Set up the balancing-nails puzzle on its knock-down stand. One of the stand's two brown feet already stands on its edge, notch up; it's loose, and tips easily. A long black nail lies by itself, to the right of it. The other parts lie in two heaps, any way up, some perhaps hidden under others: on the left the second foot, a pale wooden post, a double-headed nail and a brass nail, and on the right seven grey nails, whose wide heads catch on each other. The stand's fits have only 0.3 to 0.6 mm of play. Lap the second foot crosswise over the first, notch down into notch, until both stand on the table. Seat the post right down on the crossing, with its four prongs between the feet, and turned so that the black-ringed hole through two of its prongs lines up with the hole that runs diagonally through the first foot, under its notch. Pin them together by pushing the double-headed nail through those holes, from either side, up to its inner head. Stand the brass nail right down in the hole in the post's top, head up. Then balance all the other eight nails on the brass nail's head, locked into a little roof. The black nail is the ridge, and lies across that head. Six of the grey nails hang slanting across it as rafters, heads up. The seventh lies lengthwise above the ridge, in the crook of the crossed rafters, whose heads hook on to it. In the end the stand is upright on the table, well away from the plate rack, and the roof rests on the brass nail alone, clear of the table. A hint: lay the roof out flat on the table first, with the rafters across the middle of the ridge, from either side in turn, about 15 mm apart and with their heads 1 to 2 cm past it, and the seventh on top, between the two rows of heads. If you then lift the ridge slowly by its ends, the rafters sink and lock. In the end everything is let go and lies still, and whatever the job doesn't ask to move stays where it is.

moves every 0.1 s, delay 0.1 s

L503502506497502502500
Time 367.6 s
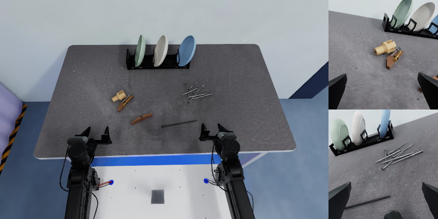C560 R561710353477520595592536514092 L426710348514523596597479491091

L506504512494504504500
L512502522492508508500
L515500530491510510500
L517500534490511511500
L517501534490512511500
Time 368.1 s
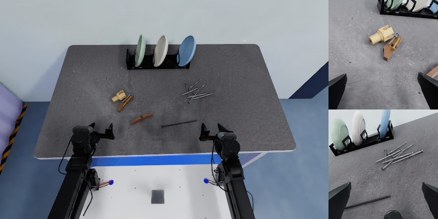C560 R561710353477520595592536514092 L430715356521541589598484485091

L517504534489512512500
L517506533488512512500
L518507532486513511500
L517510530485512511500
L518511529485513511500
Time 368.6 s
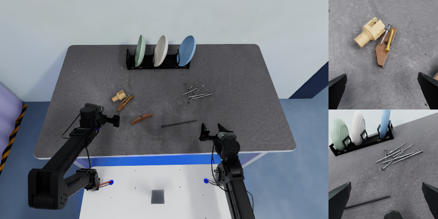C560 R561710353477520595592536514092 L436717373527563573595495470091

L516511526486512511500
L511509516490508508500
L509509512491507507500
L509508512491507506500
L509507513492506505500
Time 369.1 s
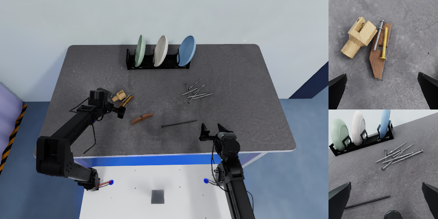C560 R561710353477520595592536514092 L441720384527578557591500458091

L507506509493505504500
L506506507494505504500
L506505505495504503500
L506505504496504503500
L505505505496504503500
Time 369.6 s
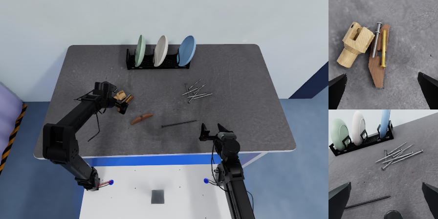C560 R561710353477520595592536514092 L443722389526584548588500452091

L505505506496504503500
L505505504496503502500
L504504501497502501500
L503503500
L502503499
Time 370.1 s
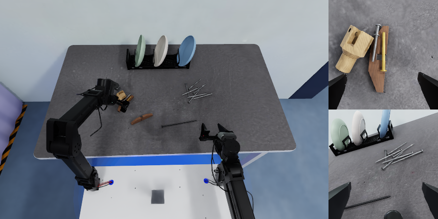C560 R561710353477520595592536514092 L444722391525586544587501450091

L502503499
L502503499
L502503499
L502502499
L502501500
hold
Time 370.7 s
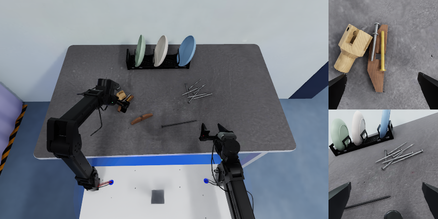C560 R561710353477520595592536514092 L445723391525587543586500449091

hold
hold
hold
L501501501500501500460
L502503502500501500460
L502505503500500500460
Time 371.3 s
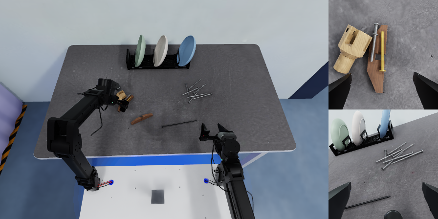C560 R561710353477520595592536514092 L445723391525587543586500449070

L503506504500500500460
L503506505501500500470
L503507506501500500485
L502507506
L502508506
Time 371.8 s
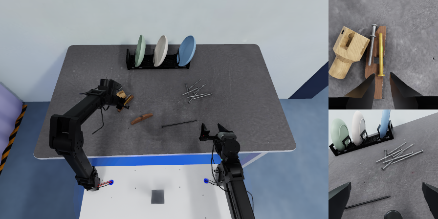C560 R561710353477520595592536514092 L446726393525587542585500448018

L502507506
L502507506
L502507507
L502508507
L502510507
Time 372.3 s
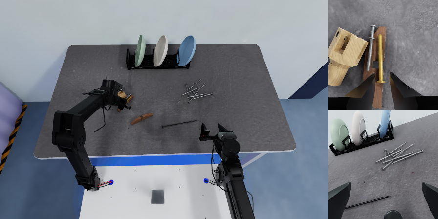C560 R561710353477520595592536514092 L447730395526587542585500447018

L502510507
L502509507
L501507506
L501505505
L501505505
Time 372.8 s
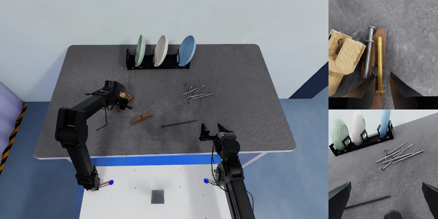C560 R561710353477520595592536514092 L449735397526587542585500447018

L501505506
L501506506
L500504504
L499502502
L498500502
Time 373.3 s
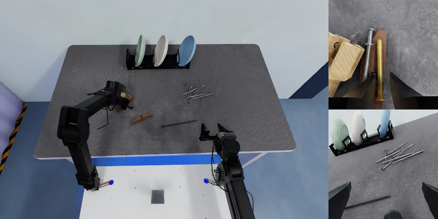C560 R561710353477520595592536514092 L450737398526587542585500447018

L498500502
L498500501
L498500501
hold
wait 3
L499501500499500500482
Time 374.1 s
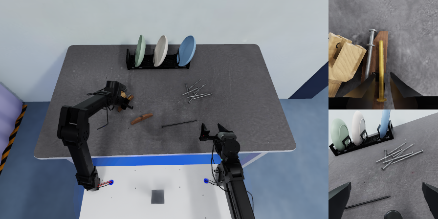C560 R561710353477520595592536514092 L449737398525587543586501448018

L499501500499500500482
L500501500499500500493
L500500499499500500495
L500500499499500500495
L500501499500500500495
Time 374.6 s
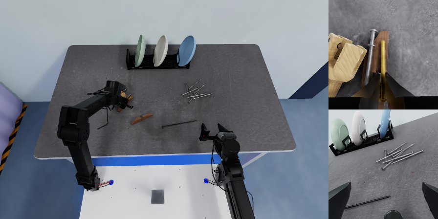C560 R561710353477520595592536514092 L449737399525587543586501448005

L500494499
L501486499
L500471499
L500459500
L488463497501496500495
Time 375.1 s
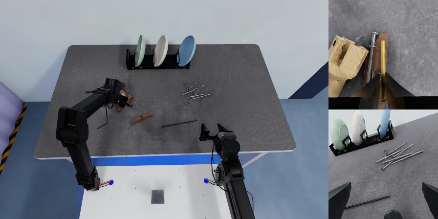C560 R561710353477520595592536514092 L449731398525587542586500448005

L475472494500491500495
L464487492499487500495
L462497492500485500495
L465503492500486500495
L466503495501486500495
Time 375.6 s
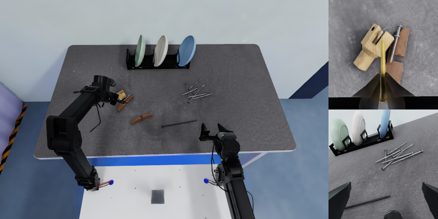C560 R561710353477520595592536514092 L436723395518587545593500463005

L464502496502486500495
L465503496502486500495
L466506496502486500495
L466509496502486500495
L466510496502486500495
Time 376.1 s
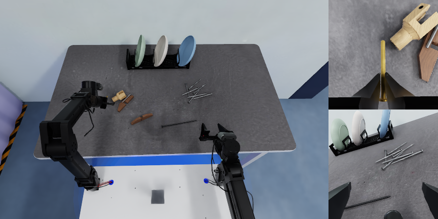C560 R561710353477520595592536514092 L420726391508588548599500485005

L479504500502492500495
L486506501502495500495
L489511501502496500495
L489513500501496500495
L495511502502497501495
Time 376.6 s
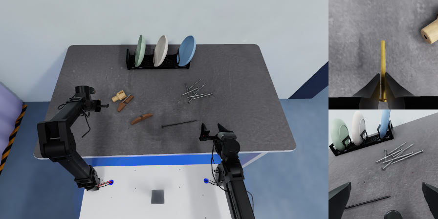C560 R561710353477520595592536514092 L411732388502588548600499497005

L498510503
L500510502
L501507502
L500505503
L500506503
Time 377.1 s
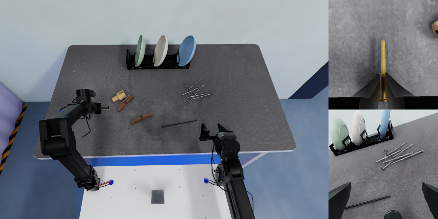C560 R561710353477520595592536514092 L410737388501587549600500499005

L500506502
L501505501
L501503502
L500502502
hold
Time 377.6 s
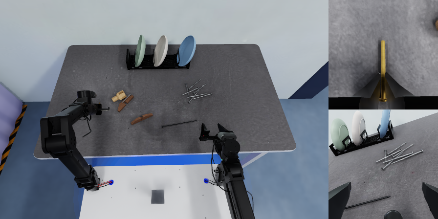C560 R561710353477520595592536514092 L410739389501587549600500499005

hold
hold
hold
L501499501500501500515
L501499500500501500515
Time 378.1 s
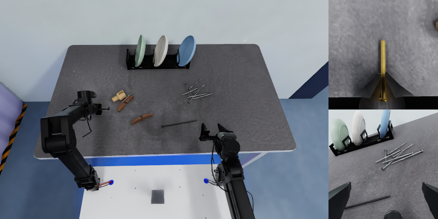C560 R561710353477520595592536514092 L410740389500587550600500499006

L501499500500501500512
hold
hold
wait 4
L500493500
L500486500
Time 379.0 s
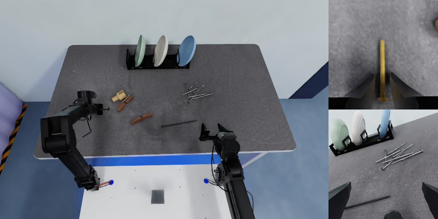C560 R561710353477520595592536514092 L410739389501587549600500498019

L507477503498502502500
L514472504496505503500
L522475507494508506506
L526481507492510508506
L524488506492509508500
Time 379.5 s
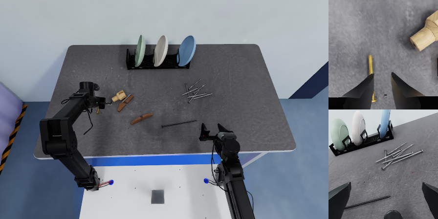C560 R561710353477520595592536514092 L417727393501589546599504490023

L524493506491509508500
L526495509491510509500
L522497506492509507500
L523498506492509508500
L525497509491510509500
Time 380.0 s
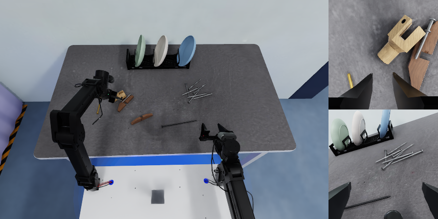C560 R561710353477520595592536514092 L430723398499593536595512472025

L523499507493509508500
L522500505492510508500
L523500509491510509500
L522502507493509508500
L518506503493508507500
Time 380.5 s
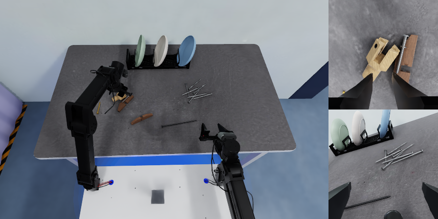C560 R561710353477520595592536514092 L443720404494596526587518455025

L513506504493506507500
L513506505494506506500
L511507502494505506500
L508506501495504505500
L503505500497503504500
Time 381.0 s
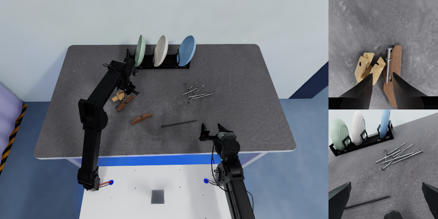C560 R561710353477520595592536514092 L451721408490598520581519444025

L502505500497502503500
L503504502498502503500
L504505501497502503500
L505505500497503504500
L504506501497502504500
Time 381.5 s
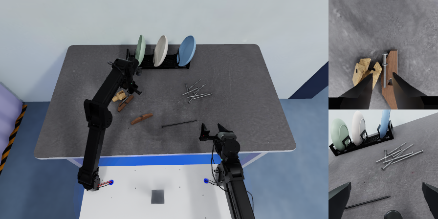C560 R561710353477520595592536514092 L454722409488598518578520440025

L502506500497502503500
L499505498497501502500
L497504498
L498504499
L498505499
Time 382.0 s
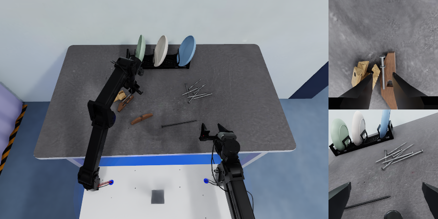C560 R561710353477520595592536514092 L455722409487598516576520438025

L498505499
L498504500
L498502500
hold
hold
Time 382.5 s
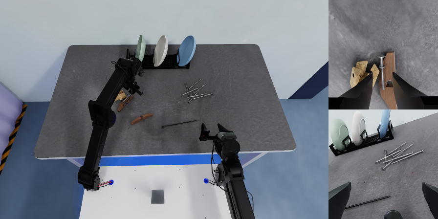C560 R561710353477520595592536514092 L455723409486598515575520437025

hold
L497509502501499500490
L496518504501500500490
L498513506502500500493
L499509507
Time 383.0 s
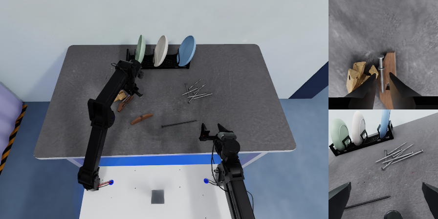C560 R561710353477520595592536514092 L454728409485598514576520438016

L499510505
L498512504
L499509504
L499506504
L500504504
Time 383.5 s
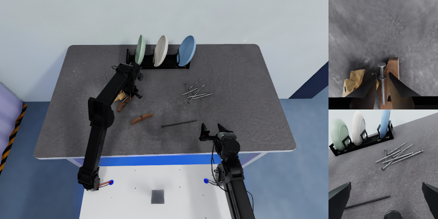C560 R561710353477520595592536514092 L453734410485598515575521438015

L499504504
L499505503
L499507502
L500504502
L501502502
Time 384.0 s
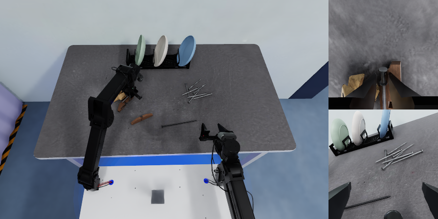C560 R561710353477520595592536514092 L452736411485598515576521438015

hold
hold
hold
hold
L500502501
L500502500500500500486
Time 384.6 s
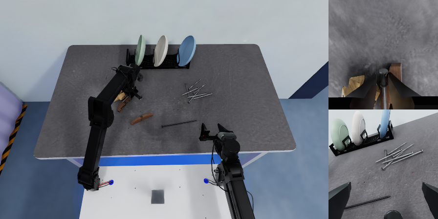C560 R561710353477520595592536514092 L453736411486598516575521438015

L500502500500500500486
L500501500500500500495
hold
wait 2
L501493499
L502485497
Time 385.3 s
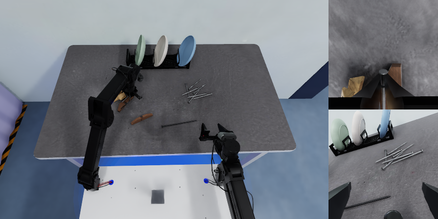C560 R561710353477520595592536514092 L453737411486598516575521438004

L502472493
L503462490500501500497
L496462482500508500497
L488468475500515500497
L482474473500519500497
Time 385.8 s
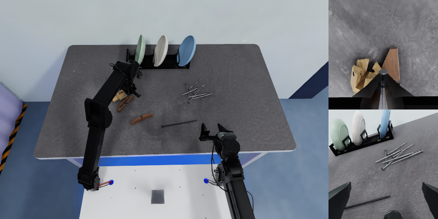C560 R561710353477520595592536514092 L452725406486598516572521433004

L481477476501521500497
L488484484501515500497
L487488484501517499497
L483491479501520499497
L477500478501522499497
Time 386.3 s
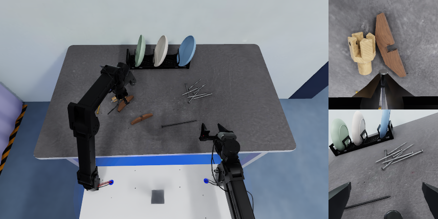C560 R561710353477520595592536514092 L443718395490598518551521417004

L478510482502521499497
L486512489501516499497
L486512490502516499497
L484514487502518498497
L484512489501515498497
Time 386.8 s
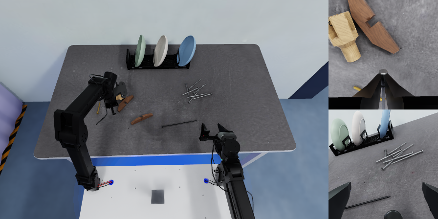C560 R561710353477520595592536514092 L433724386495598520527520406004

L490512493501513498497
L494514495502511498497
L495512495501509499497
L499510499502505499497
L502508501502502498497
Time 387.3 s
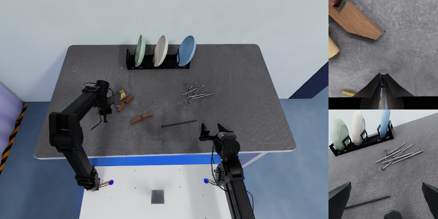C560 R561710353477520595592536514092 L427733381499598520511520403004

L503508501
L503507501
L503506500
L503506500
L503506501
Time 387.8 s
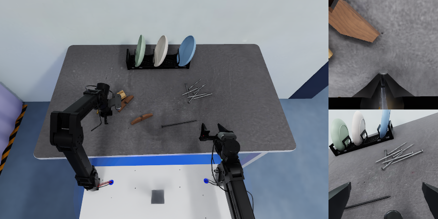C560 R561710353477520595592536514092 L427737382499598521511521403004

L503503500
L503502500
L503502500
L503501500
L503500499
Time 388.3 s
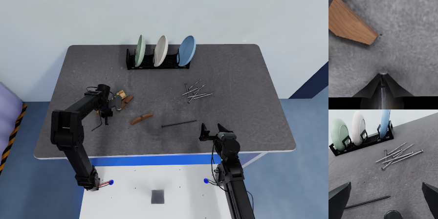C560 R561710353477520595592536514092 L427740382499598521511521403004

L503498499
L503498499
L503498500
L503498500
L503498499
L502498499
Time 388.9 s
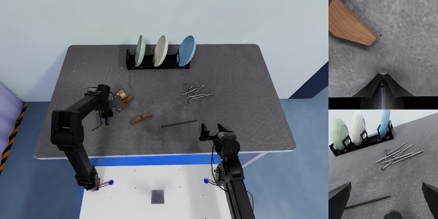C560 R561710353477520595592536514092 L428740382500598521511521403004

hold
hold
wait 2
R494498502498498498500 L500500501500500500515
R487497505496496496500 L500500501500500500515
R478486510495492492500 L500500500500500500512
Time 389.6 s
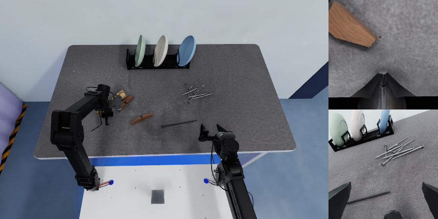C560 R559714353475527593592535514092 L428739382501598521511521403011

R471473515497490490500
R467471517496489489500 L500493499
R467474517495489490500 L500485499
R467476518494489490500 L503479502500496498540
R466479517493489489500 L505479503499492497540
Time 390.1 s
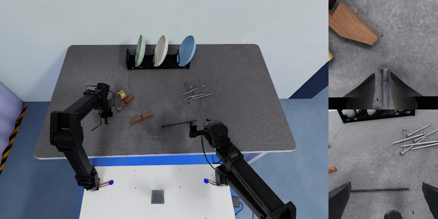C560 R544709357465546582594522527092 L428736382501598521511521403024

R465479517493488489500 L509485504498485494529
R465480516492488490500 L513491505497481492510
R465481516491488490500 L514495507496479491500
R465483516491488489500 L514496507496478491500
R464483515491488489500 L514496507497478491500
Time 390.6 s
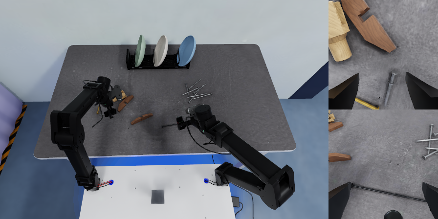C560 R528704363463567565590510542092 L432729386505598520536517408059

R464484514491487490500 L514495507497478491500
R464484515491487490500 L513495508497478492500
R466486514491488491500 L512495508498480492500
R476489509494492494500 L509498505498486494500
R481491508495493496500 L508499504498488495500
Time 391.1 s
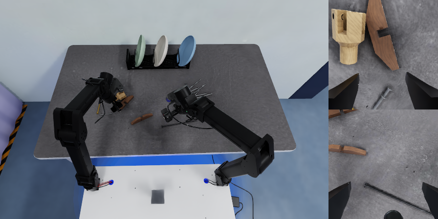C560 R513699368466583545582502557092 L437727389511597520565508424059

R481490509496494496500 L507499504498489496500
R480490509497494497500 L507498505499490497500
R483491507497495498500 L506498504499491497500
R486492507498496498500 L505499503499493497500
R489494506 L503500502500496498500
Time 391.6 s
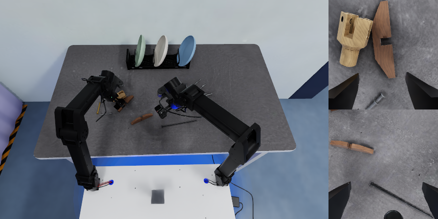C560 R507697370470589535577501564092 L440726391513597520576503435059

R490494506500497500500 L503501502500496499500
R489493507500497500500 L504500503500496499500
R487493507500497500500 L504500504500495499500
R487494507499497500500 L504499504500495498500
R489494507 L503500503500496498500
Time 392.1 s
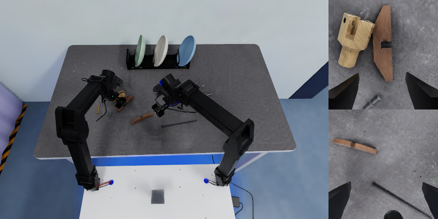C560 R504696371473591531575500567092 L441725392514597520580501440059

R492495505 L503500503
R493495504 L501501502
R493495505 L501501502
R494495506 L501501502
R494495506
R494495505
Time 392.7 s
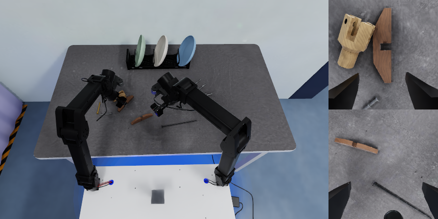C560 R503696371473592529574500567092 L441725392515597520582499442059

R495496504
R497498503
R498499502
R499499501
hold
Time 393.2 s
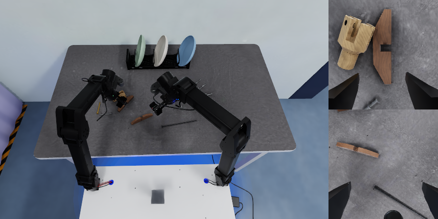C560 R502695372471591530574501568092 L442725393515597521582500442059

hold
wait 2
L500503500500500501484
L501506501500500501484
L501512502500500501490
L502517502
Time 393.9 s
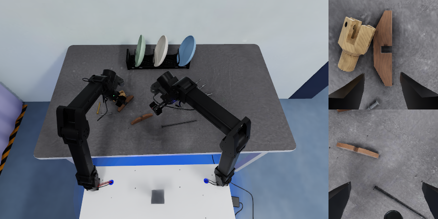C560 R502695372471591530574501568092 L442726393514597521581501442045

L502519503
L502518504
L501512502
L501511501
L501511501
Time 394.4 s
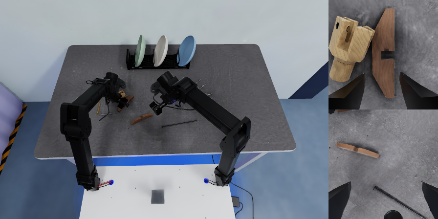C560 R502695372471591530574501568092 L443733395514597521582501442044

L501512501
L501510501
L501508501
L501508500
L500509500
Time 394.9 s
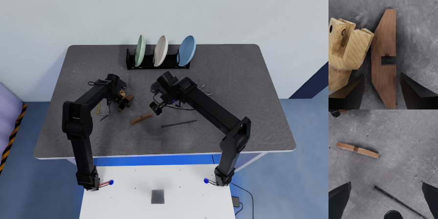C560 R502695372471591530574501568092 L444737396514597521582501442044

L500509500
L500506499
L500503498
L500502498
L499501498
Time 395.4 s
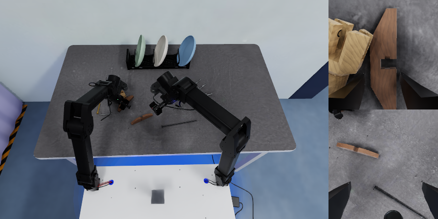C560 R502695372471591530574501568092 L444739396514597521582501442044

L499501498
hold
hold
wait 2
L500500500500500501476
L500500500500500501476
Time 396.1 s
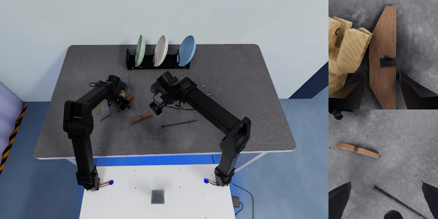C560 R502695372471591530574501568092 L444740396514597521582501442039

L500500500500500500486
L500500500500500500489
L500500500500500500489
L500500500500500500489
L503498498
L506496496
L509484494
L510472493
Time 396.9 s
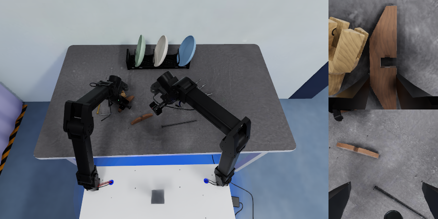C560 R502695372471591530574501568092 L445739395513597521581501442032

R487504507500499500460 L509467495503501500490
R474508513500499500460 L508469496505503500490
R477509510500500499460 L504480497504503500490
R477509511500501499474 L505487499508506500490
R473507515501501500486 L507491500512510500490
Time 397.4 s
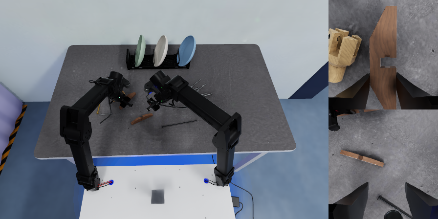C560 R493697375470591530572501569042 L449727393514596525580504440032

R479509511500501499495 L507492503512509500490
R492506504 L508490505514510500490
L509490504516512501490
R502502500 L512488503518514501490
R502502500 L512486505519514500490
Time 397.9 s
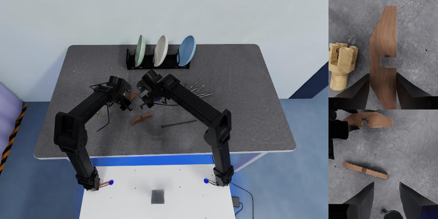C560 R487699379470590531573500569032 L452724392518590540569517430032

R501502500 L511486505520514500490
L512485504520514500490
L514485504520515500490
L514484504520515499490
L513484503520515499490
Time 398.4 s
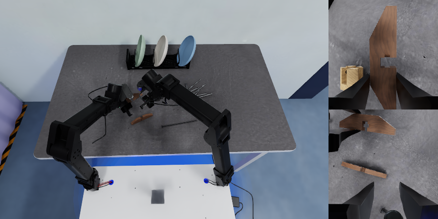C560 R487699379471591531573500568032 L456720392526577558553539425032

L514484503520515499490
L515483503520515499490
L515483502520515500490
L514484501520515500490
L514485501520515499490
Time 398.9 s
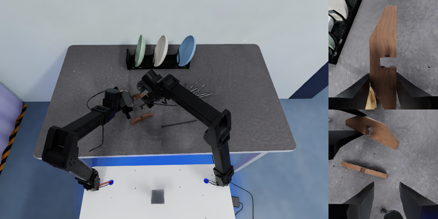C560 R487699379471591531573500568032 L461716392539560570536560428032

L513487501520515499490
L512488501520515499490
L512489501520515500490
L512490500519515500490
L512490500520514500490
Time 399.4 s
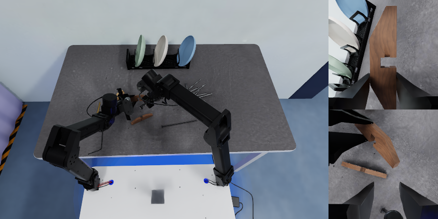C560 R487699379471591531573500568032 L466713391555541573520578440032

L511491499520514500490
L511491498520514500490
L511490498520515500490
L511491498519515500490
L510492497519514500490
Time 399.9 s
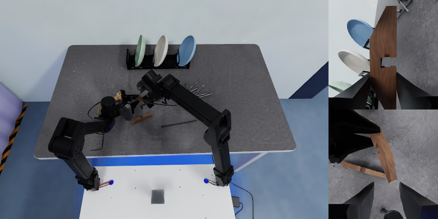C560 R487699379472591531573500568032 L472711391570523568508592461032

L510492496519514500490
L509492497519513500490
L506493498514509500490
L505493498513508500490
L506494498513510500490
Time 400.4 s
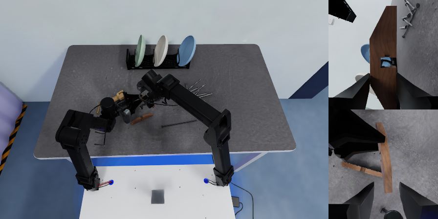C560 R487699379472591531573500568032 L476710390581509557501599483032

L505496498512509500490
L504496498510507500490
L504496498509507500490
L502497499506504500490
L500499499503502500490
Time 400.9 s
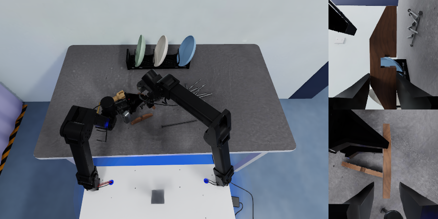C560 R487699379472591531573500568032 L478708390588501548500600498032

hold
hold
hold
hold
hold
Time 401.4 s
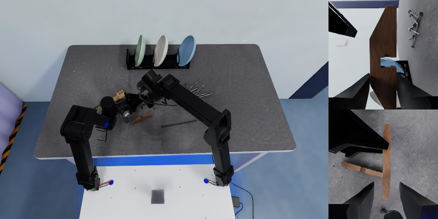C560 R487699379472591531573500568032 L479708389588500547500600500032

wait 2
R498507502
R497513504499500501500
R496516505
R496509504
R497506504
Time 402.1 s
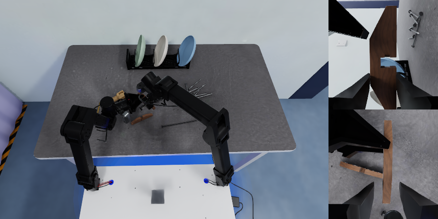C560 R486704379472591530573500568032 L478708389588500547500600500032

R497506504
R497508503
R497508503
R497507503
R497507503499500502500
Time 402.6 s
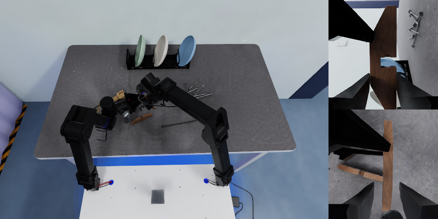C560 R485707380472591530573500568032 L478708389588500547500600500032

R498505503
R498503502
R498501501
hold
hold
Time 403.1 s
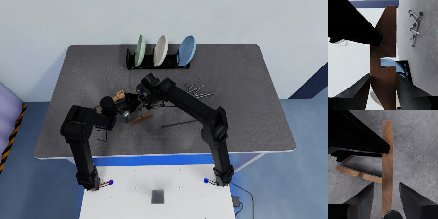C560 R485709381471591529573502568032 L478708389588500547500600500032

R499500501500500501468
R500500500500500500468
R500500500500500500482
R500500500500500500489
R500500500500500500489
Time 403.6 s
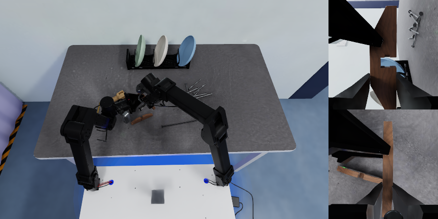C560 R484709381470591529573502568011 L478708389588500547500600500032

R500500500500500500489
L500500500500500500515
L500500500500500500515
L500500500500500500512
hold
hold
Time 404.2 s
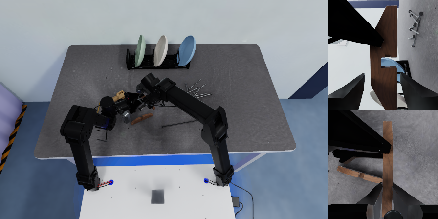C560 R484709381470591529573502568012 L478708389588500547500600500046

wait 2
L493500497
L487500494
L485500492
L492499494
L494499495
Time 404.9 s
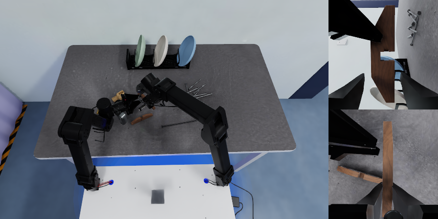C560 R484709381470591529573502568012 L474708388588500547500600500046

L493499496
L492499496
L493500495
L493500495
L493500495
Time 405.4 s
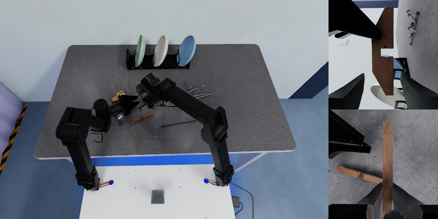C560 R484709381470591529573502568012 L471708386588500547500600500046

L494499497
L497499498
hold
hold
hold
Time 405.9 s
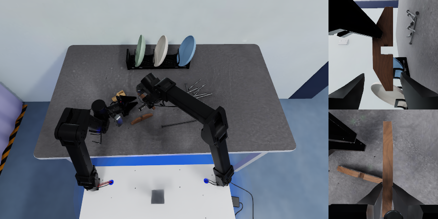C560 R484709381470591529573502568012 L469708385588500547500600500046

hold
hold
hold
L499501498496499499484
L498502496493498499484
L496505495487496498490
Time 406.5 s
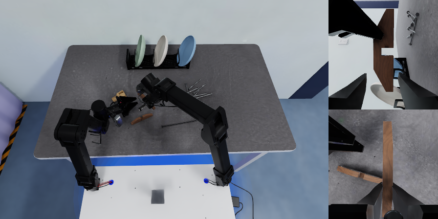C560 R484709381470591529573502568012 L469708384588500547501600498036

L494507494482494497500
R497504495501503503490 L493508493479494497500
R494509491501505506490 L493509493478494497500
R487513483502510511490 L493510493478494497500
R481515479504513515490 L493510493478493496500
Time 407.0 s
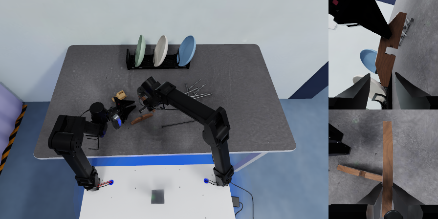C560 R484713378469590530576505564012 L467710380585509552507596472031

R485508487503510511490 L495507496485495498500
R485507490504511512490 L495507496485495498500
R485511486504514515490 L494508494483495498500
R487509487503509511490 L495506496487496498500
R488503492503507510490 L495507496486496498500
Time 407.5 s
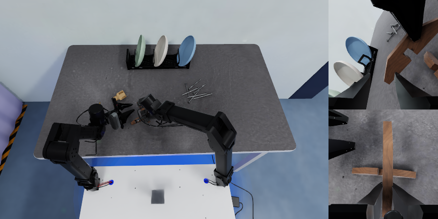C560 R479721368460583539584516551012 L465713377582518555515585450031

R491500496503508509490 L494507494483495497500
R494501496502505506490 L493508492480494497500
R495497499501502503490 L493509491478494497500
R498495502 L493510491478494497500
R499495502 L493509491478494497500
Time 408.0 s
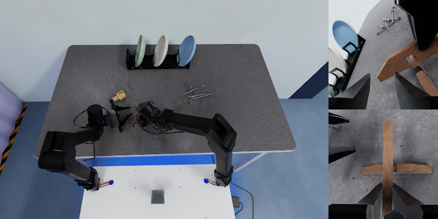C560 R476724365456579542586523546012 L462715373579529554523568430031

R499495502 L493508492479494497500
R499495502 L493507492479494497500
R499495502 L493507491479494497500
R499497501 L493507491479494497500
L493507491480494497500
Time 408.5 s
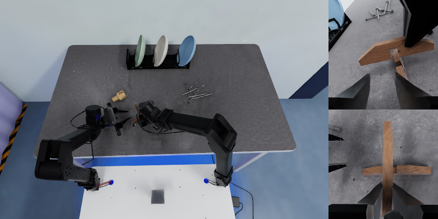C560 R476723366456579543586523546012 L459719369576541550534540415031

L493506491480494497500
L493506491480494497500
L494505491480495497500
L498511494483496497500
L503514497488498497500
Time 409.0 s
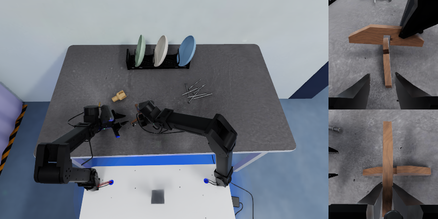C560 R476723366456579543586523546012 L456723364574552543544509411031

L504514499492499498500
L506510501497500499500
L506508502
L505506503
L504506503
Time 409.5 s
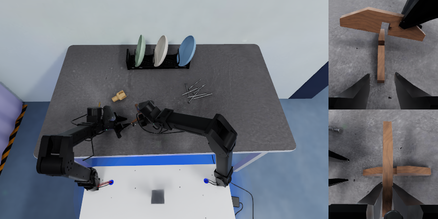C560 R476723366456579544586523546012 L457729364575554538547498412031

L504506503
L504506503
L504504503
L503502502
L502500502
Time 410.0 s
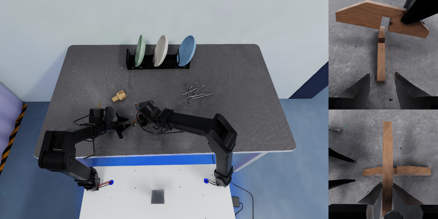C560 R476722366456579544586523546012 L459731364575554539547498412031

hold
hold
hold
hold
hold
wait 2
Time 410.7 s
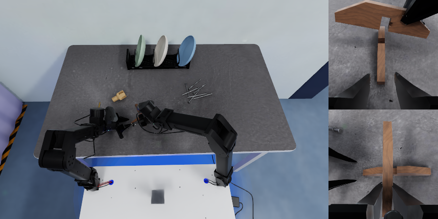C560 R476722366456579544586523546012 L459732365575554539547499412031

R500506501 L501501501
R500511501501501500490 L502503502
R500517501 L505508503
R501519500 L507509504
R500514500 L505507504
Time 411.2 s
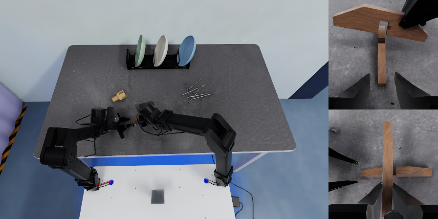C560 R475725367456578545586523545012 L460733366575554539546500411031

R500508500 L504506503
R501505500 L503506503500500499500
R501505499 L504507503
R501505499 L504506502
R502505499 L504505502
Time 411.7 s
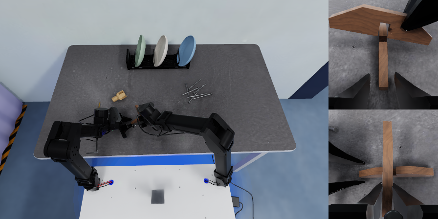C560 R475727367456577545586523545012 L462737367575554539546500411031

R502505499 L503505502
R501504499 L502503501
R500502499
hold
hold
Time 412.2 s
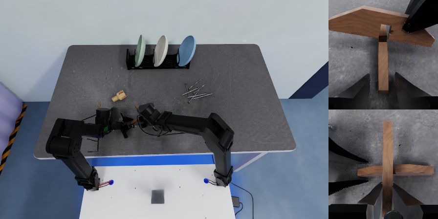C560 R475728367456578545586523545012 L463738368575553539545500411031

hold
L500500500500500500470
L500500500500500500470
L500500500500500500483
L500500500500500500489
L500500500500500500489
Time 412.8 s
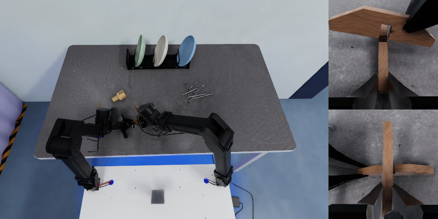C560 R475728367456578545586523545012 L463738368575553539546500411012

L500500500500500500489
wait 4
R500502500
R500504499500501501490
R500506499500501502490
R498505500500500503490
R497501502
R497499502
R497499502
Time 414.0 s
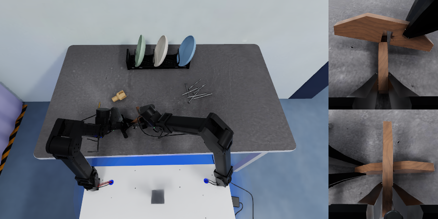C560 R476731366456578545587524544012 L463738368575553539546500411012

R497499503
R497499502497499500490
R497499501494498498490
R498498501493497497490
R498499501493497498490
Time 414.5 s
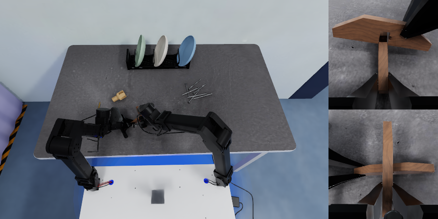C560 R476731367457580542587524543012 L463738368575553539546500411012

R498499500493497498490
R498499500493497497490
R498500500493497497490
R499500500492497497490
R500501500495498498490
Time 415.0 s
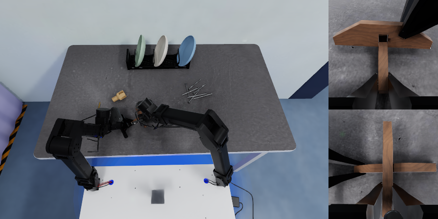C560 R475731368461586531587524543012 L463738368575553539546501411012

R500502499
R499504499
R499504499
R499503499
hold
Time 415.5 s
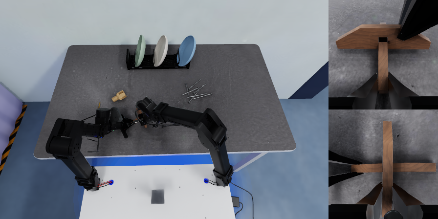C560 R476732368462588528587524542012 L463738368575553539546500411012

hold
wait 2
R497502499499498500490
R496504499499497499490
R498502500
R500499500
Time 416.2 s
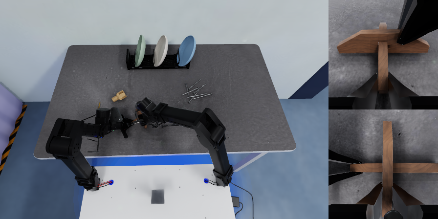C560 R475734367462589527587524544012 L463738368575553539546500411012

R501499501
R502499501
R501499500501500498490
R501500500502500495490
R502501501503500492490
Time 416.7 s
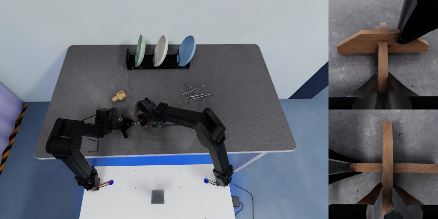C560 R475734368463589527586523545012 L463738368575553539546500411012

R502501501504500491490
R502501501505500491490
R502502501505500491490
R502502501504500490490
R501502501504501490490
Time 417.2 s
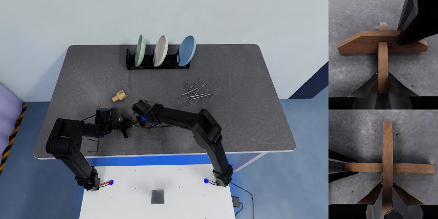C560 R476734368474591533588508547012 L463738368575553539546500411012

R501504500503501494490
R500504500
R499505500500500501490
R499507500
R498504500
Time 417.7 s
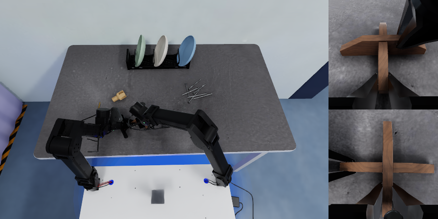C560 R476736368480591536588501547012 L463738368575553539546500411012

R499502500
R499502500
R499502500
R499502500
R499502500
R499502500
R499502500
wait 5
R499501500499500500519 L500500500500500500519
R499502500499500500519 L500500500500500500519
R500501500499500500515 L500500500500500500516
R501496501
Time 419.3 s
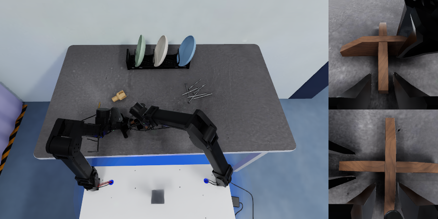C560 R475739367479591535588502547029 L463738368575553539546500411029

R501496501
R500496500
R501497500
R501498500
hold
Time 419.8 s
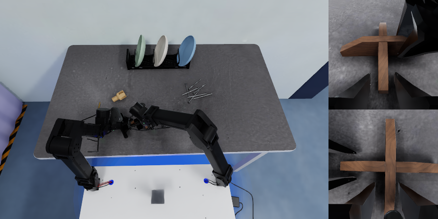C560 R475738367479591535588502547029 L463738368575553539546500411030

R502493497 L496494498
R503486495 L491488496
R506478493501499500500 L490472494
R508474491502498500500 L491459493
R508481495502492502500 L486462504498500502515
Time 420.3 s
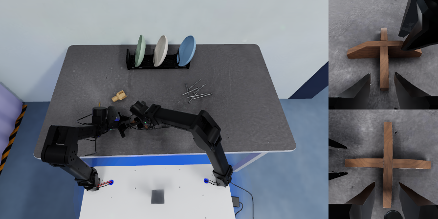C560 R477731366478591536588503547029 L461731367575553540546502411030

R507492500502486503500 L480475514496499504515
R504500502501488503500 L484490511495499504509
R501500503502488504500 L483500514496500504500
R500499503502487505500 L478505520496500505500
R500499503502486505500 L473505526496499505500
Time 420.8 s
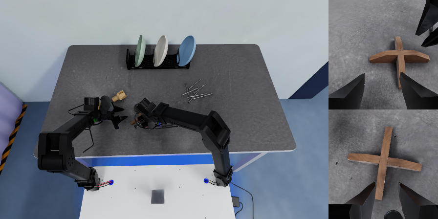C560 R479727366468589534580506560029 L453722374572558539547501412044

R500499503502490504500 L481504517497500504500
R499499502502489504500 L481505516497500504500
R499499502502487504500 L478505521497500505500
R501499504502486505500 L472506527496499506500
R500499503502489504500 L480505517496499505500
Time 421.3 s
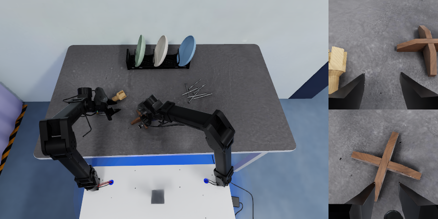C560 R480726368457586529568509573029 L442723385568564537548501412044

R500499502502489504500 L480506516496499505500
R500499501502487505500 L478506521496499506500
R500498502502486506500 L472507526496499507500
R500499502501489505500 L480506516496499505500
R500498502502486506500 L482506513496499504500
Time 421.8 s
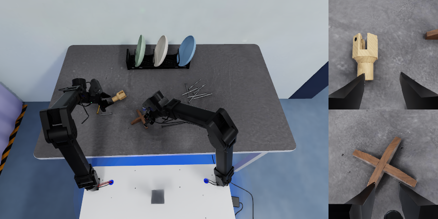C560 R482726371448582523555512583029 L431725396562570535549501413044

R501498503503482507500 L481505516496499504500
R502499504503478508500 L485504511497499503500
R503501504503477508500 L493504501497500502500
R502503504503476508500 L499503497
R502505503503476509500 L499502498
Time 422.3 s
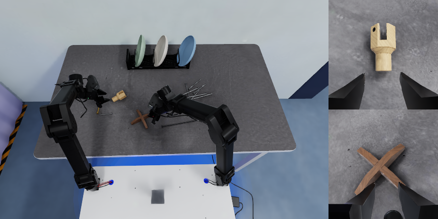C560 R483725374435575510530513594029 L425726401559574534549501413044

R502506502503477509500 L499502499
R503507501503477509500 L499502499
R502506502503476509500 L500502499
R503506501503476509500
R504506500502477509500
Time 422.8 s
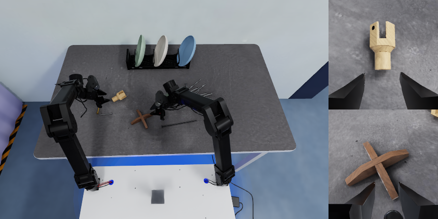C560 R485728378426566490496510599029 L425726401558574533549500413044

R504506499502478509500
R503504496500484507500
R503504495500487506500
R502503497500486506500
R502504499500485506500
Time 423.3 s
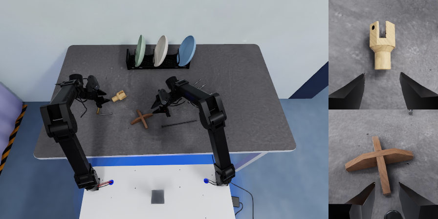C560 R487729380424560474470504595029 L425726401558574533549500413044

R503503496498490505500
R503502495498491505500
R502502497499491505500
R501502496498493504500
R500501494497496503500
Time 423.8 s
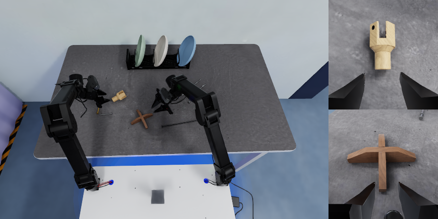C560 R488731382426556463456500590029 L425726401558574533549500413044

R499499495497499502500
R499500495497500502500
R499500496497500502500
R499499496497500502500
R499499497
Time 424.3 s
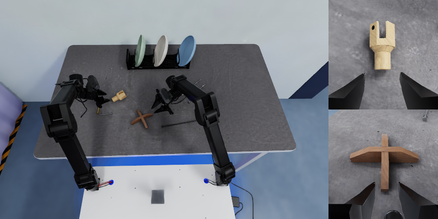C560 R488731381426555461454500589030 L425726401558574533549500413044

R500501498
R500501498
R500502499
hold
hold
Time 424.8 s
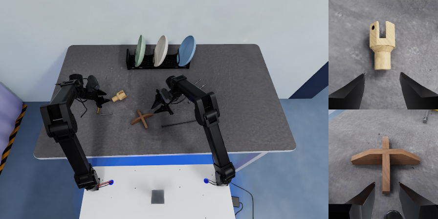C560 R488731380425554461454501589030 L425726401558574533549500413044

hold
hold
R499502499 L506508503
R497504499 L512516507500500501500
R495507499 L515521508
R494508499 L513518508
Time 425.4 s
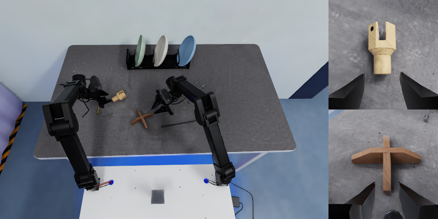C560 R488732380425554461454502589030 L428730402558575532549499413044

R494508498 L509514507
R495507499 L507511506500499501500
R495507499501500501500 L505509504
R495508499 L504507503
R495507499 L503505503
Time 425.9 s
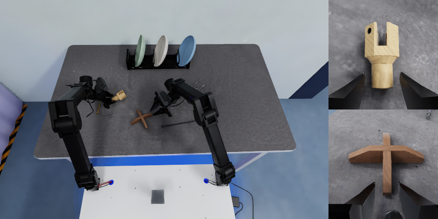C560 R486735379425553461454501589030 L432736405557576532549499413044

R495507499 L503505502
R496505500 L502504501
R496505500 L501503500
R496505500
R497504499
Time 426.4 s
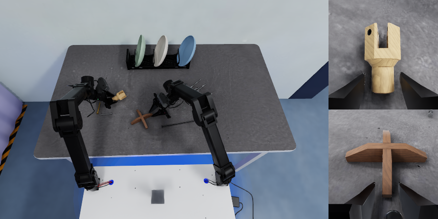C560 R484738379425553461454500589030 L433737405557576532550500413044

R498502499
hold
hold
hold
hold
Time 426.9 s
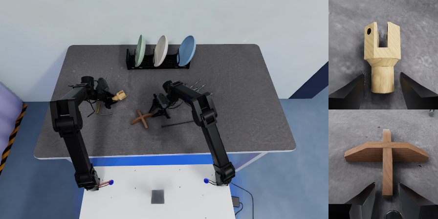C560 R484739378425553461454501589030 L433737405557576532550500413044

hold
hold
R499499500500499500471 L500500500500500500472
R500499501500499500471 L500500500500500500472
R500500500500499500484 L500500500500500500482
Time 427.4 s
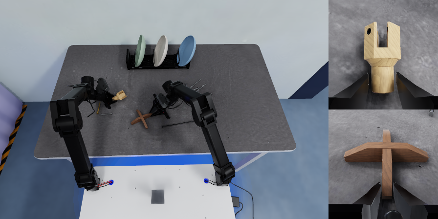C560 R484739378425553461454501589014 L433737405557576532550500413031

R500501500500500500489 L500500500500500500489
R500500500500500500489 L500500500500500500489
R500500501500500500489 L500500500500500500489
L500491500
L500483500
L500484500
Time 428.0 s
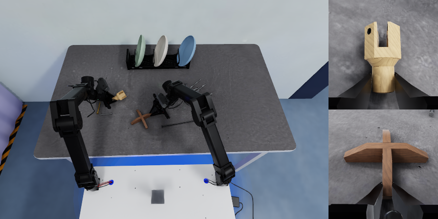C560 R483739378425553460453501589012 L433737405557576532550499413028

R500500500 L501482501
L501484499
L501483500500499499490
L501484500
L501486500
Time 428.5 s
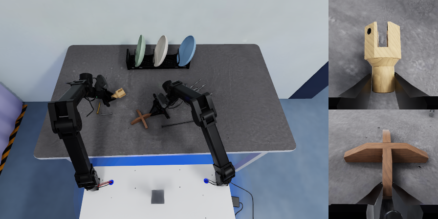C560 R483739378425553460453501588012 L433731405556576532550499414028

L501487500
L501487501
L501487500500500499490
L501489500
L501492500
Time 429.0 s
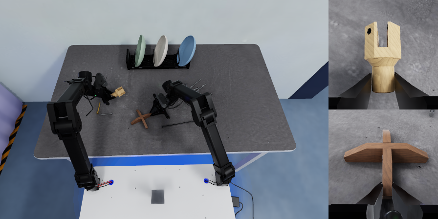C560 R483739378425553460453501588012 L433727405556576531551498414028

L501494501
L501494501
L501494501
L501495500
L501496501
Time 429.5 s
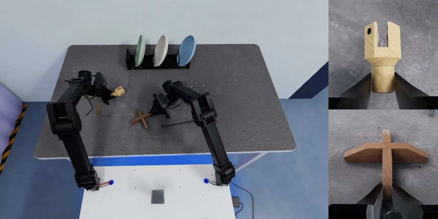C560 R483739378425553460453501588012 L433726405556576532551498414028

L501498500
hold
hold
hold
L504497497495496497490
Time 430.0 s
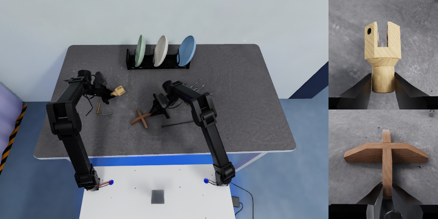C560 R483739378425553460453501588012 L433725405557576532551498414028

L507495493490491494490
L510494491486488492490
L510495490484487491490
L510497489483487491490
L510496490484487491490
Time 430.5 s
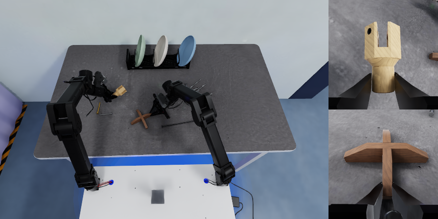C560 R483739378425553460453501589012 L437723402560575528562478424028

L511495491484487491490
L511496490484487491490
L510497489483486491490
L510497490483486491490
L510497491483487492490
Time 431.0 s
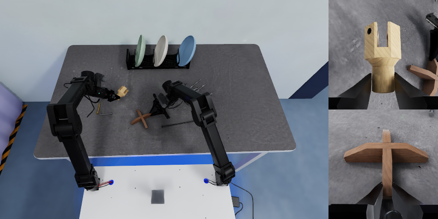C560 R483739378425553460453501589012 L442721398566572523570453447028

L510497490484487492490
L510496490484487491490
L510496491484487491490
L509496493485487492490
L509496492485486492490
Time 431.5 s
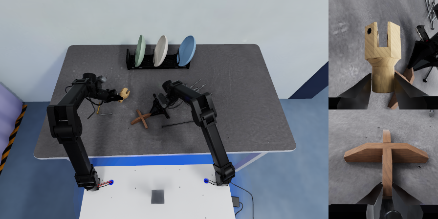C560 R483739378425553460453501589012 L447720393572567520570432476028

L510496493485486492490
L510496493485487492490
L510496493485487492490
L509496493485487492490
L509496494485486492490
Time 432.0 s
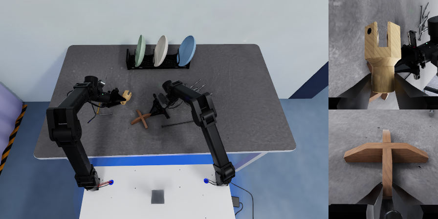C560 R483739378425553460453501589012 L452718389577561519561421508028

L509496494485486492490
L509496494485487492490
L509496494485487492490
L509496494485486492490
L509496494485486492490
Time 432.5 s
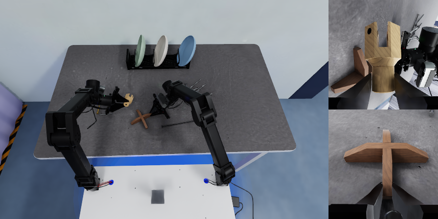C560 R483739378425553460453501589012 L456716384581555521544419539028

L509496495486486492490
L509496495486487492490
L509496495485487492490
L509495495485486492490
L509496495485486493490
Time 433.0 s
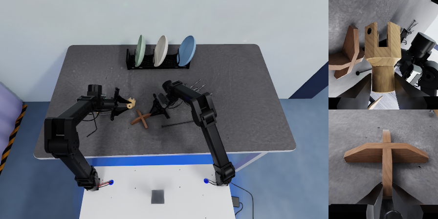C560 R483739378425553460453501589012 L461714380584549526522427565028

L509495496486486493490
L508497497485485493490
L507497497485485493490
L507497498485485493490
L507496498486484493490
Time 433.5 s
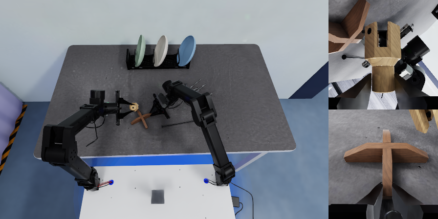C560 R483739378425553460453501589012 L466712376585544531498445583028

L507497498486484493490
L507496498485484493490
L507496498485484493490
L507496497485484493490
L507496497485484493490
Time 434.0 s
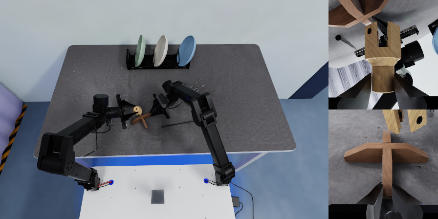C560 R483739378425553460453501589012 L471710372583541538474468591028

L506496498485484493490
L503498501491489495490
L500503503495491497490
L499507503497493498490
L500507503497493499490
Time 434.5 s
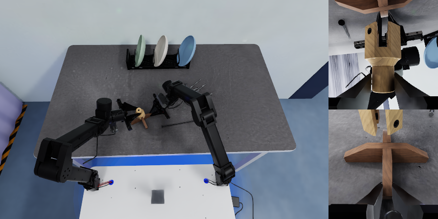C560 R483739378425553460453501589012 L474710369581540543458487590028

L500504504499495500490
L499505505500496500490
L498507505501497501490
L497508504501497501490
L497505505502498501490
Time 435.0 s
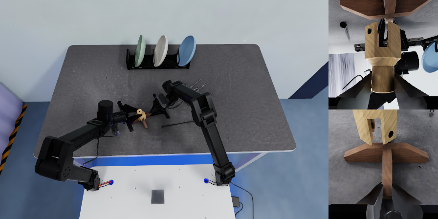C560 R483739378425553460453501589012 L475713369580540544456491589028

L498503505502498501490
L498501505502498501490
L498500504502498501490
L497501504
L497500504502498501490
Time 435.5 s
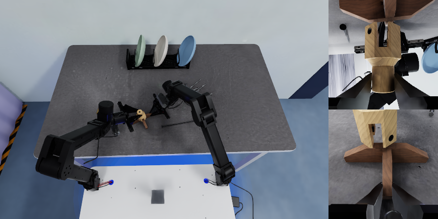C560 R483739378425553460453501589012 L475714369580540544455491589028

L498501503
L498501503
hold
hold
hold
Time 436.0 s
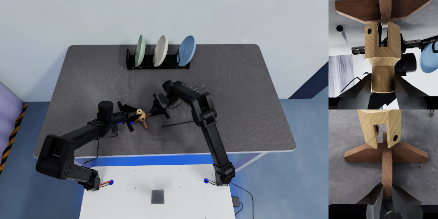C560 R483739378425553460453501589012 L474714370579540546454489588028

hold
L499503500500499500490
L498506500
L499508500
L500507500
L500504502
L499502503
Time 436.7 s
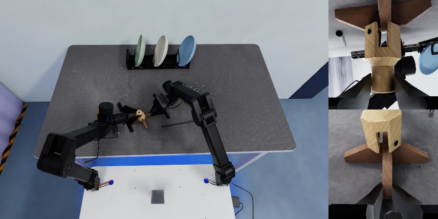C560 R483739378425553460453501589012 L474716370579540547454489588028

L498502503
L497502504
L499502504
L501503503
L503503503
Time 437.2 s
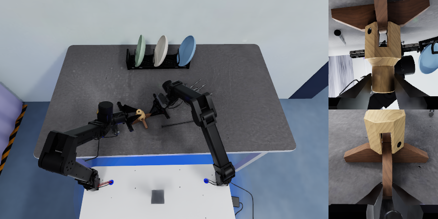C560 R483739378425553460454501589012 L473716371580539546454489588028

L503503504
L502502503
L502501503499501501490
L501502502498503502490
L500503502498504502490
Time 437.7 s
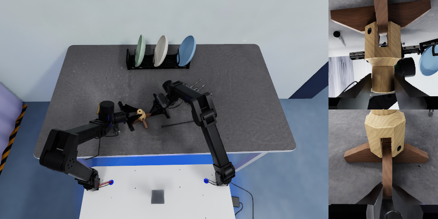C560 R484739379425553461454501589012 L474717372580540545455490589028

L500504501498500502490
L501505501497496502490
L501505501497493502490
L501505501496491501490
L500504501496496501490
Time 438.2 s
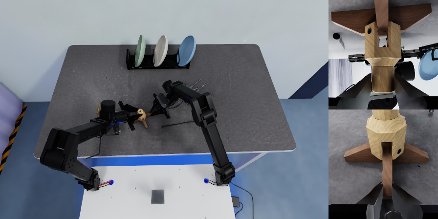C560 R484739379425553461453500588012 L475718372578543546453492588028

L499505502494501502490
L499505502495502502490
L499504500497501502490
hold
hold
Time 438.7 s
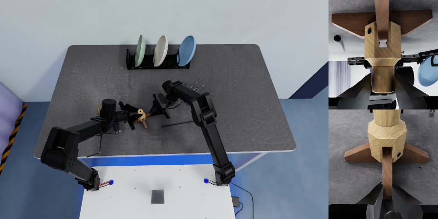C560 R483739378425553460453501588012 L475720373577547543453496588028

hold
L498501499498500501490
L496502498495500501490
L496506498496500501490
L497509498
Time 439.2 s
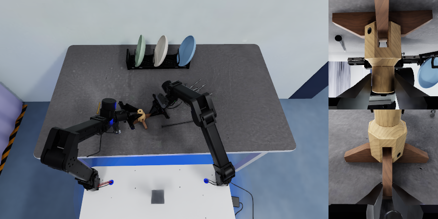C560 R483738378426553460453501588012 L474719373577548542453498588028

L497512499
L497515498
L497517498498499502490
L497519497497498503490
L496517497497498503490
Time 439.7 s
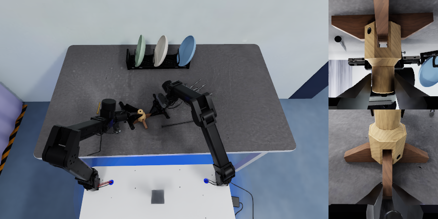C560 R483739378425553460453501588012 L474721373579546542454498589028

L496518497496498503490
L496519497496498503490
L496518497496498503490
L497513497497499503490
L497511497497499503490
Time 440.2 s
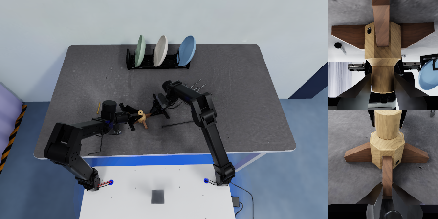C560 R483739378425553460453501588012 L474724373578546542454498589028

L497510497497499503490
L497510497497499503490
L497510497497499503490
L497509498497499502490
L497509498498499502490
L497509498498499502490
L497509498498498503490
L497509498498498503490
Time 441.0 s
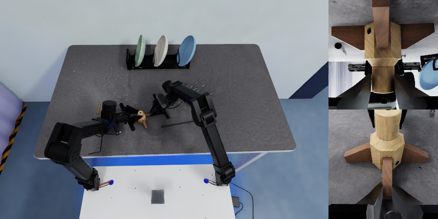C560 R483739378425553460453501588012 L474724373579546542454498589028

L497509498497498503490
L497509498497498503490
L497509498497498503490
L497508498497498503490
L497508498497498503490
L498506499498499502516
L499502500499500501516
L503495499501502498512
L507483502504504495500
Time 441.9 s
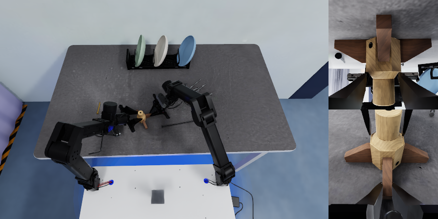C560 R483739378425553460453501588012 L473728372575551542452499588042

L502478499504504494500
L497474497504503495500
L489469494503504496500
L484468492502505497500
L482475497501506503488
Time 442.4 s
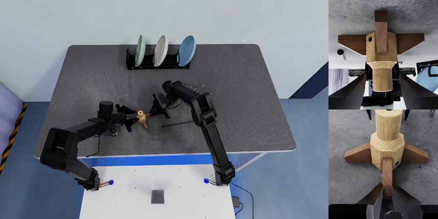C560 R483739378425553460453501588012 L468724371574553542452498588043

L484483502499507509488
L484490506498508514492
L482493507497508515500
L481494507497508516500
L482494508498507516500
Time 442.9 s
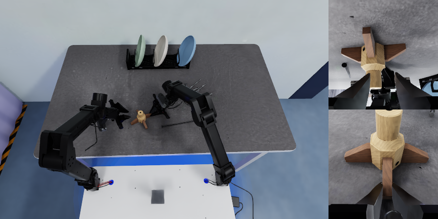C560 R483739378425553460453501588012 L458722371562572530460496592031

L482495510498506516500
L482495511498506515500
L481495512498505515500
L481495512498505516500
L481495512498505516500
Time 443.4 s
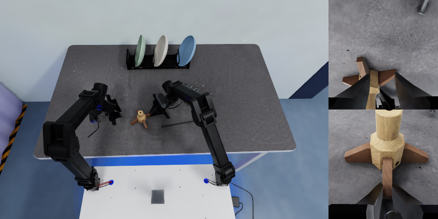C560 R483739378425553460453501588012 L447724373539591516472495596031

L482495512498505516500
L483496513498505516500
L483497513498505516500
L483497513498504516500
L485497513498503515500
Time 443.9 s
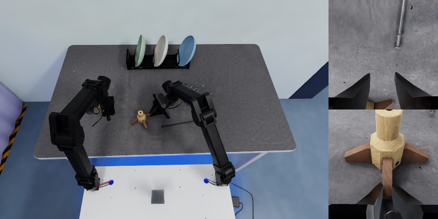C560 R483739378425553460453501588012 L435725376509600505482497598031

L492496511500502509500
L494496510501502506500
L495496511501501505500
L496497511502501505500
L497497510502501504500
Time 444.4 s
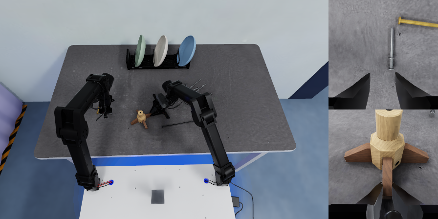C560 R483739378425553460453501588012 L428726378489599498488501599031

L500496510502500502500
L500496510502500502500
L500497510502500502500
L499497510503500503500
L502497509503499500500
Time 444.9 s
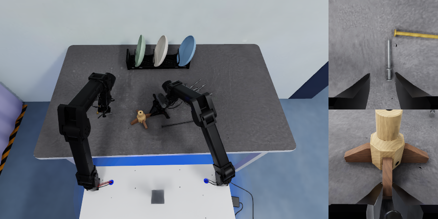C560 R483739378425553460453501588012 L424726379478597495491503600031

L505496508504499498500
L506496508504499496500
L507497508504498496500
L507497508504498496500
L507496508504498496500
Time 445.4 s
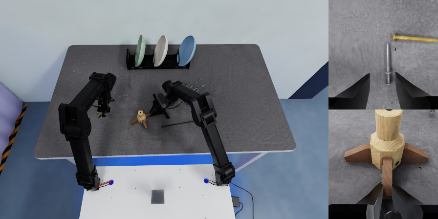C560 R483739378425553460453501588012 L423726379475597495492503600031

L506498506504498496500
L505498504503499497500
L503499502
hold
hold
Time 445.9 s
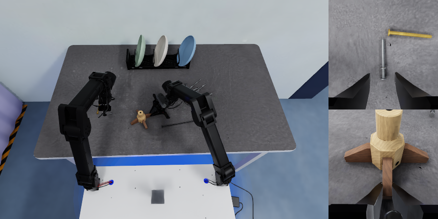C560 R483739378425553460453501588012 L425726381479598498490500600031

hold
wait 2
L498505500500500500486
L497511500500500500486
L495518500500500500491
L494521501
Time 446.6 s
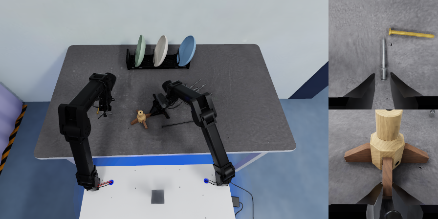C560 R483739378425553460453501588012 L425728380479598498490500600018

L494520502
L496513502
L496511501
L496511501
L496511500
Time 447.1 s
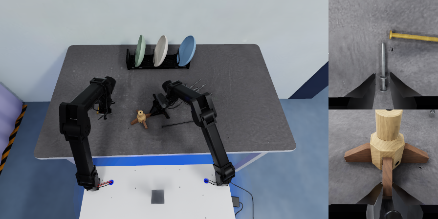C560 R483739378425553460453501588012 L423735380479598499490499600017

L497510501
L497509500
L496510500
L496510500
L497507501
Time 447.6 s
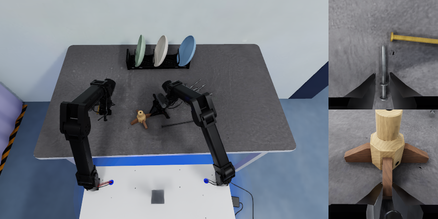C560 R483739378425553460453501588012 L422738380479598499490499600017

L498504500
L498502500
L498502500
L498502500
L498502500
L498502500
hold
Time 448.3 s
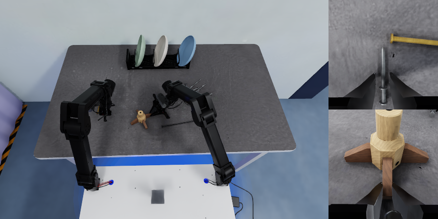C560 R483739378425553460453501588012 L422740380479598498490500600017

hold
hold
hold
L500500500500500500483
L500500500500500500483
L500500500500500500494
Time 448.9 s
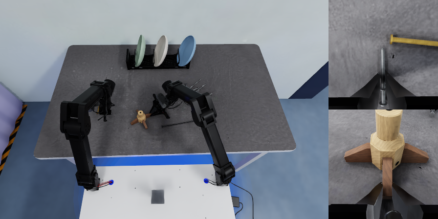C560 R483739378425553460453501588012 L422740381479598498490500600006

hold
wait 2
L500492500
L500483500
L502470499500501500497
L503462498500502500497
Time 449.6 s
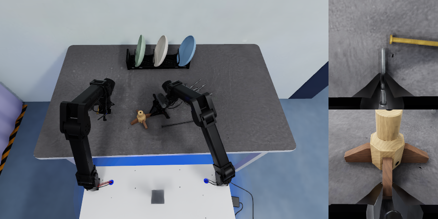C560 R483739378425553460453501588012 L422737381479598498490500600004

L508472493500509500497
L513486489500515501497
L516496487500520501497
L516498490501522501497
L516498491502522501497
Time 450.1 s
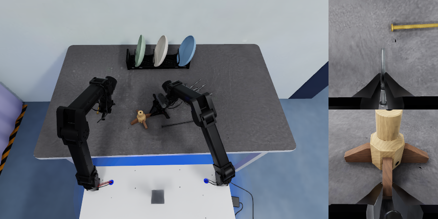C560 R483739378425553460453501588012 L427729377479598502509500600004

L516499491502522501497
L516499491502522501497
L516499492502522501497
L516498492502522501497
L517498491502523501497
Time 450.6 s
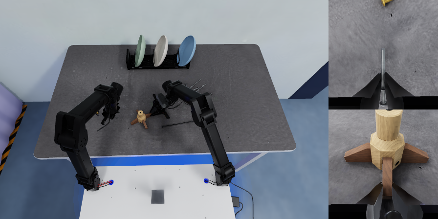C560 R483739378425553460453501588012 L434729371481598508542500591004

L517498491502523501497
L517499492503522501497
L517499492503522500497
L518499492502522500497
L519498491502522500497
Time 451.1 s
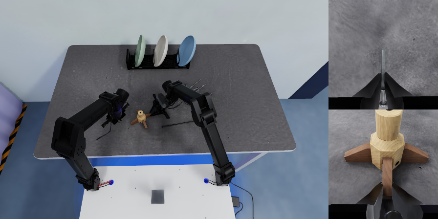C560 R483739378425553460453501588012 L441730366484598515570501571004

L519499490502523499497
L519499491502523499497
L519499492502522499497
L520499491502522499497
L520498491502522499497
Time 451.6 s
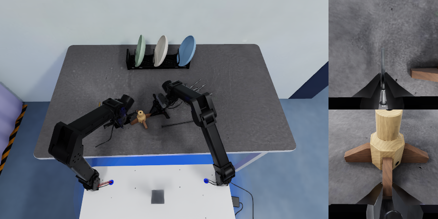C560 R483739378425553460453501588012 L449731361490598520590501543004

L520498491502523499497
L520498491502523499497
L521499490502522499497
L521499490502522498497
L521499490502522498496
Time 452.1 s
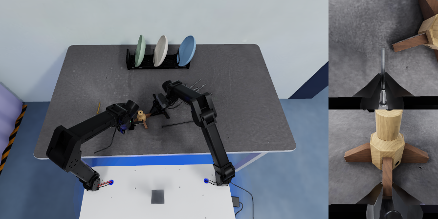C560 R483739378425553460453501588012 L457732356497598522600501510004

L521498491502522498496
L521499491502522498496
L520499491502522498496
L517504497502516498496
L513508503502510498496
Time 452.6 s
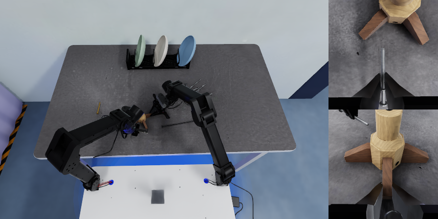C560 R483739378425553460453501588012 L464733351504598522597501477004

L510509506502505498496
L509505508502503498496
L509502509502501497496
L508500510501501497497
L508499511501500497497
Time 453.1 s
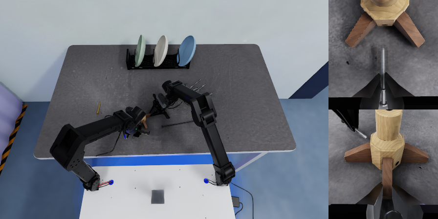C560 R483739378425553460453501588012 L466737352505598522596502471004

L508497510502500498496
L508497510502500498497
L507496508502501498497
L505496505
L504496504
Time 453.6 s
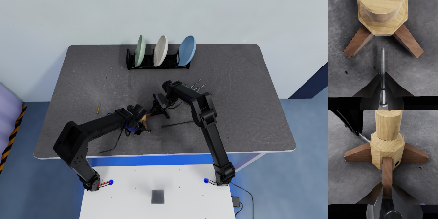C560 R483739378425553460453501588012 L468738355505598522596501471004

L504496504
L504496504
L504496504502500497496
L504497503
L503498501
hold
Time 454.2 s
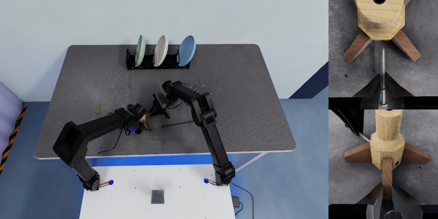C560 R483739378425553460453501588012 L468737356507597523596500471004

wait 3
L500500502
L501501504502500500496
L501501506
L501501508
L501502508
L501501509
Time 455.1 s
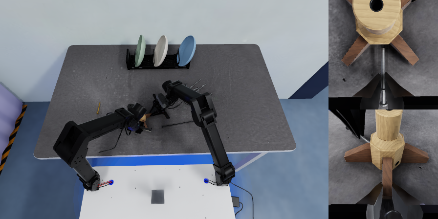C560 R483739378425553460453501588012 L469737358508597524595499470004

L501502509
L501503509
L502502510
L503500512
R499501498 L504498514
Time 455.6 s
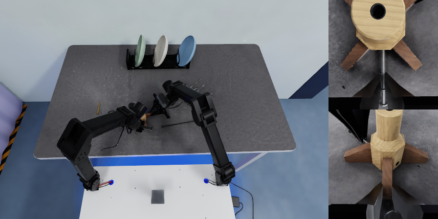C560 R484739379425553461454500589012 L470739359507597523595500470004

R499501498 L504497516
R499501497 L504496515504499499496
R499500497 L505496517505499498496
R498501497 L506496520505499498496
R498500497 L506495520506499498496
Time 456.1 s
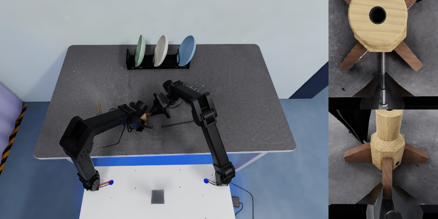C560 R484739379425553461454500589012 L470740360506598519595500470004

R499500497 L506494520507499498496
R499500497 L506494520508499498496
R499500497 L506494520508499498496
R499500497 L506494520508499497496
R499500497 L506494520508499497496
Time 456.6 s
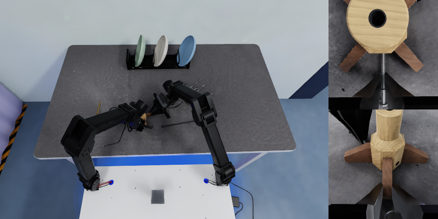C560 R484739379425553461454500589012 L470740360506598517595500469004

R499501498 L506494520508499497496
R499501498 L506494520508499498496
R499500498 L506494520508499498496
R499500498 L506494520508499498496
R499500498 L506494520508499497496
R499500498 L506494520508499497497
R499500498 L506494520508499497497
R499500498 L506494520509498498497
R499500498 L500500500500500500497
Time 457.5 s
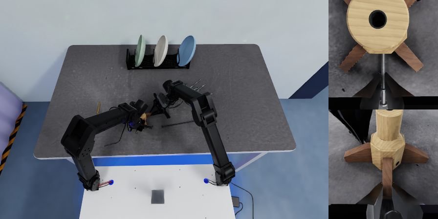C560 R484739379425553461454500589012 L470740360506598517595499469004

R499500498
R499500498
L501500502
L502500502
L502500502
L501500503
L501500502
L502500502
L501500502
L501500502
L501500502
L500498498502500499497
L499496495503499499497
L497494491504499499496
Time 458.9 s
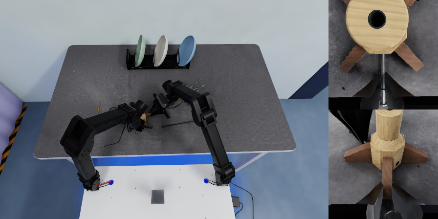C560 R484739378425554460454501589012 L469740359507598517595499469004

R500500502 L496492491504499499497
R501500505503501502490 L496494494503499500497
R502500507503501501490 L495495493502499501497
R502500507503501500490 L494496491502499501497
R502501506 L494496489
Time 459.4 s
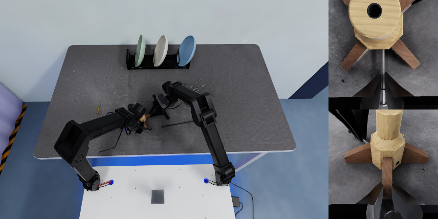C560 R483738377425552459453502588012 L469738357509597524595499470004

R502501506 L494499491
R502501505 L495502493497499503497
R502501504 L495503495496499503496
R501501503 L496502497496500502497
R501501502 L496502495496500502496
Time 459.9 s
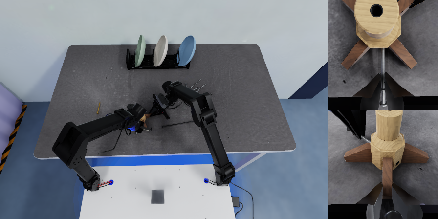C560 R483739378425552460453500588012 L470737358509596527596499471004

L495502493496500502496
L494501492496500503496
L494501492496500502496
L494502492496500502496
L494502492496500502496
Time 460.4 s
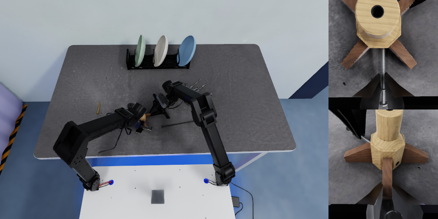C560 R483739378425553461453500589012 L470737359509596527596499471004

L495501492497501502496
L496501493497501502496
L498501495
L499501496
L501501498
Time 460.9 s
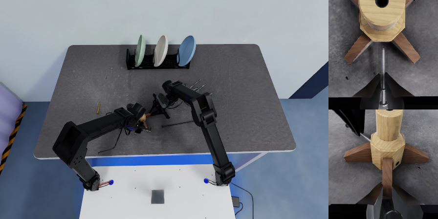C560 R483739378425553461453500588012 L468737357508597524596500471004

hold
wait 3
L499500502501501500496
L499499504
L500499506
L501499508
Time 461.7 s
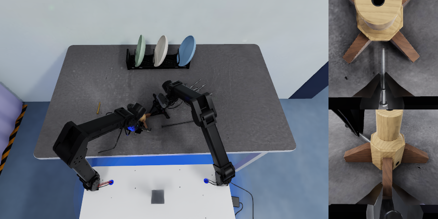C560 R483739378425553461453500588012 L469737357508597524595500469004

L501501508
L501502508
L502504508
L503504509502500499496
L503502512
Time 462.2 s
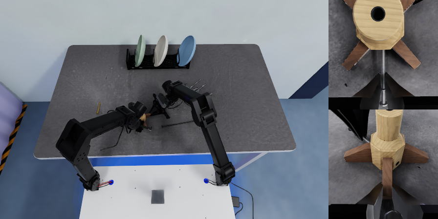C560 R483739379425553461454500589012 L469738359507597522595500469004

L504499514503499498496
L505498516503499498496
L505496518504499498496
R499500497 L504496517505499498496
R498500497 L505495519506499498496
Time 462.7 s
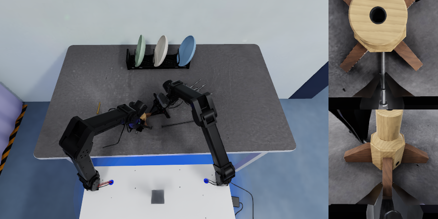C560 R484739379425553461454500589012 L470740360507598519595499468004

R498500497 L506495522507499498496
R498500497 L506495522507498498496
R499500497 L506494522508498497496
R499500497 L506493521509498497496
R499500497 L506493521509498497496
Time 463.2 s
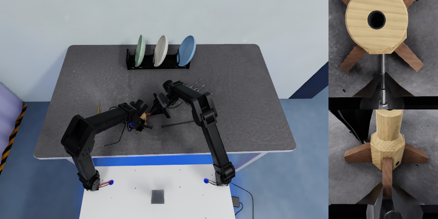C560 R484739379425553462454500589012 L469740360506598517595500468004

R499500498 L506494521509498497496
R499500497 L506493521509498497496
R499500497 L506493521509498497496
R499500498 L506494521509498497496
R499500498 L506494521509498497496
R499500498 L506493521509498497496
R499499498 L506493521509498497496
R499500498 L506494521509498497496
R499500497 L506494521509498497496
R499500498 L506493521509498497496
R499500498 L500500500500500500496
R499499498
R499499498
L501500503
L501500503
L501500503
L501500503
L501500503
L501499503
L501500503
L501499503
L501499503
L499498499503499499496
L498496495504499499496
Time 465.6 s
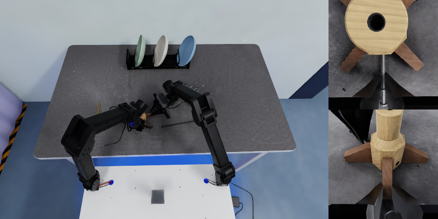C560 R484739379425553461454500589012 L469740360506598516595499468005

L497494492504498499496
R500500502 L496492492505497499496
R501500505 L496491493505497499496
R502500506 L495493491503498500496
R502500506 L495495490501498500496
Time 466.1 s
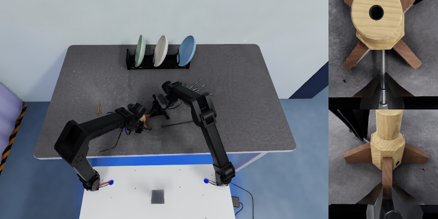C560 R483739377426553459453502588012 L469738358508597524595499470005

R502500506 L496498492
R502500506 L497501495
R502500506 L497502496497500502496
R502500504 L498502497497500502496
R501500503 L497501496497500502496
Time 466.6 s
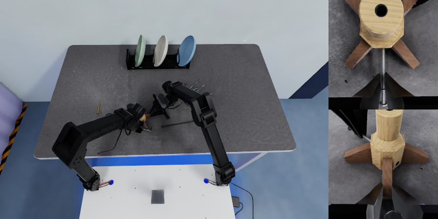C560 R483739378425552460453501588012 L469737358509596527596500471005

L497501494496501501496
L496501493496501501496
L496501493497500501496
L496501493497500501496
L496501493497500501496
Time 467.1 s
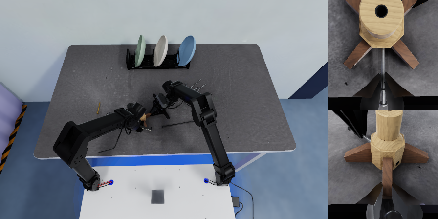C560 R483739378425553460454500589012 L469737359509596527596499471005

L496501493497500502496
L497502493497500502496
L498502494
L499501496
L500501497
L500501498
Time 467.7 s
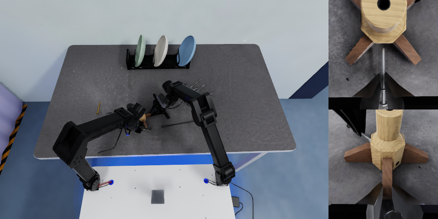C560 R483739378425553460454500589012 L468737358507596525596500471005

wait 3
L499500500499501500496
L499499501498502500496
L500499504
L501500507
L501502507
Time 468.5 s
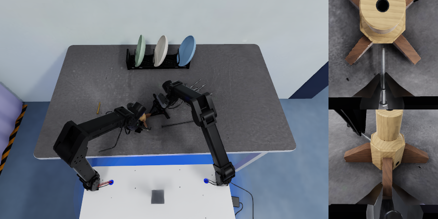C560 R483739378425553460454500589012 L468737358508597523595500470005

L502502507
L503504508
L504505508
L504502511
L504500512
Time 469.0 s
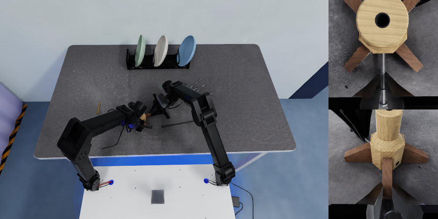C560 R483739378425553461454500589012 L469738360507597522595500470005

L505500514
L506500515
R499500498 L505499514503500499496
R499500497 L506499516504500498496
R499500497 L507498519505500498496
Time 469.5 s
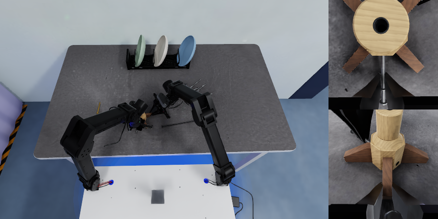C560 R484739379425553461454500589012 L469739361505598518595501469004

R499500497 L507497519505500497497
L504497510503500498497
L503498509504500498496
L503498509504500498496
L504497510504500498496
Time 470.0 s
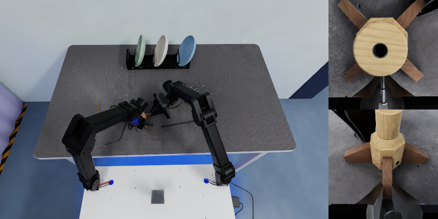C560 R484739379425553461454500589012 L470739363506598519595500469004

L504497510504500498496
L503498509504500498496
L503498509504500498496
L503498509504500499496
L503498509503500499496
L503498509504500499496
L503498508504499499496
L503498509504499499496
L503498509504499499496
L503498508504499499496
L503498508504499499496
L503496508505500498496
L503495507507500497496
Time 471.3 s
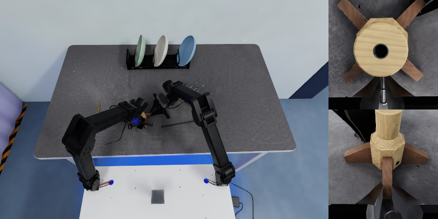C560 R484739379425553461454499589012 L470739363507598519595500469004

L502496508507500497496
L500497510505500498496
L503498510504500499496
L504499510504499500497
L506498510504499500497
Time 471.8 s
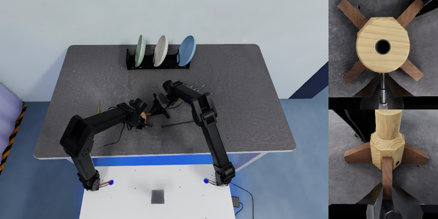C560 R484739379425553461454499589012 L470739363509597522595499468004

L508497510505499499497
L506496511505499498497
L505495512504500498497
L505496513504500498497
L505497513504500498497
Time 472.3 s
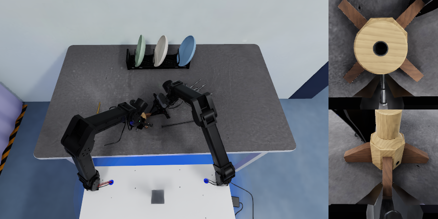C560 R484739379425553461454499589012 L470739363507597521595500468004

L505497513505499498497
L505497513505499498497
L505497513505499498497
L505497513505499498497
L505497513505499498497
L505497513505499498497
L505497513505499497497
L505497513506499497497
L505497513506499498497
L505497513506499498497
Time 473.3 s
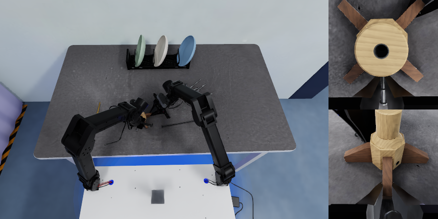C560 R484739379425553461454499589012 L470739364507598520595500468004

L505497513506499498497
L505497513506499498497
L505497513506499498497
L504496510507499497497
L504494507508499497497
L502495509507499497497
L500497511505499498497
L503498511504499499497
L505499511504499499497
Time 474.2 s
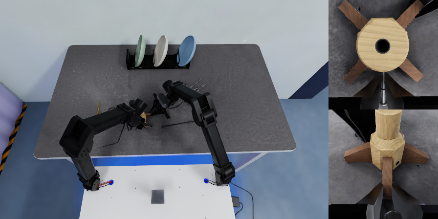C560 R484739379425553461454499589012 L470739364509597523595499468004

L508498512505499499497
L510496512505499499497
L508495514505499498497
L505494515505499497497
R499500499 L506495515505500497497
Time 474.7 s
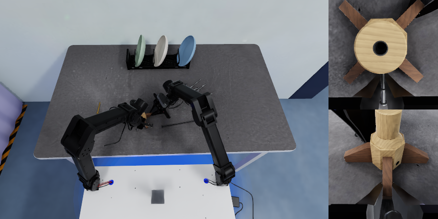C560 R484739379425553461454500589012 L470739364507597523595500468004

R498500499 L506497516505500498497
R499500498 L506497516506499498497
R498500498 L506497515506499497497
R498500498 L506496515506499497497
R498500498 L506496515506499497497
R498500498 L506496515506499497497
R498500498 L506496515506499497497
R498500498 L506497515506499497497
R498500498 L506497515506499498497
R498500498 L506496515506499498497
R498500498 L506496515506499497497
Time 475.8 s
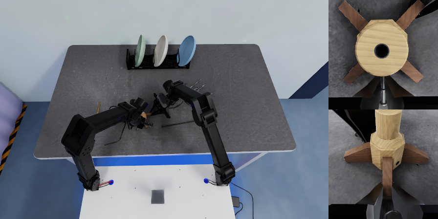C560 R484739379425553462454500589012 L471739364508597521595500468004

R498500498 L506497515507499497497
R498500498 L506496515507499497497
R498500498 L506496515507499497497
R498500498 L505495511506499497497
R498500498 L504494507506499497497
R498500498 L501496509506499498497
R498500498 L499498512505499498497
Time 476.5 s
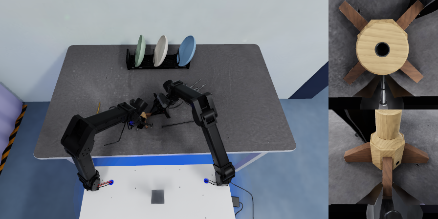C560 R484739379425553462454500589012 L471739364509597523595499468004

R498500498 L503499512505499499497
R498500498 L506500512505499499497
R498500498 L509498513505499499497
R498500498 L511496513505499499497
R498500498 L512496513505499498497
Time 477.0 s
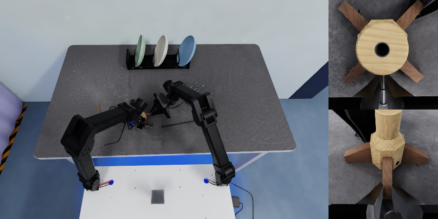C560 R484739379425553462454500589012 L471739364508597522595500468004

R498500498 L509495514505499497497
R498500498 L507494516506500496497
R498500498 L507494517506500496497
R498500498 L508495518506500496497
R498500498 L508497519506499496497
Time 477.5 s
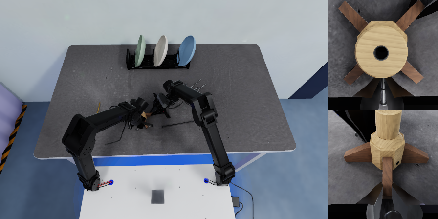C560 R484739379425553462454500589012 L471739364507597521595500468004

R498500498 L508497518507499497497
R498500498 L508496518507499497497
R498500498 L508496518507499497497
R498500498 L508497518508499497497
R498500498 L508496518508499497497
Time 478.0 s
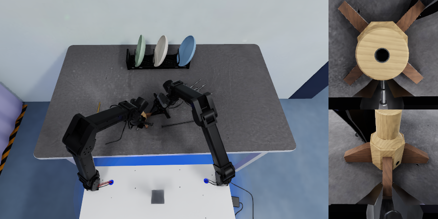C560 R484739379425553462454500589012 L471739364507598520595500468004

R498500498 L508496519508499497497
R498500498 L508496518508499497497
R498500498 L508496518508499497497
R498500498 L508497518508499497497
R498500498 L508496518508499497497
R498500498 L508496518508499497497
R498500498 L508496518508499497497
R498500498 L508496518508499497497
R498500498 L506497515506500497497
R498500498 L505498511505500498497
R498500498 L503499507503500499497
R498500498 L502499504501500499497
R498500498 L502499504502500499514
R498500498 L502499504502500499512
R498500499 L501500502501500500508
R499500504
R499500504
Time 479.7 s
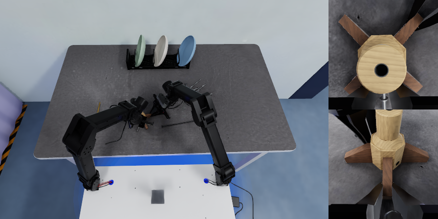C560 R484739378425553460454502589012 L471739366508597522595499468013

R499500504
R500500504
R500500504
R499500504 L497501493499500501508
R500500503 L494501487499500501508
R500500503 L492501480499500500506
R502500503 L491501474
R504500505 L490502469496500501500
R504500505 L489503468495500501500
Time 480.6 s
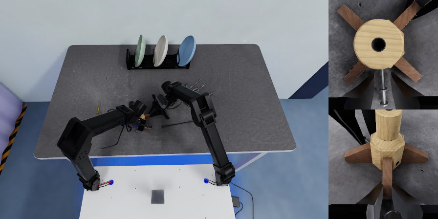C560 R482739377425553459452500588012 L469738361508597525595500468020

R503500503 L490503471495500501500
R503500503 L490503474496500501500
R502500503 L493503481496500501500
R502500502 L495502487496500501500
L496502490496500501500
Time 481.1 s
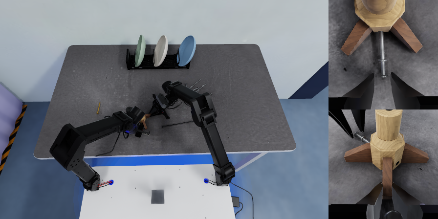C560 R483739378425552460453500588012 L467739353508597524595500468020

L497502490496500501500
L496502490496500501500
L496502490496500501500
L497502491497500501485
L499502494498500500485
L500501497499500500493
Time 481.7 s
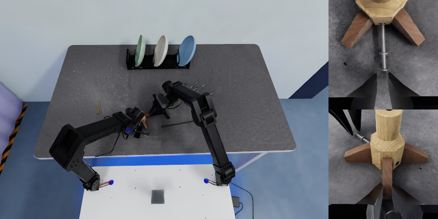C560 R483739378425553460453500588012 L466739351507597522595500468008

hold
hold
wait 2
L502500504
L504499509
L503499508
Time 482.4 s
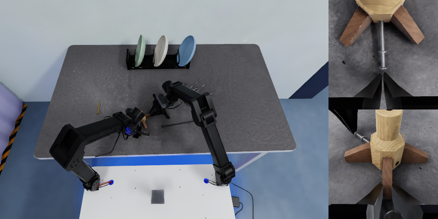C560 R483739378425553460453500588012 L467739352507598521595500468002

L502499508
L502500509
L502499508
L502499508
L502499509
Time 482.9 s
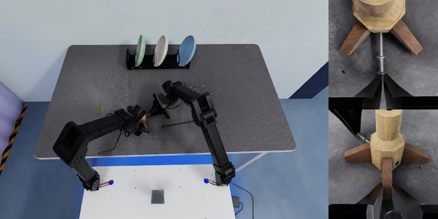C560 R483739378425553460453500588012 L468739354507598520595500468002

L501499508
L501499507
L501499507
L501500506
L500500504
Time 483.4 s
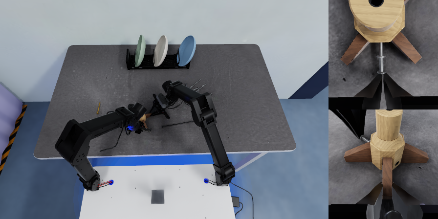C560 R483739378425553460453500588012 L469739357507598521595500468002

L499500502
L499500502
L499500502
hold
hold
hold
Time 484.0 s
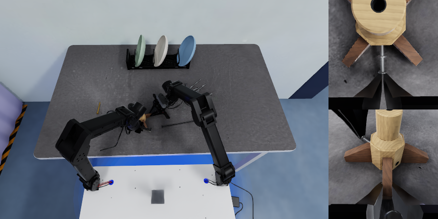C560 R483739378425553460453500588012 L468739358507598521595500468002

hold
L501500503
L502500505
L502500506
L502500506500499500500
L501500504
L501500504
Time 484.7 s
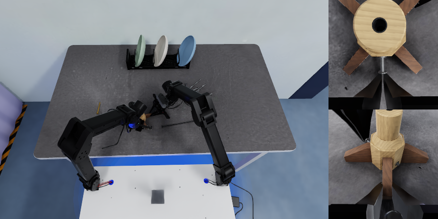C560 R483739378425553460453500588012 L469739360507597521595500469002

L502500505
L502500504
L502500505
L502499506
L502499506
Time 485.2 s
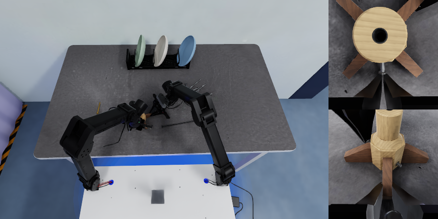C560 R483739378425553460453500588012 L470739361506598519595500469002

L502498506
L501498505
L501498505
L501498505
L501498505
L501499505
L502498505
L501499504
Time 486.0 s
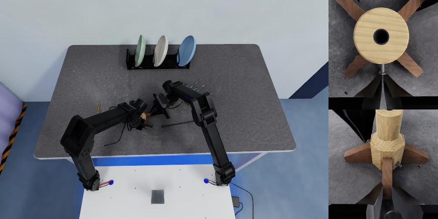C560 R484739379425553461454500589012 L470739362507598519595500469002

L501499503
L501499503
L501499503
L501499503
L501499503
L501499503
L501499503
L501499502
L500499502
L500499502
L500499502
L500499502
L500499502
hold
L500500499
L499500497
L497498491500500500500
L495496486
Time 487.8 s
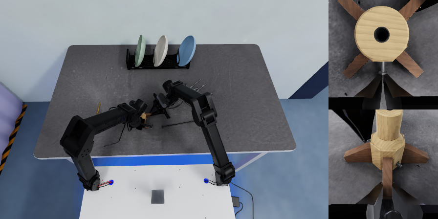C560 R484739379425553461454500589012 L470739362507597521595500469002

R499500499500500500519 L490488484
R499500499500500500519 L485483481497500501500
R500500502500500501515 L472489486497498501528
R503498509502501502500 L461502488496497502528
R503497509502502502500 L459508491496497502518
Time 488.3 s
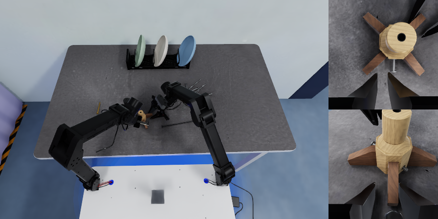C560 R483739376427554459452502588029 L464730364508594533596501474020

R503494506 L464506494497499501500
R503492504 L465506495498499500500
R504489503 L464507496498498499500
R503491503 L479509490495501499500
R506486505 L481509490495501499500
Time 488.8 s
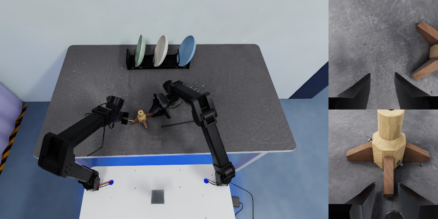C560 R485738378426554460453501589029 L446728370504590544599504483030

R510480506 L475510491496500498500
R513476506499500502500 L467509495498499498500
R509483504 L483510490495502498500
R509479503499501503500 L486510491496502497500
R511472504499502504500 L480510494497501496500
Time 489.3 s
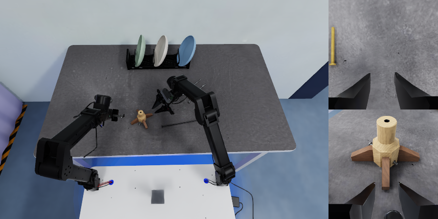C560 R489731381425553460454501589029 L433727375501586552599505490030

R513464506499503505500 L472509497498499496500
R509474505499502504500 L487511492496502496500
R508477503498502504500 L491511492496502495500
R508477502498502504500 L489512493496502495500
R510474503499502505500 L486511494496501495500
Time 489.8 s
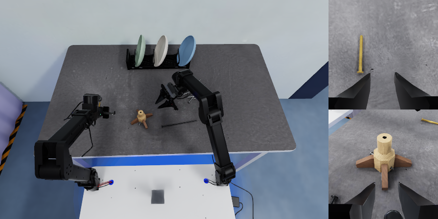C560 R494721383421549462457501590029 L419725379498581559600505497030

R510476504500502504500 L492513492495503495500
R507480502499501504500 L497514490495503495500
R503487501 L503514488494504495500
R502489501 L505514487493504495500
R502491501499501502500 L505515487493504495500
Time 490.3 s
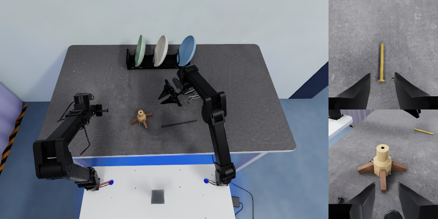C560 R497713385418545464459500591029 L411724382495577563600505501030

R503491501 L505515488493504495500
R503491501 L506514489493504494500
R503490501 L506515488493504494500
R503490501500501502500 L506513489494504494500
R502492501 L507513489494505495500
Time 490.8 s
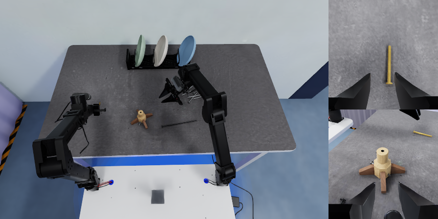C560 R498710386418544464460501592029 L407724383494576565600505503030

R501494501 L510514487493505495500
R500495500 L513515486492505495500
R500495500 L514515485492505494500
R500495500 L513515485492505494500
R500495500 L513515485492505494500
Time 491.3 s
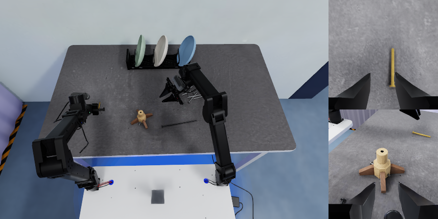C560 R499710386417543464461501592029 L407724384495575566600504503030

R500496500 L510513487493503496500
R500498500 L506509491495502498500
L504505495497501499500
L503502498
L502501499
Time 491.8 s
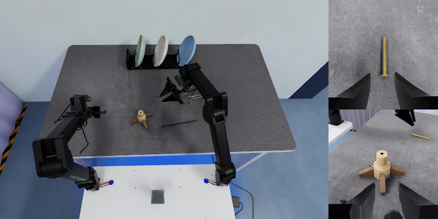C560 R499708386417543464461500592029 L409727381500579561600500499030

hold
hold
hold
L500505504500500500488
L500509507500500500488
L501513513501500500492
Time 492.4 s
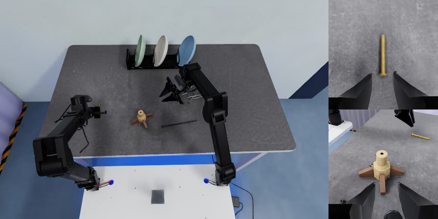C560 R499708386417543464461500592029 L410729381501580560600500499023

L501513515
L500512515
L499506513
L499504511
L499504510
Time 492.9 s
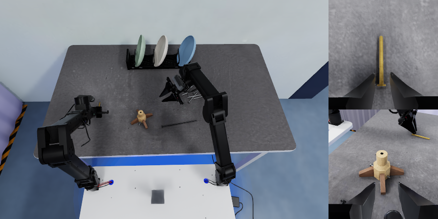C560 R499709386417543464461500592029 L410736385501580559600499498019

L498504509
L498503509
L498502508
L498502507
L498503507
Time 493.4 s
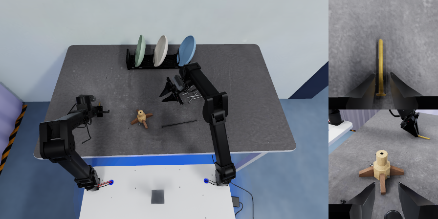C560 R499709386417543464461500592029 L410739388502580560600499498019

L498501506
L498499505
L498499503
L498499502
L498499502
L498499502
L499499502
hold
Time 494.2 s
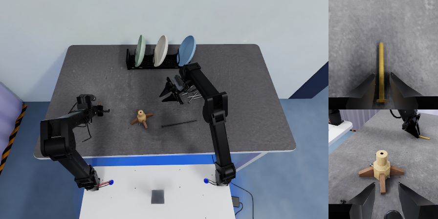C560 R499709386417543464461500592029 L410740389501580560600500498019

hold
hold
hold
hold
L500500500500500500482
L500500500500500500482
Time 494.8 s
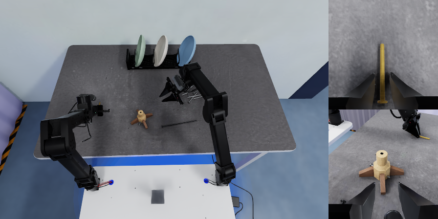C560 R499709386417543464461500592029 L410739389501580561600500499013

L500500500500500500493
hold
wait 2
L500491499
L500482499
L502470499498500499496
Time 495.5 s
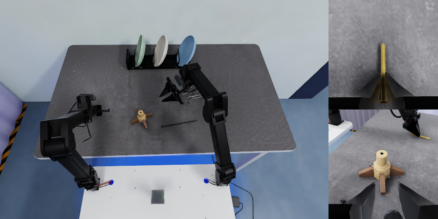C560 R499709386417543464461500592029 L410738390500579561600500499005

L505464497497499498496
L513473492492495494496
L519485489487491491496
L523493487483489489496
L523494487483487488496
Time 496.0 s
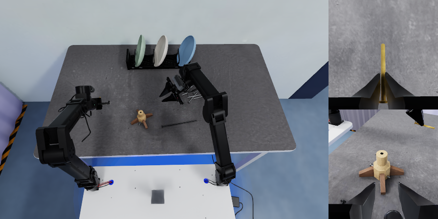C560 R499709386417543464461500592029 L415724390503584554600492506005

L523494486482487488496
L523494486482487488496
L524494486482487488496
L525494486483487488496
L525493486483487488496
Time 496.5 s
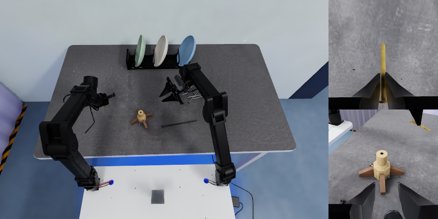C560 R499709386417543464461500592029 L426720386511593535593478528005

L524492486482487488496
L524492486482487488496
L525492486482487489496
L525492486482487489496
L525491486482487488496
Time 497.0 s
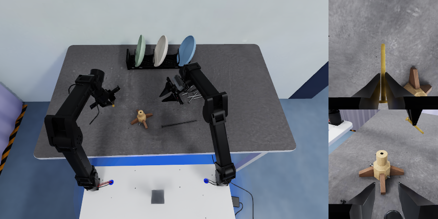C560 R499709386417543464461500592029 L438716384524596516581471552005

L524491486482487488496
L524491486482487489496
L525491486482488489496
L525490486482488489496
L525490486482487488496
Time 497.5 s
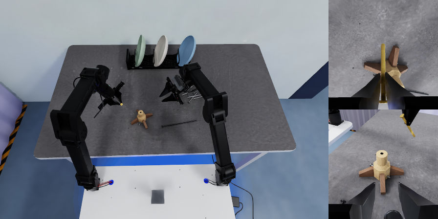C560 R499709386417543464461500592029 L450711380540592500563472572005

L524490486482487488496
L524490487482487489496
L525489488482488489496
L525489488481488489496
L525489487481487488496
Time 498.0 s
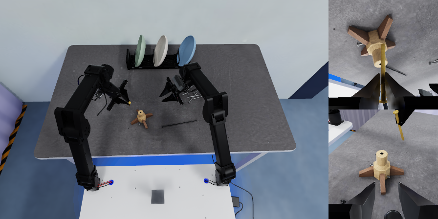C560 R499709386417543464461500592029 L462706378558581491543480588005

L523489488482488489496
L520490490485490490496
L517491492488492492496
L509495493492495496496
L507499493493496497496
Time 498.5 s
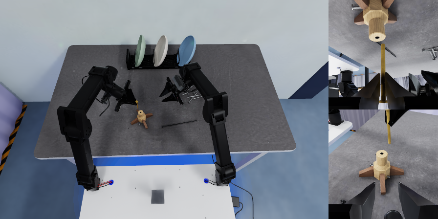C560 R499709386417543464461500592029 L471703375571569486526493596005

L506503494493496497496
L508503494493496496496
L506501495495497497496
L503502496496499498496
L500504496497500499496
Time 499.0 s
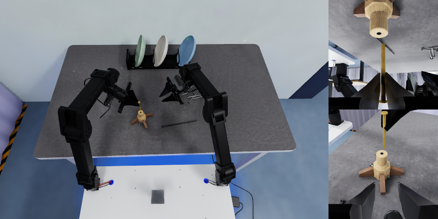C560 R499709386417543464461500592029 L474704374574565486521498598005

L500507495
L499507496
L500503497
L500501496
L499501496
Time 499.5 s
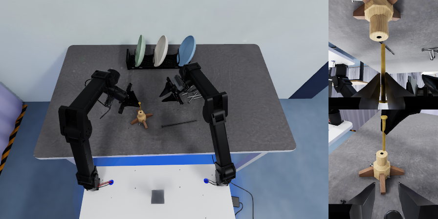C560 R499709386417543464461500592029 L474706374575565486520498598005

L499501496
L499500496
L499501497
L499501497
L499501499
hold
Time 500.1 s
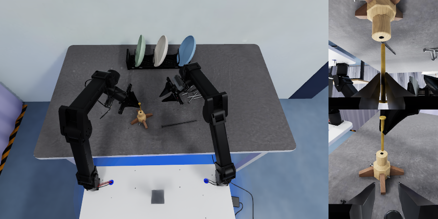C560 R499709386417543464461500592029 L474706373575564484521500598005

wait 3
L499501500
L498503500499500499496
L498505500
L499506499
L500506499
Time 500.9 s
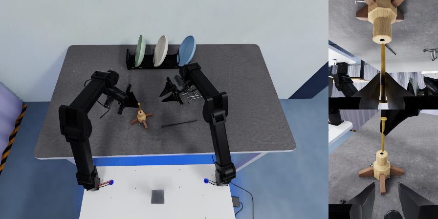C560 R499709386417543464461500592029 L473707373576563484521501598005

L501505500
L501505500
L501506500
L501506500
L500507500
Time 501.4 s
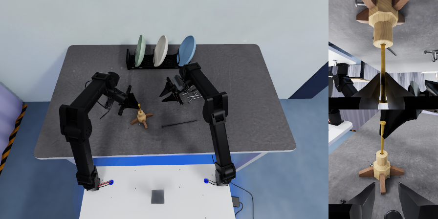C560 R499709386417543464461500592029 L473709373576563484521501598005

L500505500
L500503500
L500502500
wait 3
L500505500
L500508500
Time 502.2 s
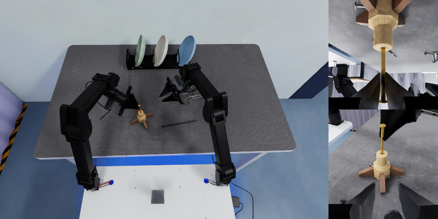C560 R499709386417543464461500592029 L474710373576563484521501598005

L500509500
L500509500500500502496
L500506500
L500506500
L500507500
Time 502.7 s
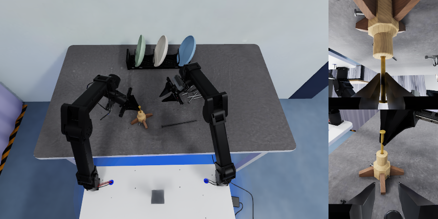C560 R499709386417543464461500592029 L474713373575564484521501598005

L499507500
L500504500
L499503500
L499503500
L499503500
L499503500
L499503500
L499502500
L499502500
L499502500
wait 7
R508499503500503498521 L500500500500500500516
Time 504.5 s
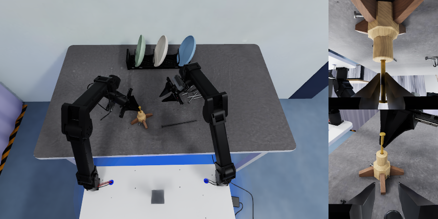C560 R499709386417543464461500592029 L474715373576563483521501598005

R517499506499506495521 L500499500500500500516
R529499512500510492512 L501497500500500499512
R536501514500512489500 L505488500501500495500
R531501513500511490500 L505488500501500495500
R530501512499511490500 L502483501501500495500
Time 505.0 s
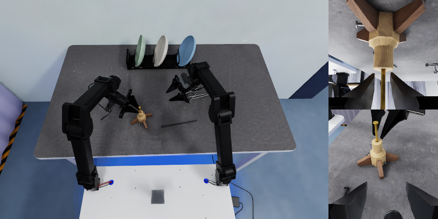C560 R509708390417550475473504596050 L472717373573567483521502598020

R533502512499512489500 L498479502501500495500
R529501511499510490500 L496478502501500495500
R532501513500511490500 L492475501501500495500
R534501513499512489500 L489470501502501495500
R530500512500510490500 L490471500503501495500
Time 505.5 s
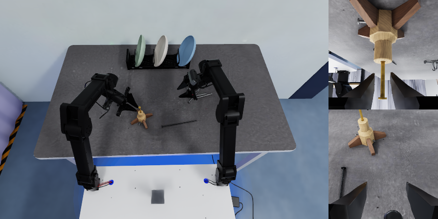C560 R523708396422562488491508599050 L469713374573567483521502598020

R532500513500511490500 L495474494507505496505
R535500514500512489500 L498476490511508496505
R530498512500510490500 L500478491512508496500
R532498513500511490500 L501479489512508496500
R535499513500512489500 L501480487513509496500
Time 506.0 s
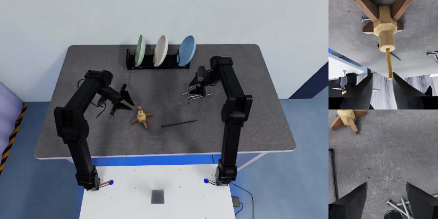C560 R538708402432573500509508599050 L465706372570569485529491595024

R531499511500511490500 L503480488513509495500
R533498512500511490500 L503480488513509495500
R535498514500512489500 L502480488515510496500
R531499512499511491500 L502480490514509496500
R533502511498511490500 L502480489514509496500
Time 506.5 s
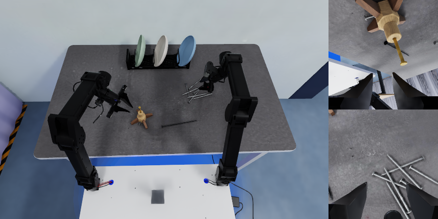C560 R553706408445583511527505596050 L464702366567573488542475587024

R535502512498512489500 L502481487514510496500
R531501511499511490500 L503481489514509496500
R527502510499510492500 L504481489515511496500
R524501509499508493500 L504481488518513496500
R515502506499505495500 L507485488520514496500
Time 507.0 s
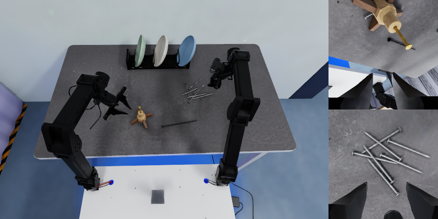C560 R567706413459589518543501590050 L463698361564576493555461574024

R507502502499503498500 L509490490521514496500
R503502501 L511494493521514496500
R501501502 L512494495521514496500
R501501502 L513494495521515496500
R501501502 L512493494522515496500
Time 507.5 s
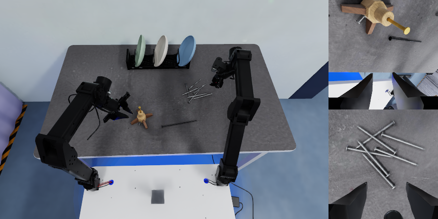C560 R569707414462590519546501589050 L465699357561579501569446548024

R501501501 L512493494522515495500
L512493494522515495500
L513493495521515496500
L513492495522516496500
L513492494522516496500
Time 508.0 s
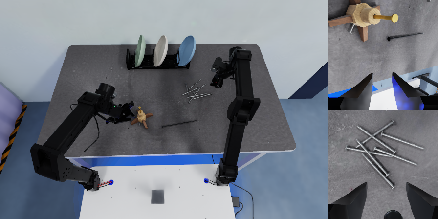C560 R570707414462591518546501589050 L468701354561579510577439516024

L513492494522516496500
L513492494522516496500
L513492494522516495500
L513491494521516495500
L513491494521516496500
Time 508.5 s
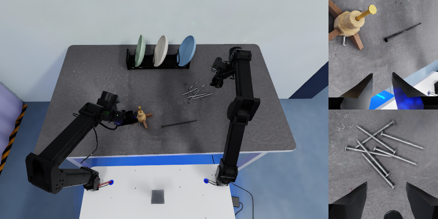C560 R570707414462591518546501589050 L471704351562577519579441482024

L515493494522516496500
L516496495522516496500
L519500498522516496500
L521503500522517495500
L522504500522517495500
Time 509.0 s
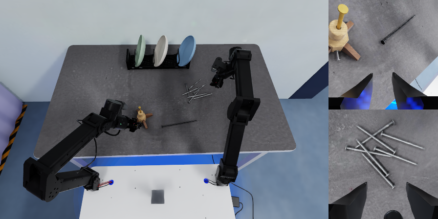C560 R570707414462591518546501589050 L475709349564572526574453451024

L523504501522517495500
L523504501523517495500
L523504501523517495500
L523503500522517495500
L522502500521516495500
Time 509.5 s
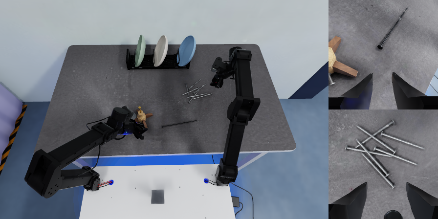C560 R570707414462591518546501589050 L482718350568566532561472426024

L517496500516512495500
L516493500513511495500
L516493499512511495500
L515496497511510495500
L513494497510509495500
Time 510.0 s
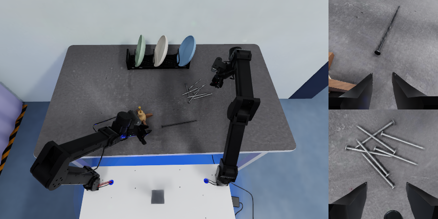C560 R570707414462591518546501589050 L487724350572561534551488415024

L512491498509508495500
L512491498508509495500
L512492497508509495500
L512493496508509495500
L512490496506508495500
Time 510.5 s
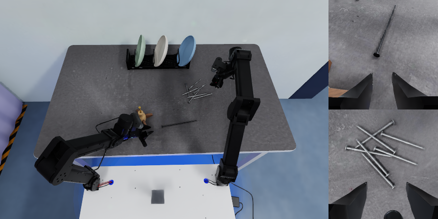C560 R570707414462591518546501589050 L489727351573558535545497411024

L510488496504506495500
L508487496503505495500
L508487497502505495500
L507487497502505495500
L507487496502505495500
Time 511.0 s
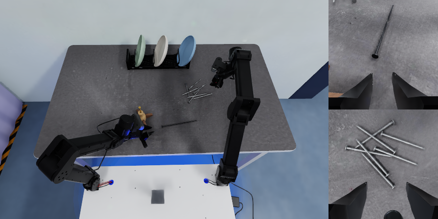C560 R570707414462591518546501589050 L490727351574558535543500410024

L506489498502504495500
L504493499501502497500
L502496499
hold
hold
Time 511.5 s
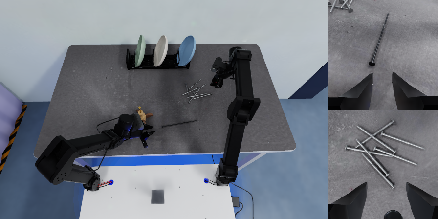C560 R570707414462591518546501589050 L492724350577554534540500408024

hold
hold
R496502501501497498475
R492505501501493497475
R485508501502487494486
R481511501502483492500
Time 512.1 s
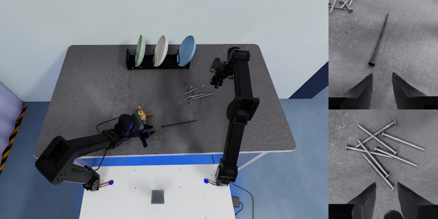C560 R568708414464591517542499591026 L492724350577554534540500408024

R478513501503481491500
R479514501503481490500
R480513502503481490500
R480513502503481491500
R480514502502481491500
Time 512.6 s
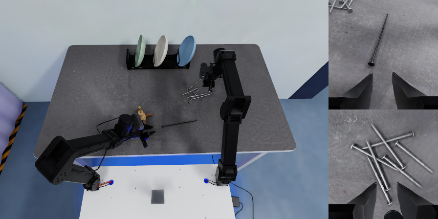C560 R558714414472595512513491599026 L492724350577554533540500408024

R480513502503481491500
R479513501502481490500
R479512502503481490500
R480513502502482491500
R482512502502483492500
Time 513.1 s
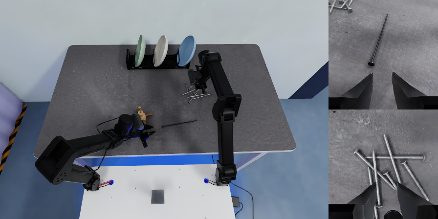C560 R547720414483598509483488598026 L492724350577554533540500408024

R489509501502488494500
R490506501502490495500
R491505501501491495500
R492505501501491496500
R492506500501492496500
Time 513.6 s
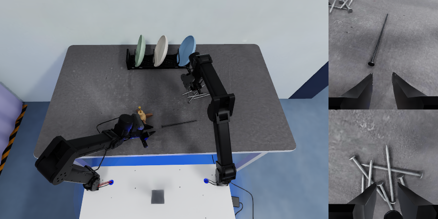C560 R541723414490599510464487592026 L492724350577554533540500408024

R494505500501493497500
R494505500500494497500
R494505500500494497500
R493505500500494497500
R495503500500496498500
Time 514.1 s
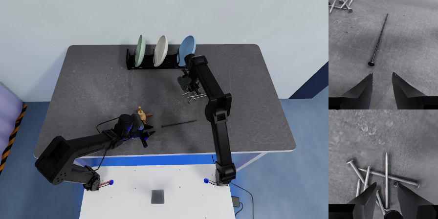C560 R538725414493599511455487588026 L492724350577554533540500408024

R498501500
hold
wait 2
R500511501499499499491
R500520501499499499491
R499519501499499499495
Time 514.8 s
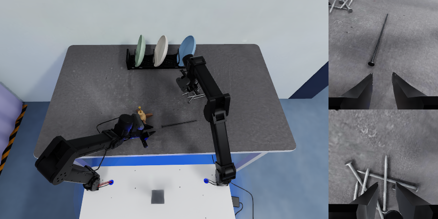C560 R537728414494599510452488587020 L492724350577554533540500408024

R499516503
R498514503
R498516501
R498514501
R499511501
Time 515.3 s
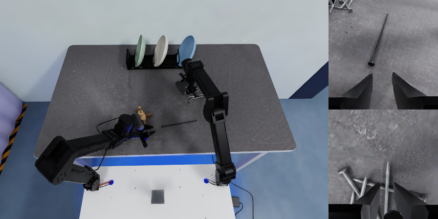C560 R537735415495599510452489587017 L492724350577554533540500408024

R499509501
R499509501
R499509501
R499510500
R499507499
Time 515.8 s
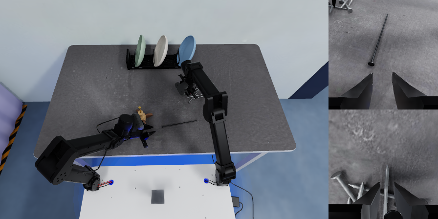C560 R537738416495599510452488587017 L492724350577554533540500408024

R499504499
R499502499
hold
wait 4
R500501500500500500483
R500500500500500500483
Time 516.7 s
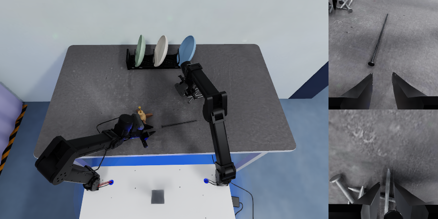C560 R537740416495599510452489587012 L492724350577554533540500408024

R500500500500500500495
hold
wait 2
R500493500
R500486500
R500478496501498500497
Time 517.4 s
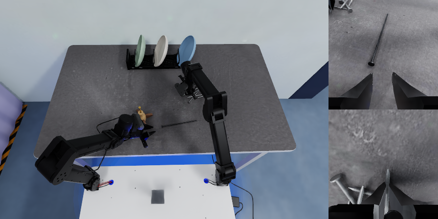C560 R537739416495599510452489587004 L492724350577554533540500408024

R499474491500496500497
R496480478500489499497
R494489467501483498497
R494495477502487499497
R494496480503486499497
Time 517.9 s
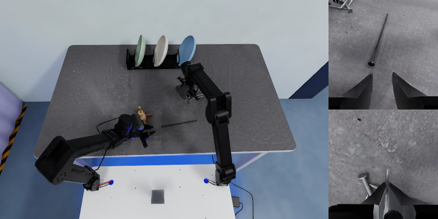C560 R535732406495600508440491580004 L492724350577554533540500408024

R495498474503483498497
R497497478502486498497
R494496478503485498497
R494498472502483498497
R497496477501487498497
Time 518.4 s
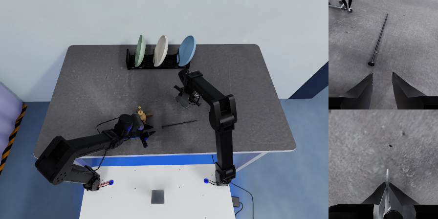C560 R534732394496600509424491564004 L492724350577554533540500408024

R494497477502485499497
R494498471502483498497
R496497477502486498497
R495497477502485498497
R496498472502483498497
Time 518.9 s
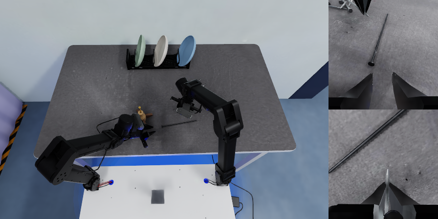C560 R531732381496600508411493544004 L492724350577554533540500408024

R496497476502487498497
R494497476502486499497
R495498471502483498497
R497498477501486498497
R495498476502485498497
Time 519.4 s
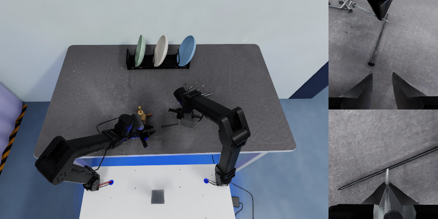C560 R530733368497600509403495522004 L492724350577554533540500408024

R496499471502483498497
R496498476501486498497
R496498477502486498497
R496498472502485497497
R496498475501487498497
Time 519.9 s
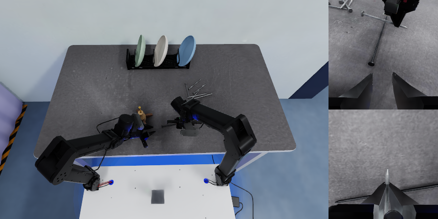C560 R528733355498600509400498499004 L492724350577554533540500408024

R498501481501489498497
R499503482501490498497
R497503483501490499497
R499501490502493500497
R500504497502497500497
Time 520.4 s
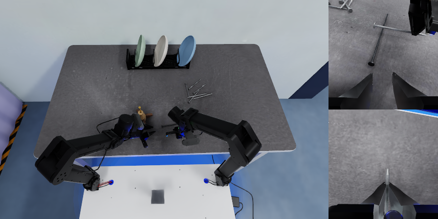C560 R527735345498600509402500482004 L492724350577554533540500408024

R500506500
R500507501
R501506501
R501506501
R501504501
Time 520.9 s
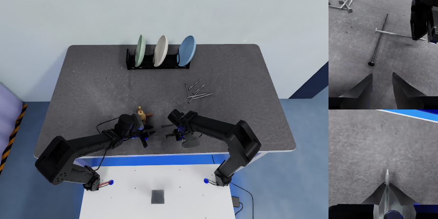C560 R526738345498599510402500480004 L492724350577554533540500408024

R501504501
R501504501
R501503501
hold
hold
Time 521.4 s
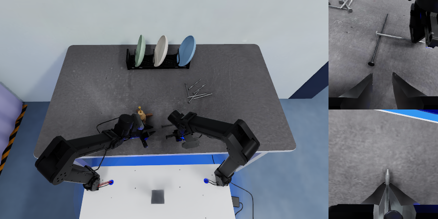C560 R526740345498599510402500480004 L492724350577554533540500408024

hold
R501500502
R501500503
R501500504
R500500505
R500500504500500500514
R500500502500500500508
R501500501500500500505
hold
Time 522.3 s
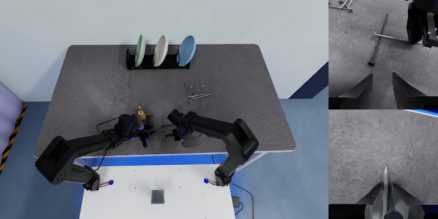C560 R526740346497599511402499479013 L492724350577554533540500408024

hold
hold
hold
hold
hold
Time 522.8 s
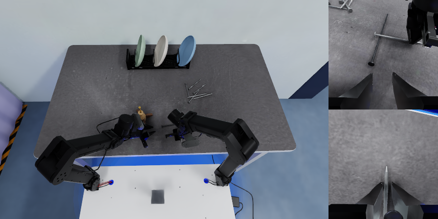C560 R526740346497599510402499479012 L492724350577554533540500408024

R501494499
R501488499
R503480507500503500500
R504475515502506500500
R509482525503510500513
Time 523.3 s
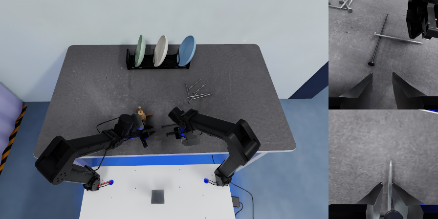C560 R528736348499599511402501482012 L492724350577554533540500408024

R512490531504512499513
R512494532504513499508
R511494533504513500500
R512494535505513500500
R512495534505513500500
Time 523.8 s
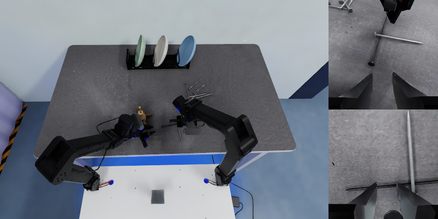C560 R534732362504599516400504501025 L492724350577554533540500408024

R511495535505513500500
R511494537505514500500
R512494535505513500500
R512495534505513500500
R512495535505514500500
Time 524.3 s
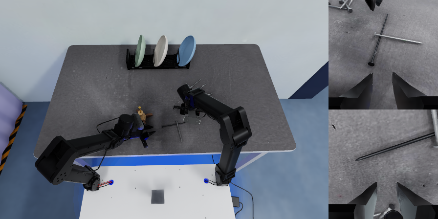C560 R540731379510597521403505522025 L492724350577554533540500408024

R512495534505514500500
R512495534505514499500
R513495535505514499500
R512495534505513500500
R512495534505513500500
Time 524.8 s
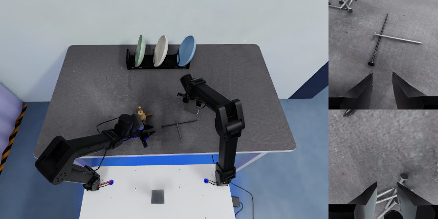C560 R546730395517595525410505543025 L492724350577554533540500408024

R512495535504514500500
R512496533504513500500
R512496530504513500500
R510496527504511500500
R507497523504510500500
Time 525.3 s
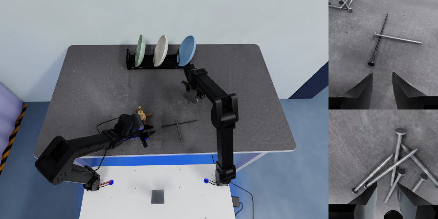C560 R553729411524593527420503560025 L492724350577554533540500408024

R505498519503508500500
R504498515502506500500
R501498509501504501500
R501498508501504501500
R500498509502503501500
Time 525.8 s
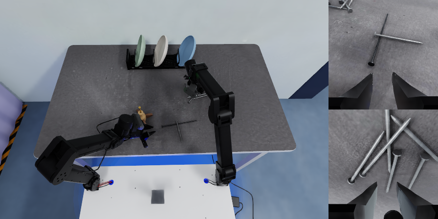C560 R556728418528592527427502568025 L492724350577554533540500408024

R500499509502503501500
R500499509502503501500
R500499509502503500500
R501499509501503500500
R500499506
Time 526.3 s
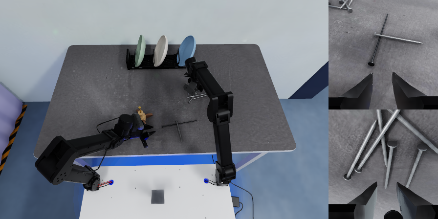C560 R557728422530591527430502571025 L492724350577554533540500408024

R499499503
R497499502
R496499502
R496500502
R497500502
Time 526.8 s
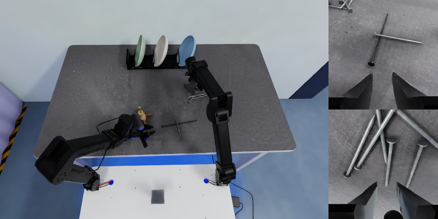C560 R558728423531591527431502572025 L492724350577554533540500408024

R497500502
R497499502
R498500501
hold
hold
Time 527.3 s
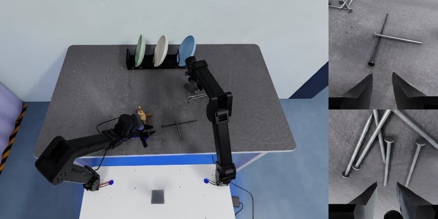C560 R557728423530591527431501573025 L492724350577554533540500408024

hold
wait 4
R503509503501501500492
R505517506501502501492
R504514506501501501495
R505514505
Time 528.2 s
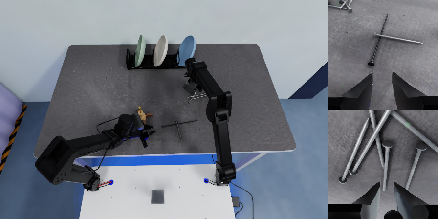C560 R557731424530591527432500573018 L492724350577554533540500408024

R505514504
R504515504
R504513503
R504510503
R503509503499500499500
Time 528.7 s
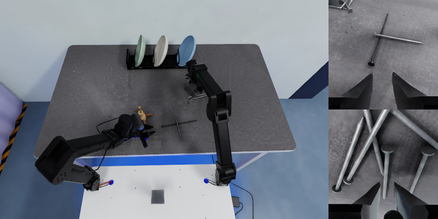C560 R559736426529591528432499573017 L492724350577554533540500408024

R503509502
R504508502
R505506503
R504505502
R503503501
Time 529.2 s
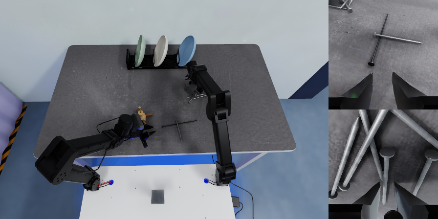C560 R560739427530592527432500574017 L492724350577554533540500408024

R502502500
R502502500
R501502500
R502502500
R502501500
R501502500
hold
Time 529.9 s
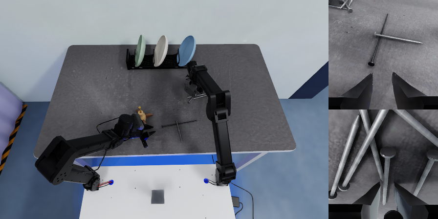C560 R560740427530591527432500573017 L492724350577554533540500408024

hold
hold
hold
R500501500500500501483
R500501500500500501483
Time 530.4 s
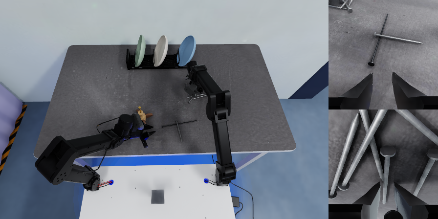C560 R560740427531591528432501574012 L492724350577554533540500408024

R498501499500500501495
R498501499
R498501499
hold
R499494499
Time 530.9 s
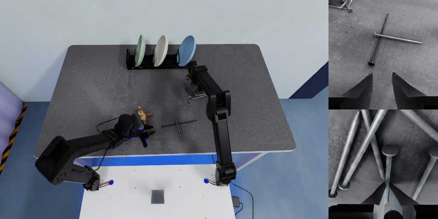C560 R561740427531591528432500574004 L492724350577554533540500408024

R499487499
R496476495499497501497
R496468493500495499497
R490470484502489498497
R482477476502484498497
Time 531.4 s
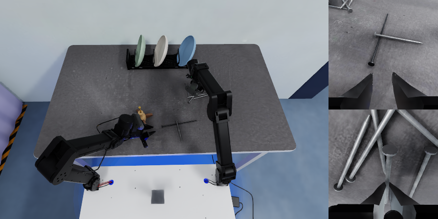C560 R559734424527592526429501571004 L492724350577554533540500408024

R484486482502486498497
R484486485503486499497
R483486480503484499497
R486485483503486498497
R482485484504485499497
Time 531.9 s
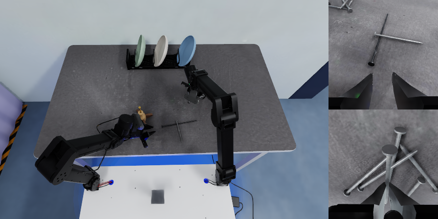C560 R551731411520593530414502551004 L492724350577554533540500408024

R482486479503483499497
R486486483503486499497
R483489484503485499497
R481493479503484498497
R485493482503487498497
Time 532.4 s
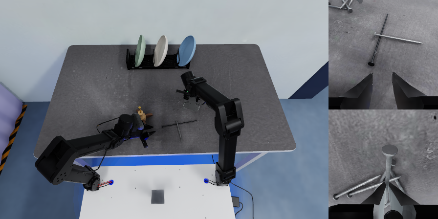C560 R543730400511593534404501529004 L492724350577554533540500408024

R484494483504486499497
R483496480504484499497
R485495483503486499497
R482495483503485499497
R482496480503484499497
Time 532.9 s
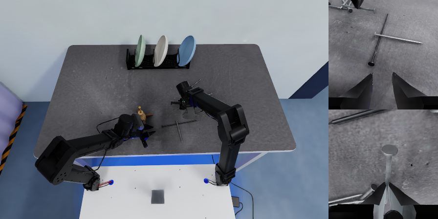C560 R534731388502594535400500505004 L492724350577554533540500408024

R485496483503486499497
R487498487503488500497
R489499489504490499497
R489499489504491499497
R492496495504494499497
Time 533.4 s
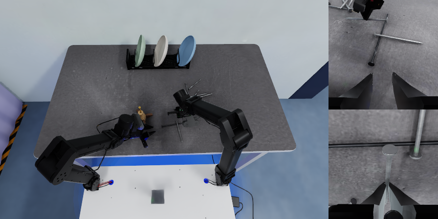C560 R528734378494594534401499484004 L492724350577554533540500408024

R498499501504497499497
R501501504503499499497
R501502504503500499497
R501502505503500499497
R501502505503501499497
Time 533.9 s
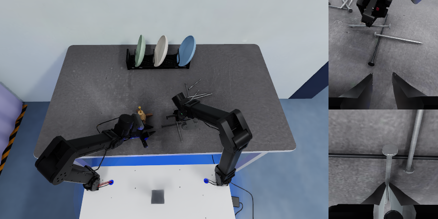C560 R526737376492594534402499479004 L492724350577554533540500408024

R501500505503501499497
R501499505503501499497
R502501504503501499497
R503500502
R503499501
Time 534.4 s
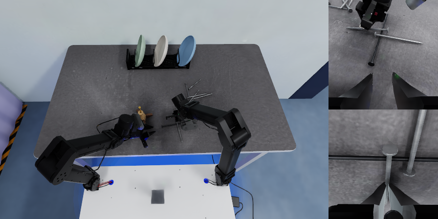C560 R525739377491593536402498479004 L492724350577554533540500408024

R504498500
R504498500
R504498500
R504498500
R504499500
R503499500
R502499500
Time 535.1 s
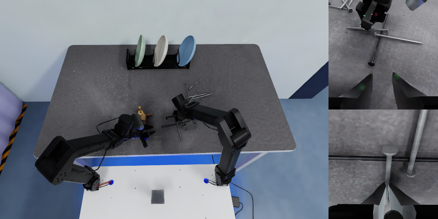C560 R525739377491593536402499479004 L492724350577554533540500408024

hold
hold
hold
hold
R500499501500500500514
R500499501500500500508
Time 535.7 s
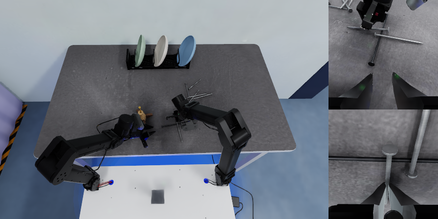C560 R526739377493593536402500480005 L492724350577554533540500408024

R499499501501500500505
R498498503
R499498502
R499499502
R499499502
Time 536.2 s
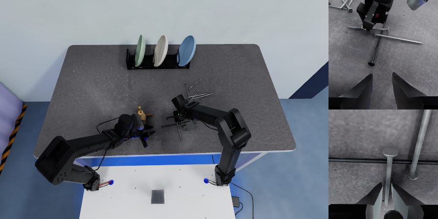C560 R526739377493593536402501480012 L492724350577554533540500408024

hold
hold
R500493501
R500486501499499500500
R503479509499503501500
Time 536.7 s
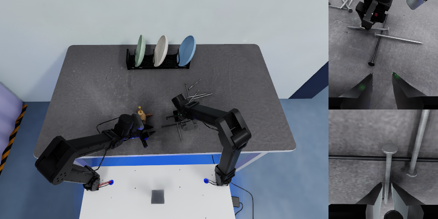C560 R526738377493593537402500480012 L492724350577554533540500408024

R507479514499507501500
R512486523500515501513
R516495529500519502513
R512500519499514501508
R513499521500515501500
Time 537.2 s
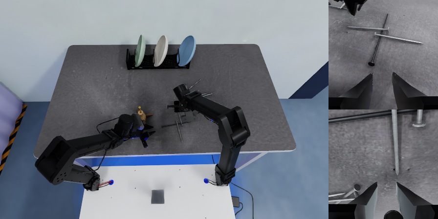C560 R529731388497592539400498497024 L492724350577554533540500408024

R513498527500518502500
R511499521501514502500
R512499521501515502500
R513498526500517502500
R511499521500513502500
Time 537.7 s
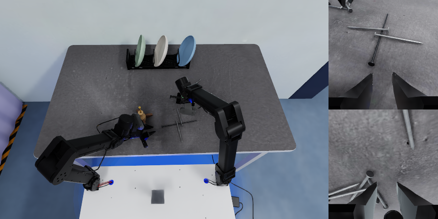C560 R534730399504592540402495520025 L492724350577554533540500408024

R513499521500515501500
R513499526500518502500
R510500520501514502500
R513500520500515502500
R513499523500516502500
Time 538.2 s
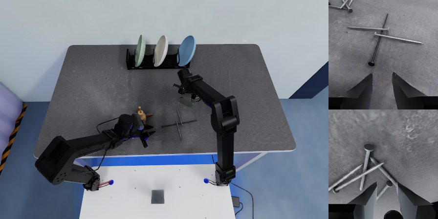C560 R540728411511591540410493542025 L492724350577554533540500408024

R509500519500513502500
R511501515499512501500
R509502515499512501500
R508502515500511502500
R507502511500509501500
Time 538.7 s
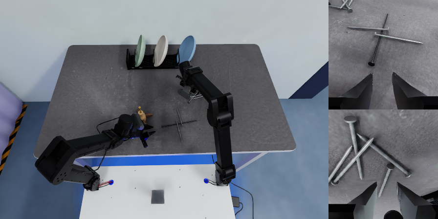C560 R543727421517590539420490559025 L492724350577554533540500408024

R506502508499507501500
R504502507499506501500
R504502506499505501500
R503502505499505501500
R504503505499505501500
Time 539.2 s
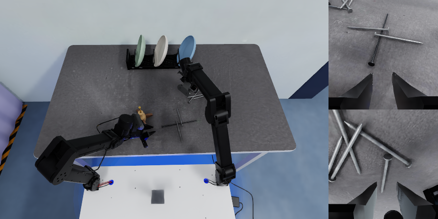C560 R545727425520590538427488567025 L492724350577554533540500408024

R504503506499505501500
R503503504499504500500
R502503501
R501504499
R500503499
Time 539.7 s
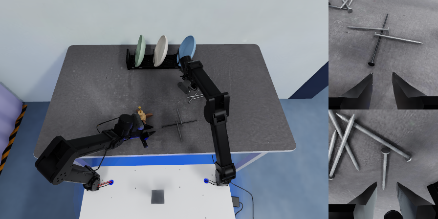C560 R547727427522590537430488571025 L492724350577554533540500408024

R499503499
R499503499
hold
hold
hold
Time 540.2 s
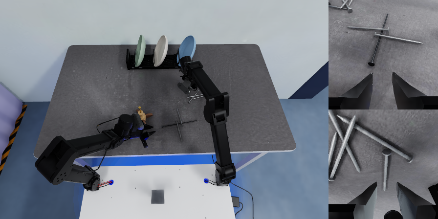C560 R547727427522591536431489571025 L492724350577554533540500408024

R502510504500499501492
R504518507500499501492
R504517507500499500495
R503515506
R502512506
R502513506
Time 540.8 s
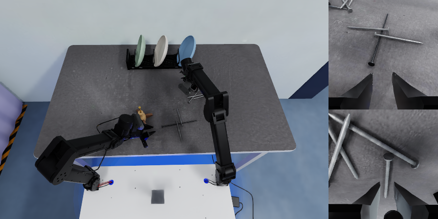C560 R548733429522591536431488571018 L492724350577554533540500408024

R502511504
R503509504
R502508503
R502508503
R501508503
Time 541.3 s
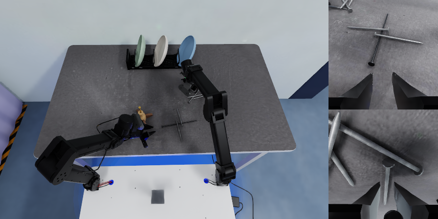C560 R549738431522591536431489571018 L492724350577554533540500408024

R501508503
R500505503
R499502502
hold
hold
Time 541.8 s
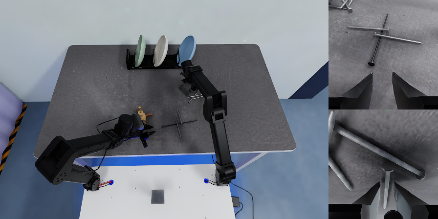C560 R550739432522591536431489571018 L492724350577554533540500408024

hold
hold
hold
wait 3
R500501499500500501483
R500501499500500501483
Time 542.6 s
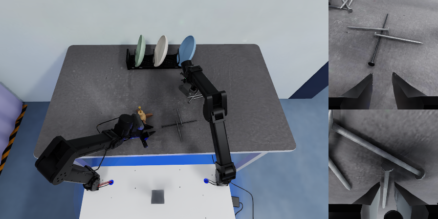C560 R550739432522590537430488571012 L492724350577554533540500408024

R499501499500500501494
hold
hold
hold
R499493499
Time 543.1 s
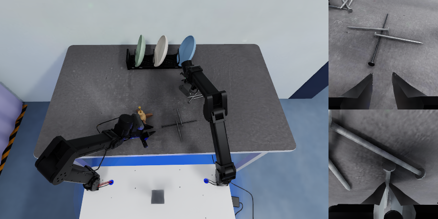C560 R550740432521590537430488571004 L492724350577554533540500408024

R500486499
R499477495499498500497
R499469493501496498497
R495472482502490496497
R491482473502485496497
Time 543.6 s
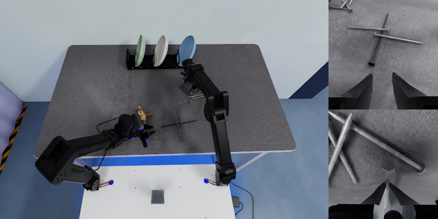C560 R549735428519592534428489568004 L492724350577554533540500408024

R490491479502486497497
R491491482503486497497
R490490477504484497497
R493489481503486497497
R489489481504485497497
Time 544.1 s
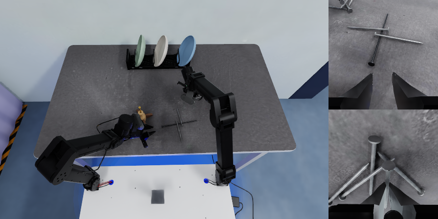C560 R545734413513593536414493550004 L492724350577554533540500408024

R490491476503484496497
R492491480503487497497
R490491480503486497497
R490492475503484497497
R492491480503486497497
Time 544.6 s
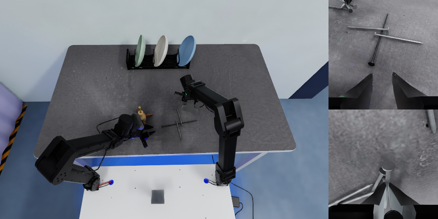C560 R540733400506593537404495528004 L492724350577554533540500408024

R491491480504485497497
R490492476503484496497
R491492479503486497497
R491491479503486497497
R491492476503484497497
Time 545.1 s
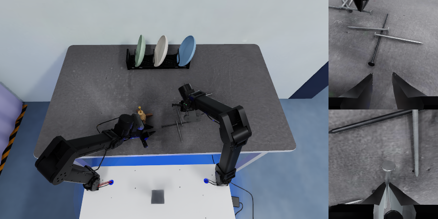C560 R535733386498593537400497504004 L492724350577554533540500408024

R492492480503486497497
R493495483503488497497
R495497486503490497497
R494498487503491498497
R497496494504494498497
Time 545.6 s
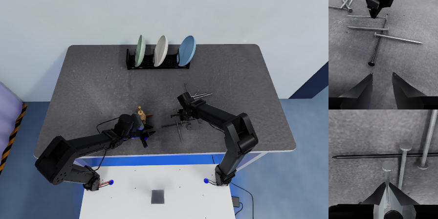C560 R532734374493594534401498484004 L492724350577554533540500408024

R499498501504497498497
R501501505504499499497
R502503505504500499497
R502502505504500499497
R501501506504501498497
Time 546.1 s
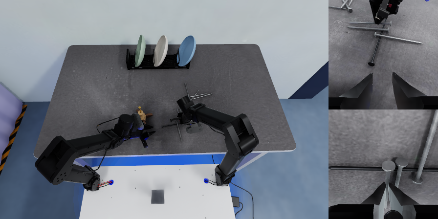C560 R531737372491593534402498479004 L492724350577554533540500408024

R501499506503501498497
R502500506503501498497
R503501505503501498497
R504500504503501498497
R505499502502501498497
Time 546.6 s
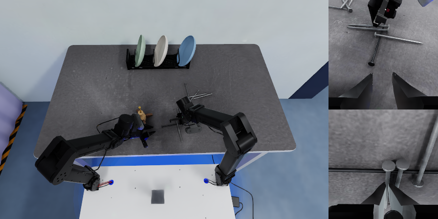C560 R530739373490593536402498479004 L492724350577554533540500408024

R505498501
R504498501
R504498501
R504498501
R505498501
R504498501
R502499501
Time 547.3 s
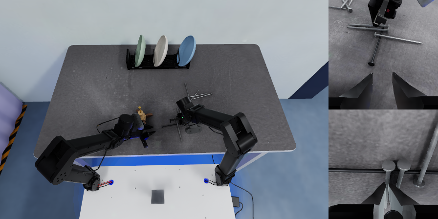C560 R530739373491593537402499479004 L492724350577554533540500408024

hold
hold
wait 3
R499499501501500500514
R499499501501500500508
R500499501500500500505
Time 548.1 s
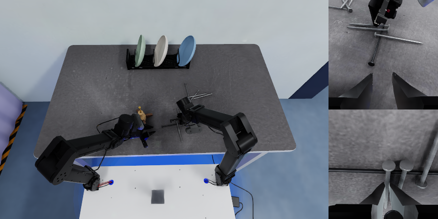C560 R531739373492593537402500479010 L492724350577554533540500408024

hold
hold
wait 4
R500493500
R500487499
R502480502500503501500
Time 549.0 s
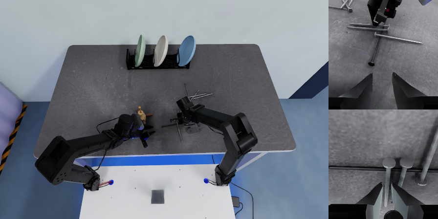C560 R531737374492593537402500479012 L492724350577554533540500408024

R505478505499506502500
R509484510497513503513
R513490514496518505513
R514495515495521505508
R513495515494522506500
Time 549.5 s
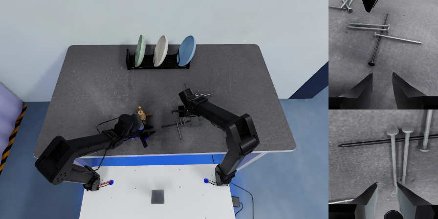C560 R534729379495593537400496496024 L492724350577554533540500408024

R512494515494522506500
R512494515494522506500
R512495515495521506500
R512495514495521507500
R512496514494522507500
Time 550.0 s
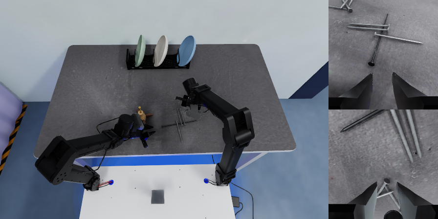C560 R540725388500595531405490529025 L492724350577554533540500408024

R511496515494522507500
R511499515494522507500
R511502514494522507500
R511504514495522507500
R511504514495521507500
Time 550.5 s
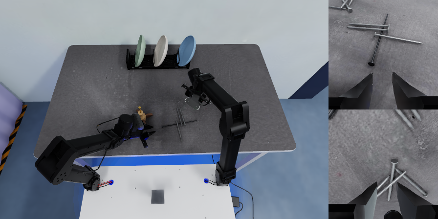C560 R546723397501597525421486560025 L492724350577554533540500408024

R510504515495521507500
R510505515494522507500
R510505515494522507500
R509505513494520507500
R505504507496514505500
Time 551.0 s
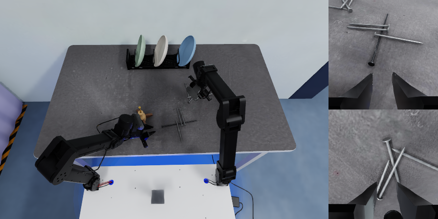C560 R552724406501598518446485583025 L492724350577554533540500408024

R503504505496512505500
R502504506497511505500
R502504506497510505500
R503504505497509504500
R501503504497508503500
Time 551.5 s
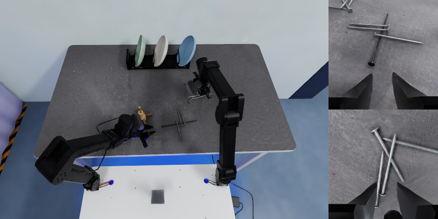C560 R555725410500599515462486591025 L492724350577554533540500408024

R500504504497507503500
R501504504497508504500
R502504504498508504500
R500504501498505503500
R497503500499502502500
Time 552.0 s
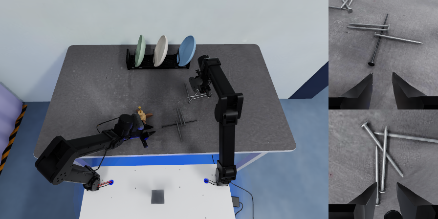C560 R557725412499599513472487595025 L492724350577554533540500408024

R497503499
R497503500
R497503500
R497503500
R497503500
R498502500
hold
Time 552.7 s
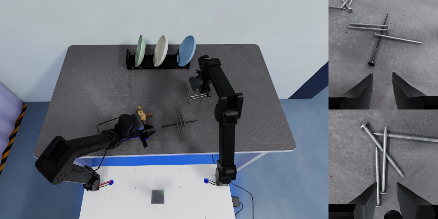C560 R556725412498599512474488596025 L492724350577554533540500408024

hold
hold
R499512501499500501490
R499521502499500501490
R499518502499501500494
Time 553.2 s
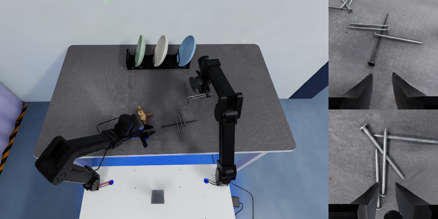C560 R556728412497599511474488596019 L492724350577554533540500408024

R500514503
R500512503
R500514502
R500511502
R501509502
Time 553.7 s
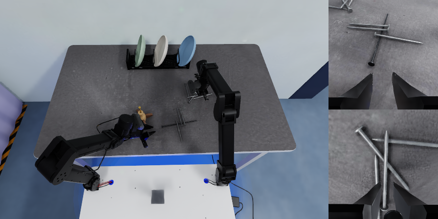C560 R555735413497599510475489596015 L492724350577554533540500408024

R501508502
R501508501
R501508501
R501507501
R501504501
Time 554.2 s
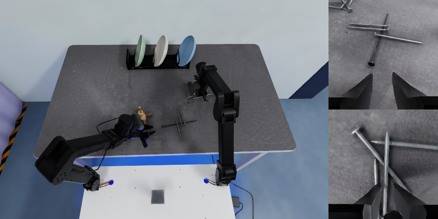C560 R555739413497599511475489596015 L492724350577554533540500408024

R501502501
hold
hold
hold
hold
R501500500501500500485
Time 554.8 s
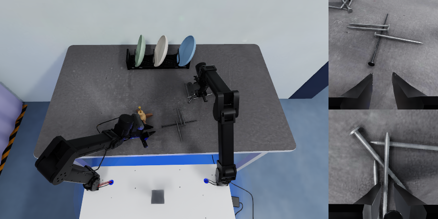C560 R555740413497599511475489596015 L492724350577554533540500408024

R501499500501500500485
hold
hold
hold
hold
R501493500
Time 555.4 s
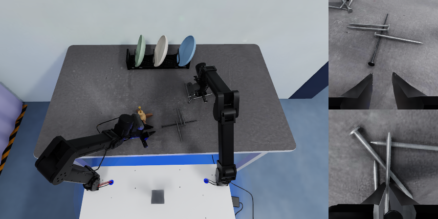C560 R555740413497599511475488596004 L492724350577554533540500408024

R501487500
R499478498500498499497
R498471495500496499497
R492478485500489498497
R486488477500483498497
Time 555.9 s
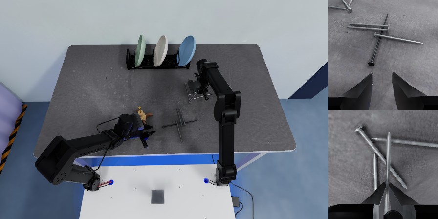C560 R555732413497599512472488595004 L492724350577554533540500408024

R481495473499479497497
R481497475500478497497
R481496475501478497497
R482496475501478497497
R482495474501477497497
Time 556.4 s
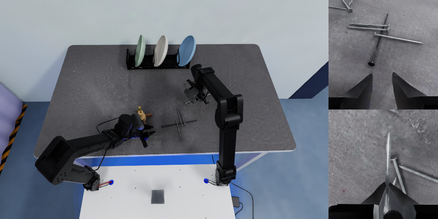C560 R547729399497599510443490582004 L492724350577554533540500408024

R482496474501477497497
R482496474501477497497
R482496474501478497497
R482499474501478497497
R482501474500478497497
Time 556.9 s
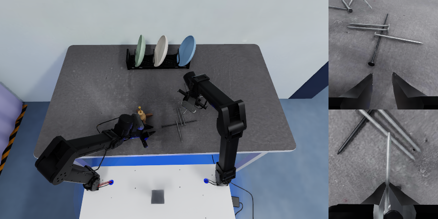C560 R539727386498599511418492557004 L492724350577554533540500408024

R482504474500478497497
R483505473501478497497
R483505473501478497497
R482505474501478497497
R482505474500478497497
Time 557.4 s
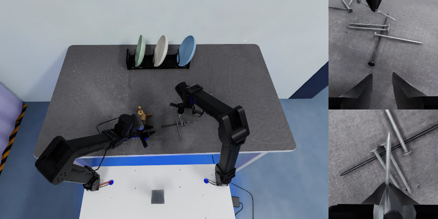C560 R531729373498599510404495526004 L492724350577554533540500408024

R483505473500478497497
R483505473501478497497
R484505475501479497497
R489503484501485498497
R493505488501489498497
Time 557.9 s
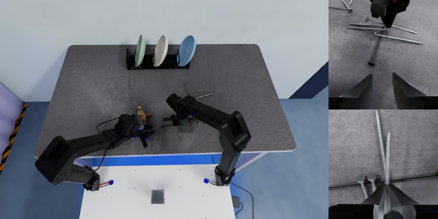C560 R523731360498600510400498493004 L492724350577554533540500408024

R493507489500490498497
R493508488500490498497
R497510493500494499497
R500511497
R500509500
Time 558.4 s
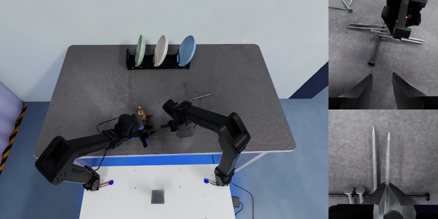C560 R520735355498599510402500481004 L492724350577554533540500408024

R501509500
R501509500
R501507499
R501506500
R501506500
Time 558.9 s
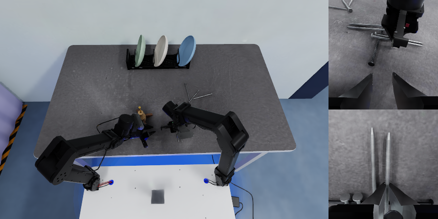C560 R520738355498599510402500480004 L492724350577554533540500408024

R501505499
R502503499
R502501499
R502501499
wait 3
R501502499
R501503499
R500503500500500500514
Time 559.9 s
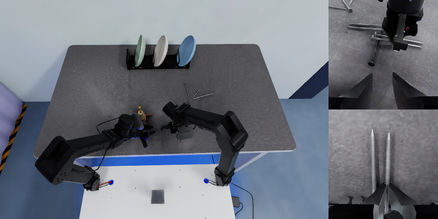C560 R520740355498599510402500480004 L492724350577554533540500408024

R500501501500500500508
R500501501500500500505
hold
hold
hold
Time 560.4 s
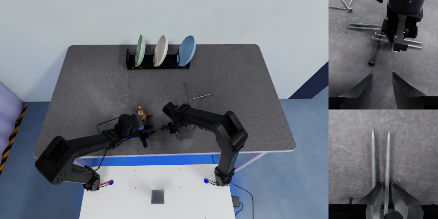C560 R520740355498599510402500480012 L492724350577554533540500408024

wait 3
R500494500
R500487499501500500500
R504477507502503500500
R509470517503507500500
R516475527503512500513
R520483530502514499513
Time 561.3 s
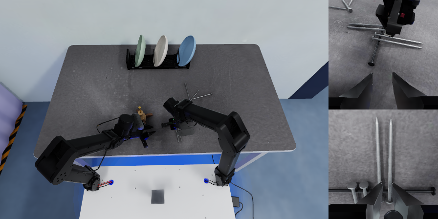C560 R522733359498599512401500485015 L492724350577554533540500408024

R520487531502515499508
R519488531502515499500
R519487532502516500500
R520488532502516499500
R520490532502516499500
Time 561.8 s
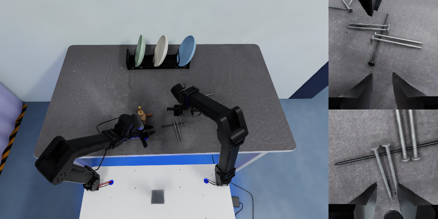C560 R530728375502599514400501508025 L492724350577554533540500408024

R520491532502516499500
R520492532502515500500
R520495532502515500500
R520498532502516499500
R519499531502515499500
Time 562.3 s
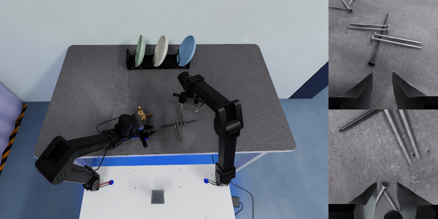C560 R538726391506599516405501531025 L492724350577554533540500408024

R518499529502515499500
R517498526502513500500
R514499522501512500500
R512498517501510500500
R509498513501508499500
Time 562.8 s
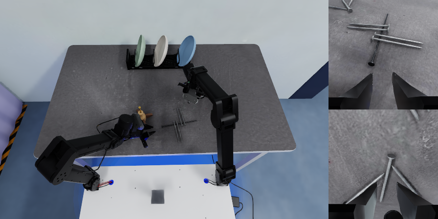C560 R545727404510598517413500550025 L492724350577554533540500408024

R507497511501506499500
R506498509501505500500
R505498508500504500500
R506497508500504500500
R505497507501504500500
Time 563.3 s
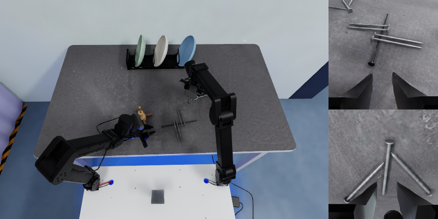C560 R548727409512598516417501556025 L492724350577554533540500408024

R505498506501504500500
R504498506501504500500
R502498503
R501497501
R501497501
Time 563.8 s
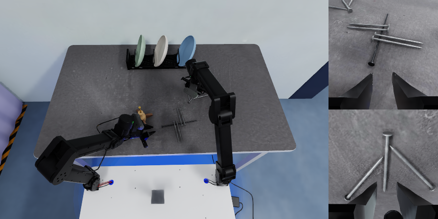C560 R549728411512598516420500559025 L492724350577554533540500408024

R501497501
R501497501
R501497501
hold
hold
hold
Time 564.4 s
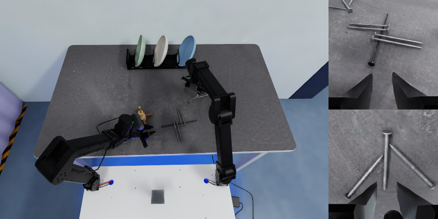C560 R549727412513598516420500560025 L492724350577554533540500408024

R501510502500500500492
R503519503500500499492
R503519503500500499495
R502516503
R501514504
R502515504
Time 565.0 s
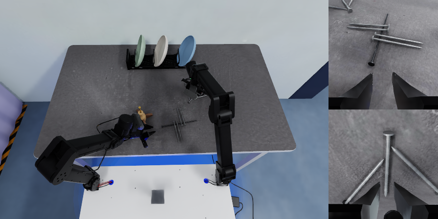C560 R550733413513598516421501561017 L492724350577554533540500408024

R502513503
R501511502
R501509501
R501510501
R501510502
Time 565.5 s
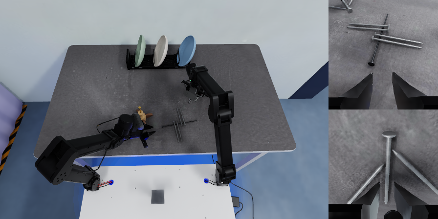C560 R551738414514598517421501561017 L492724350577554533540500408024

R500510502
R500506501
R500504500
R500502500
R500502500
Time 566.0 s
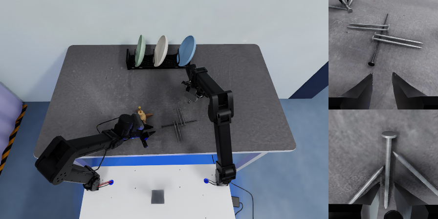C560 R551740414514598517421501561017 L492724350577554533540500408024

R500502500
hold
R499502499
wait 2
R500501500500500500483
R500501499500500500483
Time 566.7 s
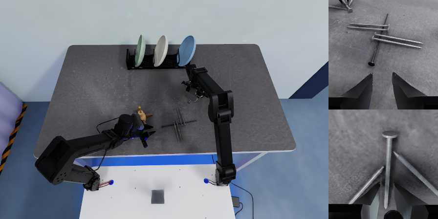C560 R551740414514598517420501561012 L492724350577554533540500408024

R499501499499500501494
hold
R498501499
R498501499
R498494499
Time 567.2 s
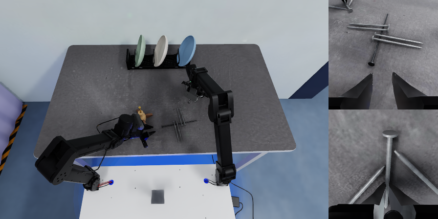C560 R552740414514598517420501561004 L492724350577554533540500408024

R498487499
R496478496500498501497
R495471495501496499497
R484475487502489499497
R475484480502484499497
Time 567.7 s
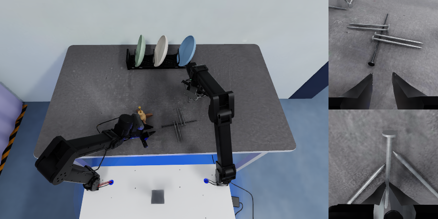C560 R549735412511598515418501558004 L492724350577554533540500408024

R479493483501486499497
R479494485502486499497
R478494483502485499497
R480492485502486499497
R477493484502485500497
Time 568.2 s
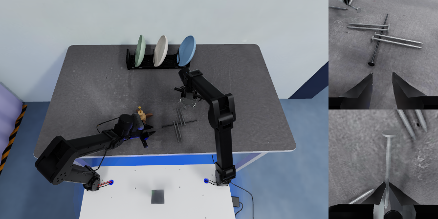C560 R538733401507599516407501536004 L492724350577554533540500408024

R477494481502484499497
R481494485503487499497
R477493484503486500497
R476494482503484500497
R480493485502486499497
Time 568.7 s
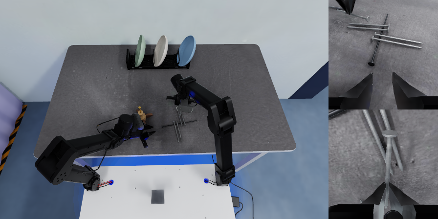C560 R528733391503599516401500514004 L492724350577554533540500408024

R478494484502486499497
R477494482502485499497
R480494484502486499497
R482496487502488500497
R486499489503490500497
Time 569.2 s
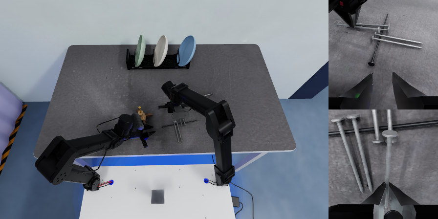C560 R517733381499599515400500490004 L492724350577554533540500408024

R487499491503491500497
R490497495503493500497
R496500500503497499497
R500503503
R502504504
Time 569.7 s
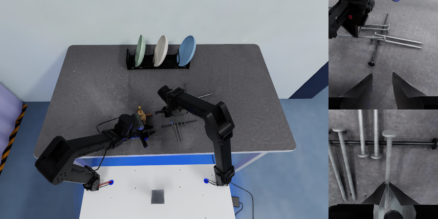C560 R512735376496599515402499480004 L492724350577554533540500408024

R502504504
R501504504
R501502504
R502502503
R502502504
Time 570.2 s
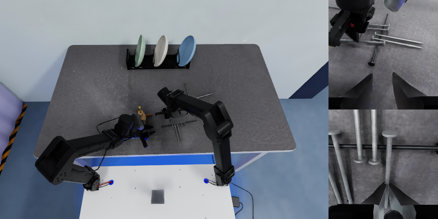C560 R512739376496599515402499480004 L492724350577554533540500408024

R502500504
R503499503
R503499502
R503498502
R503498502
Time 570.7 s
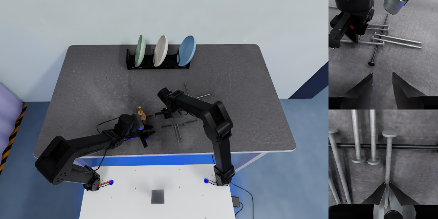C560 R512739377496599516402499480004 L492724350577554533540500408024

R503498501
R503499501
R502499501
R502498501
R501498501
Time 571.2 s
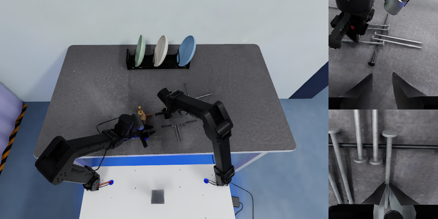C560 R512739377497598517402501480004 L492724350577554533540500408024

hold
hold
hold
R500499501500499501514
R500499500500499501508
R499500500500500501505
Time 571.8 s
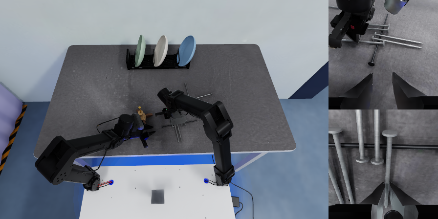C560 R513739377497598517402501480010 L492724350577554533540500408024

hold
hold
hold
hold
hold
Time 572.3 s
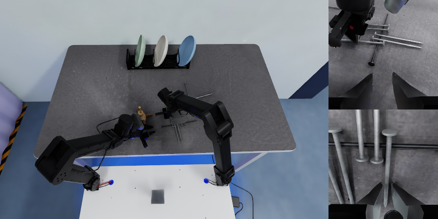C560 R513739377497598517402500479012 L492724350577554533540500408024

hold
R500493500
R500486500
R507479512500500498513
R514476524501500496513
R522484531501501494508
R524493530500500493500
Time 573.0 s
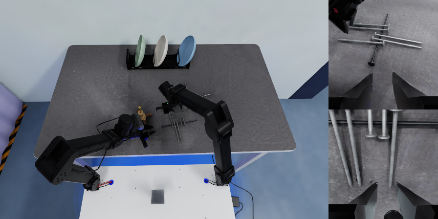C560 R515732384498598518402502481024 L492724350577554533540500408024

R524496530501500493500
R518496522501499494500
R517496523501499494500
R519496527501500493500
R523496532502500493500
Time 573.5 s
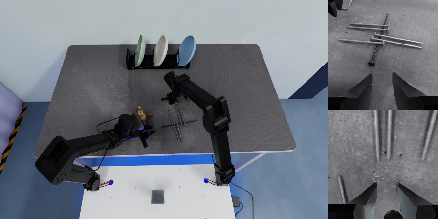C560 R523730397506598520402509482025 L492724350577554533540500408024

R520497523501500494500
R518496523501500494500
R517496524500500494500
R518497524501499494500
R518498518500500494500
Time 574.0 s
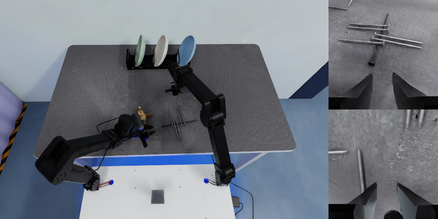C560 R530728410512597523403516484025 L492724350577554533540500408024

R514498514500499495500
R510498511500499496500
R509499509500499496500
R508499508500500496500
R508500507500500497500
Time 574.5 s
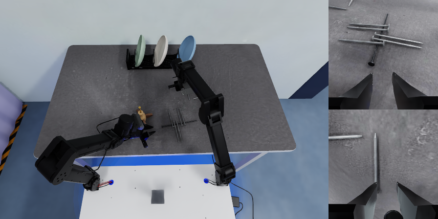C560 R534727417516596524403520484025 L492724350577554533540500408024

R508500506499500497500
R507499506500500497500
R507500505500500497500
R506500504500499497500
R505500502
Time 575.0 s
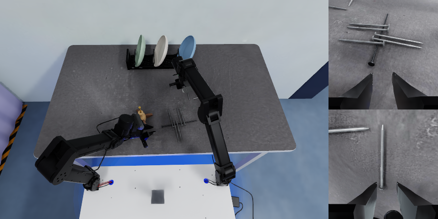C560 R536727420518595525404522485025 L492724350577554533540500408024

R504500500
R503500500
R503500501
R502500501
hold
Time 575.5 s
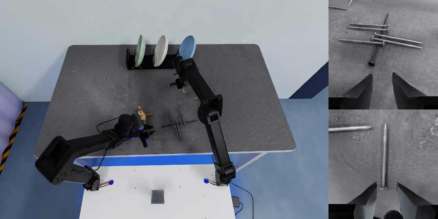C560 R537727421519595525404523484025 L492724350577554533540500408024

hold
hold
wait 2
R503510498500500500492
R506519497499500500492
R505515499501500500495
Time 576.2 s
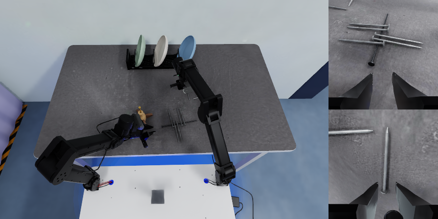C560 R538730420520595523404524483020 L492724350577554533540500408024

R503510503
R502507504
R503509503
R502508502
R502505503
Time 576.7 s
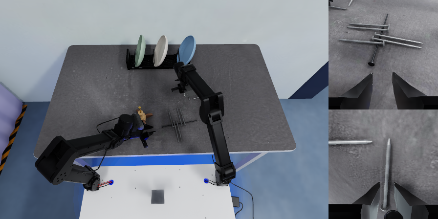C560 R540737419521595523405525483018 L492724350577554533540500408024

R501503503
R501504502
R501505502
R501505503
R501503503
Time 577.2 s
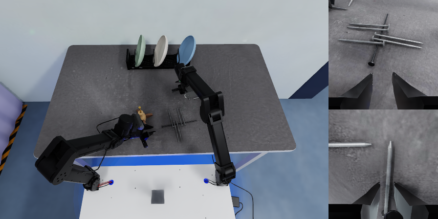C560 R541739420520595524405525483018 L492724350577554533540500408024

R500502501
R500502500
R500502500
R500502500
R500502500
R500502500
R500502500
R500502499
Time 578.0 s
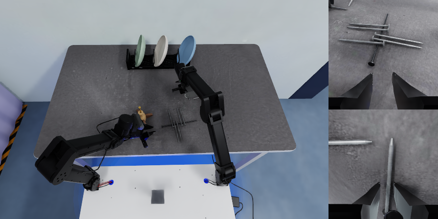C560 R541739421520595525404525484017 L492724350577554533540500408024

R500502499
R500502499
hold
hold
R501501499499500500483
R500501499499500500483
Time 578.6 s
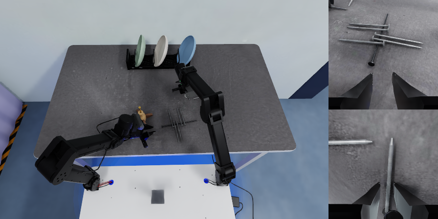C560 R541740421520595525404524484012 L492724350577554533540500408024

R500500499499500499495
R500500499
hold
hold
R500494499
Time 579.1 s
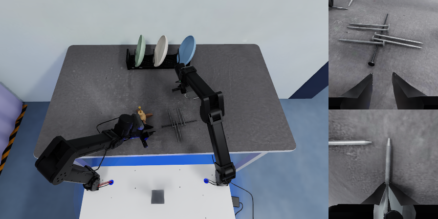C560 R541740421520595525404525484004 L492724350577554533540500408024

R500487499
R499477494500500501497
R497468492502500502497
R495470481503499504497
R495477471503499505497
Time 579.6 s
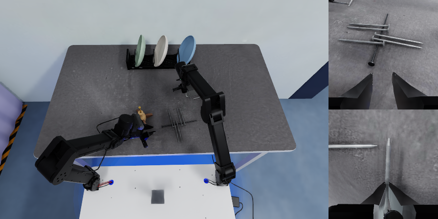C560 R542734417520595522405524483004 L492724350577554533540500408024

R493483469503499506497
R492484471504500506497
R492485471504500506497
R492485469504500506497
R493487483505500505497
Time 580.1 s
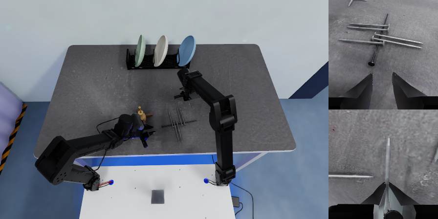C560 R541730399514597520403518481004 L492724350577554533540500408024

R494489483505500505497
R494492476504500505497
R493491467503499506497
R493491481504500505497
R494492482504500505497
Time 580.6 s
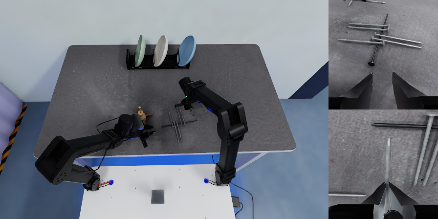C560 R540728385509597520403513481004 L492724350577554533540500408024

R494493475504500505497
R492492467503499506497
R493492481504500505497
R493494481504500506497
R494495474504500506497
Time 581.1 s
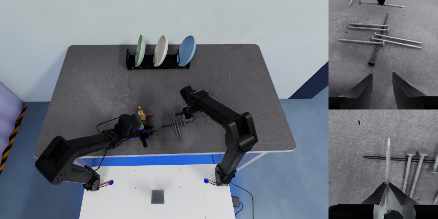C560 R539728372504598521402508480004 L492724350577554533540500408024

R492494468503500507497
R493494483503500505497
R494503490503500504497
R495510492503500504497
R495510491503500504497
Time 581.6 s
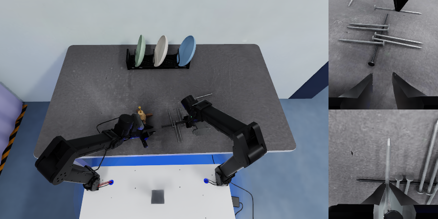C560 R539730360499598520402504479004 L492724350577554533540500408024

R494506496504501504497
R494504501505501504497
R495504504504500503497
R495502506504500503497
R495502505504500503497
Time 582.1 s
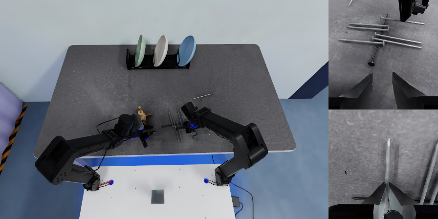C560 R539736356498598521402502480004 L492724350577554533540500408024

R496502505503500502497
R496500505503500502497
R495499505503500502497
R496499505503500502497
R496498505503500502497
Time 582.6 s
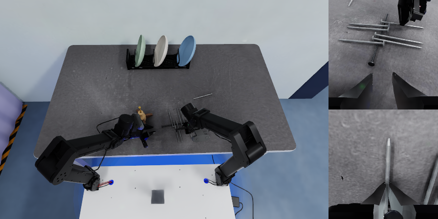C560 R539739357498598521402502480004 L492724350577554533540500408024

R496497504503500502497
R497497502502500502497
R497497502502500502497
R497497501
R497497501
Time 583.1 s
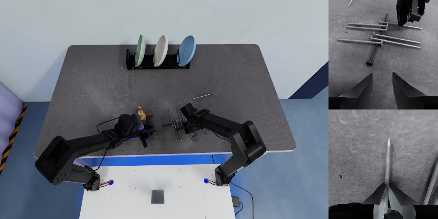C560 R538739357497597522402502480004 L492724350577554533540500408024

R497497501
R498497502
R499497503
R499498502
R499499502
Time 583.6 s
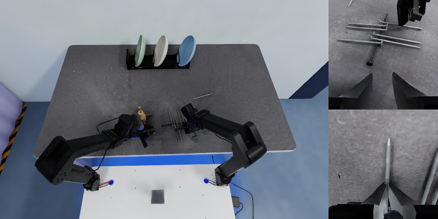C560 R538739357496597523402501479004 L492724350577554533540500408024

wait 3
R500497501
R500494500
R500493501
R499495502499501500497
R499500502
R500505500
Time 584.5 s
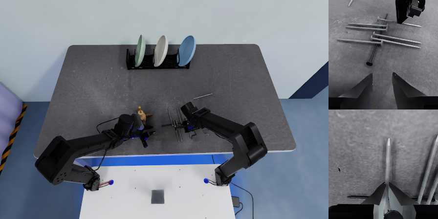C560 R537737358495597524402500480004 L492724350577554533540500408024

R500507499
R500506500
R500506500
R500504499
R501503498
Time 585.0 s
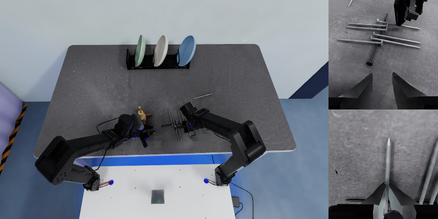C560 R537739359495597523402500480004 L492724350577554533540500408024

R501502499
R501502499
hold
R500501498
R500501499
hold
R500501499500500500514
R500500499500500500508
R500500500500500500505
hold
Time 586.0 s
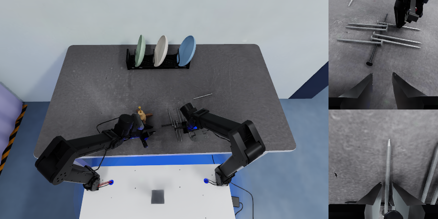C560 R537739358496597523402500480013 L492724350577554533540500408024

hold
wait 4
R501493500
R501487500
R503481503499503500500
R505479506498506500500
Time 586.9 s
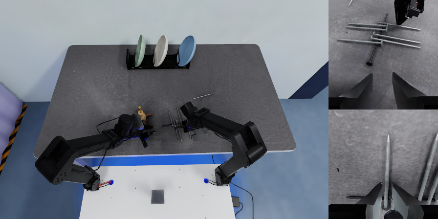C560 R537736359495597523402500481012 L492724350577554533540500408024

R510485513497513501513
R513493519497518502513
R514498522496520502508
R513498523496521502500
R513498523496521502500
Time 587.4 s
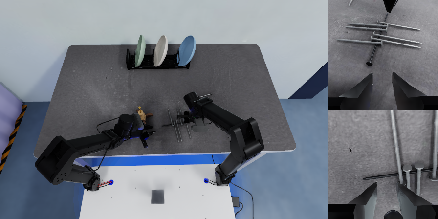C560 R541731368499598521400498504025 L492724350577554533540500408024

R514499523496521502500
R513499523496521503500
R513498522496521503500
R513498522496521503500
R513499522496522502500
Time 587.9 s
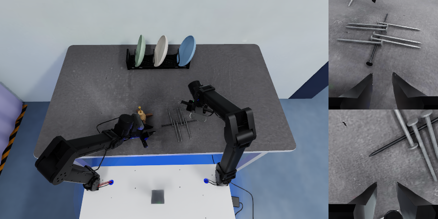C560 R547729380502599516407495537025 L492724350577554533540500408024

R513499522495522503500
R513499522495521503500
R513499522495521503500
R512500521495521503500
R512500521495522503500
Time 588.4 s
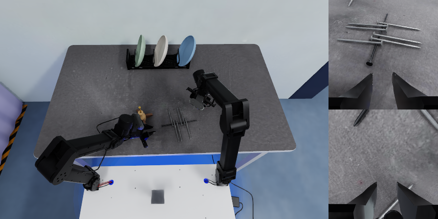C560 R553728393503599511425495565025 L492724350577554533540500408024

R512500521495522503500
R512500521495521503500
R510500518495520503500
R507501510496514502500
R505501507496511502500
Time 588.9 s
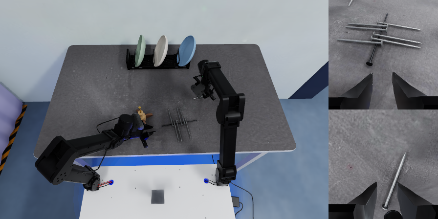C560 R559727404503600505449497586025 L492724350577554533540500408024

R504501509497510502500
R504502509497510502500
R504503506497509502500
R503503504497507502500
R502503504497506502500
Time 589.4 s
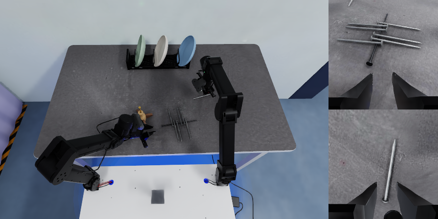C560 R561726409502600503462498593025 L492724350577554533540500408024

R502503505498506501500
R502503505498506501500
R501502503498505501500
R501503500498503501500
R500503499
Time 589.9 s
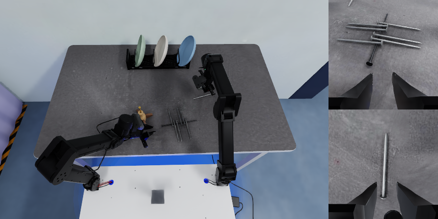C560 R562726412501600501470499595025 L492724350577554533540500408024

R499503499
R498504499
R498504499
R499504499
R499503499
R499502499
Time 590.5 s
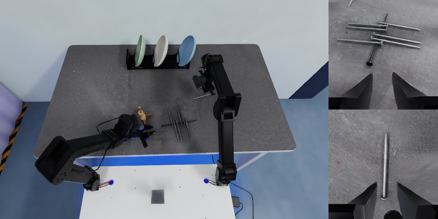C560 R562726412501600501471500596025 L492724350577554533540500408024

hold
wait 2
R501512500499500500492
R501521500499501500492
R501517502500501500495
R501512504
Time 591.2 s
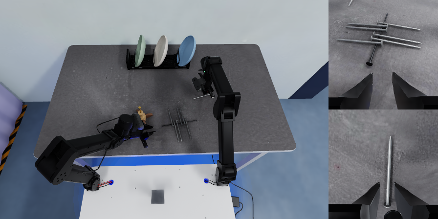C560 R562732411501600498471502596018 L492724350577554533540500408024

R501511504
R501512503
R501509504
R500507503
R500506503
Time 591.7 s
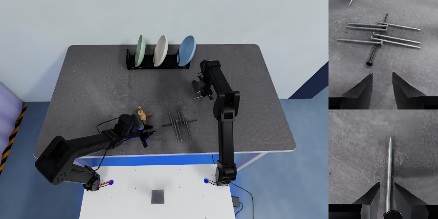C560 R562738411501600498472502596018 L492724350577554533540500408024

R500506503
R500505503
R500506502
R501503502
R500502503
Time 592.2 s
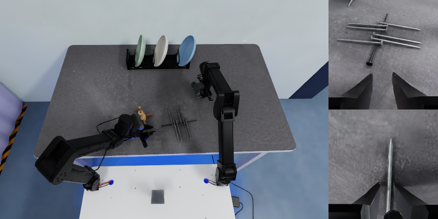C560 R562740411501600498472502596017 L492724350577554533540500408024

R500502502
R500501502
R501501502
R501502502
R501502502
R501501502
R501501502
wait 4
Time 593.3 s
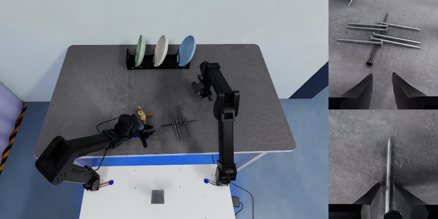C560 R562740412500600499472501596017 L492724350577554533540500408024

R500501500500500500483
R500501500500500500483
R500501500500500500494
hold
hold
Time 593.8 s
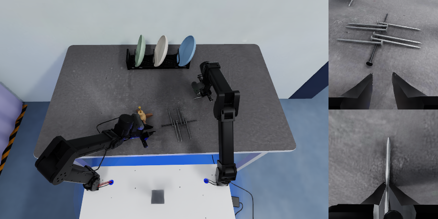C560 R563740412500600499472501596004 L492724350577554533540500408024

hold
R500494500
R500487500
R495476494
R491466488
R483468479500501501497
R476475473500502501497
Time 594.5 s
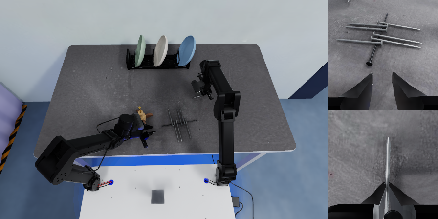C560 R561735410500600499472501596004 L492724350577554533540500408024

R473482470500503502497
R481487481501502502497
R481486481501502502497
R478486476501503502497
R473484471500503502497
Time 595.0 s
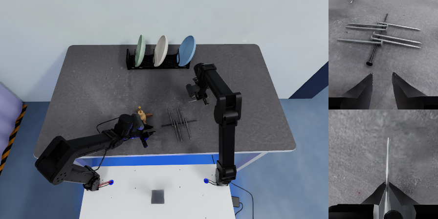C560 R552731398500600498474502597004 L492724350577554533540500408024

R479486480501502502497
R480490480501503502497
R478493475500503502497
R472492470500502503497
R479492479501502503497
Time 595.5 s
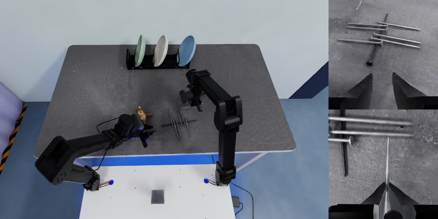C560 R542729387498600498476502597004 L492724350577554533540500408024

R480494480501503502497
R478496477501503502497
R473497471500503502497
R480495480501503502497
R483497482501503503497
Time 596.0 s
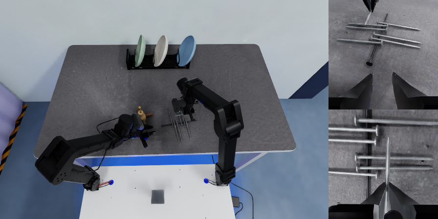C560 R532731375497600498478502598004 L492724350577554533540500408024

R483499482501502502497
R482499482500502502497
R484498485501502502497
R491495492501502502497
R496498497
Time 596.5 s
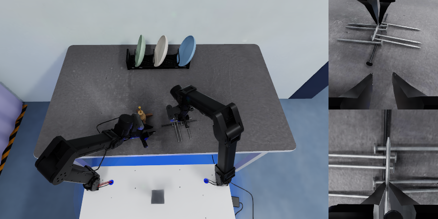C560 R526733367496600498480502598004 L492724350577554533540500408024

R497501498
R498502498
R497502498
R497502498
R497500499
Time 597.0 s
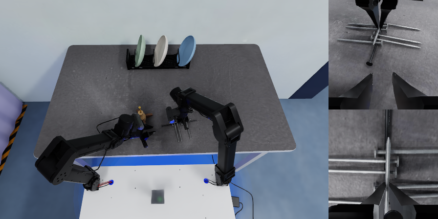C560 R526736367495600498481501598004 L492724350577554533540500408024

R498499499
R498500499
R499499498
R501498498
R501498497
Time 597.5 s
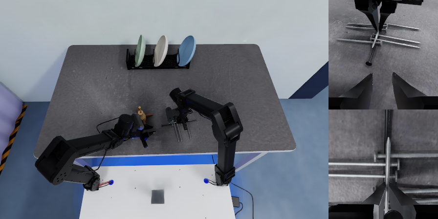C560 R525738367494600499481500598004 L492724350577554533540500408024

R501498497
R501498497
R501498497
R501498498
R501499498
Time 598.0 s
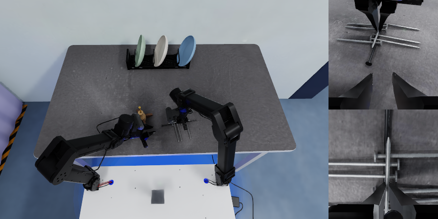C560 R525738367494600499481500598004 L492724350577554533540500408024

R501499498
R501499499
hold
hold
hold
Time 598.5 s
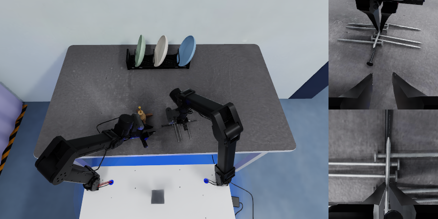C560 R525738367494600498481501598004 L492724350577554533540500408024

hold
hold
hold
hold
hold
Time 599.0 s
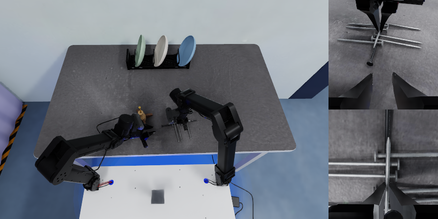C560 R525738367495600498481501598004 L492724350577554533540500408024

hold
hold
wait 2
R499499500500500501514 L507502499499502503496
R499499500500500501508 L514504498498503505500
R499500500500500501505 L525507495497505510500
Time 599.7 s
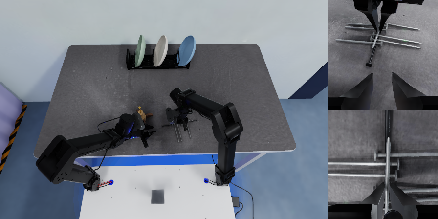C560 R525737367495600498481500598010 L493724350577555532538499408022

L531511493497506514500
L523509494498505511500
R499494500 L514512503497505513500
R500488500 L512513513496506516500
R503480500500500503500 L505513523496508517500
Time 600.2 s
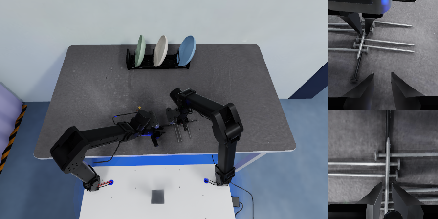C560 R525737367494600498481501598012 L505727350569569522530500405021

R507475501499500505500 L495515528496508517500
R506481500499499504500 L491512521496506512500
R513486501498499509508 L493509513496506509500
R520487502497499515508 L495507511497506508500
R527491504496499519505 L497505508498504505500
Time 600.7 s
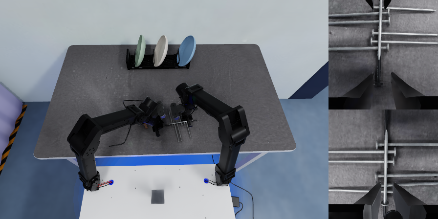C560 R529728368484599497482500598017 L504731361556582512521500402021

R524498502496498520500 L497504501498502503500
R523503500496497521500 L498503498
R522504501497497520500 L499502499
R513503501498498514500
R509506499498498511500
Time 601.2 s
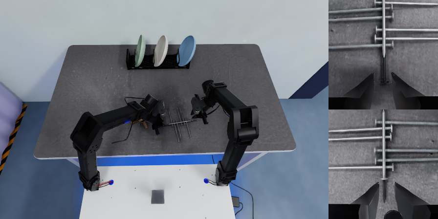C560 R542728371456589492483500598020 L504732363553584510519500402021

R508507499498498510500
R511509499498499509500
R508507499498499508500
R506505498498499507500
R503503498498499505500
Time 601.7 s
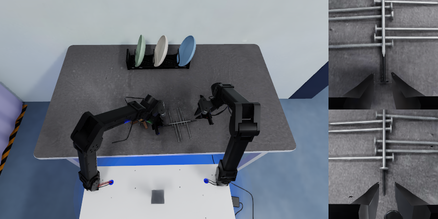C560 R547731371444582490482500598020 L504732363553584509519499402021

R502502499499499504500
R503503499499499505500
R504504499498500505500
R505504500498500505500
R503502500499500504500
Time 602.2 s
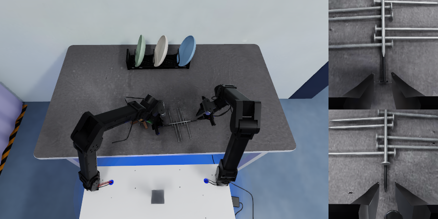C560 R549733371439578488481500598020 L504732363553584509519499402021

hold
hold
R499499498
R499499498
hold
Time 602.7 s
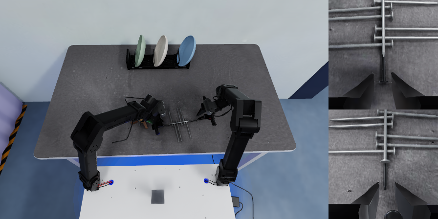C560 R549733371437577488481499598020 L504732363553584509519499402021

hold
hold
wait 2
R499502500 L502502500
R497504500 L503504500
R493509500 L506508500
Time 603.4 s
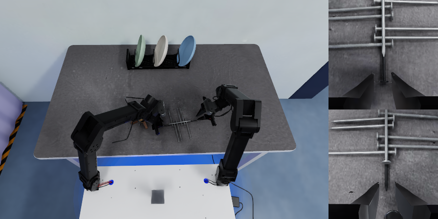C560 R549733371437577488481500598020 L504733363553585509519499402021

R491511499 L508509501
R493509499 L508508501
R495507500 L507506501
R495507499 L506505501
R494508499 L506506501
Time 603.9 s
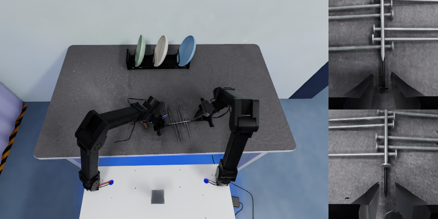C560 R547736371437577488481500598020 L506737363553584508518498402021

R494508499 L506506502
R494507500 L505506502
R495507499 L505505502
R496504499 L503503502
R498503500 L502501501
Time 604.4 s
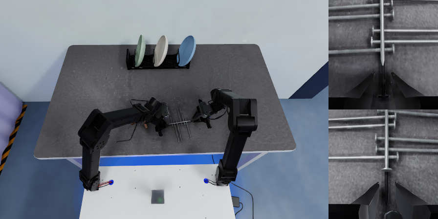C560 R544739370437577488481500598020 L508740363553584508518498402021

hold
hold
hold
R500501500499500500480 L501500501501499500479
R500500499499500500480 L501500500501499500479
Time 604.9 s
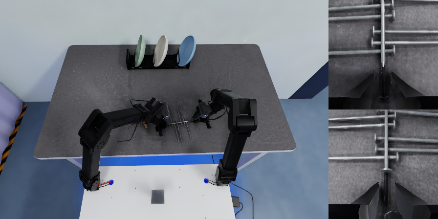C560 R544739370437577488481500598014 L508740363553584509519499402016

R500500500500500499492 L500501500501500500491
hold
hold
hold
L500500500
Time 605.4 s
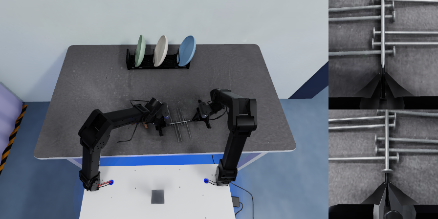C560 R544739370437576487481500598004 L508740363553584510519499402005

R500499500
R500497500 L500499500500500499496
R500495500500500498497 L500497500
R500492499 L500495500500500498496
R500490499 L500492499
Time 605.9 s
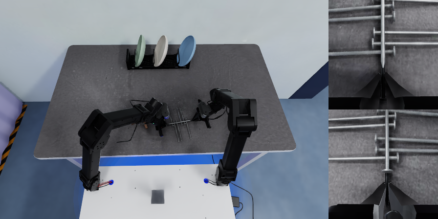C560 R544739370438578488481500598004 L508739363554584510519500402005

R500488499 L500489499
R500487499 L499488499
R500486499 L500486499
R500486499 L500486500
R500485499 L500485500
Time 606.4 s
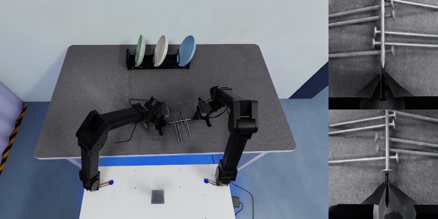C560 R544735370439579488481500598004 L508736363554583511519500402005

R500484499 L499484499
R499482499 L499482499
R499481499 L499481499
R500480499 L499480499
R500480499 L499480499
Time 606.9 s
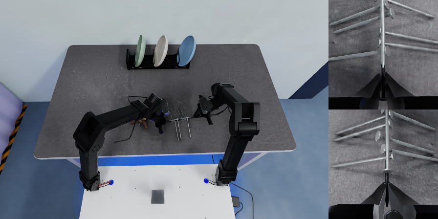C560 R544728370440579488481501598004 L508729363554583511519500402005

R500480499 L499480499
R500480499 L499480499
R499480498 L499480499
R499480498 L499480499
R500480499 L499480499
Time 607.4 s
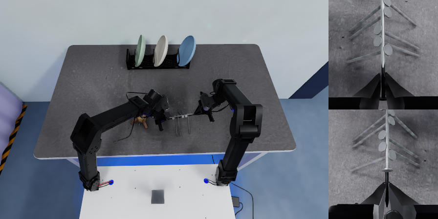C560 R544720370440579488481501598004 L508721363554583511519500402005

R500480499 L499480499
R500480499 L499480499
R499481498 L499481499
R499485498 L499485499
R499488499 L499488499
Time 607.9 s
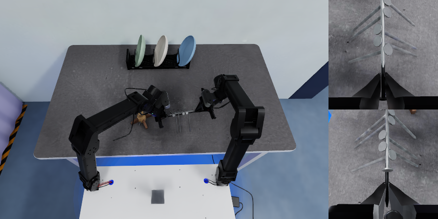C560 R544713371440579488481501598004 L508714364554583511519500402005

R500492499 L499492499
R500495499 L499495499
R500496499 L499496499
R499496499 L499496499
R499496499 L499496499
R499496499 L499496499
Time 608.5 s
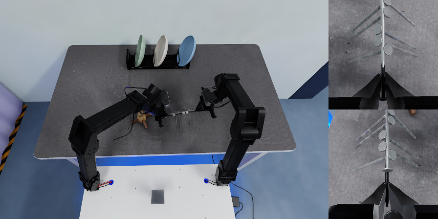C560 R544711370440579487481501598004 L508713363554583510519500402005

R499497499 L500497499
R499497500 L500497500
R499498500
R500499501
hold
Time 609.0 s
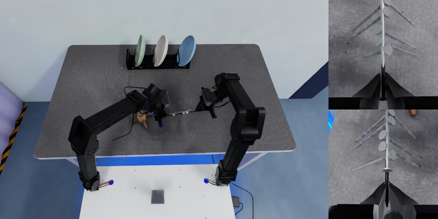C560 R544711370439578487481501598004 L508712363554583510519500402005

hold
hold
hold
R495498502 L496498502
R491495503 L491496503
R481491507 L480491506
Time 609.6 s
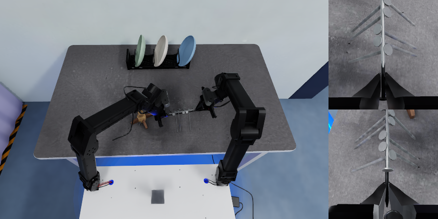C560 R543710371439578488481501598004 L508711364555583510519500402005

R473487510 L472488509
R468486511 L467486510
R467485511 L467485510
R479491506 L479491506
R479491506 L479491506
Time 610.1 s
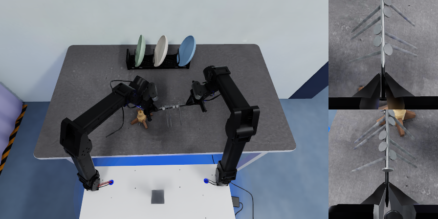C560 R530703375438578488481500598004 L495704368555583511519500402005

R474489508 L474489508
R479492507 L478492506
R479492506 L478491505
R474489508 L474489508
R480492507 L479492506
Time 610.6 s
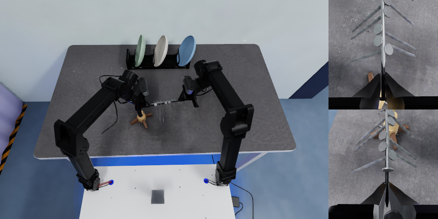C560 R520698378438578488480500598004 L484699371555583511520499402005

R479495504 L478495503
R474496504 L475495504
R468500502 L468500502
R469505499 L468505498
R470510497 L470509496
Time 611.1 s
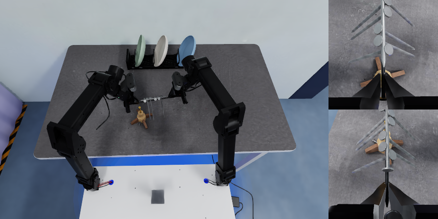C560 R507695380438578487481501598004 L472696373556582510519499402005

R473510498 L473510496
R482509499 L482508497
R486510499 L486508498
R488510499 L487509498
R488510499 L487509498
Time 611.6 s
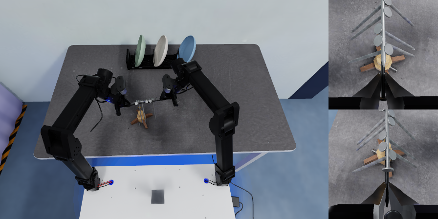C560 R498698378438578487481501598004 L462699371556582510519498402005

R490510500 L489508498
R492509501 L491508499
R493509501 L492507500
R493509501 L493507500
R495508501 L494506500
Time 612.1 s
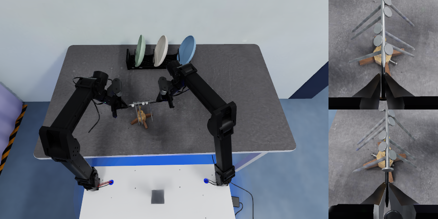C560 R494700377439578487481501598004 L458702370556582510519498402005

R495507501 L495505499
R495507500 L494505499
R496507500 L496505499
R498506501 L498504500
R500505501 L499503500
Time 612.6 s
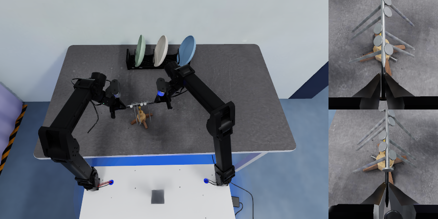C560 R492702377439578487481501598004 L456703370556582510519498402005

R500504501 L499502500
R499504501 L499502500
R500504501 L499502500
R500504501 L499502500
R500503501
R500503501
R501502501
hold
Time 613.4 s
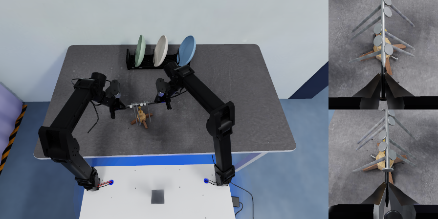C560 R492702377439578487481501598004 L456704370556583510519499402005

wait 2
R501504501 L500502499500500501496
R501507501500500501497 L500505499
R501506500 L501504500
R501504500 L501503500
R501504501 L502503500
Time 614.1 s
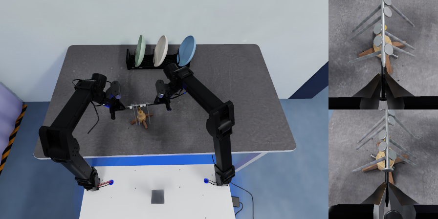C560 R491705377439578487481501598004 L456706370554584510519499402005

R501504501 L502503500
R501502501 L502502500
L502501500
L502500499
L502500499
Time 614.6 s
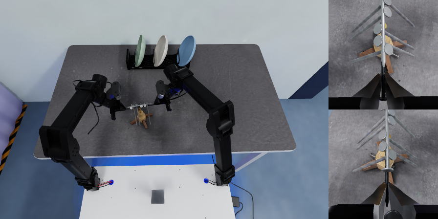C560 R491706377438578487481501598004 L456707370554583510519500402005

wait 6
R501501500500500500519 L501500500500500500518
R501501500500500500519 L501500500500500500518
R500499500500500500514 L500500500500500501514
R498497500
R498497500
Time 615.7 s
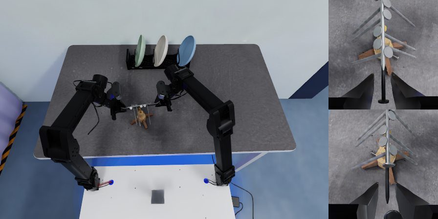C560 R492707377439578487481502598022 L456707370555583510519500402021

R498498500
R499498500
R499498501
R499498501
hold
hold
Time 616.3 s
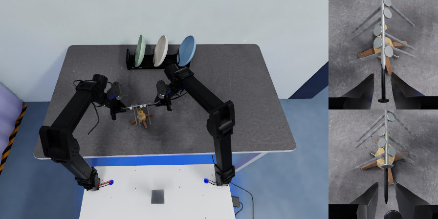C560 R492706377439578487481501598022 L456707370554584510519500402021

R501496500 L498496499
R503492500 L496492499
R508485500 L491484499
R513480500 L487478498
R519473501499500500523 L483471496500500499524
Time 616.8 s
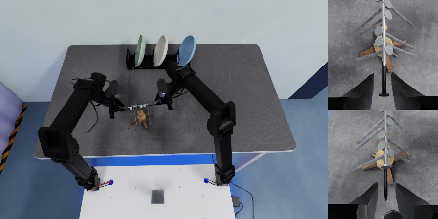C560 R493702377438578487481501598022 L454703370553584510519500402021

R523469501499499500523 L480466494500501499524
R521474500499499500513 L483470494500501499514
R517482498 L487477494
R509493497 L494489495
R503498497 L498496497
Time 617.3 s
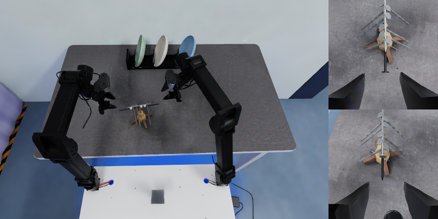C560 R502690380438577488481500598044 L447690369553584511520501402044

R501502498 L501499498
hold
hold
hold
hold
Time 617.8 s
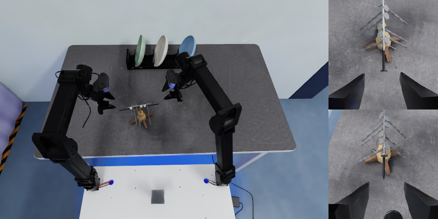C560 R502690379438577488481500598044 L446690368553584510519500402044

hold
hold
hold
hold
hold
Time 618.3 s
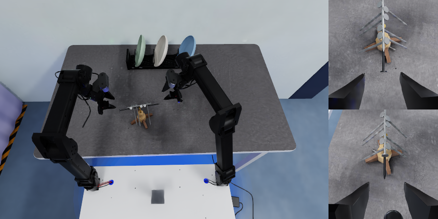C560 R502690379438577487481501598044 L447690368554583510519500402044

hold
hold
hold
hold
hold
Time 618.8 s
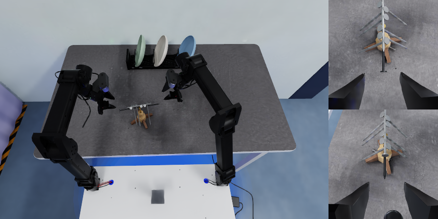C560 R502690379438577487481501598044 L447690368554583510519500402044

hold
hold
hold
hold
hold
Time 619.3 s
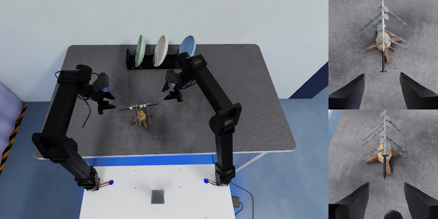C560 R502690379438577487481501598044 L446690368554583510519500402044

done
